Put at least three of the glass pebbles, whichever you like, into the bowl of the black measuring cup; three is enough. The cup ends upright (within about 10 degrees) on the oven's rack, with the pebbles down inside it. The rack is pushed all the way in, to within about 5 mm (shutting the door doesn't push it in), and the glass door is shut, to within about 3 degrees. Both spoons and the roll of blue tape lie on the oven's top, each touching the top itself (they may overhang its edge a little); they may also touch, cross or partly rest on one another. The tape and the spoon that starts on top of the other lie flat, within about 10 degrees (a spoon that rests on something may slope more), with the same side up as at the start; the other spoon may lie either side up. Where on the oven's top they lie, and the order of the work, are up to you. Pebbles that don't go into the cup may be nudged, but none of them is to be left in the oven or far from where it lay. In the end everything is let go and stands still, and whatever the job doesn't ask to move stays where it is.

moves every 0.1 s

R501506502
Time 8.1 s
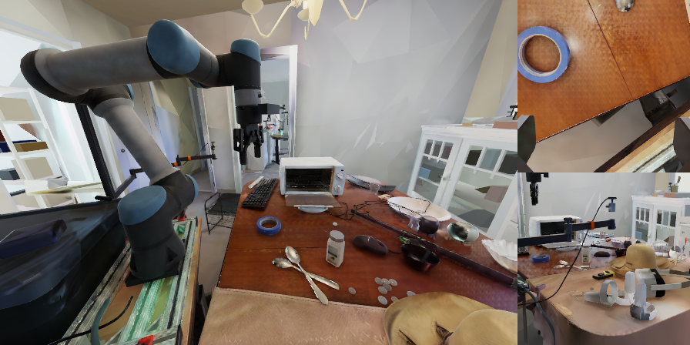C518 R491531376499600502456501410085

R502512503
R504529509500500500492
R506546513500500500492
R508567520499499500483
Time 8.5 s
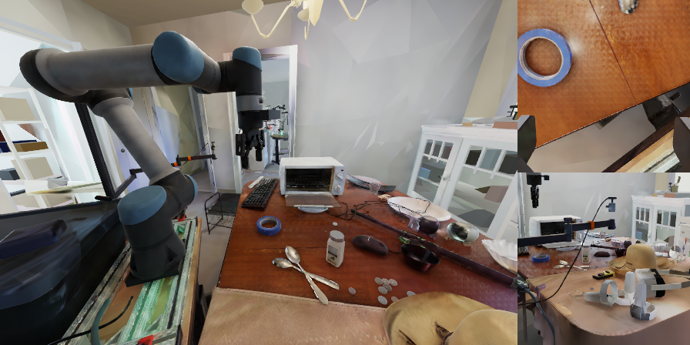C518 R492537378499600502456501410081

R510584525499499500483
R511597529499499500482
R511604531499499500483
R511608532499499500482
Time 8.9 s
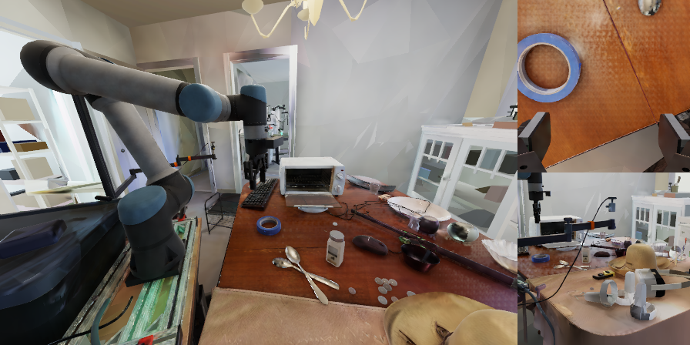C518 R496558384500600501456501410064

R510609532499499500483
R509601530499499500484
R508593528499499500485
R505574522499499500491
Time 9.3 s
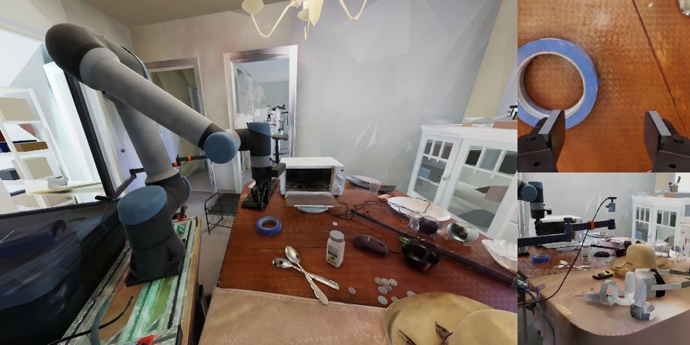C518 R499582391500600500457501410047

R503557517499499501492
R500538511
R499523506
R498513503
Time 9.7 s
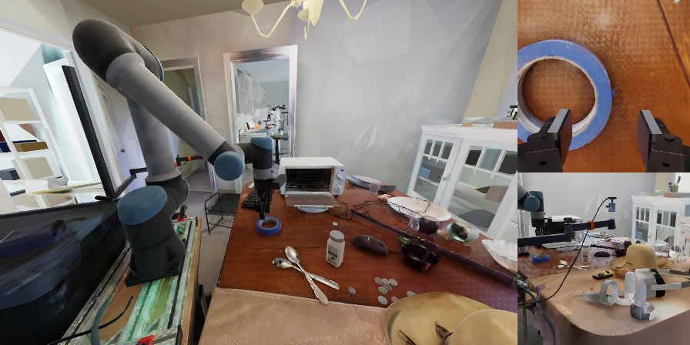C518 R500592394500600500458500409042

R497507501
R497504501
R497503500
R497503500
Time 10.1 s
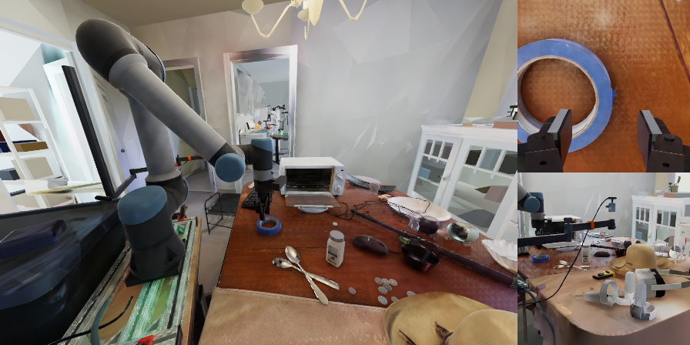C518 R500593394500600500458500409042

R498502500
hold
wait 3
R500505501
R500511501
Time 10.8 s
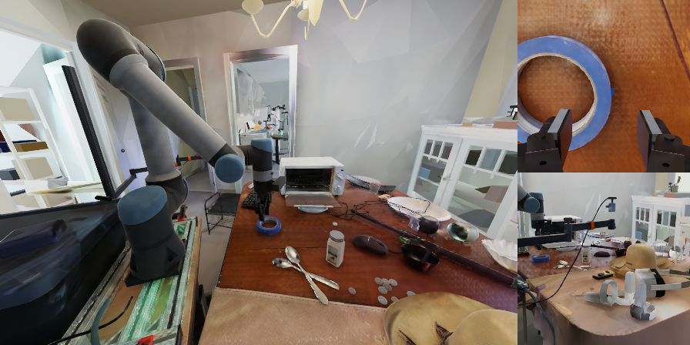C518 R499594394499600500458499409042

R499526502
R499538503
R499546503
R499549502
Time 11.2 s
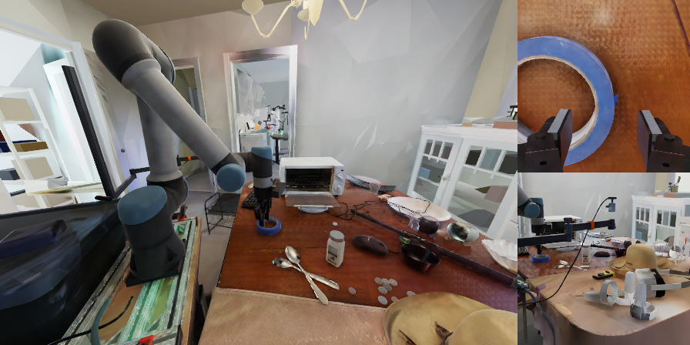C518 R499602395499600500458499409042

R499543501
R499537500
R499525500
R500516500
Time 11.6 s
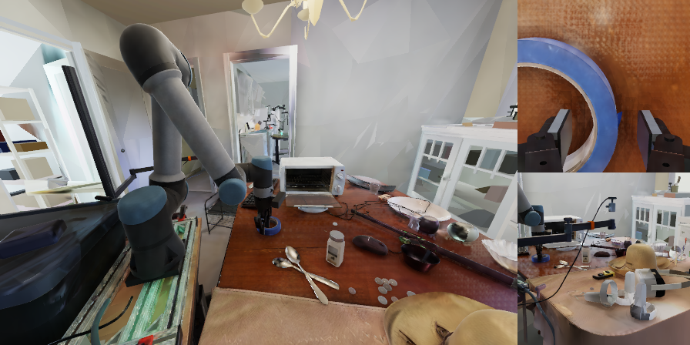C518 R499611395499600500458499409042

R500508500
R500504500
hold
hold
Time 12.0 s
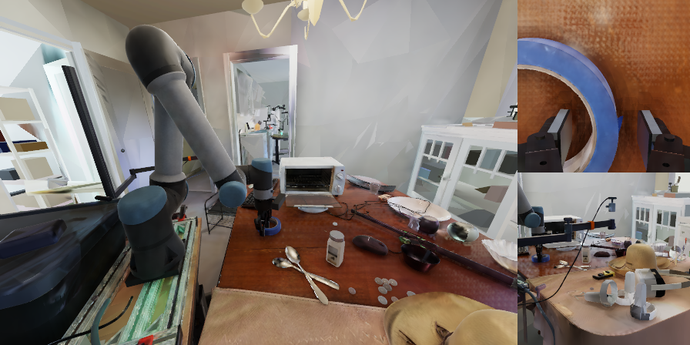C518 R499613395499600500458499409042

hold
hold
hold
R500500500500500500460
R500500500500500500460
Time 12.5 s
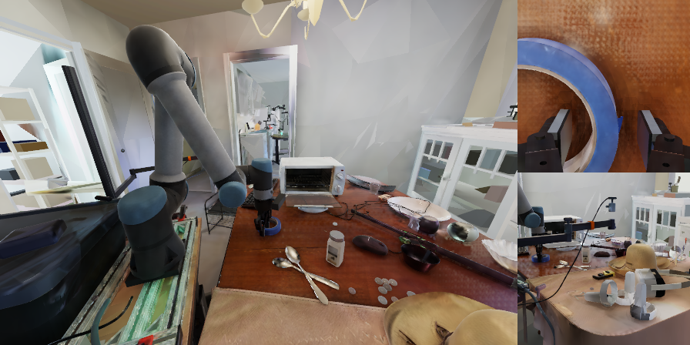C518 R499613395499600500458499409041

R500499500500500500460
R500499500500500500460
R500499500500500500475
R500499500500500500482
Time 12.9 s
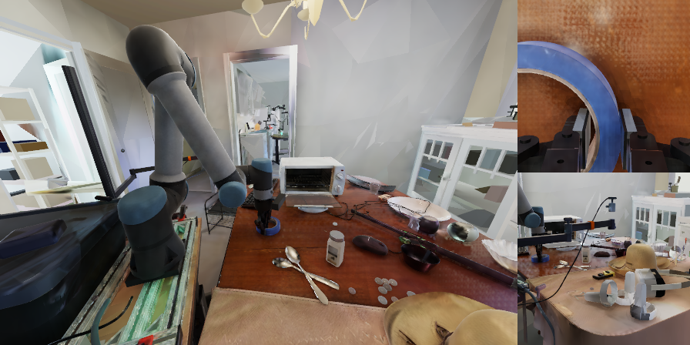C518 R499613395499600500458499409019

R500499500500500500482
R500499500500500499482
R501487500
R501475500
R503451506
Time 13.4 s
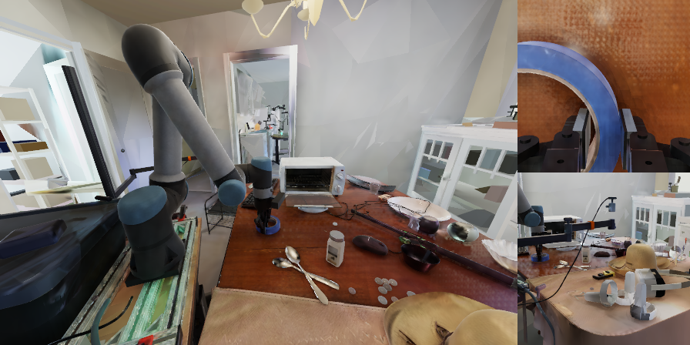C518 R499610395500600500458500409019

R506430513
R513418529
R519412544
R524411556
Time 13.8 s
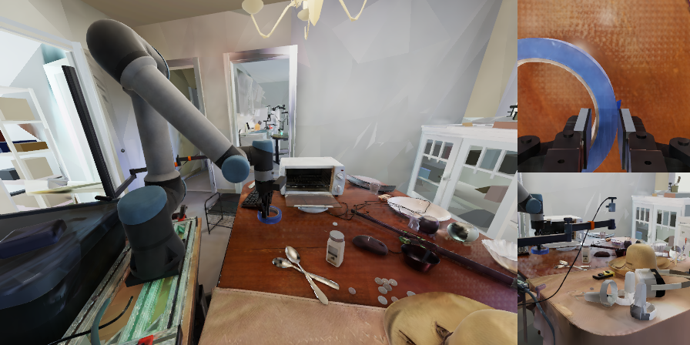C518 R501593401500600500458500409015

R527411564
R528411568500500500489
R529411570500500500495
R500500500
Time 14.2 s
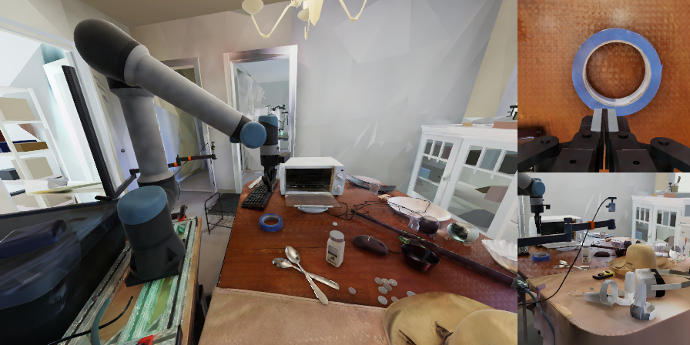C518 R508572416500600500458500409002

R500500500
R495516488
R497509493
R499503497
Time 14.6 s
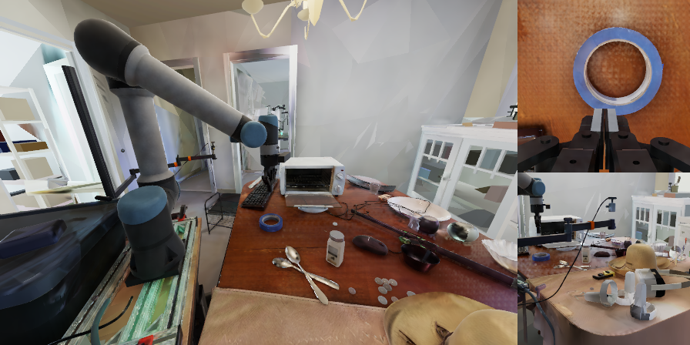C518 R507574415500600500458499409002

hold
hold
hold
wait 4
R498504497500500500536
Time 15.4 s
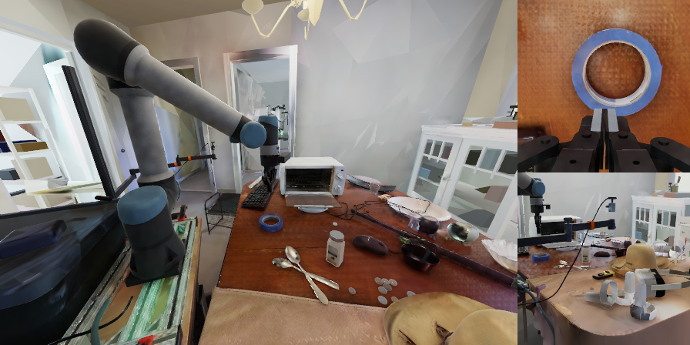C518 R507575414500600500458500409002

R496509494500500500536
R491522484500500500538
R486534475500500500538
R483544468500500500525
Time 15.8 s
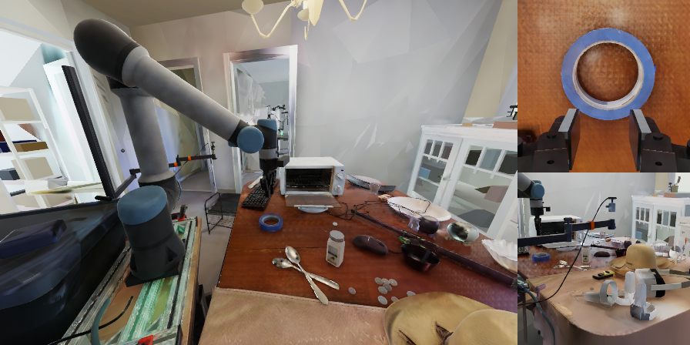C518 R506579411500600500458500409036

R480551463500500500509
R482545468
R485538473
R489526482
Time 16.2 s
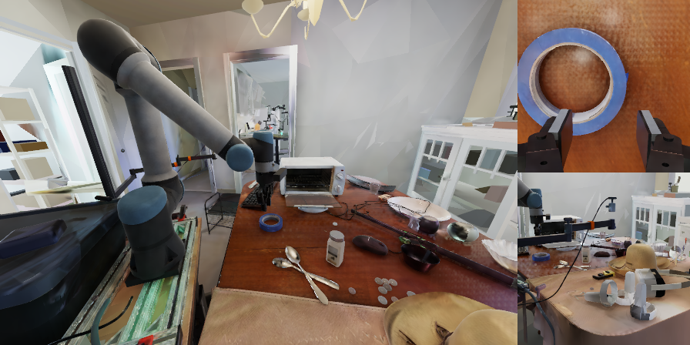C518 R502589403500600500458500409041

R493516489
R496509495
R498506498
R498504499
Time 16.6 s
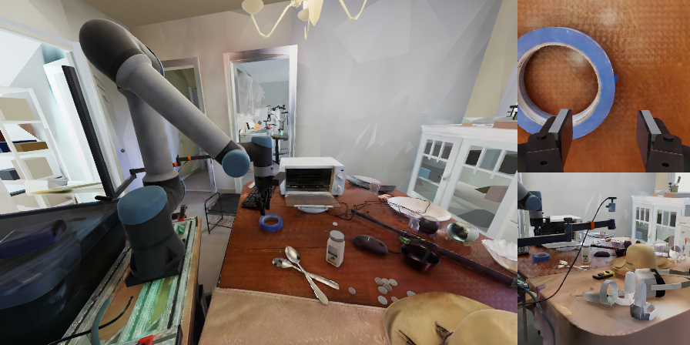C518 R500592401501600500458500409041

R499503500
R499502500
hold
hold
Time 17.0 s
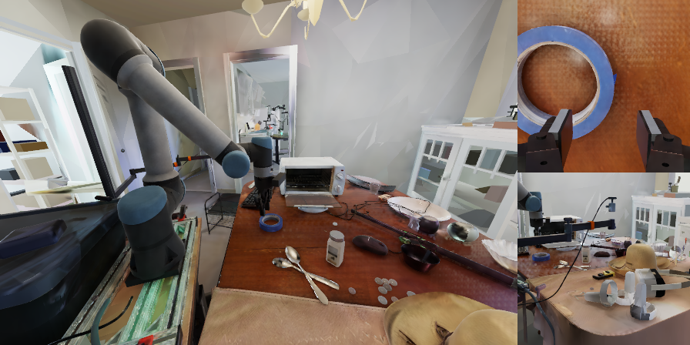C518 R500593401500600500458500409041

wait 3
R501505500
R502511499
R504526498
R506539497
R506548497
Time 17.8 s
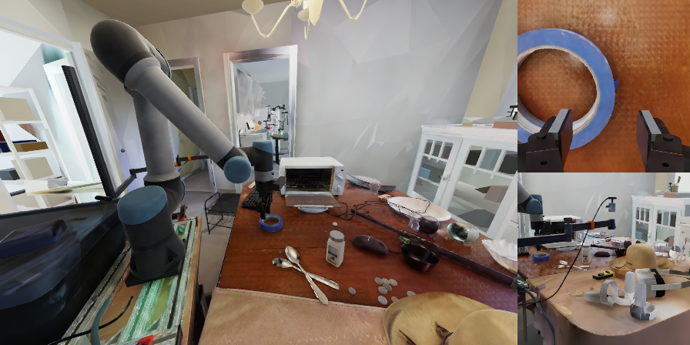C518 R501598401500600500458500409041

R505553498
R503547499
R501540499
R500528499
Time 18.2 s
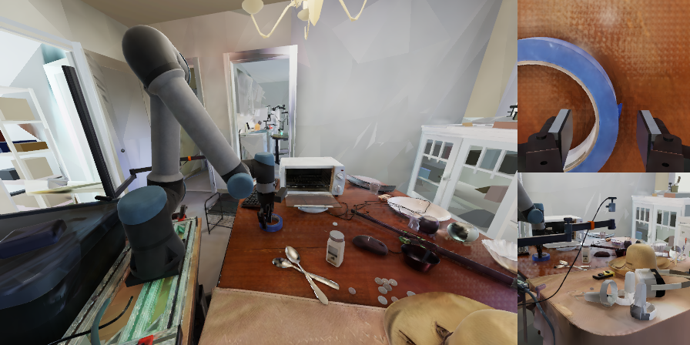C518 R502609401500600500458500409041

R500517499
R500509499
R500504499
R500502500
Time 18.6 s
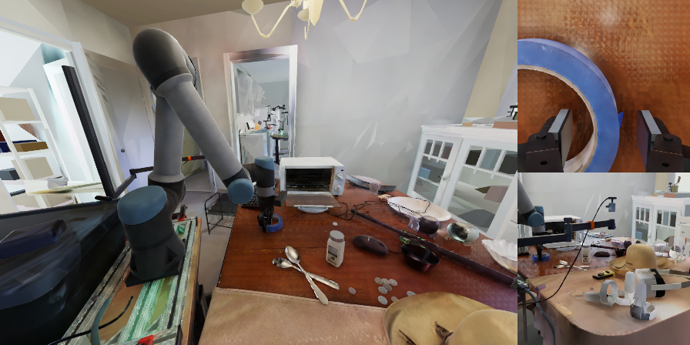C518 R502612401500600500458500409041

hold
hold
hold
hold
hold
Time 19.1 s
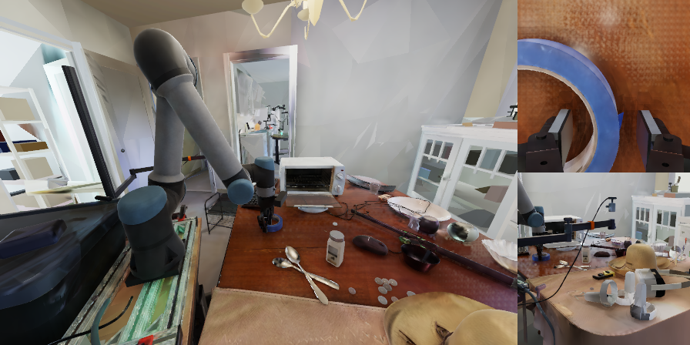C518 R502613401500600500458500409041

R500500500500500500460
R500500500500500500460
R500499500500500500460
R500499500500500500460
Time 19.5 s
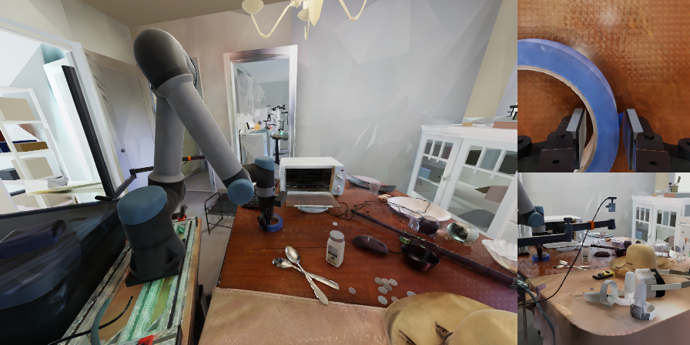C518 R502613401500600500458500409022

R500499500500500500475
R500497499500500500482
R500498499500500500482
R500498500500500500482
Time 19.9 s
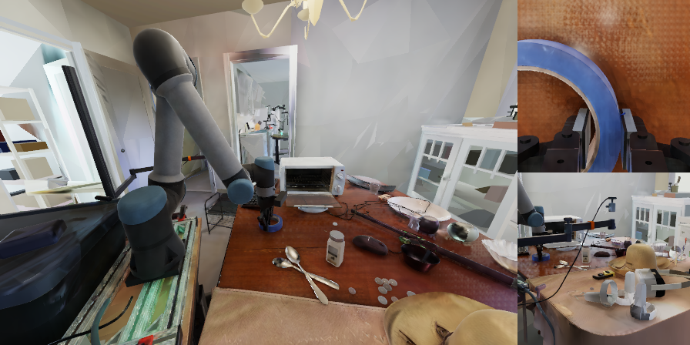C518 R502612401500600500458499409019

R500486500
R500475500
R503450505
R506429510
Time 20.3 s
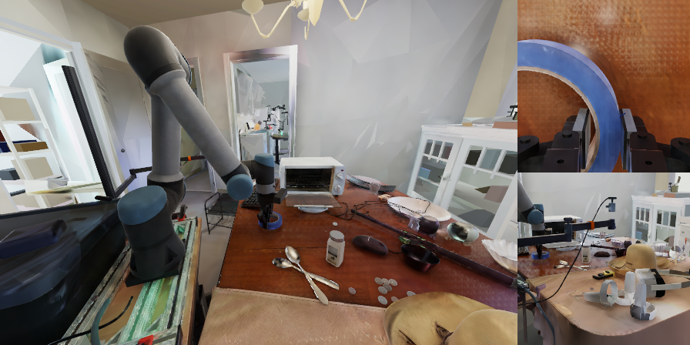C518 R501607401499600499458499409019

R512416525
R517409539
R521406550
R523406558
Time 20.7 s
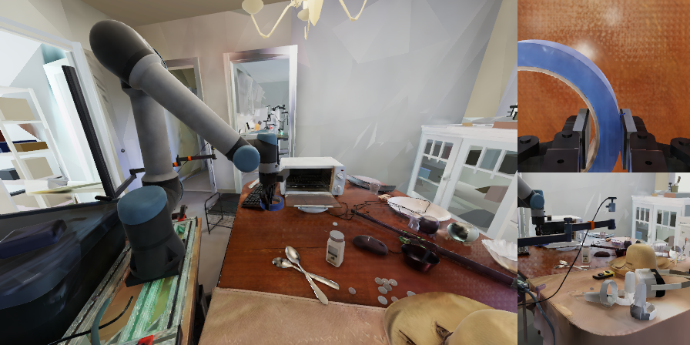C518 R505588408499600499458499409019

R524406562
R525407564
R526413568
R527420571
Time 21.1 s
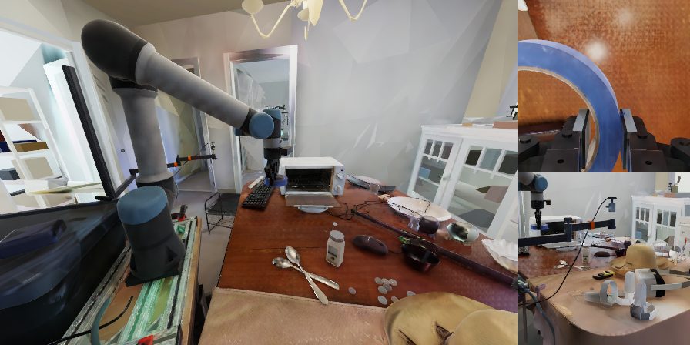C518 R512566423499600499458499409019

R530434578
R532446583
R535462590
R537475595
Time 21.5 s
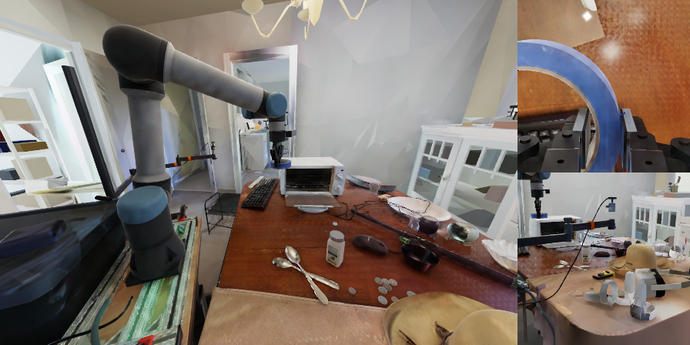C518 R519553442500600499458499409019

R539486600
R540493603
R541497605
R541499606
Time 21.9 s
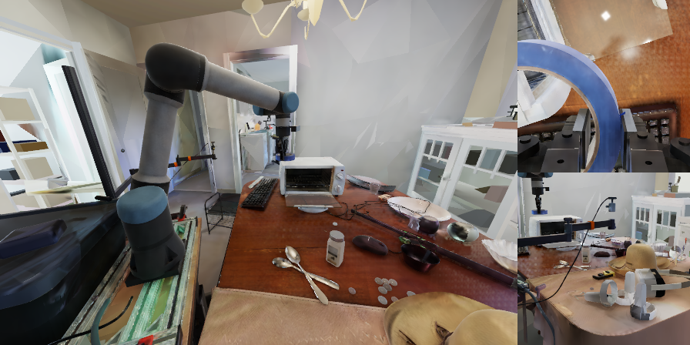C518 R529550466500600499458499409019

R541501607
R541501607
R539504603
R537506599
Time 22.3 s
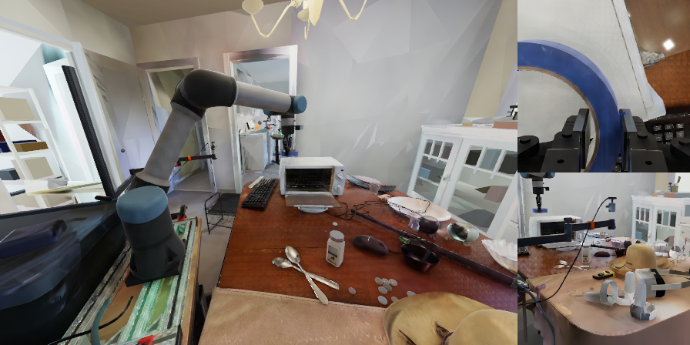C518 R540550491500600499458499409019

R528518576
R519530555
R510532533
R504530519
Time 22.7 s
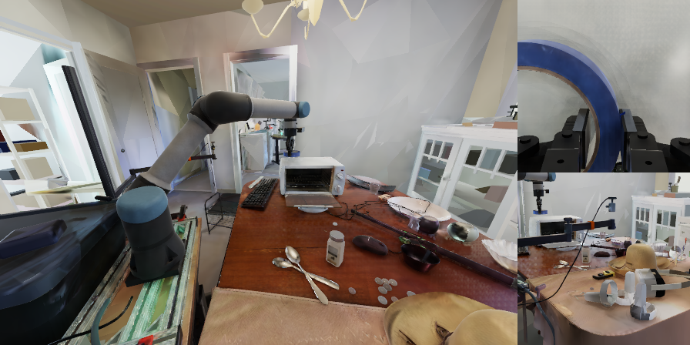C518 R546556506500600499458499409019

R501521510
R500513506
R499508504501500500518
R499505503500500500518
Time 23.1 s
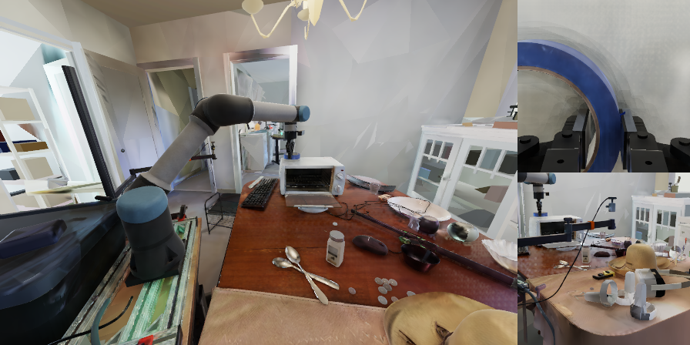C518 R546560507500600500458500409019

R499503502500500500518
R499502502500500500518
R499501502500500500510
R499501501
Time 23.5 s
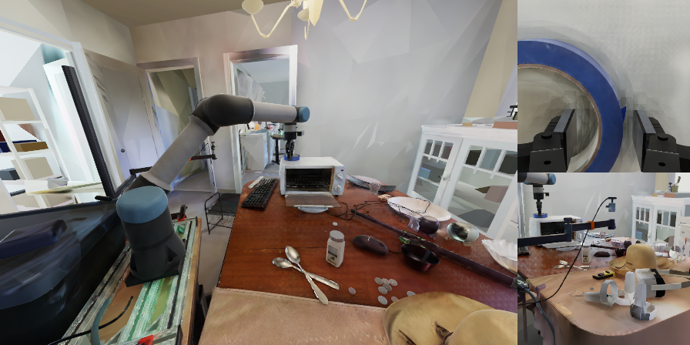C518 R546560508500600500458500409037

hold
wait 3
R500484497
R499468493500501500500
R497467467500504500500
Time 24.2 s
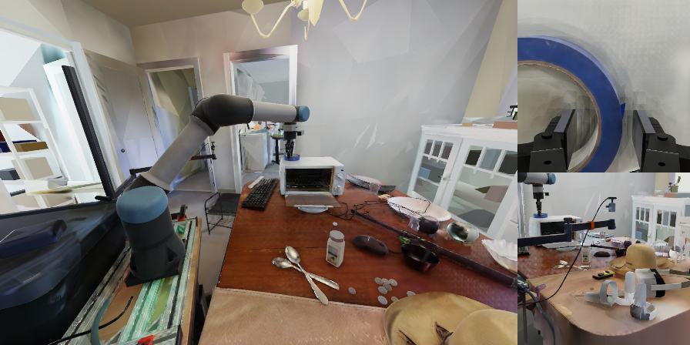C518 R545559507500600499457499410036

R495469442500508500500
R494477417501511499500
R492485401501513499500
R491491392501514499500
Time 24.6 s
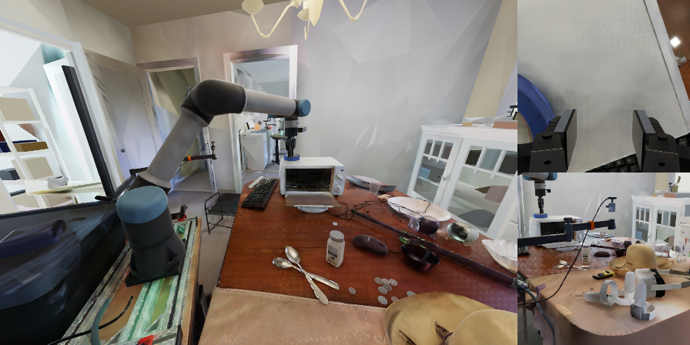C518 R544554491499600499451499413036

R490496387501515499500
R490502386500515499500
R490507386500515499500
R490514387500515499500
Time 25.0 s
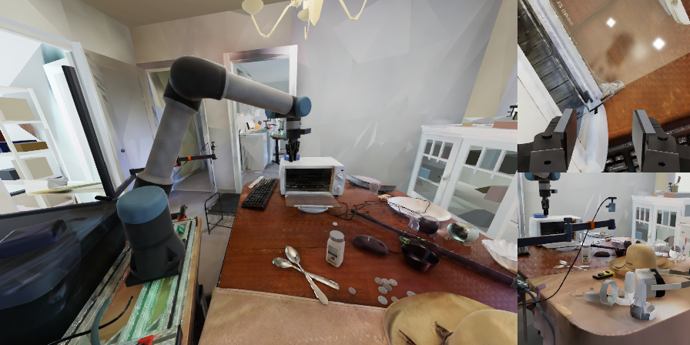C518 R542555464500600499441499420036

R490519388500515499500
R490525389501514499500
R490529390501514500500
R490532390501514500500
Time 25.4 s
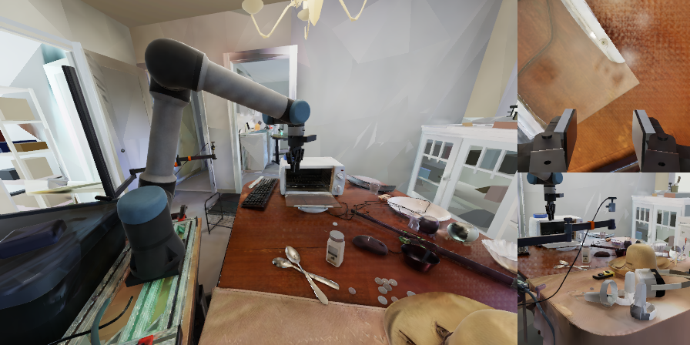C518 R540561438500600500431499427036

R490533391500514500500
R490534391500514499500
R489535391500514499500
R489535391500514499500
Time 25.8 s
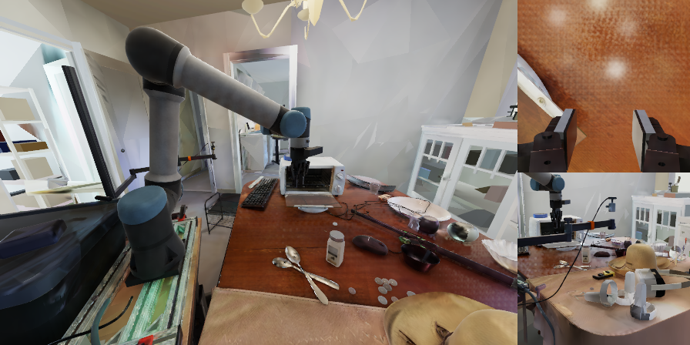C518 R538570412499600500423499436036

R489535391500514499500
R490535391500514499500
R490535392500514499500
R490535392500514499500
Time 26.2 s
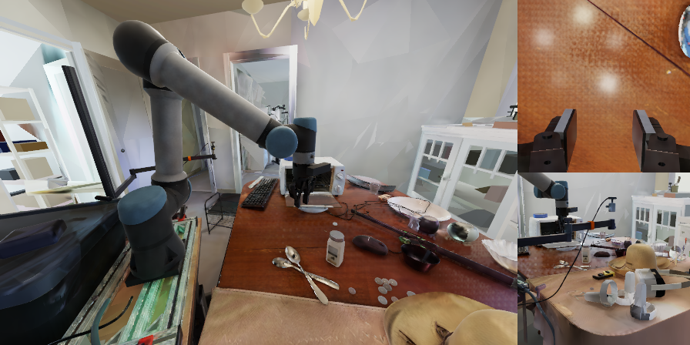C518 R535579386499600500416500445036

R490535392500514499500
R490536391500514499500
R490536391500514500500
R490533399500513500500
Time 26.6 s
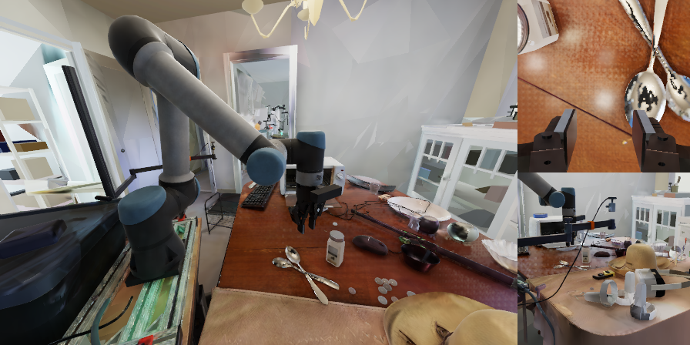C518 R533588360500600500411500455036

R490531408500512500500
R492525427500510500500
R494519444500508500500
R496512463500505500500
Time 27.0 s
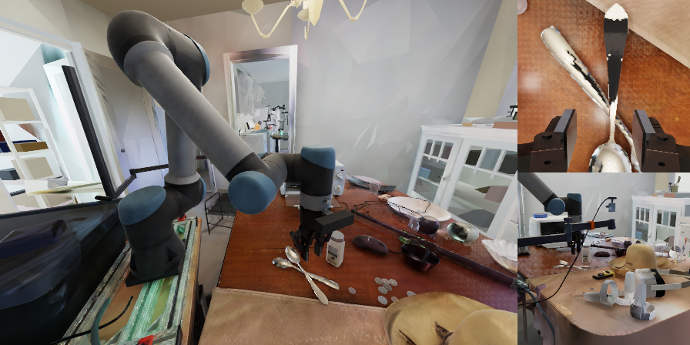C518 R531594342500600500407500463036

R497507478
R498504487
R499502493
R500501496
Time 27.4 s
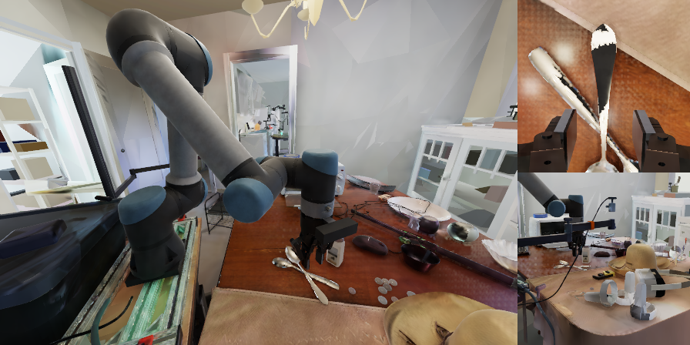C518 R531596338500600500406500465036

R500500497
R500500498
hold
hold
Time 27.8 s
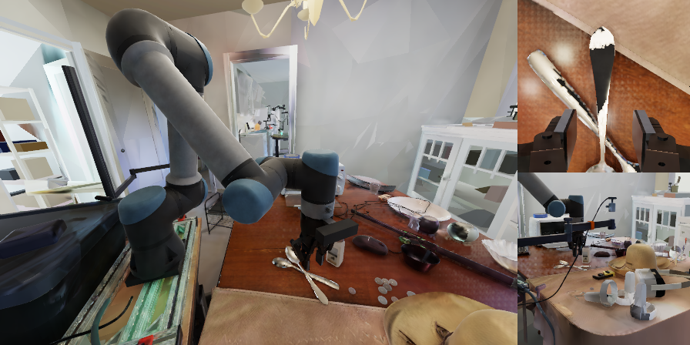C518 R531596337500600500406500465036

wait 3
R501505499
R502511497
R504525493500499500495
R506538489500499500495
R505544489500499500495
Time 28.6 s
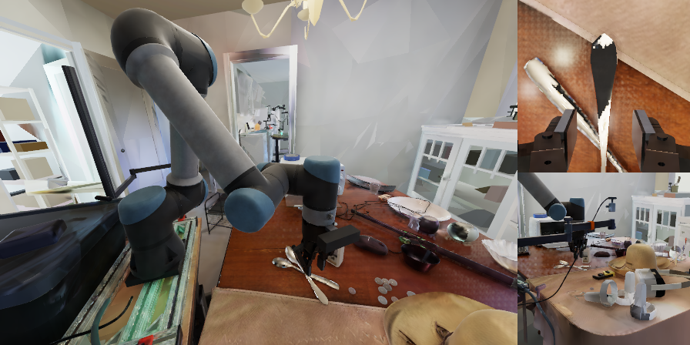C518 R532601336500600500407500464034

R504547491
R502540494
R501533497
R500522499
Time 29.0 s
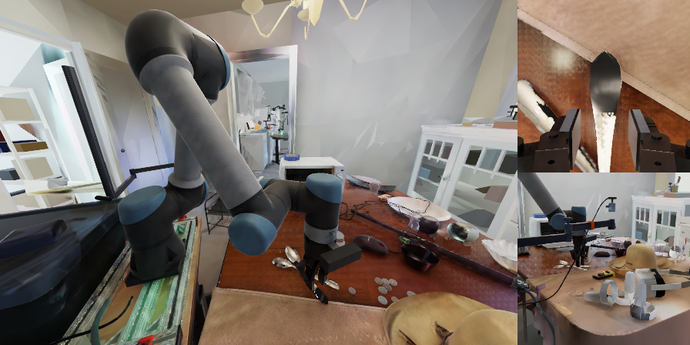C518 R533610334500600500407500464031

R500514500
R499508500
R499504500
R499502500
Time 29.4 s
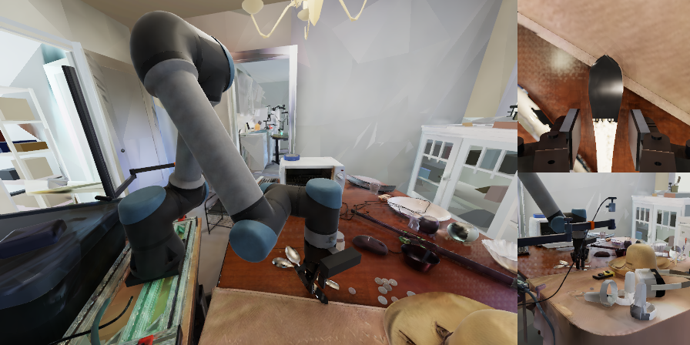C518 R533613334500600500407500464031

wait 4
R500501500
hold
hold
hold
R500501500500500500469
R500500500500500500469
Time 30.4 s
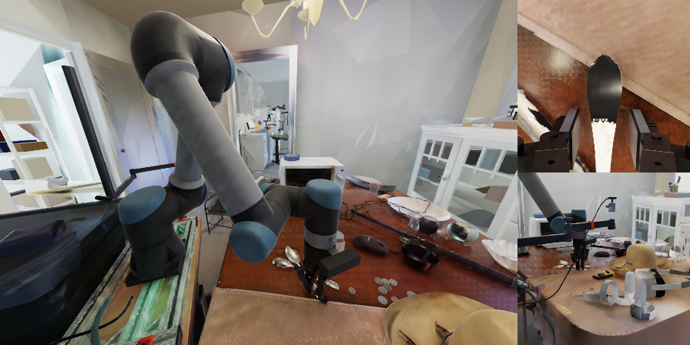C518 R533613334500600500407500464031

R500500500500500500469
R500500500500500500470
R500500500500500500481
R500500500500500500481
R500491500500500500481
R500482500
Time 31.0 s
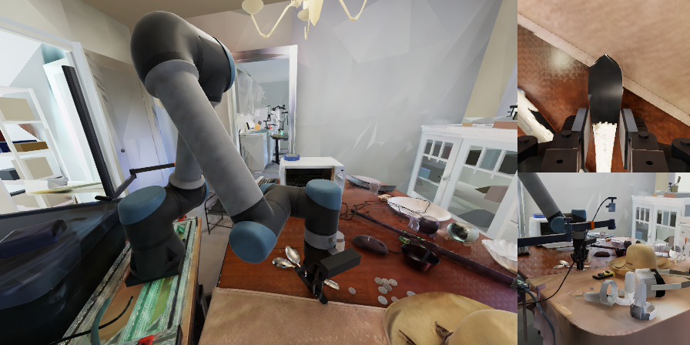C518 R533613334500600500407500464020

R502459506500499500490
R504438511500498500490
R510433534500493499490
R516435556500488499490
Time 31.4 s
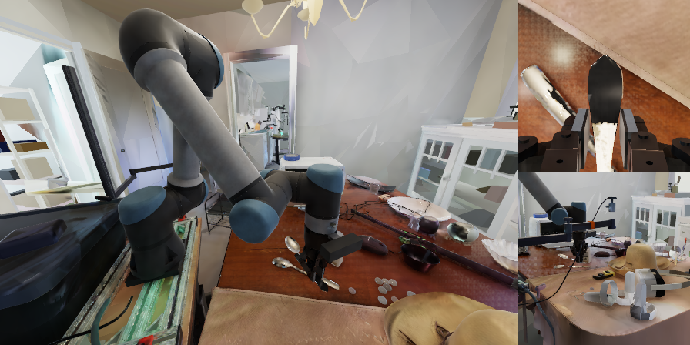C518 R533602337499600500407499462020

R520441576500484499490
R523447589500481499490
R525450596500480499490
R526452600500479499490
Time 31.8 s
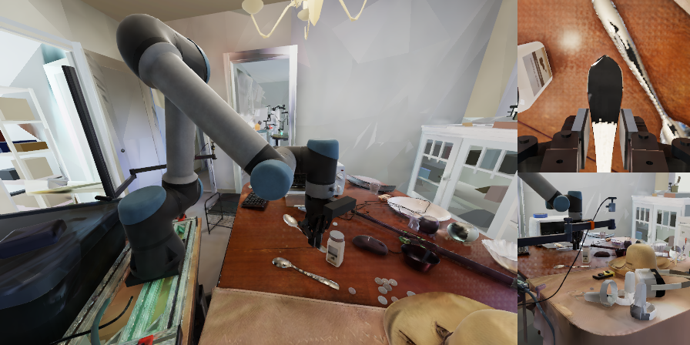C518 R538590356499600500414500449020

R526452602500479499490
R526453603500479499490
R526453604500478499490
R525453604500478499490
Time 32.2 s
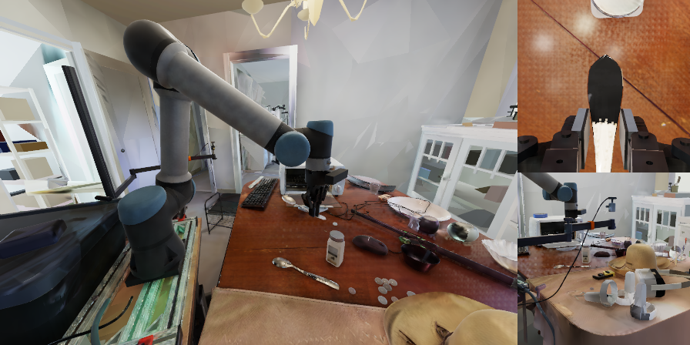C518 R545579380500600500424500435020

R525454604500478500490
R525455604500479500490
R525455604500479500490
R525456604500479500490
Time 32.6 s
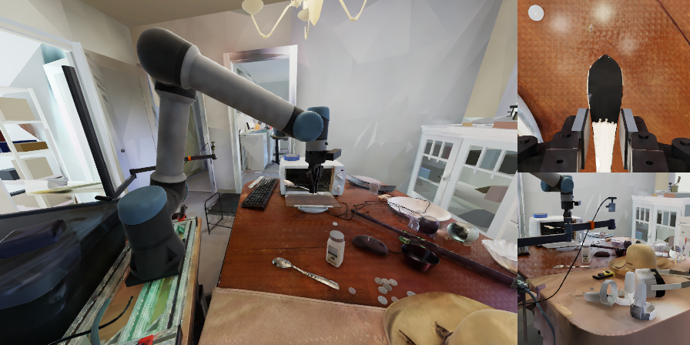C518 R551569404500600500437500422020

R524456604500478500490
R524457604500478500490
R524461605500478500490
R524464606500478500490
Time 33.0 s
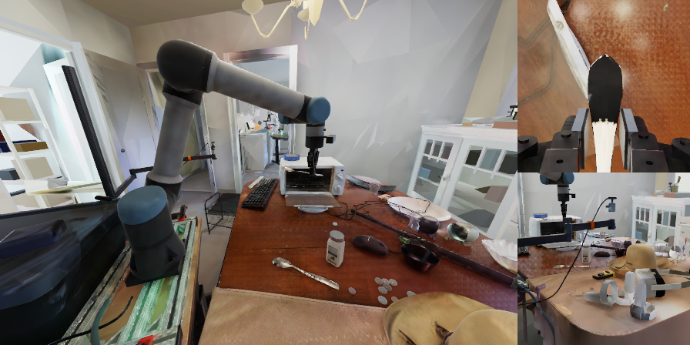C518 R557559429500600500452500412020

R524471607500478500490
R524477608500477500490
R525485609500477500490
R525491610500477500490
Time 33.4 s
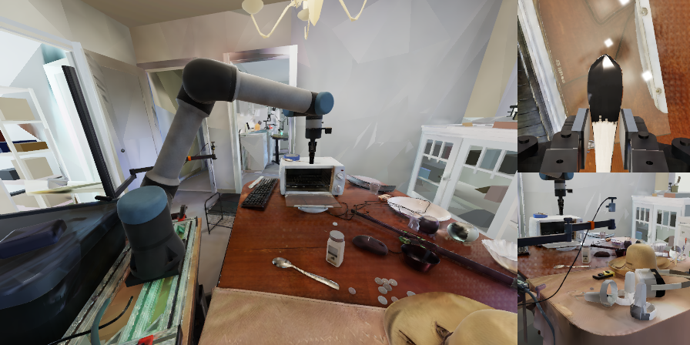C518 R564553454500600500469500405020

R524499606500478500490
R522504603500478500490
R516518580500483500490
R510529558500488500490
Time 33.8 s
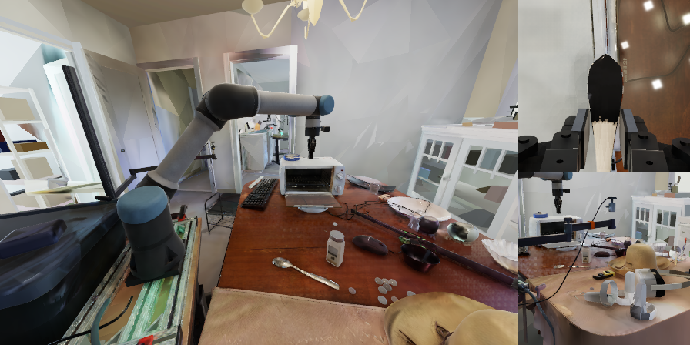C518 R570554477500600500485500401020

R505531536500493500490
R502529520500496500490
R500520511
R500512506
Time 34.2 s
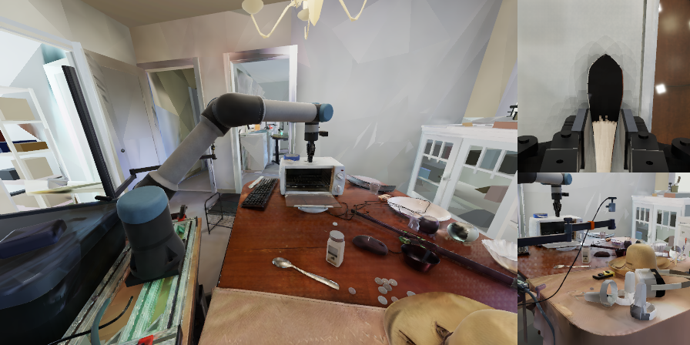C518 R571561483500600500490500401020

R499507504500499499514
R499504503500499500512
R498503503500499500512
R498502503500499500512
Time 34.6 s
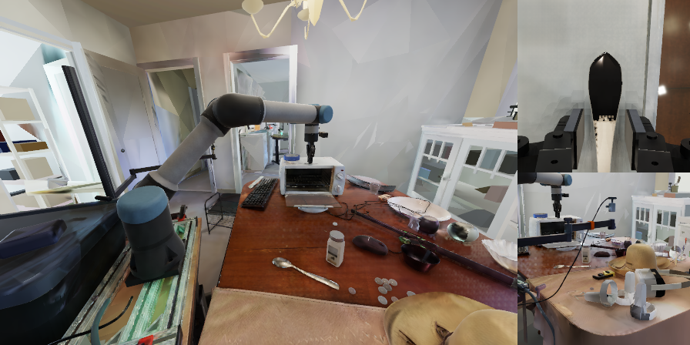C518 R571562484500600500490500400029

R498502502
R498501502
hold
hold
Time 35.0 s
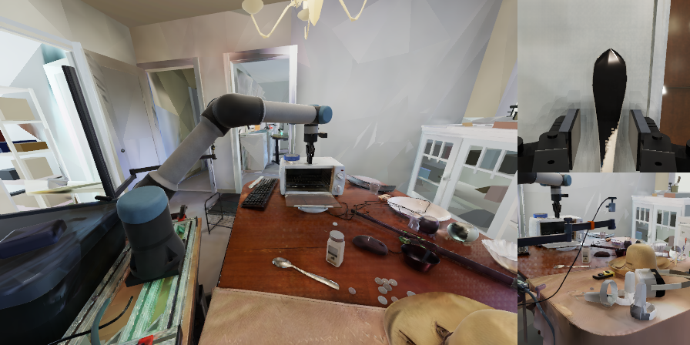C518 R570562484500600500491500400032

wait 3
R500483498
R500467497
R493463474500503500500
R486463452500505499500
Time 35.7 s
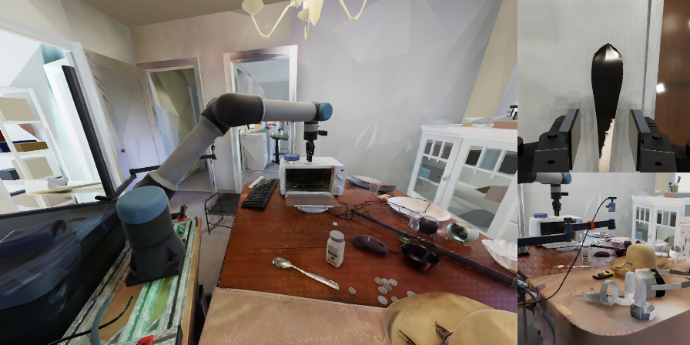C518 R570558483499600500491500400032

R478473427500507499500
R472484410500509499500
R468498400500509499500
R466508395500510499500
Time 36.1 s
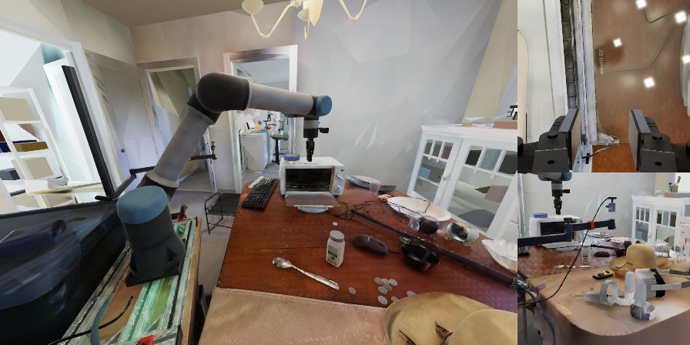C518 R564555464499600499484499401032

R466519394500510499500
R465526394500510499500
R466532394501510499500
R466535394501509499500
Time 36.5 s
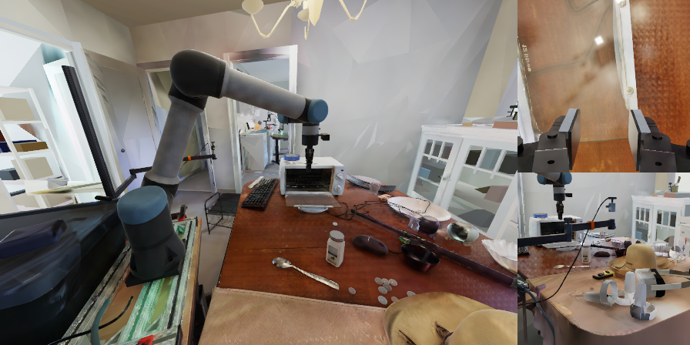C518 R556561439500600499476499403032

R466536395501509499500
R465537395500509500500
R465537396500510500500
R465537396500510500500
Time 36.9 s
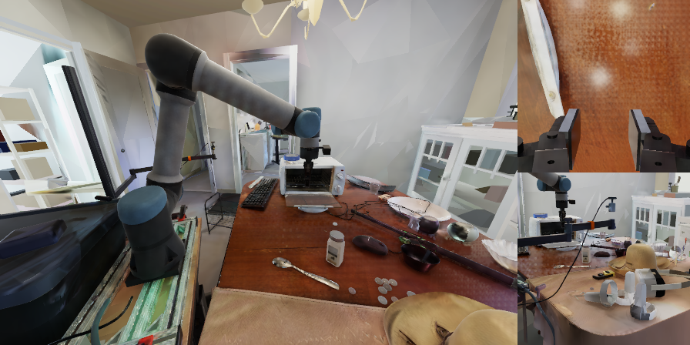C518 R548571414499600500469500405032

R466538396500510499500
R466538396500510499500
R466538396500509499500
R466538396500509499500
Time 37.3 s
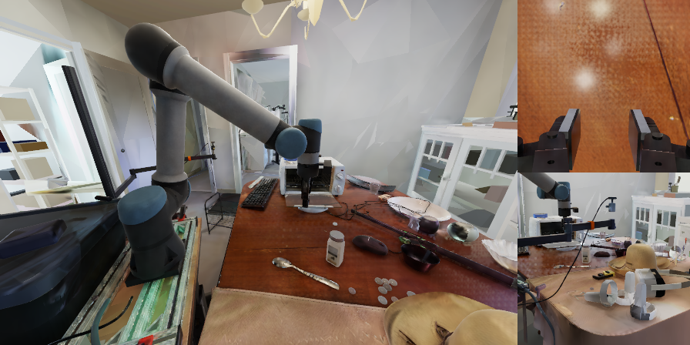C518 R539580389499600500462500408032

R466538396500509499500
R466538396500510499500
R468535404500509499500
R471532412500508499500
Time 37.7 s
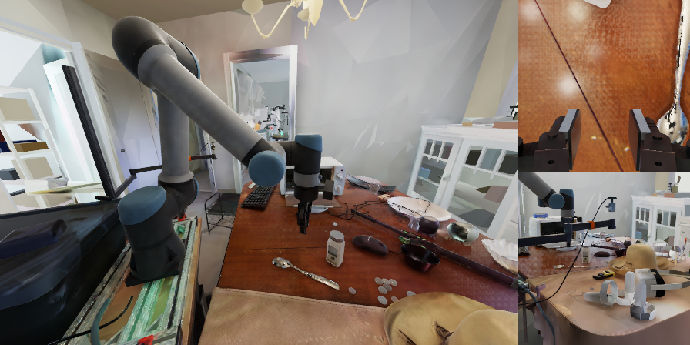C518 R532590365500600500455500411032

R477525430500507499500
R482518446500505499500
R489511465500504500500
R493506479
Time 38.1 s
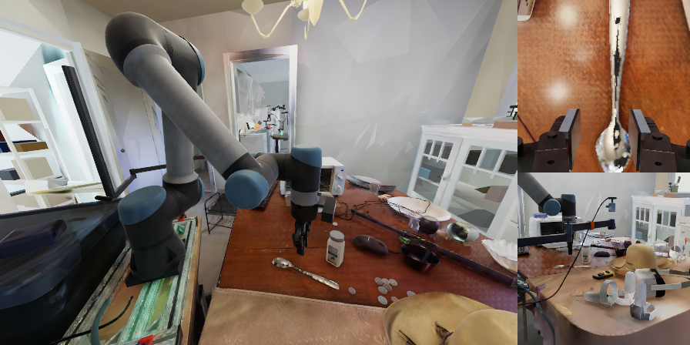C518 R527595351500600500451500413032

R497503488
R498501494
R499500496
R500500497
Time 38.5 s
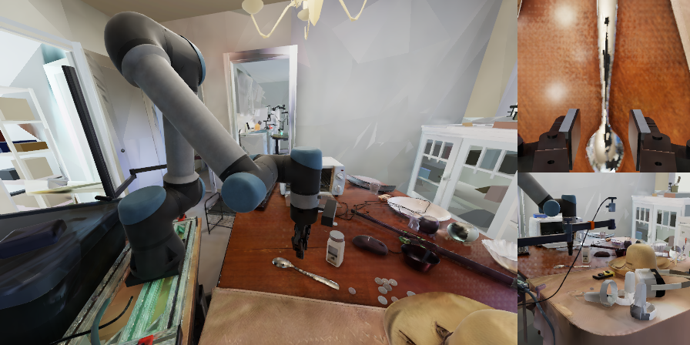C518 R526596349500600500450500413032

R500500498
hold
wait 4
R502505500
R504511499
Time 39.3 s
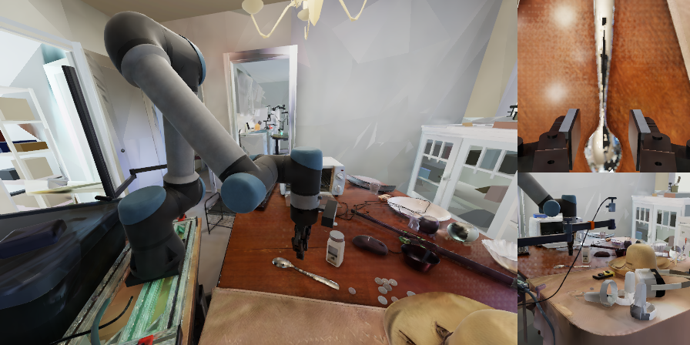C518 R526596348500600500450500413032

R507525497500500500493
R511538495500500500493
R510544495500500500492
R508547496
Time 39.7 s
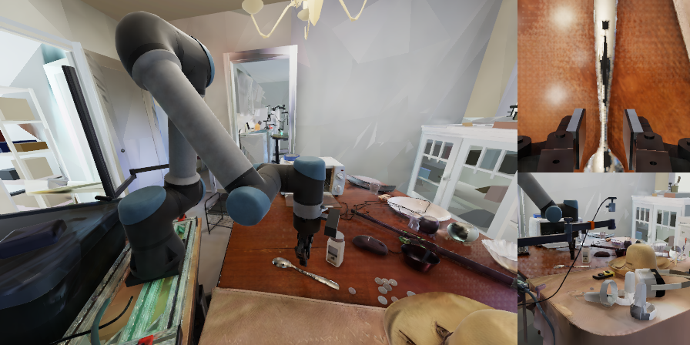C518 R529604347500600500450500413025

R505540497
R503533498
R501522499
R500514500
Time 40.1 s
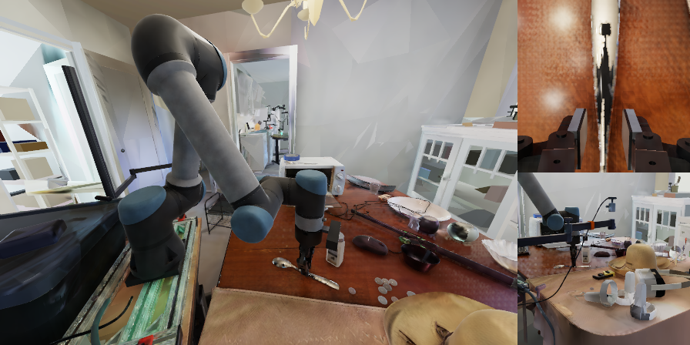C518 R530612347500600500450500413024

R500508500
R500504500
R500502500
hold
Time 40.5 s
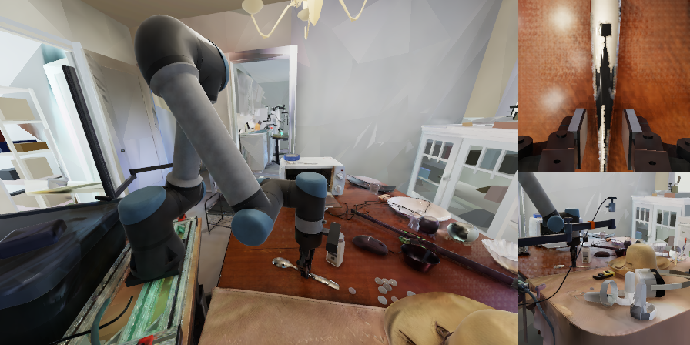C518 R530613347500600500450500413024

hold
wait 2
R500500500500499500476
R500500500500499500476
R500499500500500500476
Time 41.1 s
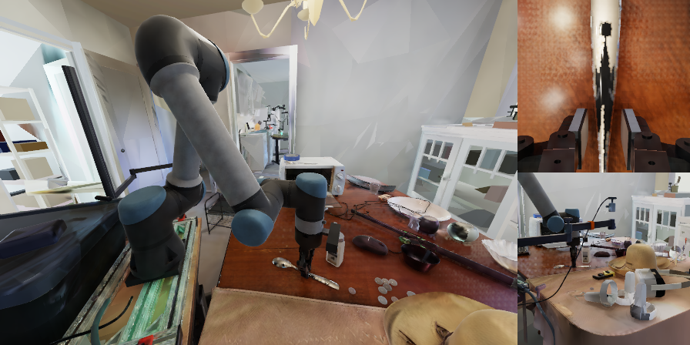C518 R530613347500600500450500413017

R500499500500500500478
R500499500500500500488
R500499500500500500488
R500488500500500500488
R500476500
R500450502
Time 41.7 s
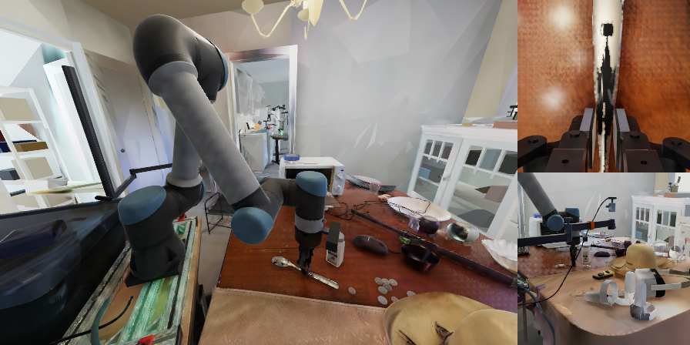C518 R529611347499600500450500413012

R501427503
R505419519500499499490
R508418535500497499490
R513429559500495499490
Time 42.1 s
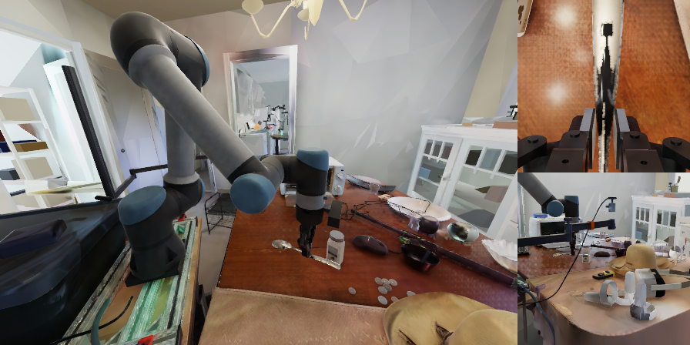C518 R530594350499600500451500413012

R516439578500494499490
R519447592500492499490
R520452600500492499490
R521454604500491499490
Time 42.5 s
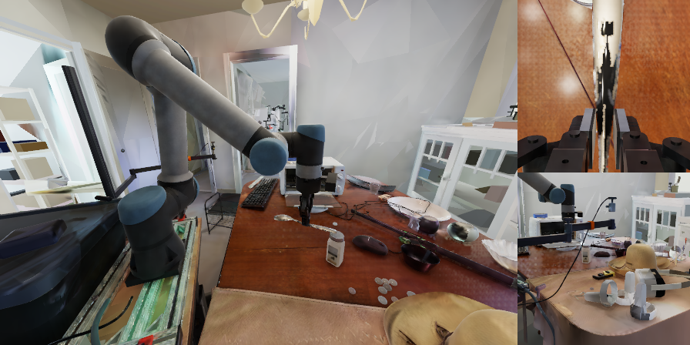C518 R534581370499600500456500410012

R521455606500491499490
R521456607500491499490
R521458608500492500490
R521459608500492500490
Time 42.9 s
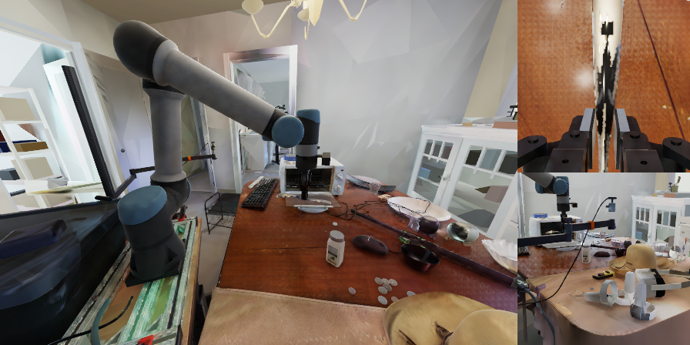C518 R540571395500600500463500407012

R520459608500492500490
R520459608500491500490
R520459608500491500490
R520462608500491500490
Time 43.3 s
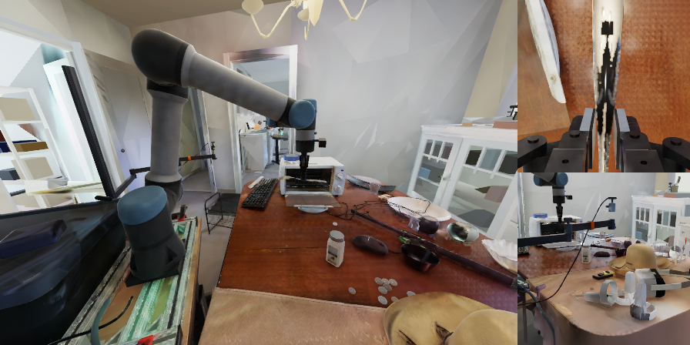C518 R545561420500600500469500405012

R520465609500491500490
R520471610500491500490
R520477611500491500490
R520484612500491500490
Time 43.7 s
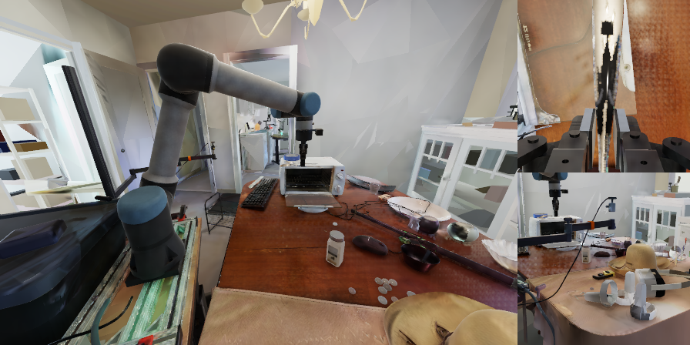C518 R550553446500600500476500403012

R520491613500491500490
R521496613500491500490
R521499614500491500490
R520503611500491500490
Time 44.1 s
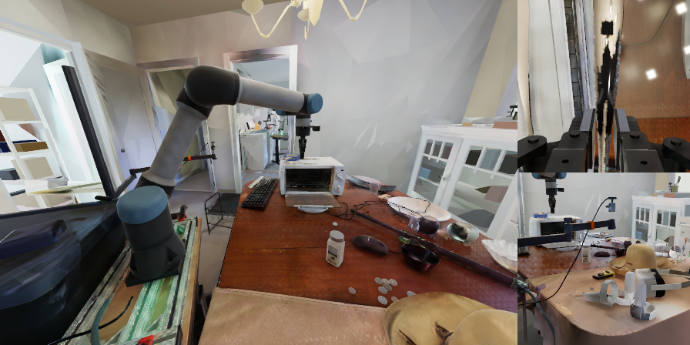C518 R556551472500600500483500401012

R519507607500491500490
R513520583500493500490
R508532561500495500490
R504533538
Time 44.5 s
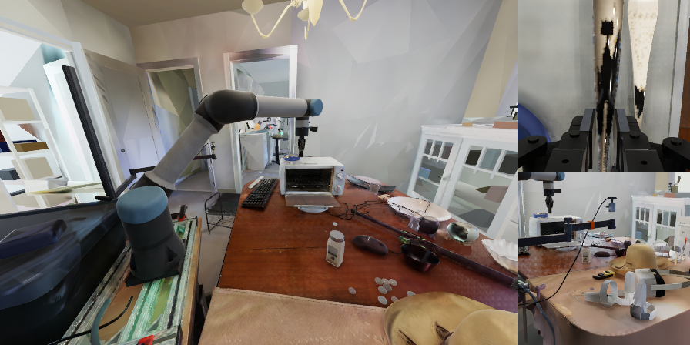C518 R560555493500600500489500401012

R501532522
R500523512
R500515507
R499509504500500500514
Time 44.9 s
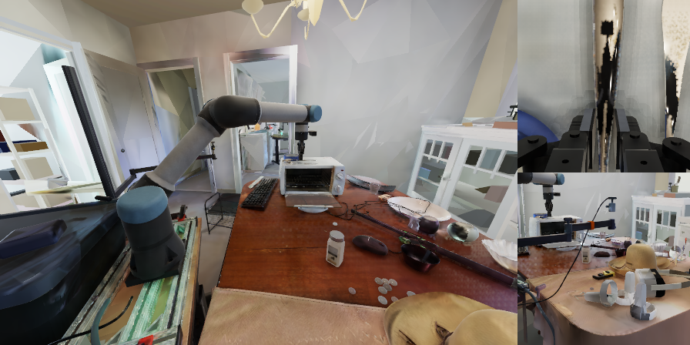C518 R560561496500600500490500400012

R499506503500500500512
R498504503500500500512
R498504503500500500512
R498503503
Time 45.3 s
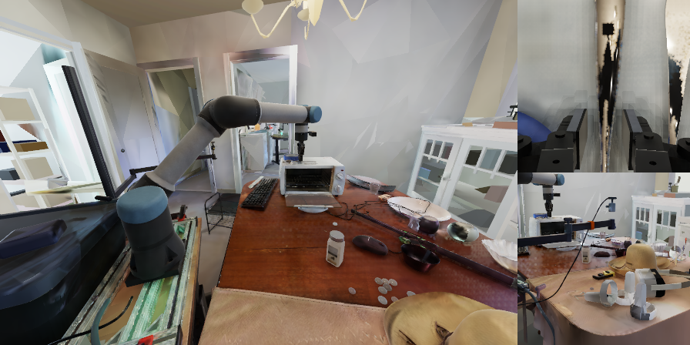C518 R560561497500600500490500400024

R499503502
R499502501
hold
hold
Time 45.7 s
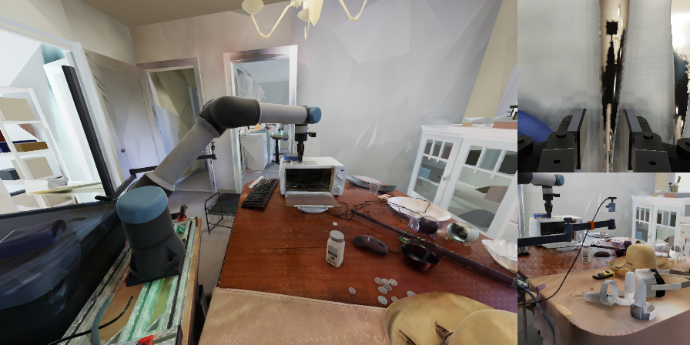C518 R560562497500600500490500400024

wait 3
R501483498
R501467497500499500500
R505464478500487500500
R509464459500475499500
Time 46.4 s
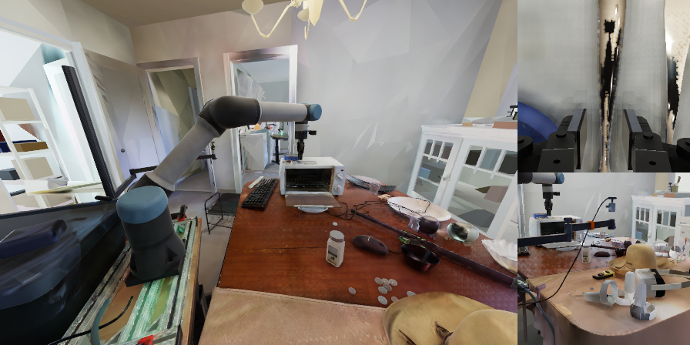C518 R560558496499600499493499400024

R514472438501462499500
R517480422501452499500
R519488412501447499500
R520494407501444499500
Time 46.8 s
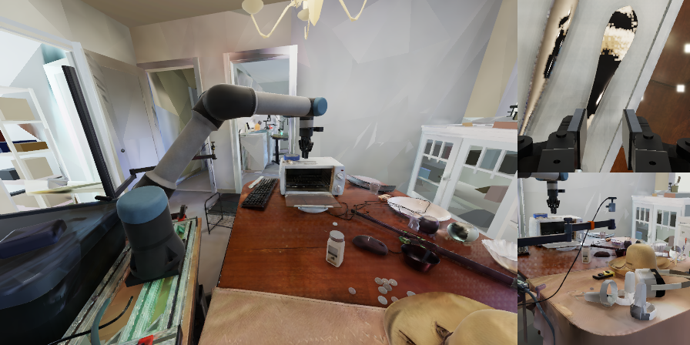C518 R563554479499600499529500404024

R520504406501443499500
R519511406500443499500
R519523408500444499500
R519533409500445499500
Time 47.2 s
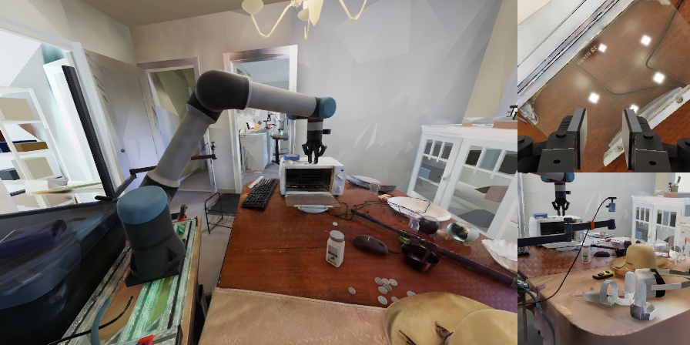C518 R568558457500600500570500428024

R519544410500446500500
R518552411500447500500
R518557412501447500500
R518560412501447499500
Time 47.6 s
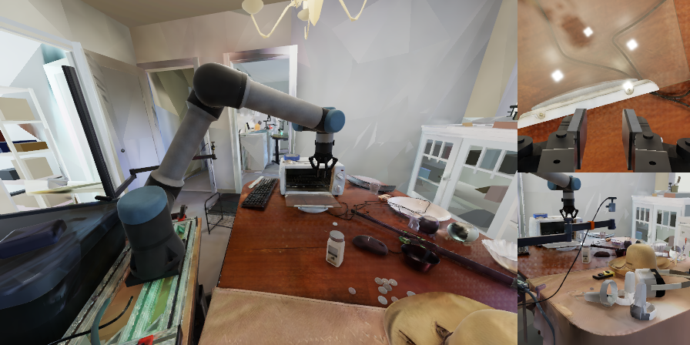C518 R573571436499600499594501466024

R518561413501447499505
R518562413501448499505
R516558420500452499506
R515554427500457500506
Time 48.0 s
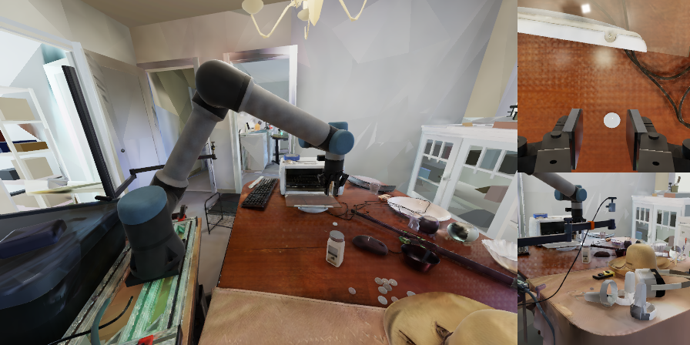C518 R577585416500600500600500508029

R512543443500466500500
R509533456500474500500
R506521471500483500500
R504513482500490500500
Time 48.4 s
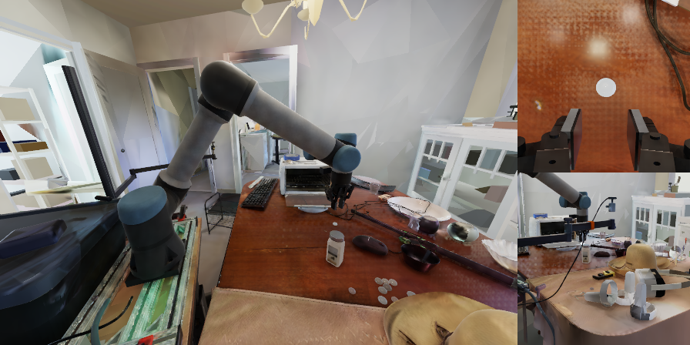C518 R579594405500600500595500532030

R502507490500495500500
R501504494
R501502496
R501501497
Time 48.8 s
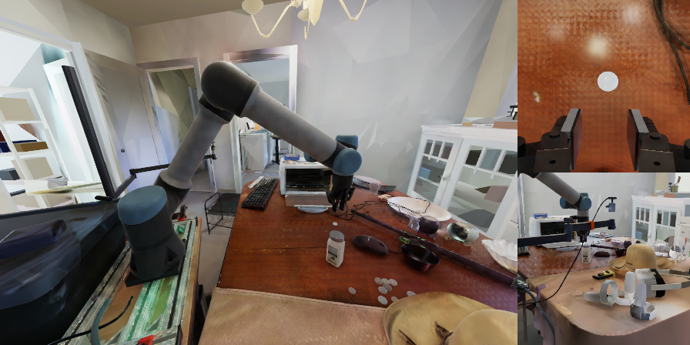C518 R579595404500600500594500535030

R501500498
hold
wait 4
R500505502
R500511503
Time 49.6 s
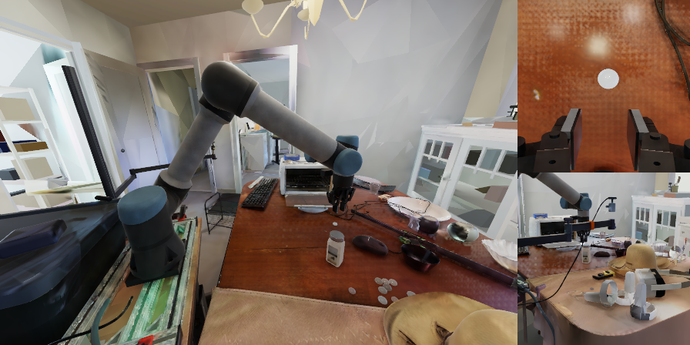C518 R580596403500600500594500535030

R499526507
R499540511
R498546511
R498548510
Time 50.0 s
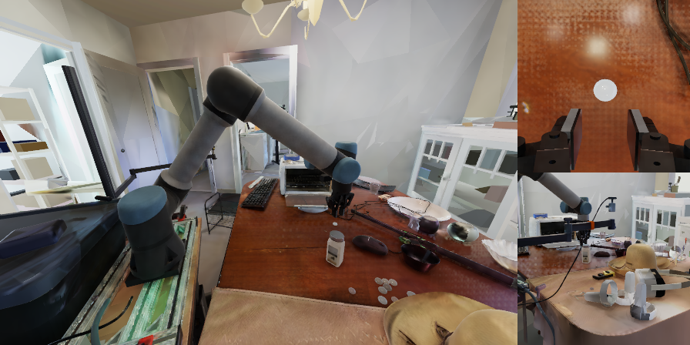C518 R580603405500600500594500535030

R498541508
R498534506
R498523504
R498515503
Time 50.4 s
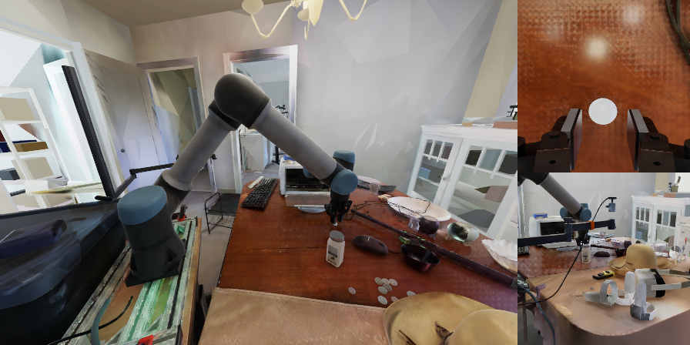C518 R580612406500600500594500535030

R498509503
R498505502
R498502502
R499501502
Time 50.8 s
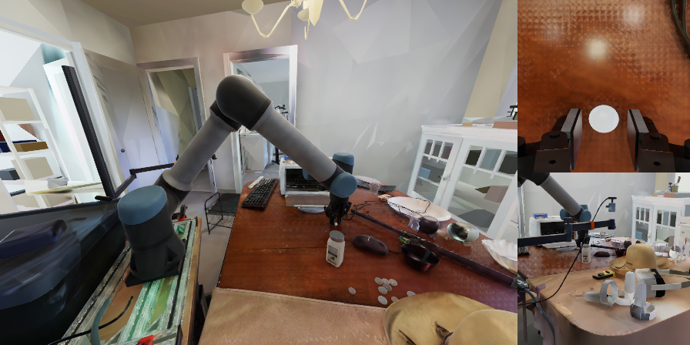C518 R579614406500600500594500535030

hold
hold
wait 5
R501498499
R501498499
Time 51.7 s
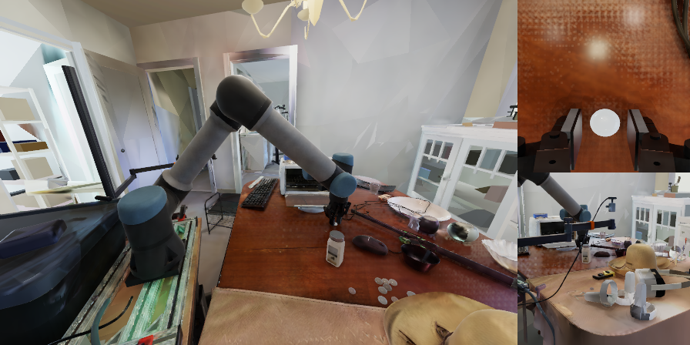C518 R579614406500600500594500535030

R501498499500500500470
R501498499500500499470
R501498499500500499470
R501498499500500499472
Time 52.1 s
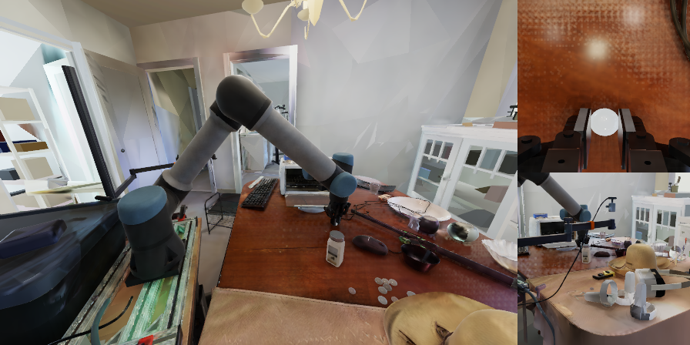C518 R579613406500600500594500535018

R500499499500500500483
R500499500500500500482
R500489500500500500482
R500478500
R501460498500498500490
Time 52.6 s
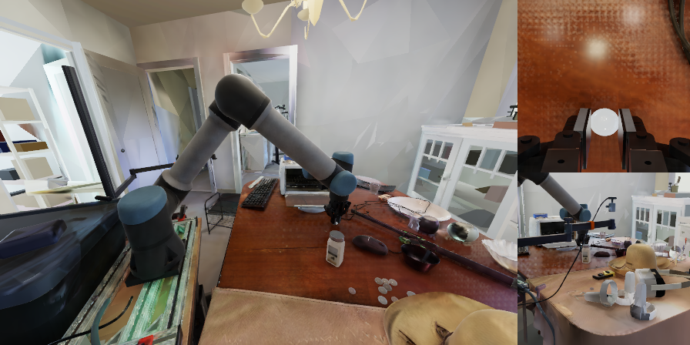C518 R579611406500600500594500535018

R503445495500496500490
R512447483500486500490
R521454470500476500490
R531469456500465500490
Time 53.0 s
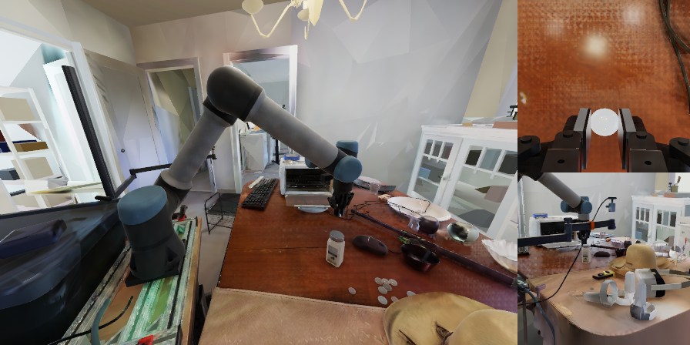C518 R582600403500600500590500544018

R539481445500456500490
R544490438500450500490
R547496433500447500490
R548500431500445501490
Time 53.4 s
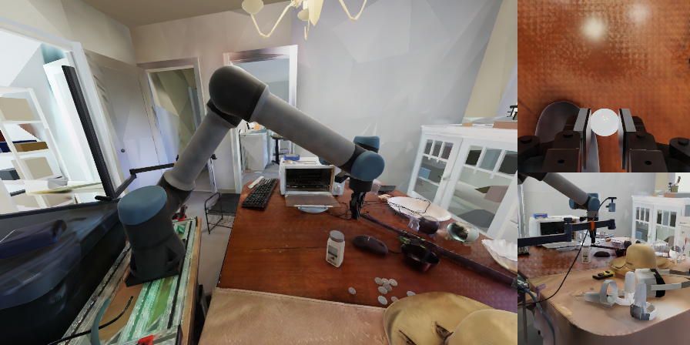C518 R592595389501600500566500575018

R548503430500444501490
R548504430500444501490
R548505430500444501490
R548505430500444501490
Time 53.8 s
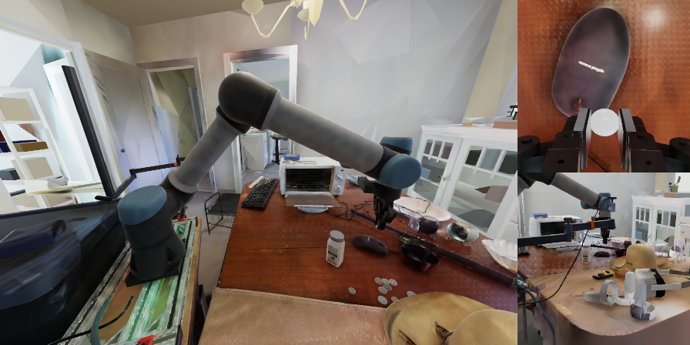C518 R604595372501600500525500597018

R548505430500444501490
R542511439500450501490
R536517447500457501490
R525517463500470501490
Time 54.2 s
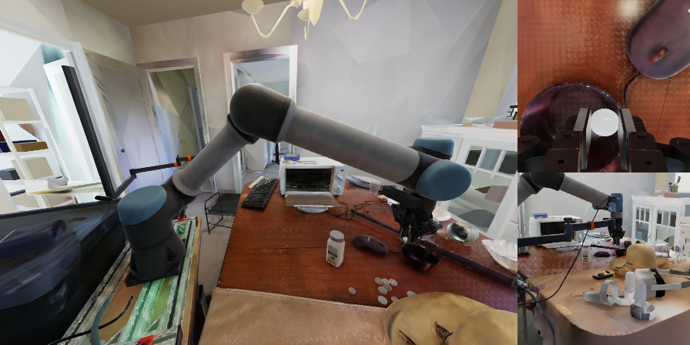C518 R614596357501600500483500598018

R515515477500481501490
R508512488500490501490
R503509494500495501490
R501507498
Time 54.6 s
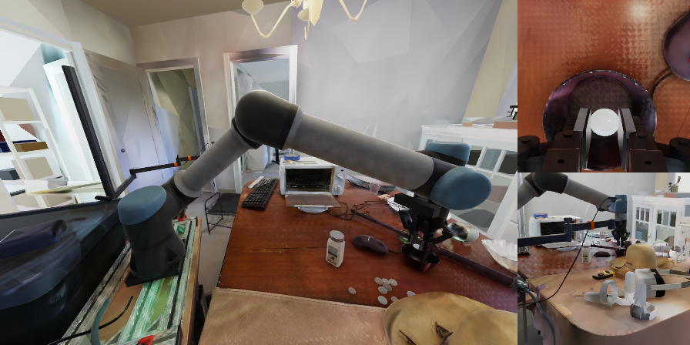C518 R617597353500600500471500596018

R500507499
R500506500
R500504500
R500502500
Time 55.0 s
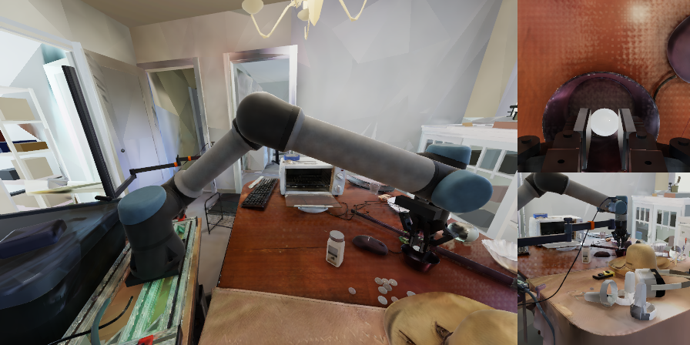C518 R617599352500600500470500595018

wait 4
R500503500
R501507500
R502515500
R502524500
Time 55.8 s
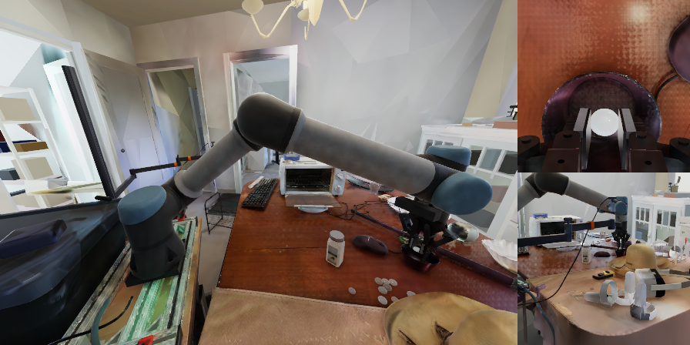C518 R618600352500600500470500596018

R502526500
R502525500
R501519500500500500514
R501513500500500500507
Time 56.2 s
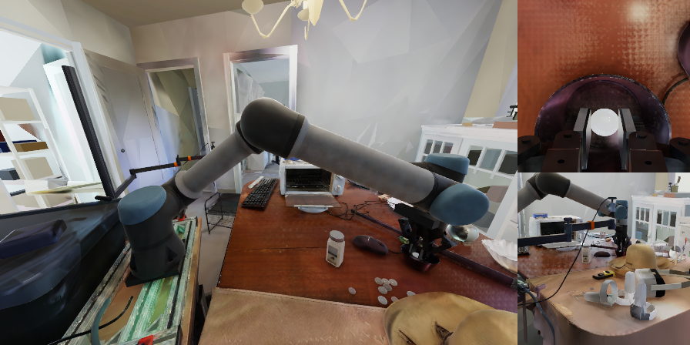C518 R618606352500600500470500596018

R500508500500500500507
R500505500500500500507
R499503500
R499503500
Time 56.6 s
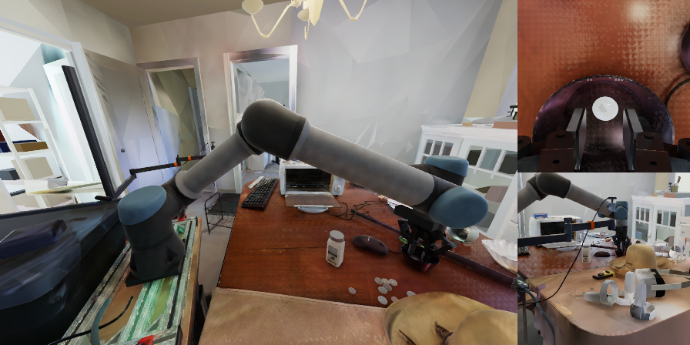C518 R618607352500600500470500596025

R499502500
R499502500
hold
hold
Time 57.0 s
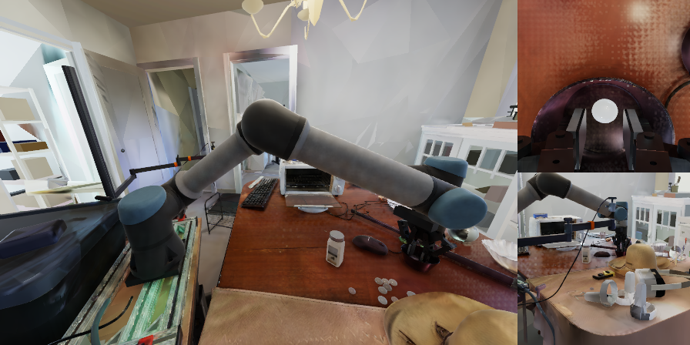C518 R618607352500600500470500596025

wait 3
R500487500
R500475500
R490463494500506500500
R481453487500512499500
R462459474500522499500
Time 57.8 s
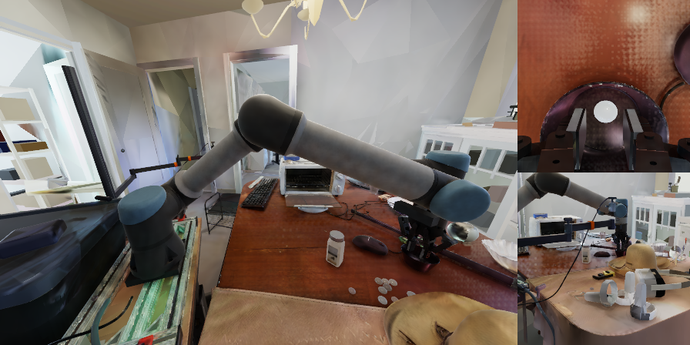C518 R616602351499600500474500597025

R446469464500531499500
R440479460500534499500
R439486460500535499500
R450490468500529499500
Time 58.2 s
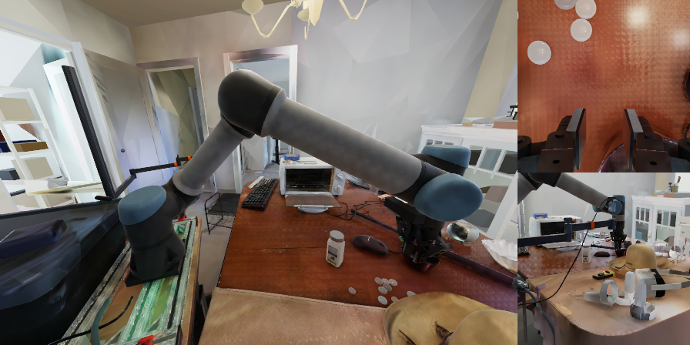C518 R602597342499600500500500600025

R461492475500523499500
R475493484500515499500
R486493491500509499500
R493493495500504499500
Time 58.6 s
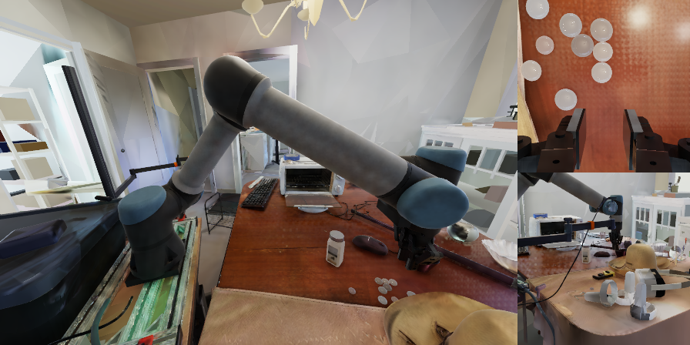C518 R595597337499600500515500599025

R498493498
R500493499
R501493500
R501494500
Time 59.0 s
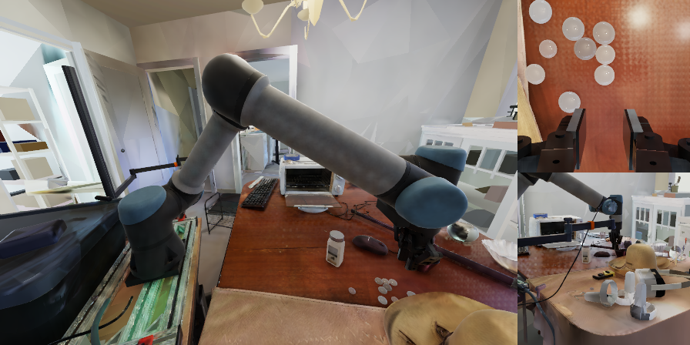C518 R594596337499600500516500599025

R501495500
R501497500
hold
hold
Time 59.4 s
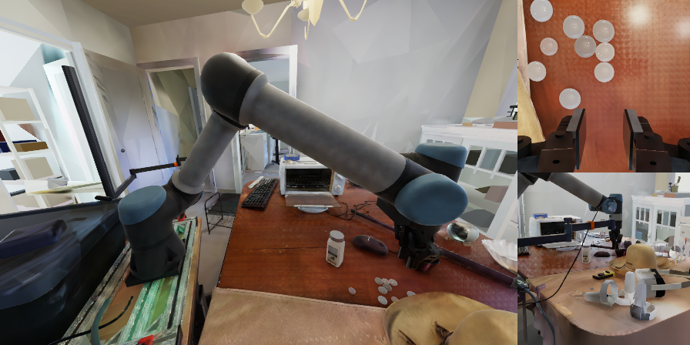C518 R594595337500600500516500599025

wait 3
R498507501
R495513501
R489528502
R484542502
R484549502
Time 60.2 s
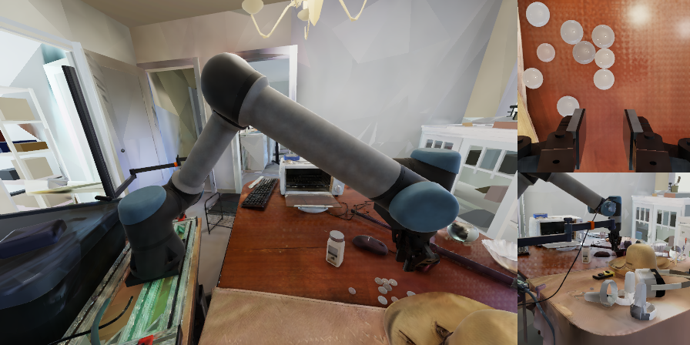C518 R593599337501600500516500599025

R486553502
R490546501
R493539501
R495528501
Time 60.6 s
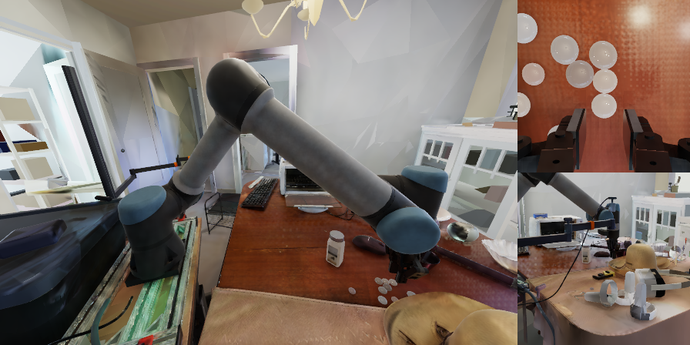C518 R591609337501600500516500599025

R496520500
R497514500
R497510500
R498508500
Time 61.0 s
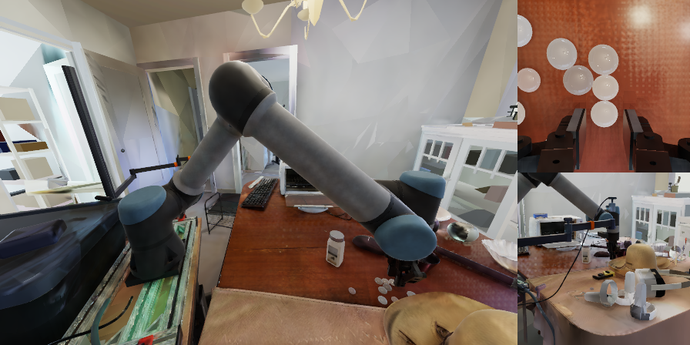C518 R590612337501600500516500599025

R498507501
R498506501
R498504501
R499502500
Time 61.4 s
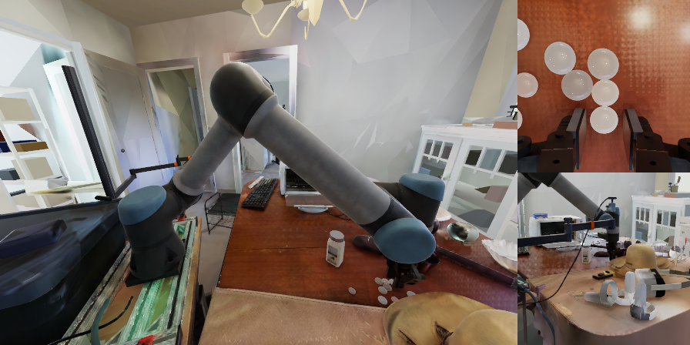C518 R590614337500600500516500599025

hold
hold
hold
hold
R500498500500500500475
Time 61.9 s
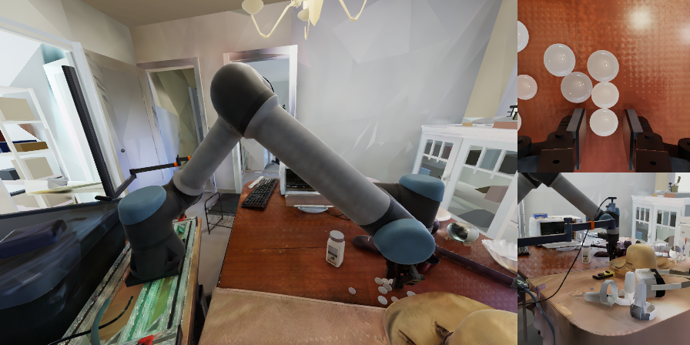C518 R590614337500600500516500599025

R500498500500500500475
R500498500500500500475
R501498500500500500476
R501498500500500500483
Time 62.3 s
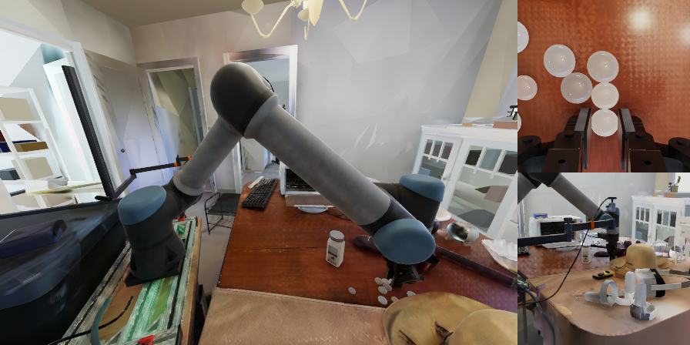C518 R590614337500600500516500599017

R501498500500500499483
R501485500500500499483
R501473500
R504455502500497499490
R508441504500494500490
R524446512500481500490
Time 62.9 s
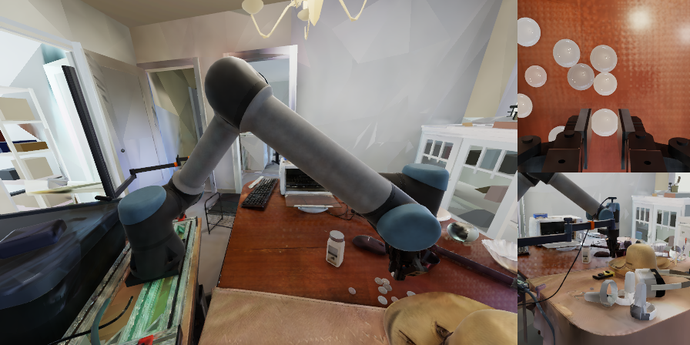C518 R590605337500600500514500599017

R539456521500469500490
R553470529500456499490
R563482536500448499490
R569492539500442500490
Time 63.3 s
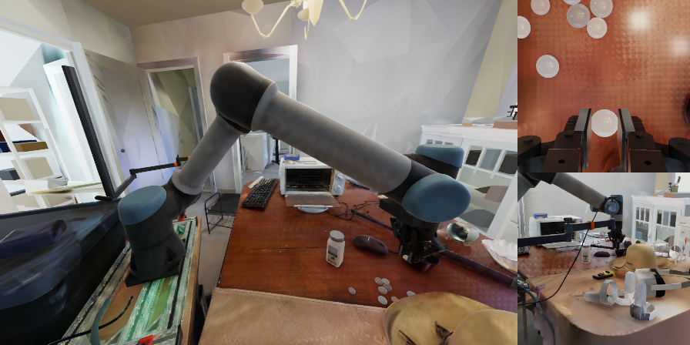C518 R602596343500600500482500598017

R572497542500440500490
R565506539500445500490
R557514535500451500490
R540515526500465500490
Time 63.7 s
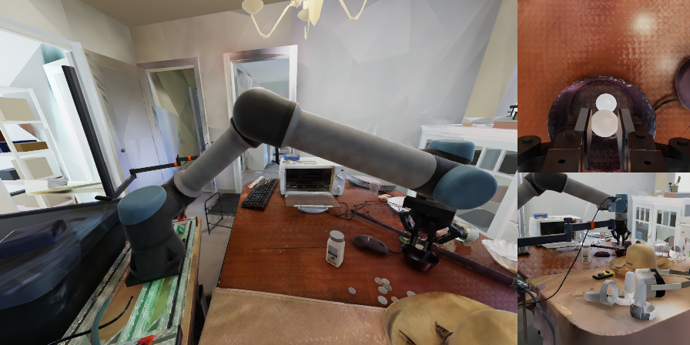C518 R618596351500600500441500580017

R525513517500478500490
R513510511500488501490
R506507507500494501490
R503505505
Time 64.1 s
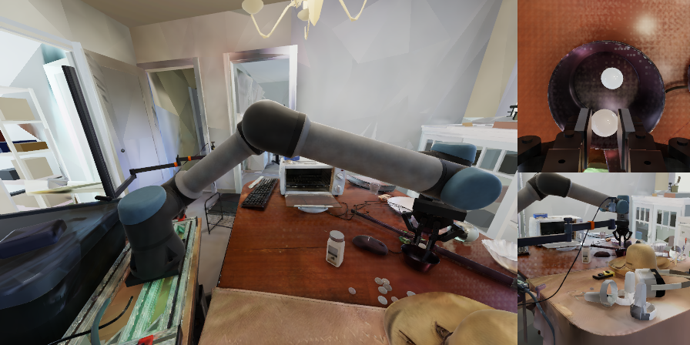C518 R622598354500600500430500571017

R501504504
R500503503
R500502502
hold
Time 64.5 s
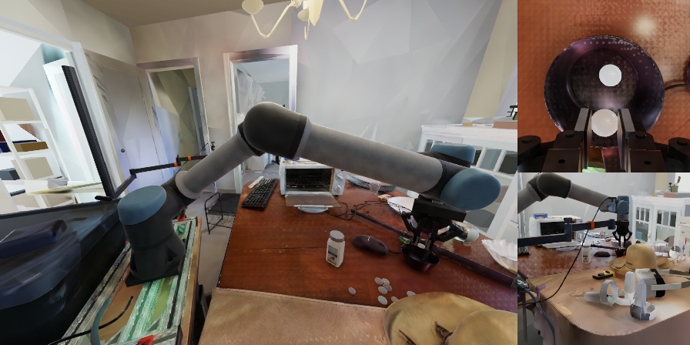C518 R623599355500600500429500570017

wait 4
R499503499
R499507499
R499516499
R499524499
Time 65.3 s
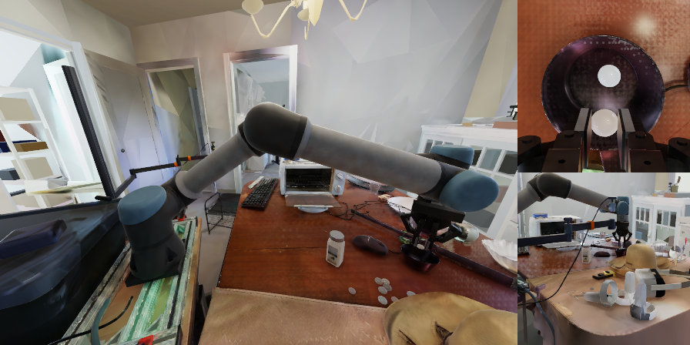C518 R623601355500600500429500570017

R499525499
R499525499
R499518499500500500514
R499513499500500500507
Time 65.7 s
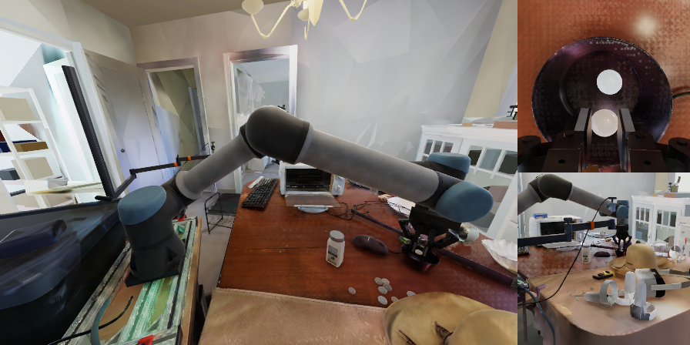C518 R622606355500600500429500570017

R499508499500500500507
R500505499500500500507
R500503499
R500503499
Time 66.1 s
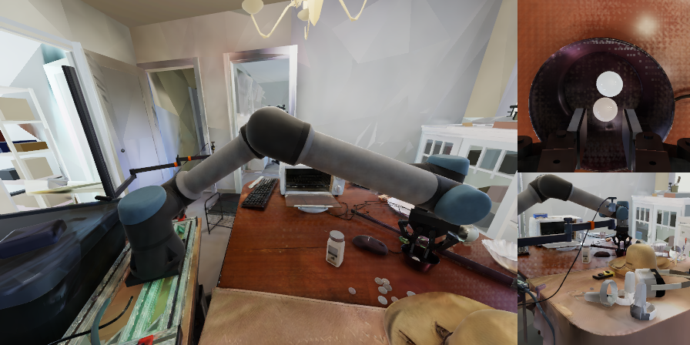C518 R622607355500600500429500570024

R500502499
hold
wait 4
R499484499
R499468499
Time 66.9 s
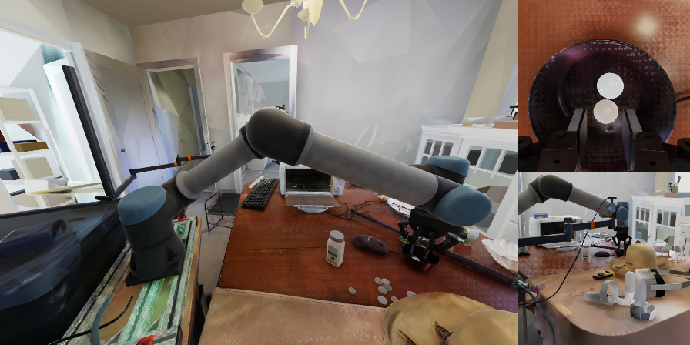C518 R622607355500600500429500570024

R479460493500495500500
R461454488500491499500
R436462480500484499500
R416472474500480499500
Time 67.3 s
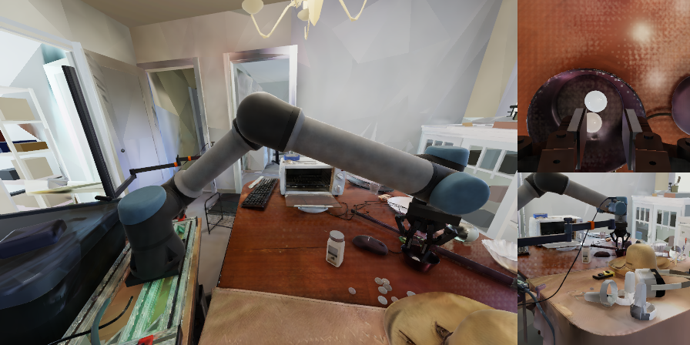C518 R614599352499600500425499566024

R402482471500476499500
R394488469500475499500
R389491468500474499500
R388493468500473499500
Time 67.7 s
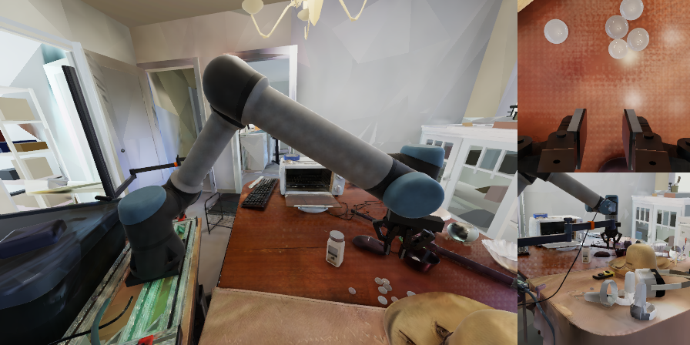C518 R590597344499600500413499549024

R395494470500475499500
R403494472500477499500
R423495478500482499500
R441495483500486499500
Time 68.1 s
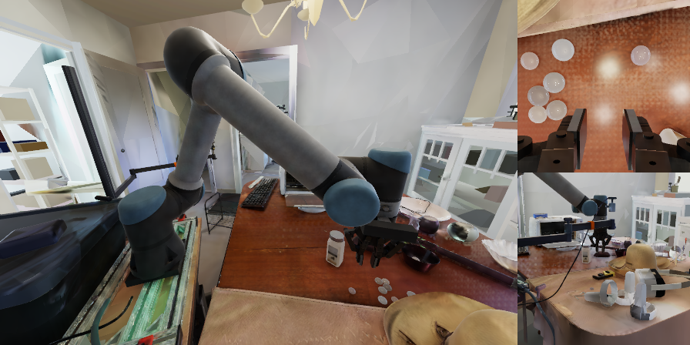C518 R566597338499600500405499531024

R462495490500491499500
R478495494500494499500
R489495497500497499500
R496495499
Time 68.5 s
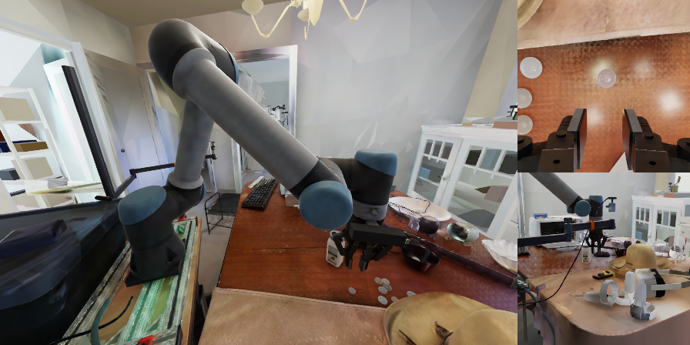C518 R559597335499600500403499525024

R499495500
R500495500
R501496500
R501497500
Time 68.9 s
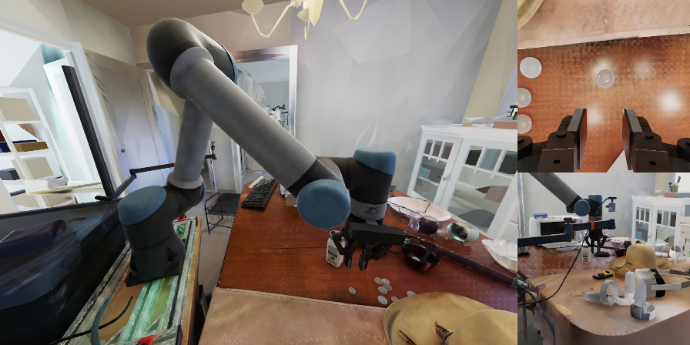C518 R559596335500600500403500525024

R501498500
hold
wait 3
R500507499
R499513497
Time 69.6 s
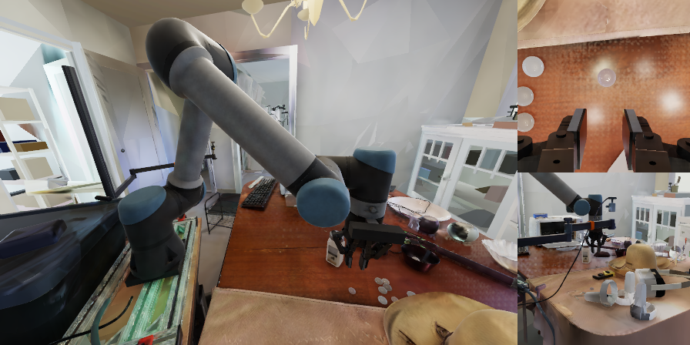C518 R559595335500600500403500525024

R497528493
R495542489
R495548490
R495551492
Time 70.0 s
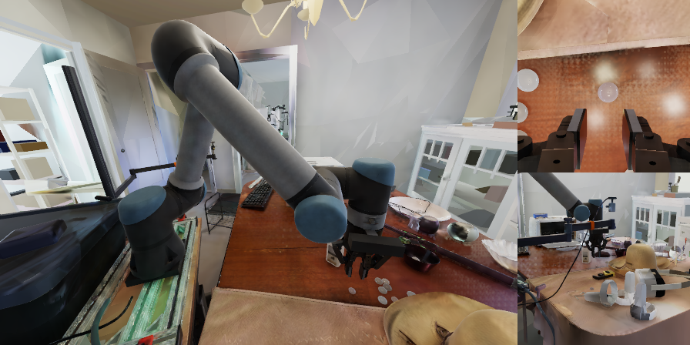C518 R559603333501600500403501525024

R496544495
R497537497
R498526499
R498518500
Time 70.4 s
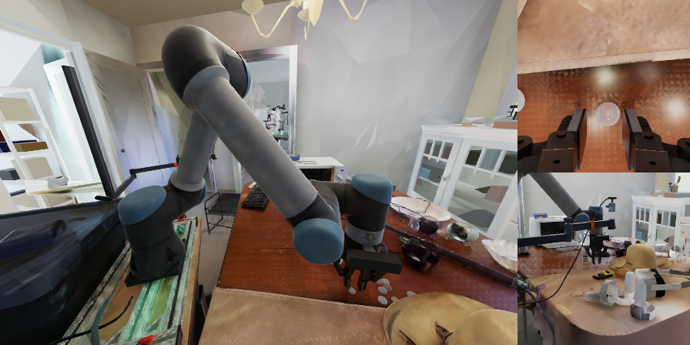C518 R558611332501600500403501525024

R498512500
R498508500
R498506500
R498505500
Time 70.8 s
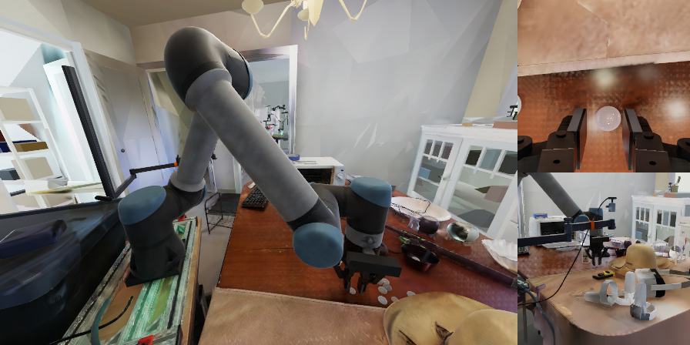C518 R558613332501600500403500525024

R498504500
R498503500
R499502500
hold
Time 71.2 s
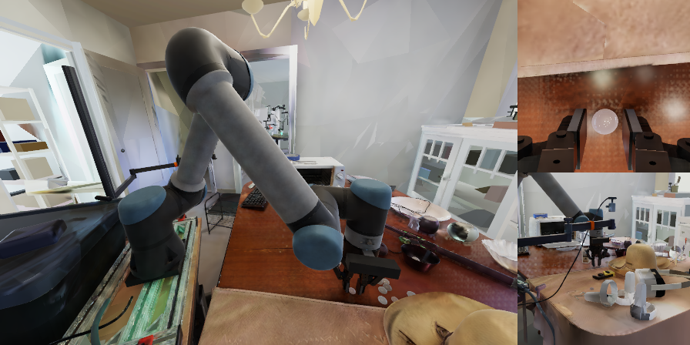C518 R558614332500600500403500525024

hold
hold
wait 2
R500499500500500500476
R500499500500500500476
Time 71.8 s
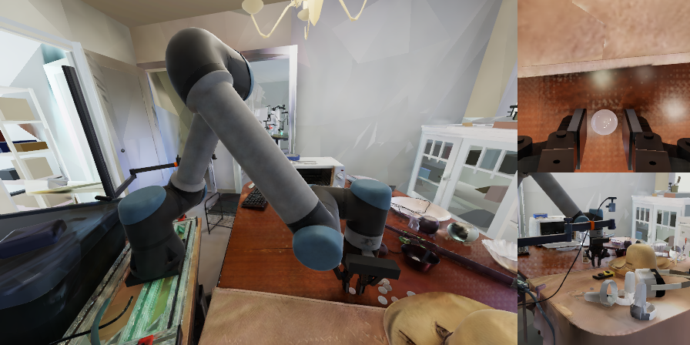C518 R558614332500600500403500525024

R500499500500500500476
R500498500500500500477
R500499500500500500484
R500498500500500500484
R500485500500500500484
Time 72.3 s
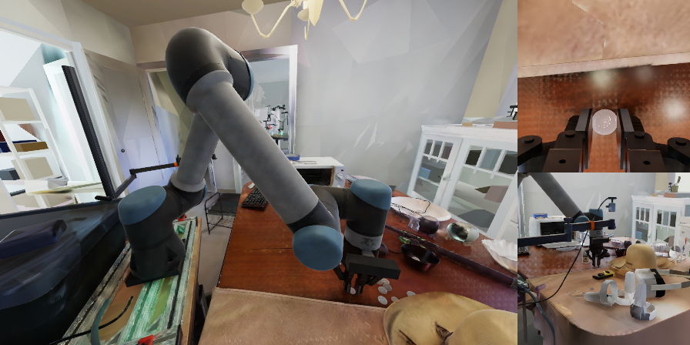C518 R558614332500600500403500525016

R500472500
R507454502
R514440504500502499490
R538446511500506499490
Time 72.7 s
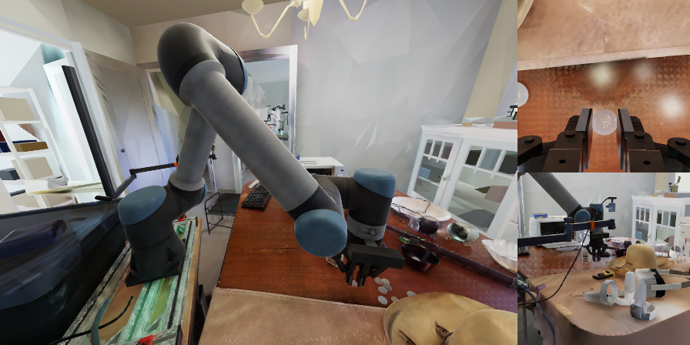C518 R559605332499600501403499526016

R560457519500509499490
R582472526500513499490
R597484532500515500490
R606492536500516500490
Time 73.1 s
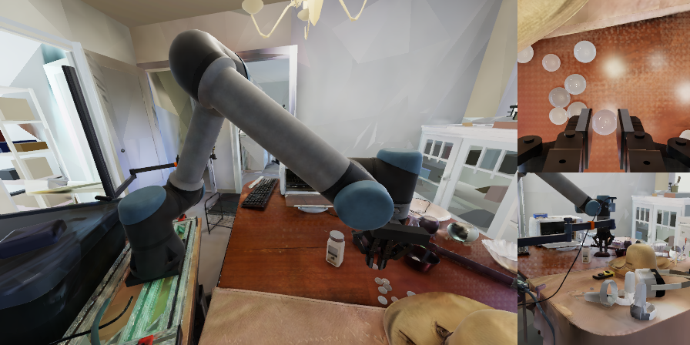C518 R576596337500600500406500535016

R610497538500517500490
R612500539500517500490
R613501539500518500490
R601508535500516500490
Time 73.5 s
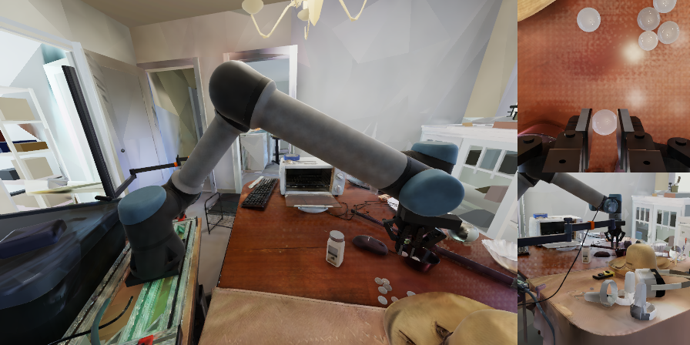C518 R603595345500600500412500548016

R588515532500514500490
R561515524500510500490
R539513516500506500490
R521509510500503500490
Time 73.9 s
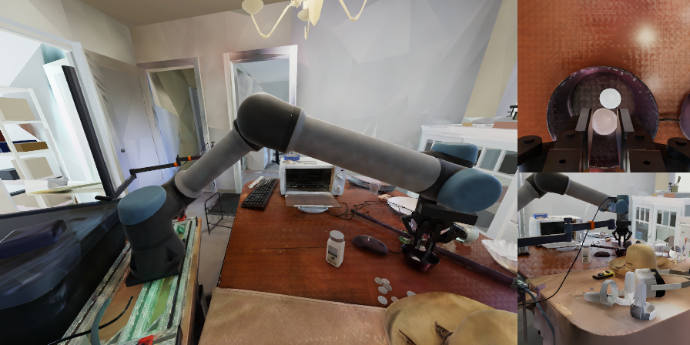C518 R619598351500600500417500556016

R510506506
R505505505
R502504504
R501503503
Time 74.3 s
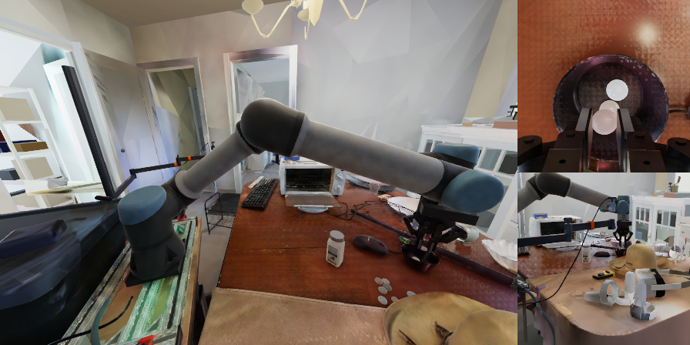C518 R621599352500600500418500557016

R500502502
hold
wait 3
R499504499
R500507499
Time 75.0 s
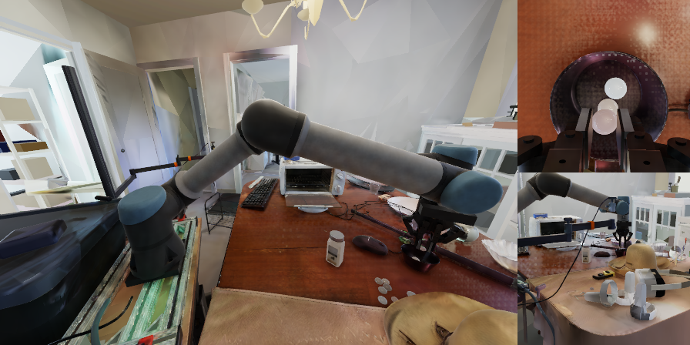C518 R621599353500600500418500557016

R500516499
R500524499
R500525499
R499524499
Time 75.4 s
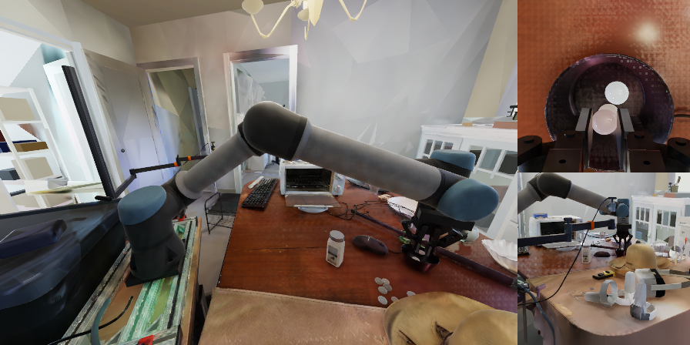C518 R621604353500600500418500557016

R499518499500500501514
R499512499500500501507
R499508499500500500507
R500504499500500500507
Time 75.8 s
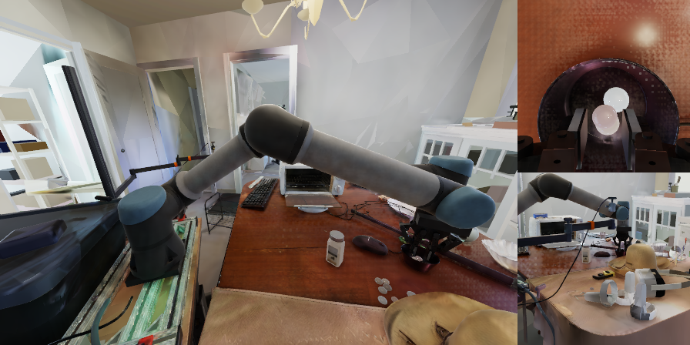C518 R621607353500600500418500557023

R500502499
hold
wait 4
R500483500
R501466500
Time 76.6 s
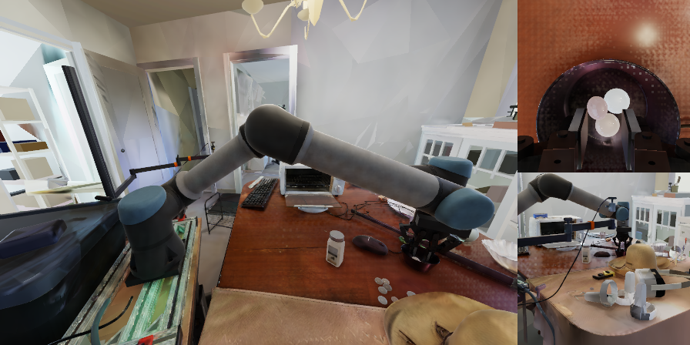C518 R621607353500600500417500556023

R512457519497500502510
R524451537494500503510
R530458547493500504515
R531468551493500504515
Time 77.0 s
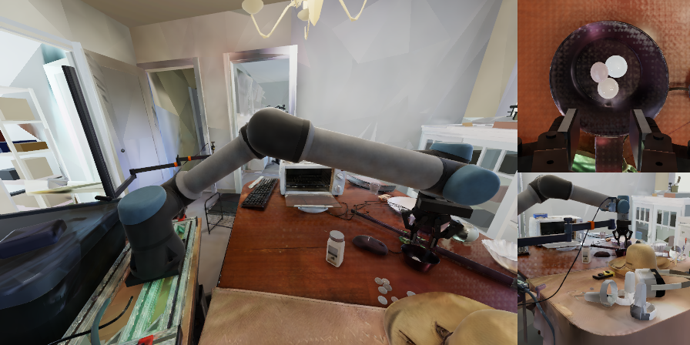C518 R625598358497600497418500557033

R523480540495500503505
R515488528496500502505
R508493517
R504496510
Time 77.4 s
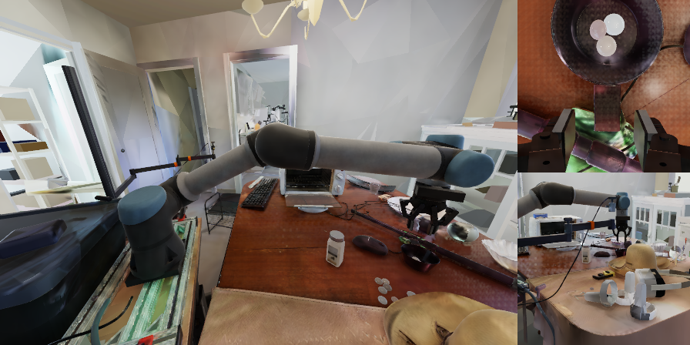C518 R630594366495600493418500557038

R502497506
R501498504
R500498503
R500499502
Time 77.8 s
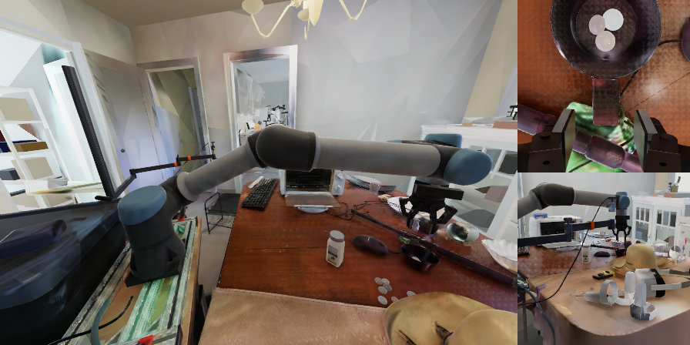C518 R630594367495600493418500557038

hold
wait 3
R500506499
R500513499
R500523499
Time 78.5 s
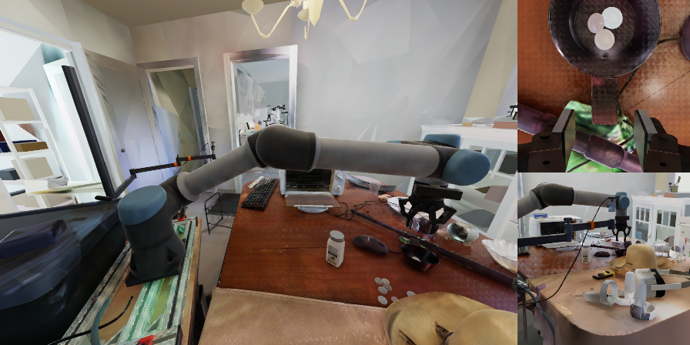C518 R630595367495600492417500557038

R500531499
R500534498
R499534498
R499531498
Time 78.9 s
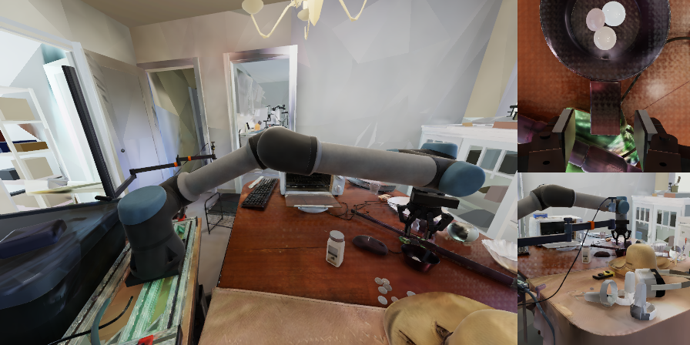C518 R630602367495600492417500557038

R499528498
R499521498
R499515498
R499509498
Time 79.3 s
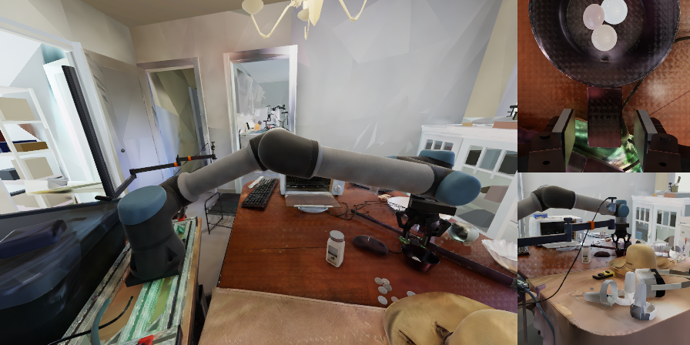C518 R630607367495600492417500556038

R499506498
R499504498
R500503498
R500503498
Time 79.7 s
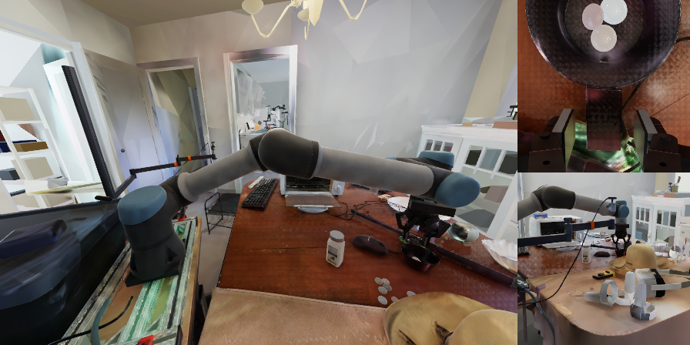C518 R630607367495600492417500556038

R500502498
hold
hold
hold
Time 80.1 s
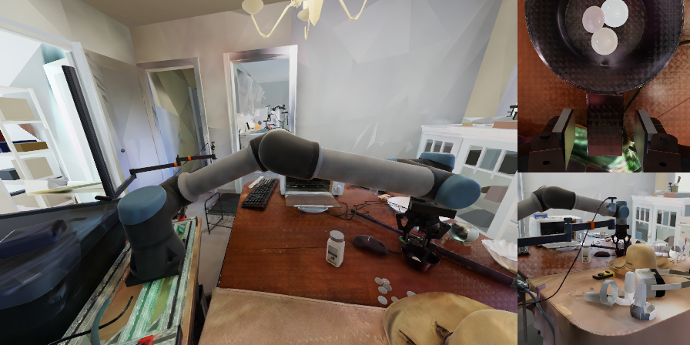C518 R630608367495600493417500556038

hold
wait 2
R500499501500501500462
R500499501500501500462
R500499501500501500462
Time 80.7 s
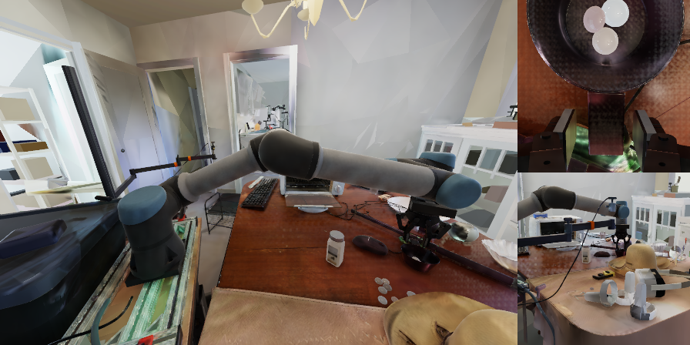C518 R630608367495600493418500557029

R500499501500500500464
R500500500500500500478
R500500500500500500479
R500500500500500500479
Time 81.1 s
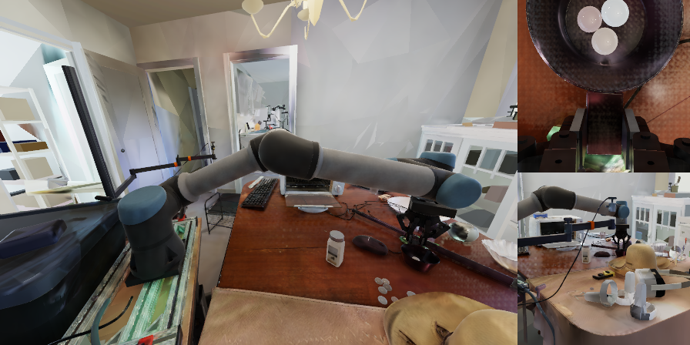C518 R630608367495600493418500557021

hold
R500494500
R500488500
R500471500
R500455500
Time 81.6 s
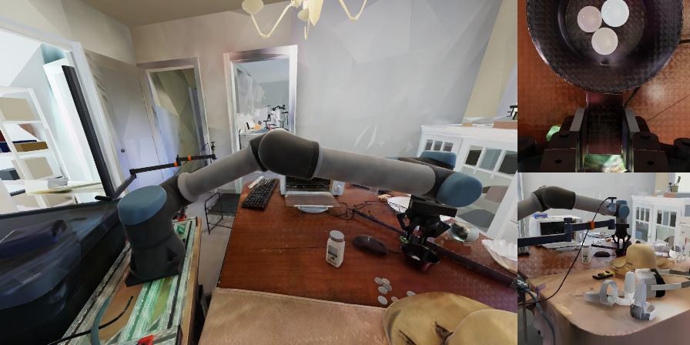C518 R630606367494600493418499557021

R493448504500506499490
R486447507500511499490
R472458513500521499490
R460469519500530499490
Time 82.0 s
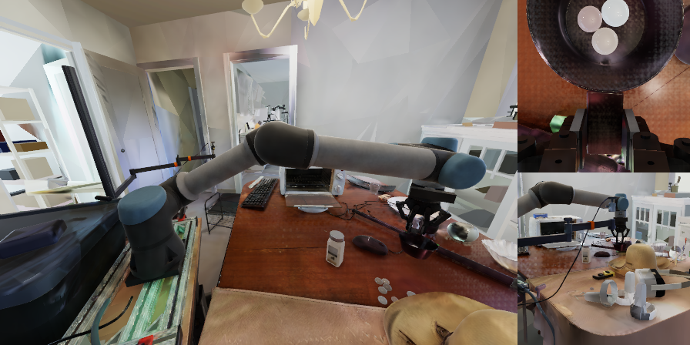C518 R627596368494600493423500564021

R450480523500538499490
R444487526500542499490
R441491528500545499490
R439493529500546499490
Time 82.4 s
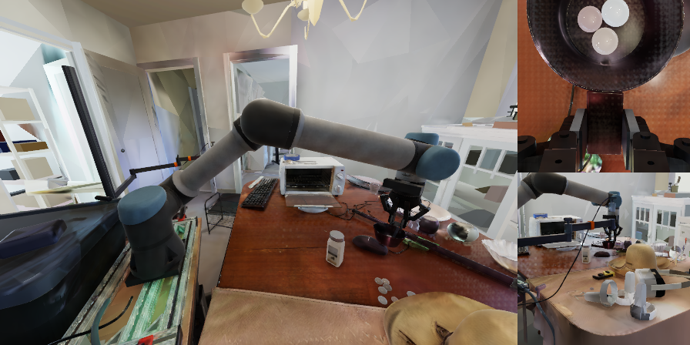C518 R614593373492600496449500586021

R438493529500547499490
R437494529500547500490
R437494529500547500490
R437495529500547500490
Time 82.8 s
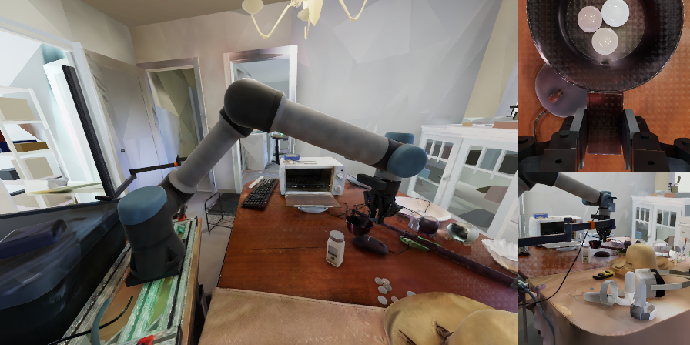C518 R599593380491600499485500599021

R437495529500547499490
R437495529500547499490
R437495529500547499490
R437495529500547499490
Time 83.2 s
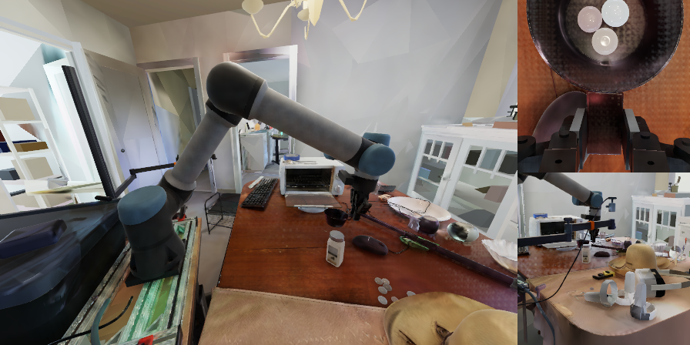C518 R584592387491600502525500597021

R440498528500545499490
R443501526500543499490
R455513521500534499490
R466524516500525500490
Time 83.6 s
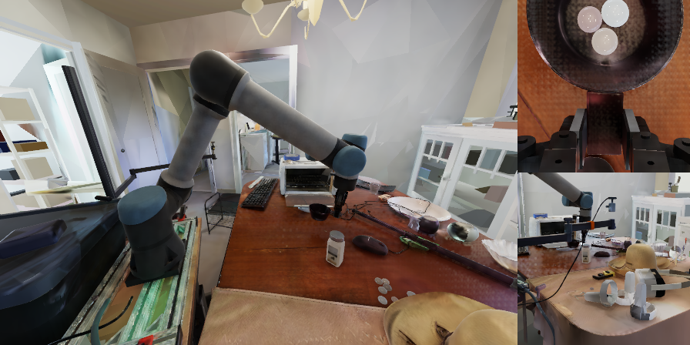C518 R571594392493600505557500582021

R478536511500516500490
R487544507500509500490
R493540504500505499490
R496534502
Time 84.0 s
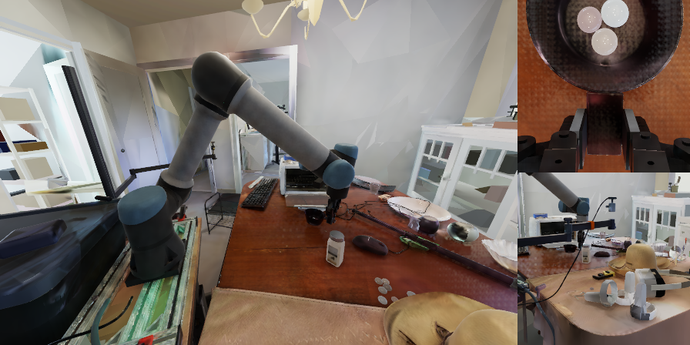C518 R567603394493600506565500576021

R497523502
R498515501
R498508501500500500517
R498505501500500500517
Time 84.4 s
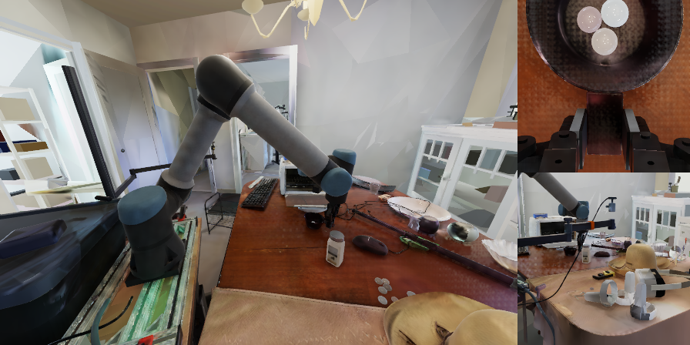C518 R567607394494600506566500575021

R498503501500500501517
R498502501500500501517
R499502501500500500510
hold
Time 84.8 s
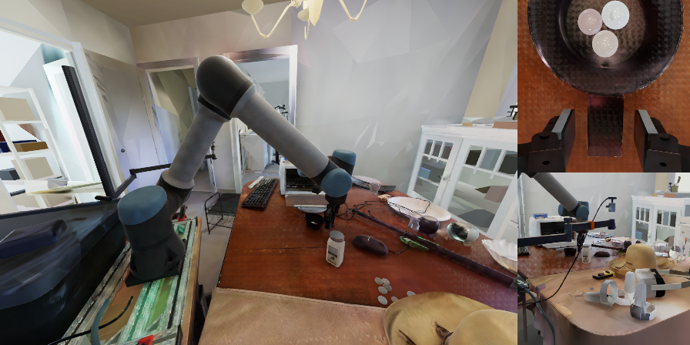C518 R567607394494600506566500575038

hold
hold
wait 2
R500500500502500503500
R500500500504500505500
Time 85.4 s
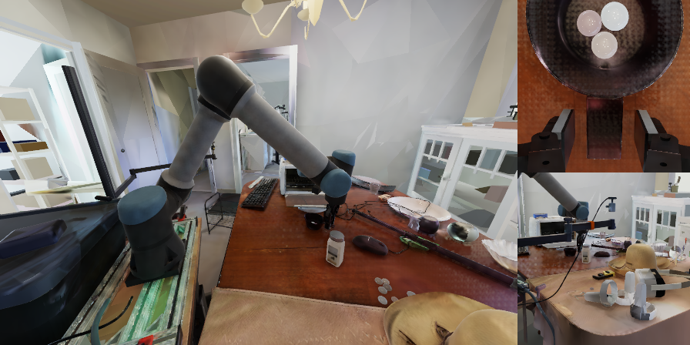C518 R567608395493600506566500575038

R499500500510499512500
R500499500516500518500
R500499500521500523500
R500498500524500527500
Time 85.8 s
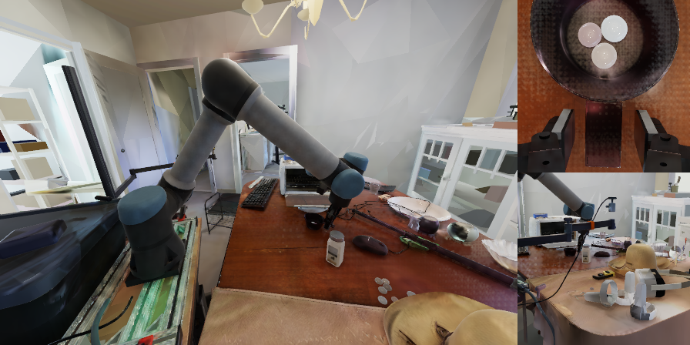C518 R566608395480597517565500576038

R500498499526500529500
R500497499527500531500
R501497499527500530500
R501497498526500530500
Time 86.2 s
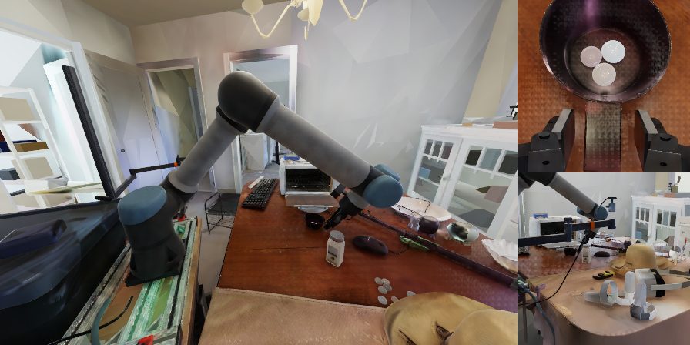C518 R566608396457583536565500576038

R501497498522501525500
R501497498518501520500
R502497498512501513500
R502498498507501508500
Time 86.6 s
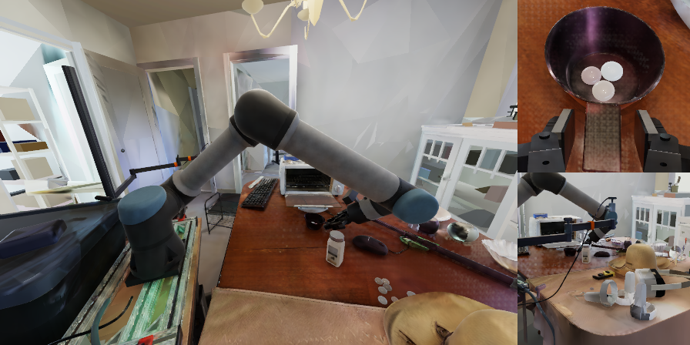C518 R566608396444567548565500576038

R502498498504500504500
R502499497
R501499497
R501499497
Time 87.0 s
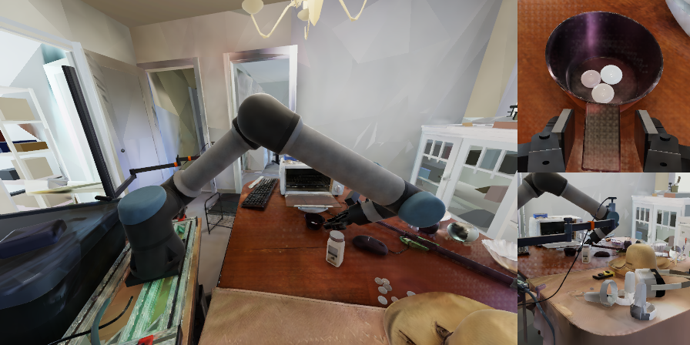C518 R566607396442564550565500576038

R501499498
R501499498
hold
hold
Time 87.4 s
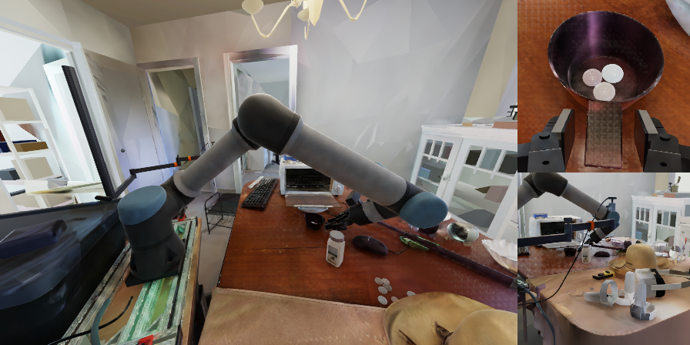C518 R566607395442564550565500576038

hold
hold
hold
R500500501500500500462
R500500501500500500462
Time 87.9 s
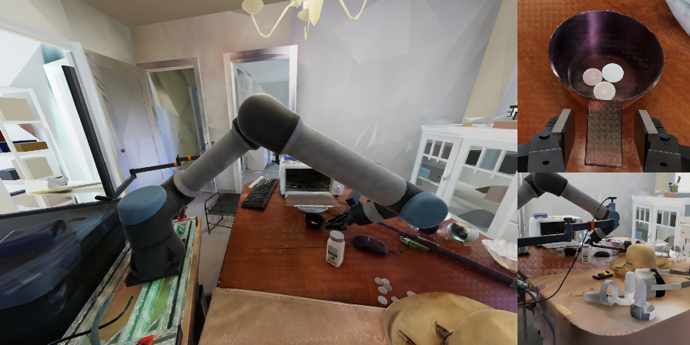C518 R566607395442564550565500576038

R500500501500500500462
R500500501500500500463
R500500501500500500478
R500500501500500500479
R500500501500500500479
R500500501500500500479
R500494500
R499489500
R499473500
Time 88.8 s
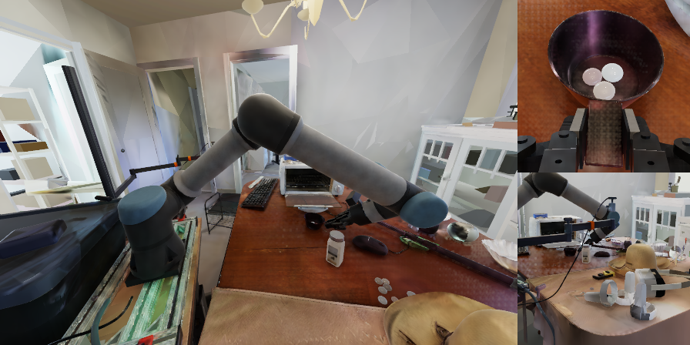C518 R566607395442564550565500576021

R500457500
R501444500
R501436500
R501432500
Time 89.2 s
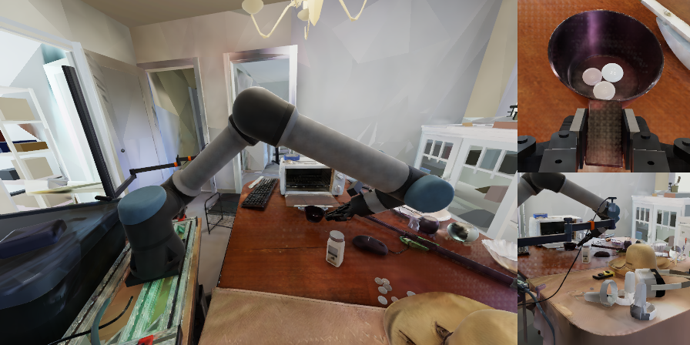C518 R566596395441564550565500576021

R501430501
R500437511499507499490
R499444522499513499490
R497459542499524499490
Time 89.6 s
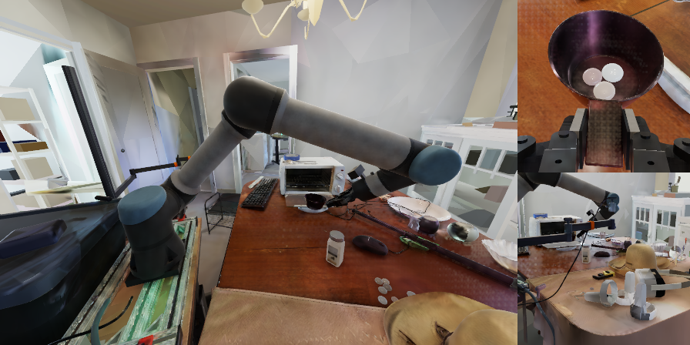C518 R566582398444564553569500573021

R496471559500534500490
R495482572500541500490
R494488581501546500490
R493491585501549500490
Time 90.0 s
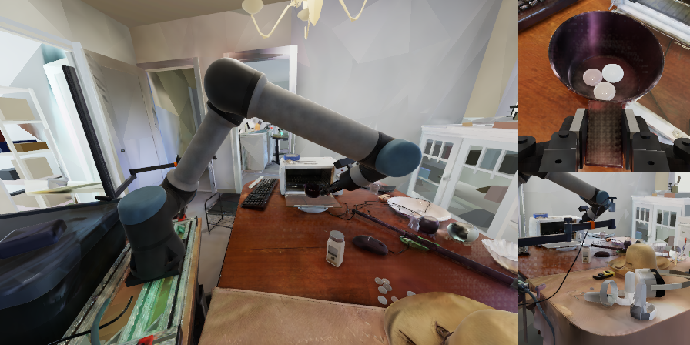C518 R565578414463565567588501547021

R492493587501550499490
R492496584501549499490
R491498580501546499490
R492509564502536500490
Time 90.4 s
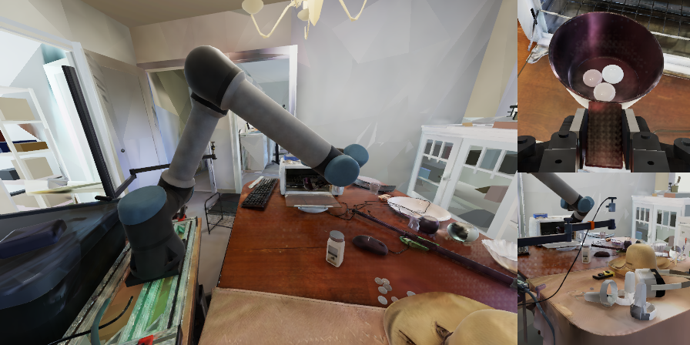C518 R565578433492565575600500510021

R493520549502528500490
R494524532502518500490
R496526518501511500490
R497521509501505500490
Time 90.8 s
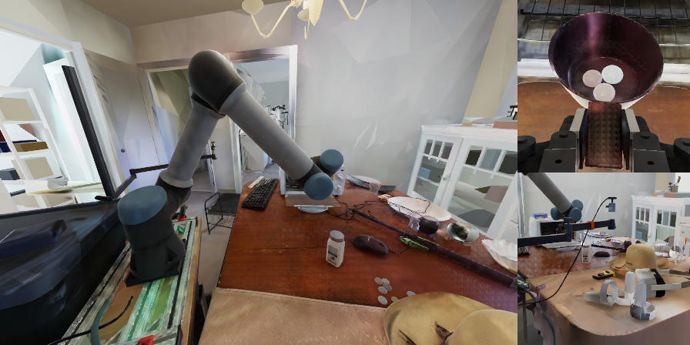C518 R563583442507564576600500491021

R498514504
R498509502
R499505501
R499503500
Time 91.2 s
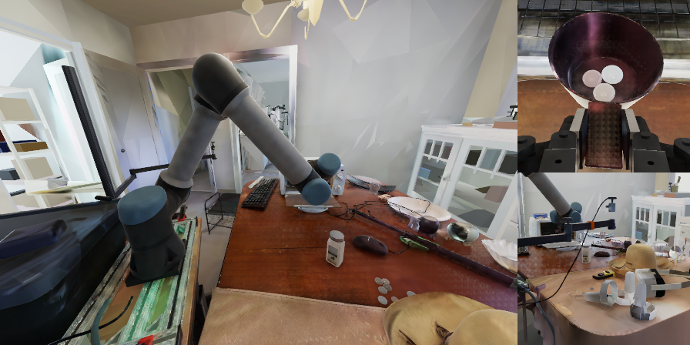C518 R563586443508564576600500490021

R499502500
hold
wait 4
R501499505
R501499511
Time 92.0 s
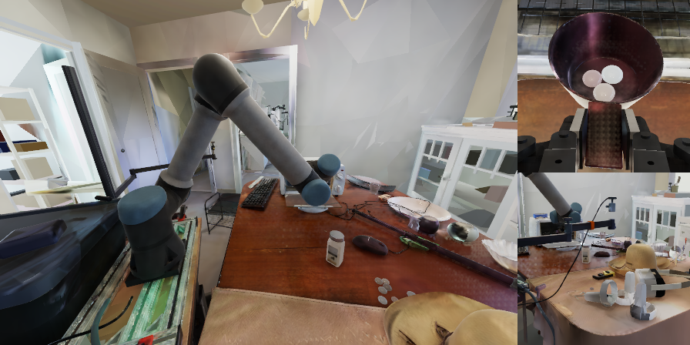C518 R563586443507564576600500490021

R503499525
R505499538
R507499549
R508498556
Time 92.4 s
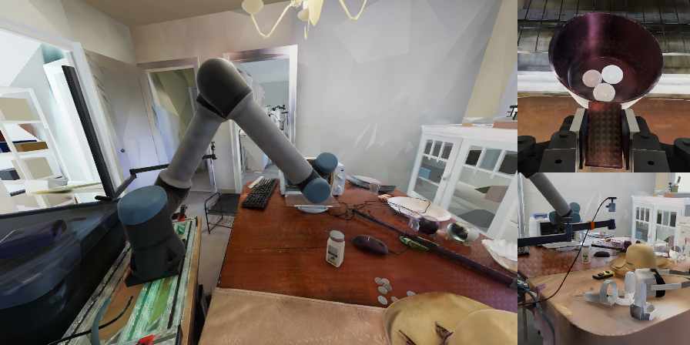C518 R563586451507564576600500490021

R508498560
R508498563500501500490
R508498563
R509498564
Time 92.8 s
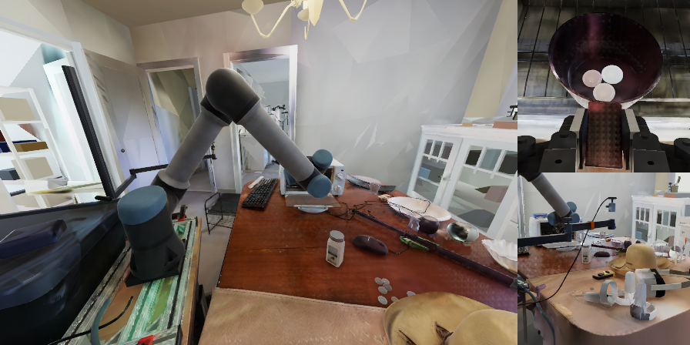C518 R565586466507564576600501490021

R508499558
R507500552
R506502544
R506503537
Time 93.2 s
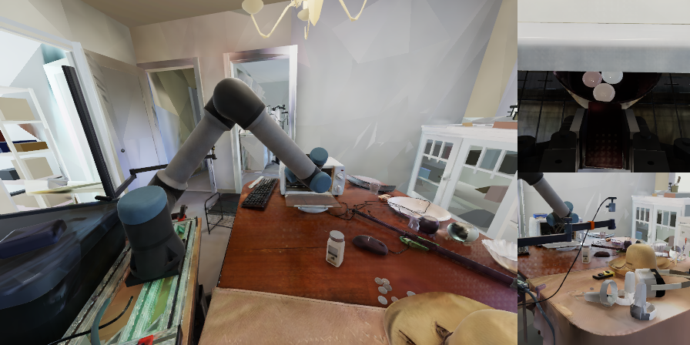C518 R566586479507564576599501490021

R505505526
R504506518
R503505510
R502503505
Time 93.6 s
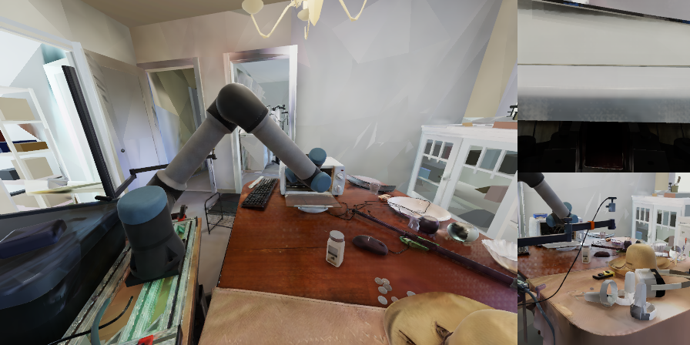C518 R567588484507564577599501490021

R502501503499501499515
R502500501499501499515
R502500501500501499515
R502500500500500499515
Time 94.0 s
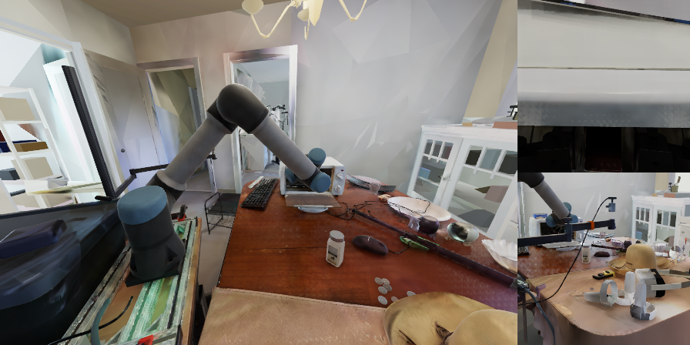C518 R567588484508564576599500489032

R501500500500500500508
hold
hold
hold
R499499495
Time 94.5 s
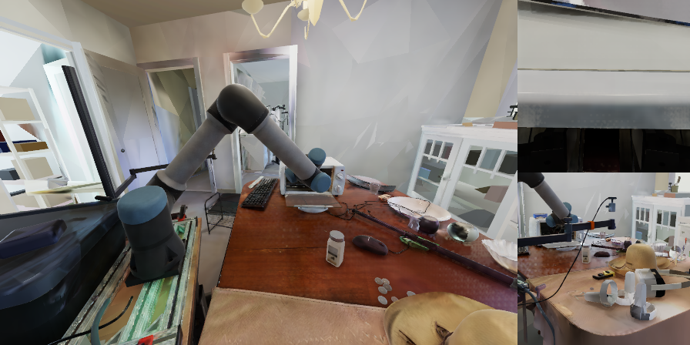C518 R567588484508564576599500489036

R499499489
R497497476
R496495464
R488496448
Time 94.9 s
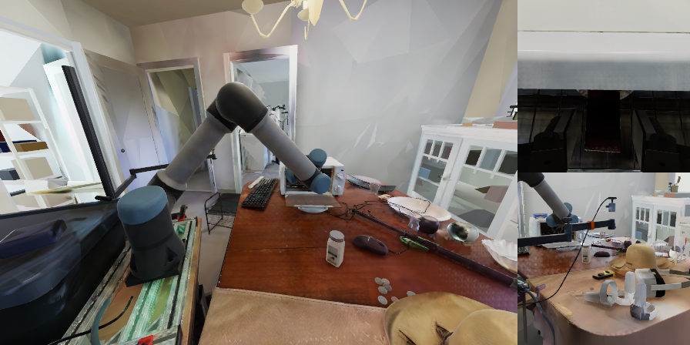C518 R567589480508565576599500489036

R480499435
R470503423
R463507415
R457509410
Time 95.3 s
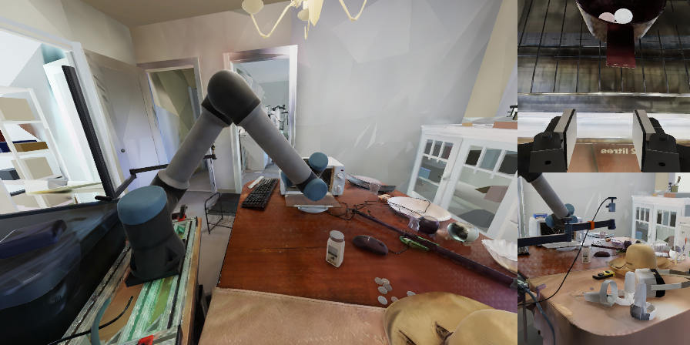C518 R561590463508565576599501490036

R454511407
R452512408
R452513410
R452516424501500499486
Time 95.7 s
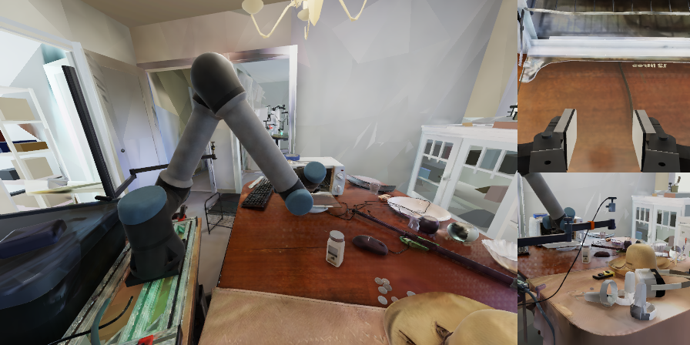C518 R550594441508565576599501490036

R452518438501500499486
R453521455500500499470
R454523468500501499471
R461521479500501499477
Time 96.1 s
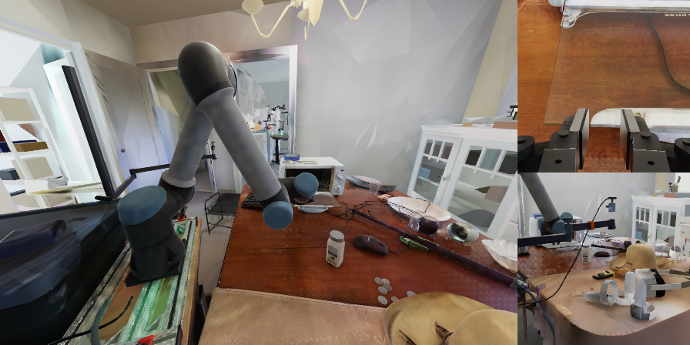C518 R539599428508564576599500490015

R468517485500501499479
R479511491500500500493
R487506494500500500494
R493503496
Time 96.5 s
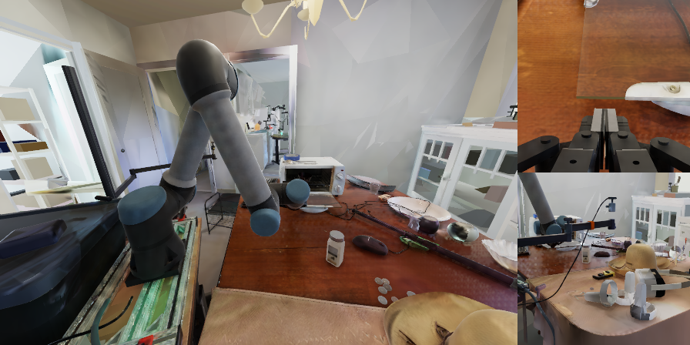C518 R533603426508564576599500490001

R497501497
R498500498
hold
hold
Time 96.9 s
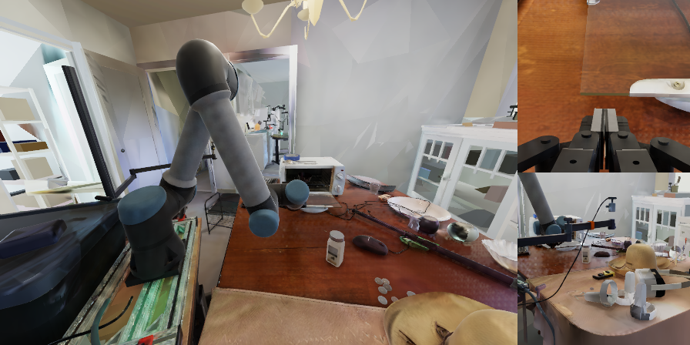C518 R532603425508564576599500490001

hold
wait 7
R501506502
R502512504
R503521507
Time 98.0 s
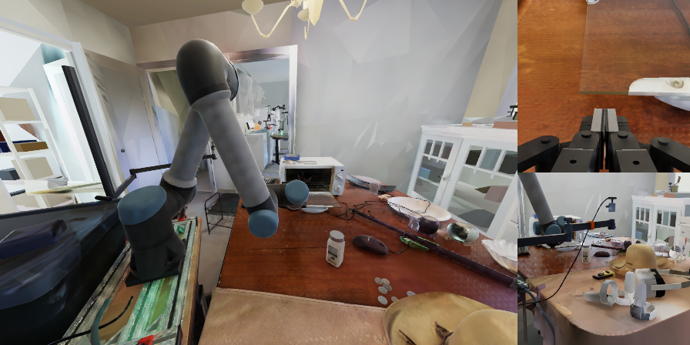C518 R532604425508564576599500489001

R503529510
R503526515
R502521520
R502514523
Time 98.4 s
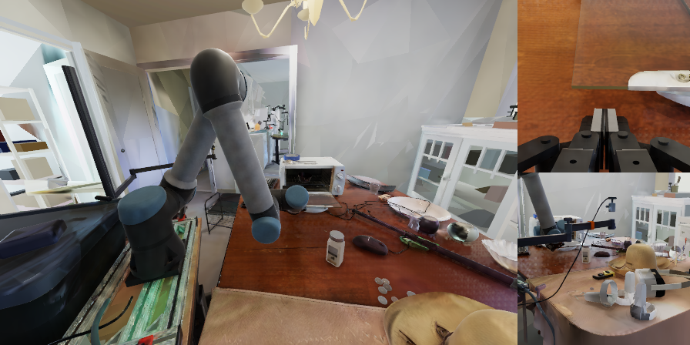C518 R533609428509564576599500489001

R501509524
R501502519
R500497513
R500491508
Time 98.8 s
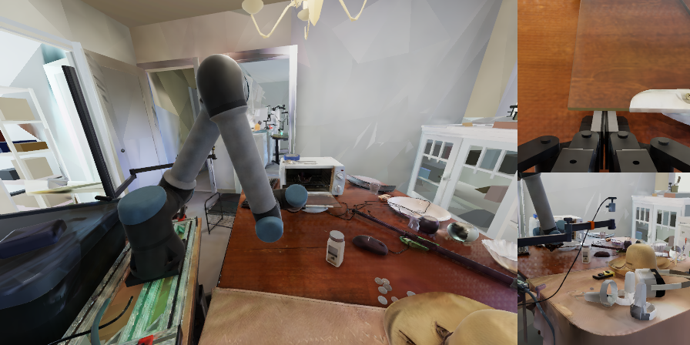C518 R534610433509564576599500489001

R499486505
R499479506
R499474506
R499469508
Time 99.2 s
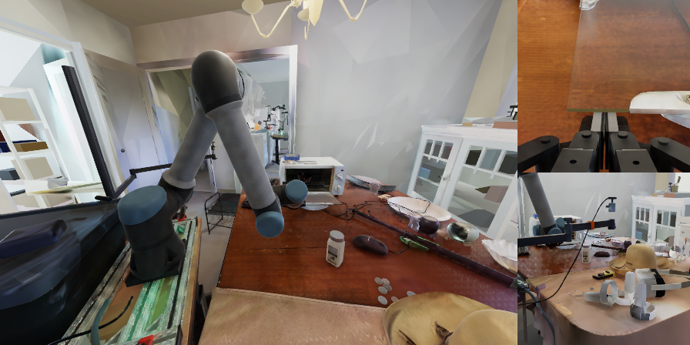C518 R534605433508565576599500489001

R500465510
R500460513
R500457516
R501453522
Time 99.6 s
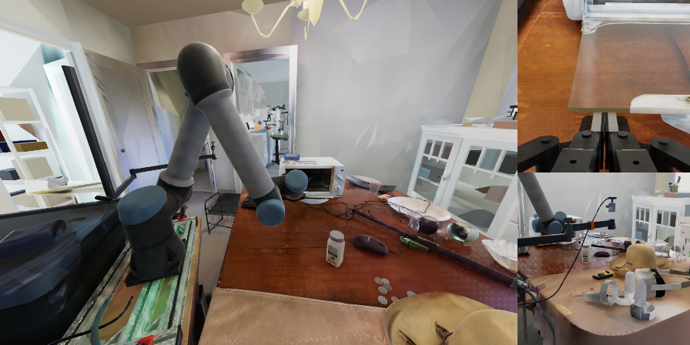C518 R534596436508565576599500489001

R502451527
R503452534
R503453539
R504456544
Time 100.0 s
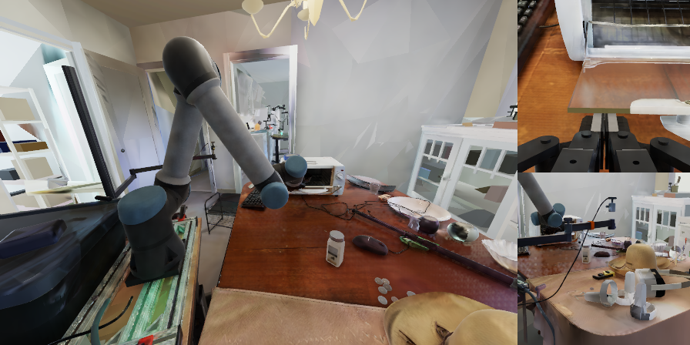C518 R535585443508564576599500489001

R504459548
R504464552
R504468555
R504474555
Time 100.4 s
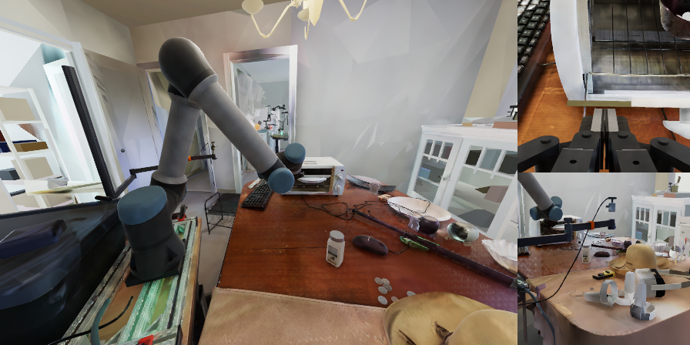C518 R536576454508564576599500489001

R505479554
R504485549
R504490544
R503495535
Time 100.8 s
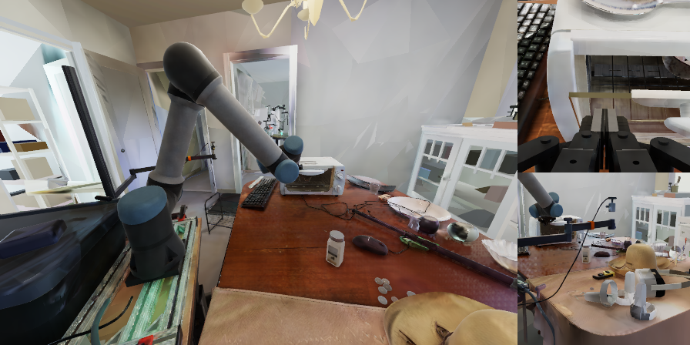C518 R537571466509564576599500489001

R502498528
R501500522
R501501519
R500502514
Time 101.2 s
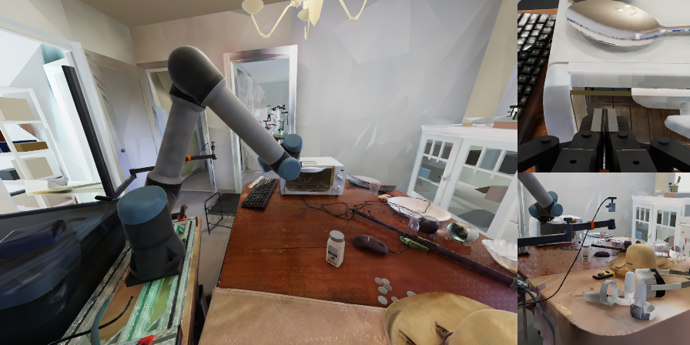C518 R538570472509564576599500489001

R500503510
R500503506
R500503504
R500503502
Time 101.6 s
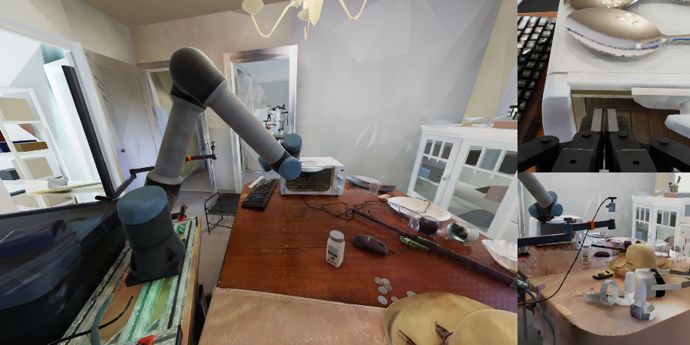C518 R538570473509564576599500489001

R499504502
R499504501
R499503501
hold
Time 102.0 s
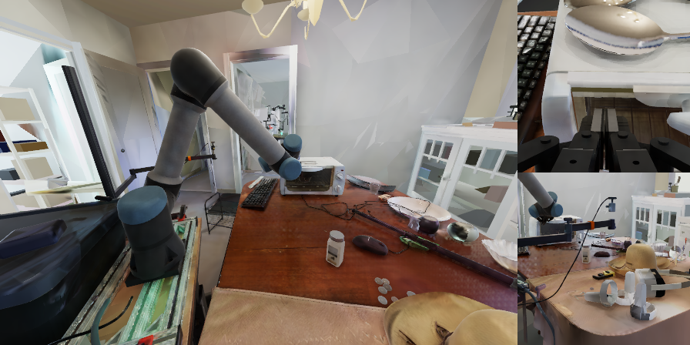C518 R538571474508564576599500489001

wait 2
R499499492
R498498483
R496495468500500500514
R495491456500500500505
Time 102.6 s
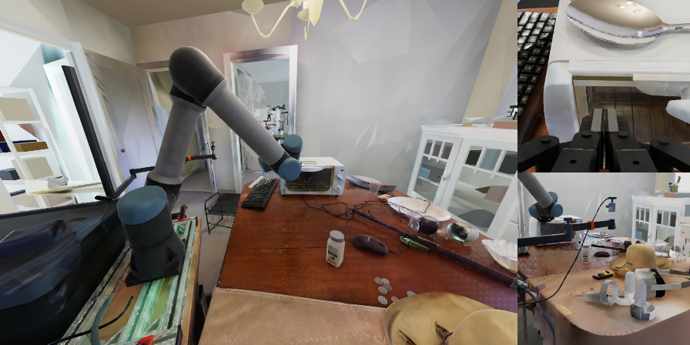C518 R538571470508565576599500489002

R495487455501500500521
R495485458501500499521
R495484463501500499526
R496483467500500499532
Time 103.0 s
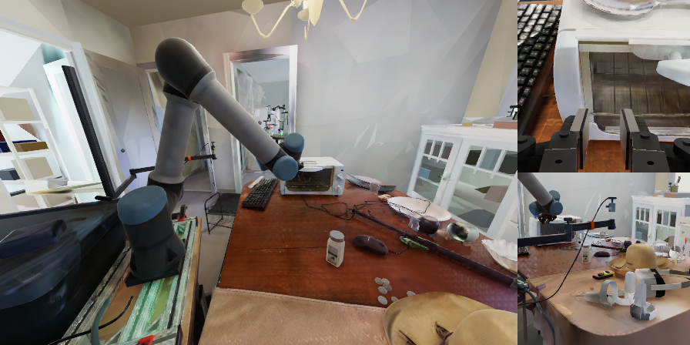C518 R537568461508564576599500490022

R496483469500500500535
R496482470500500500533
R496482471500501500535
R496482471500501500533
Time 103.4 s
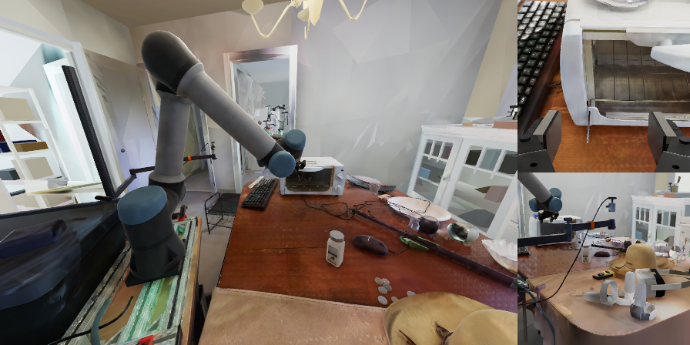C518 R536565454508565576599500490056

R497483473501501499531
R497485475501500499528
R498488481501500499513
R498491487500500500512
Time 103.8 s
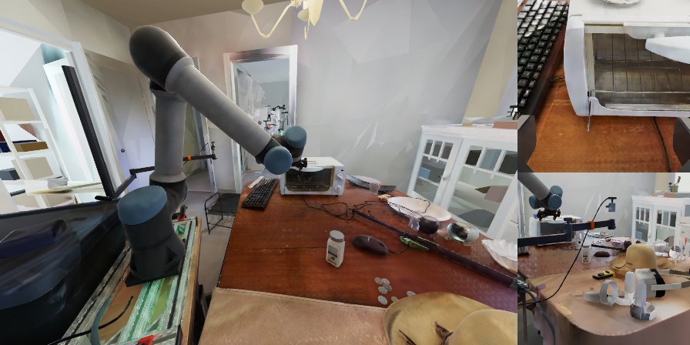C518 R535562448508564576599500489085

R499494492
R499496495
R499497497
R500497497
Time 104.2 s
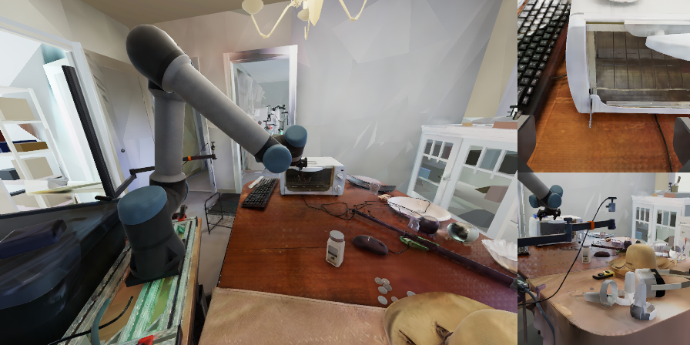C518 R535561447508565576599501489085

R500497498
R500498498
hold
hold
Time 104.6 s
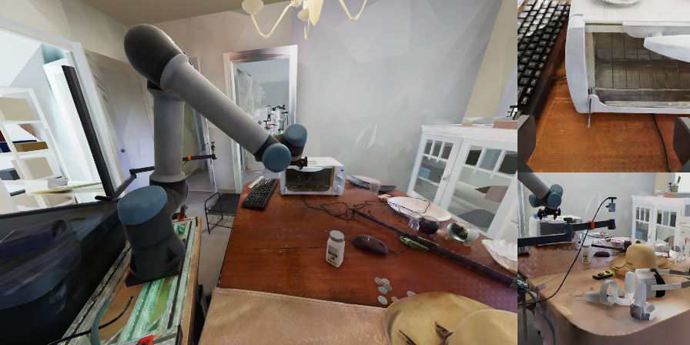C518 R535560447508565576599500489085

hold
hold
hold
hold
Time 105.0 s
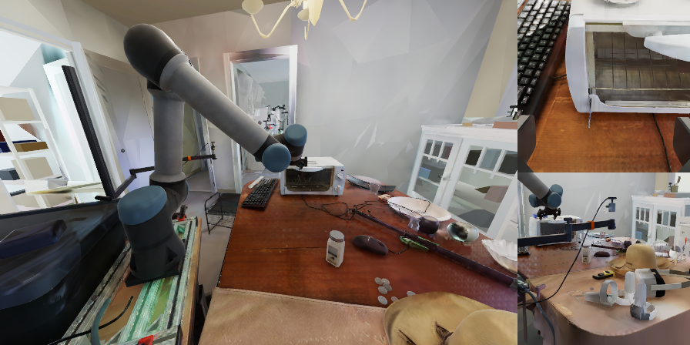C518 R535560447508565576599500489085

hold
hold
hold
hold
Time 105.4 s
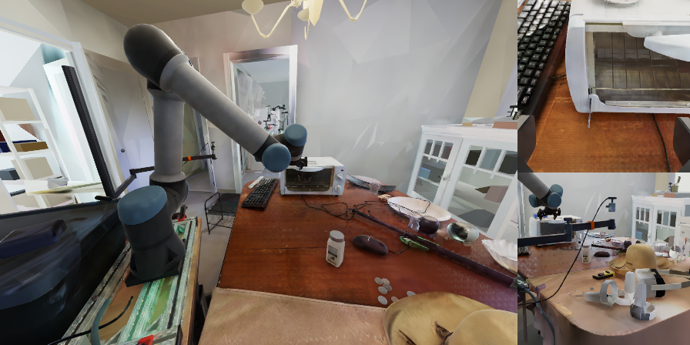C518 R535560447508565576599500489085

hold
hold
hold
hold
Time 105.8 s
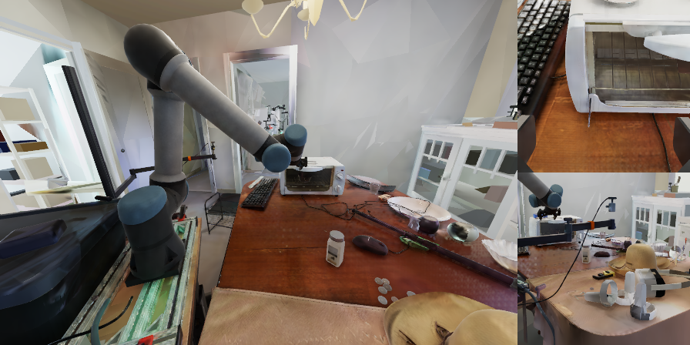C518 R535560447508565576599500489085

done
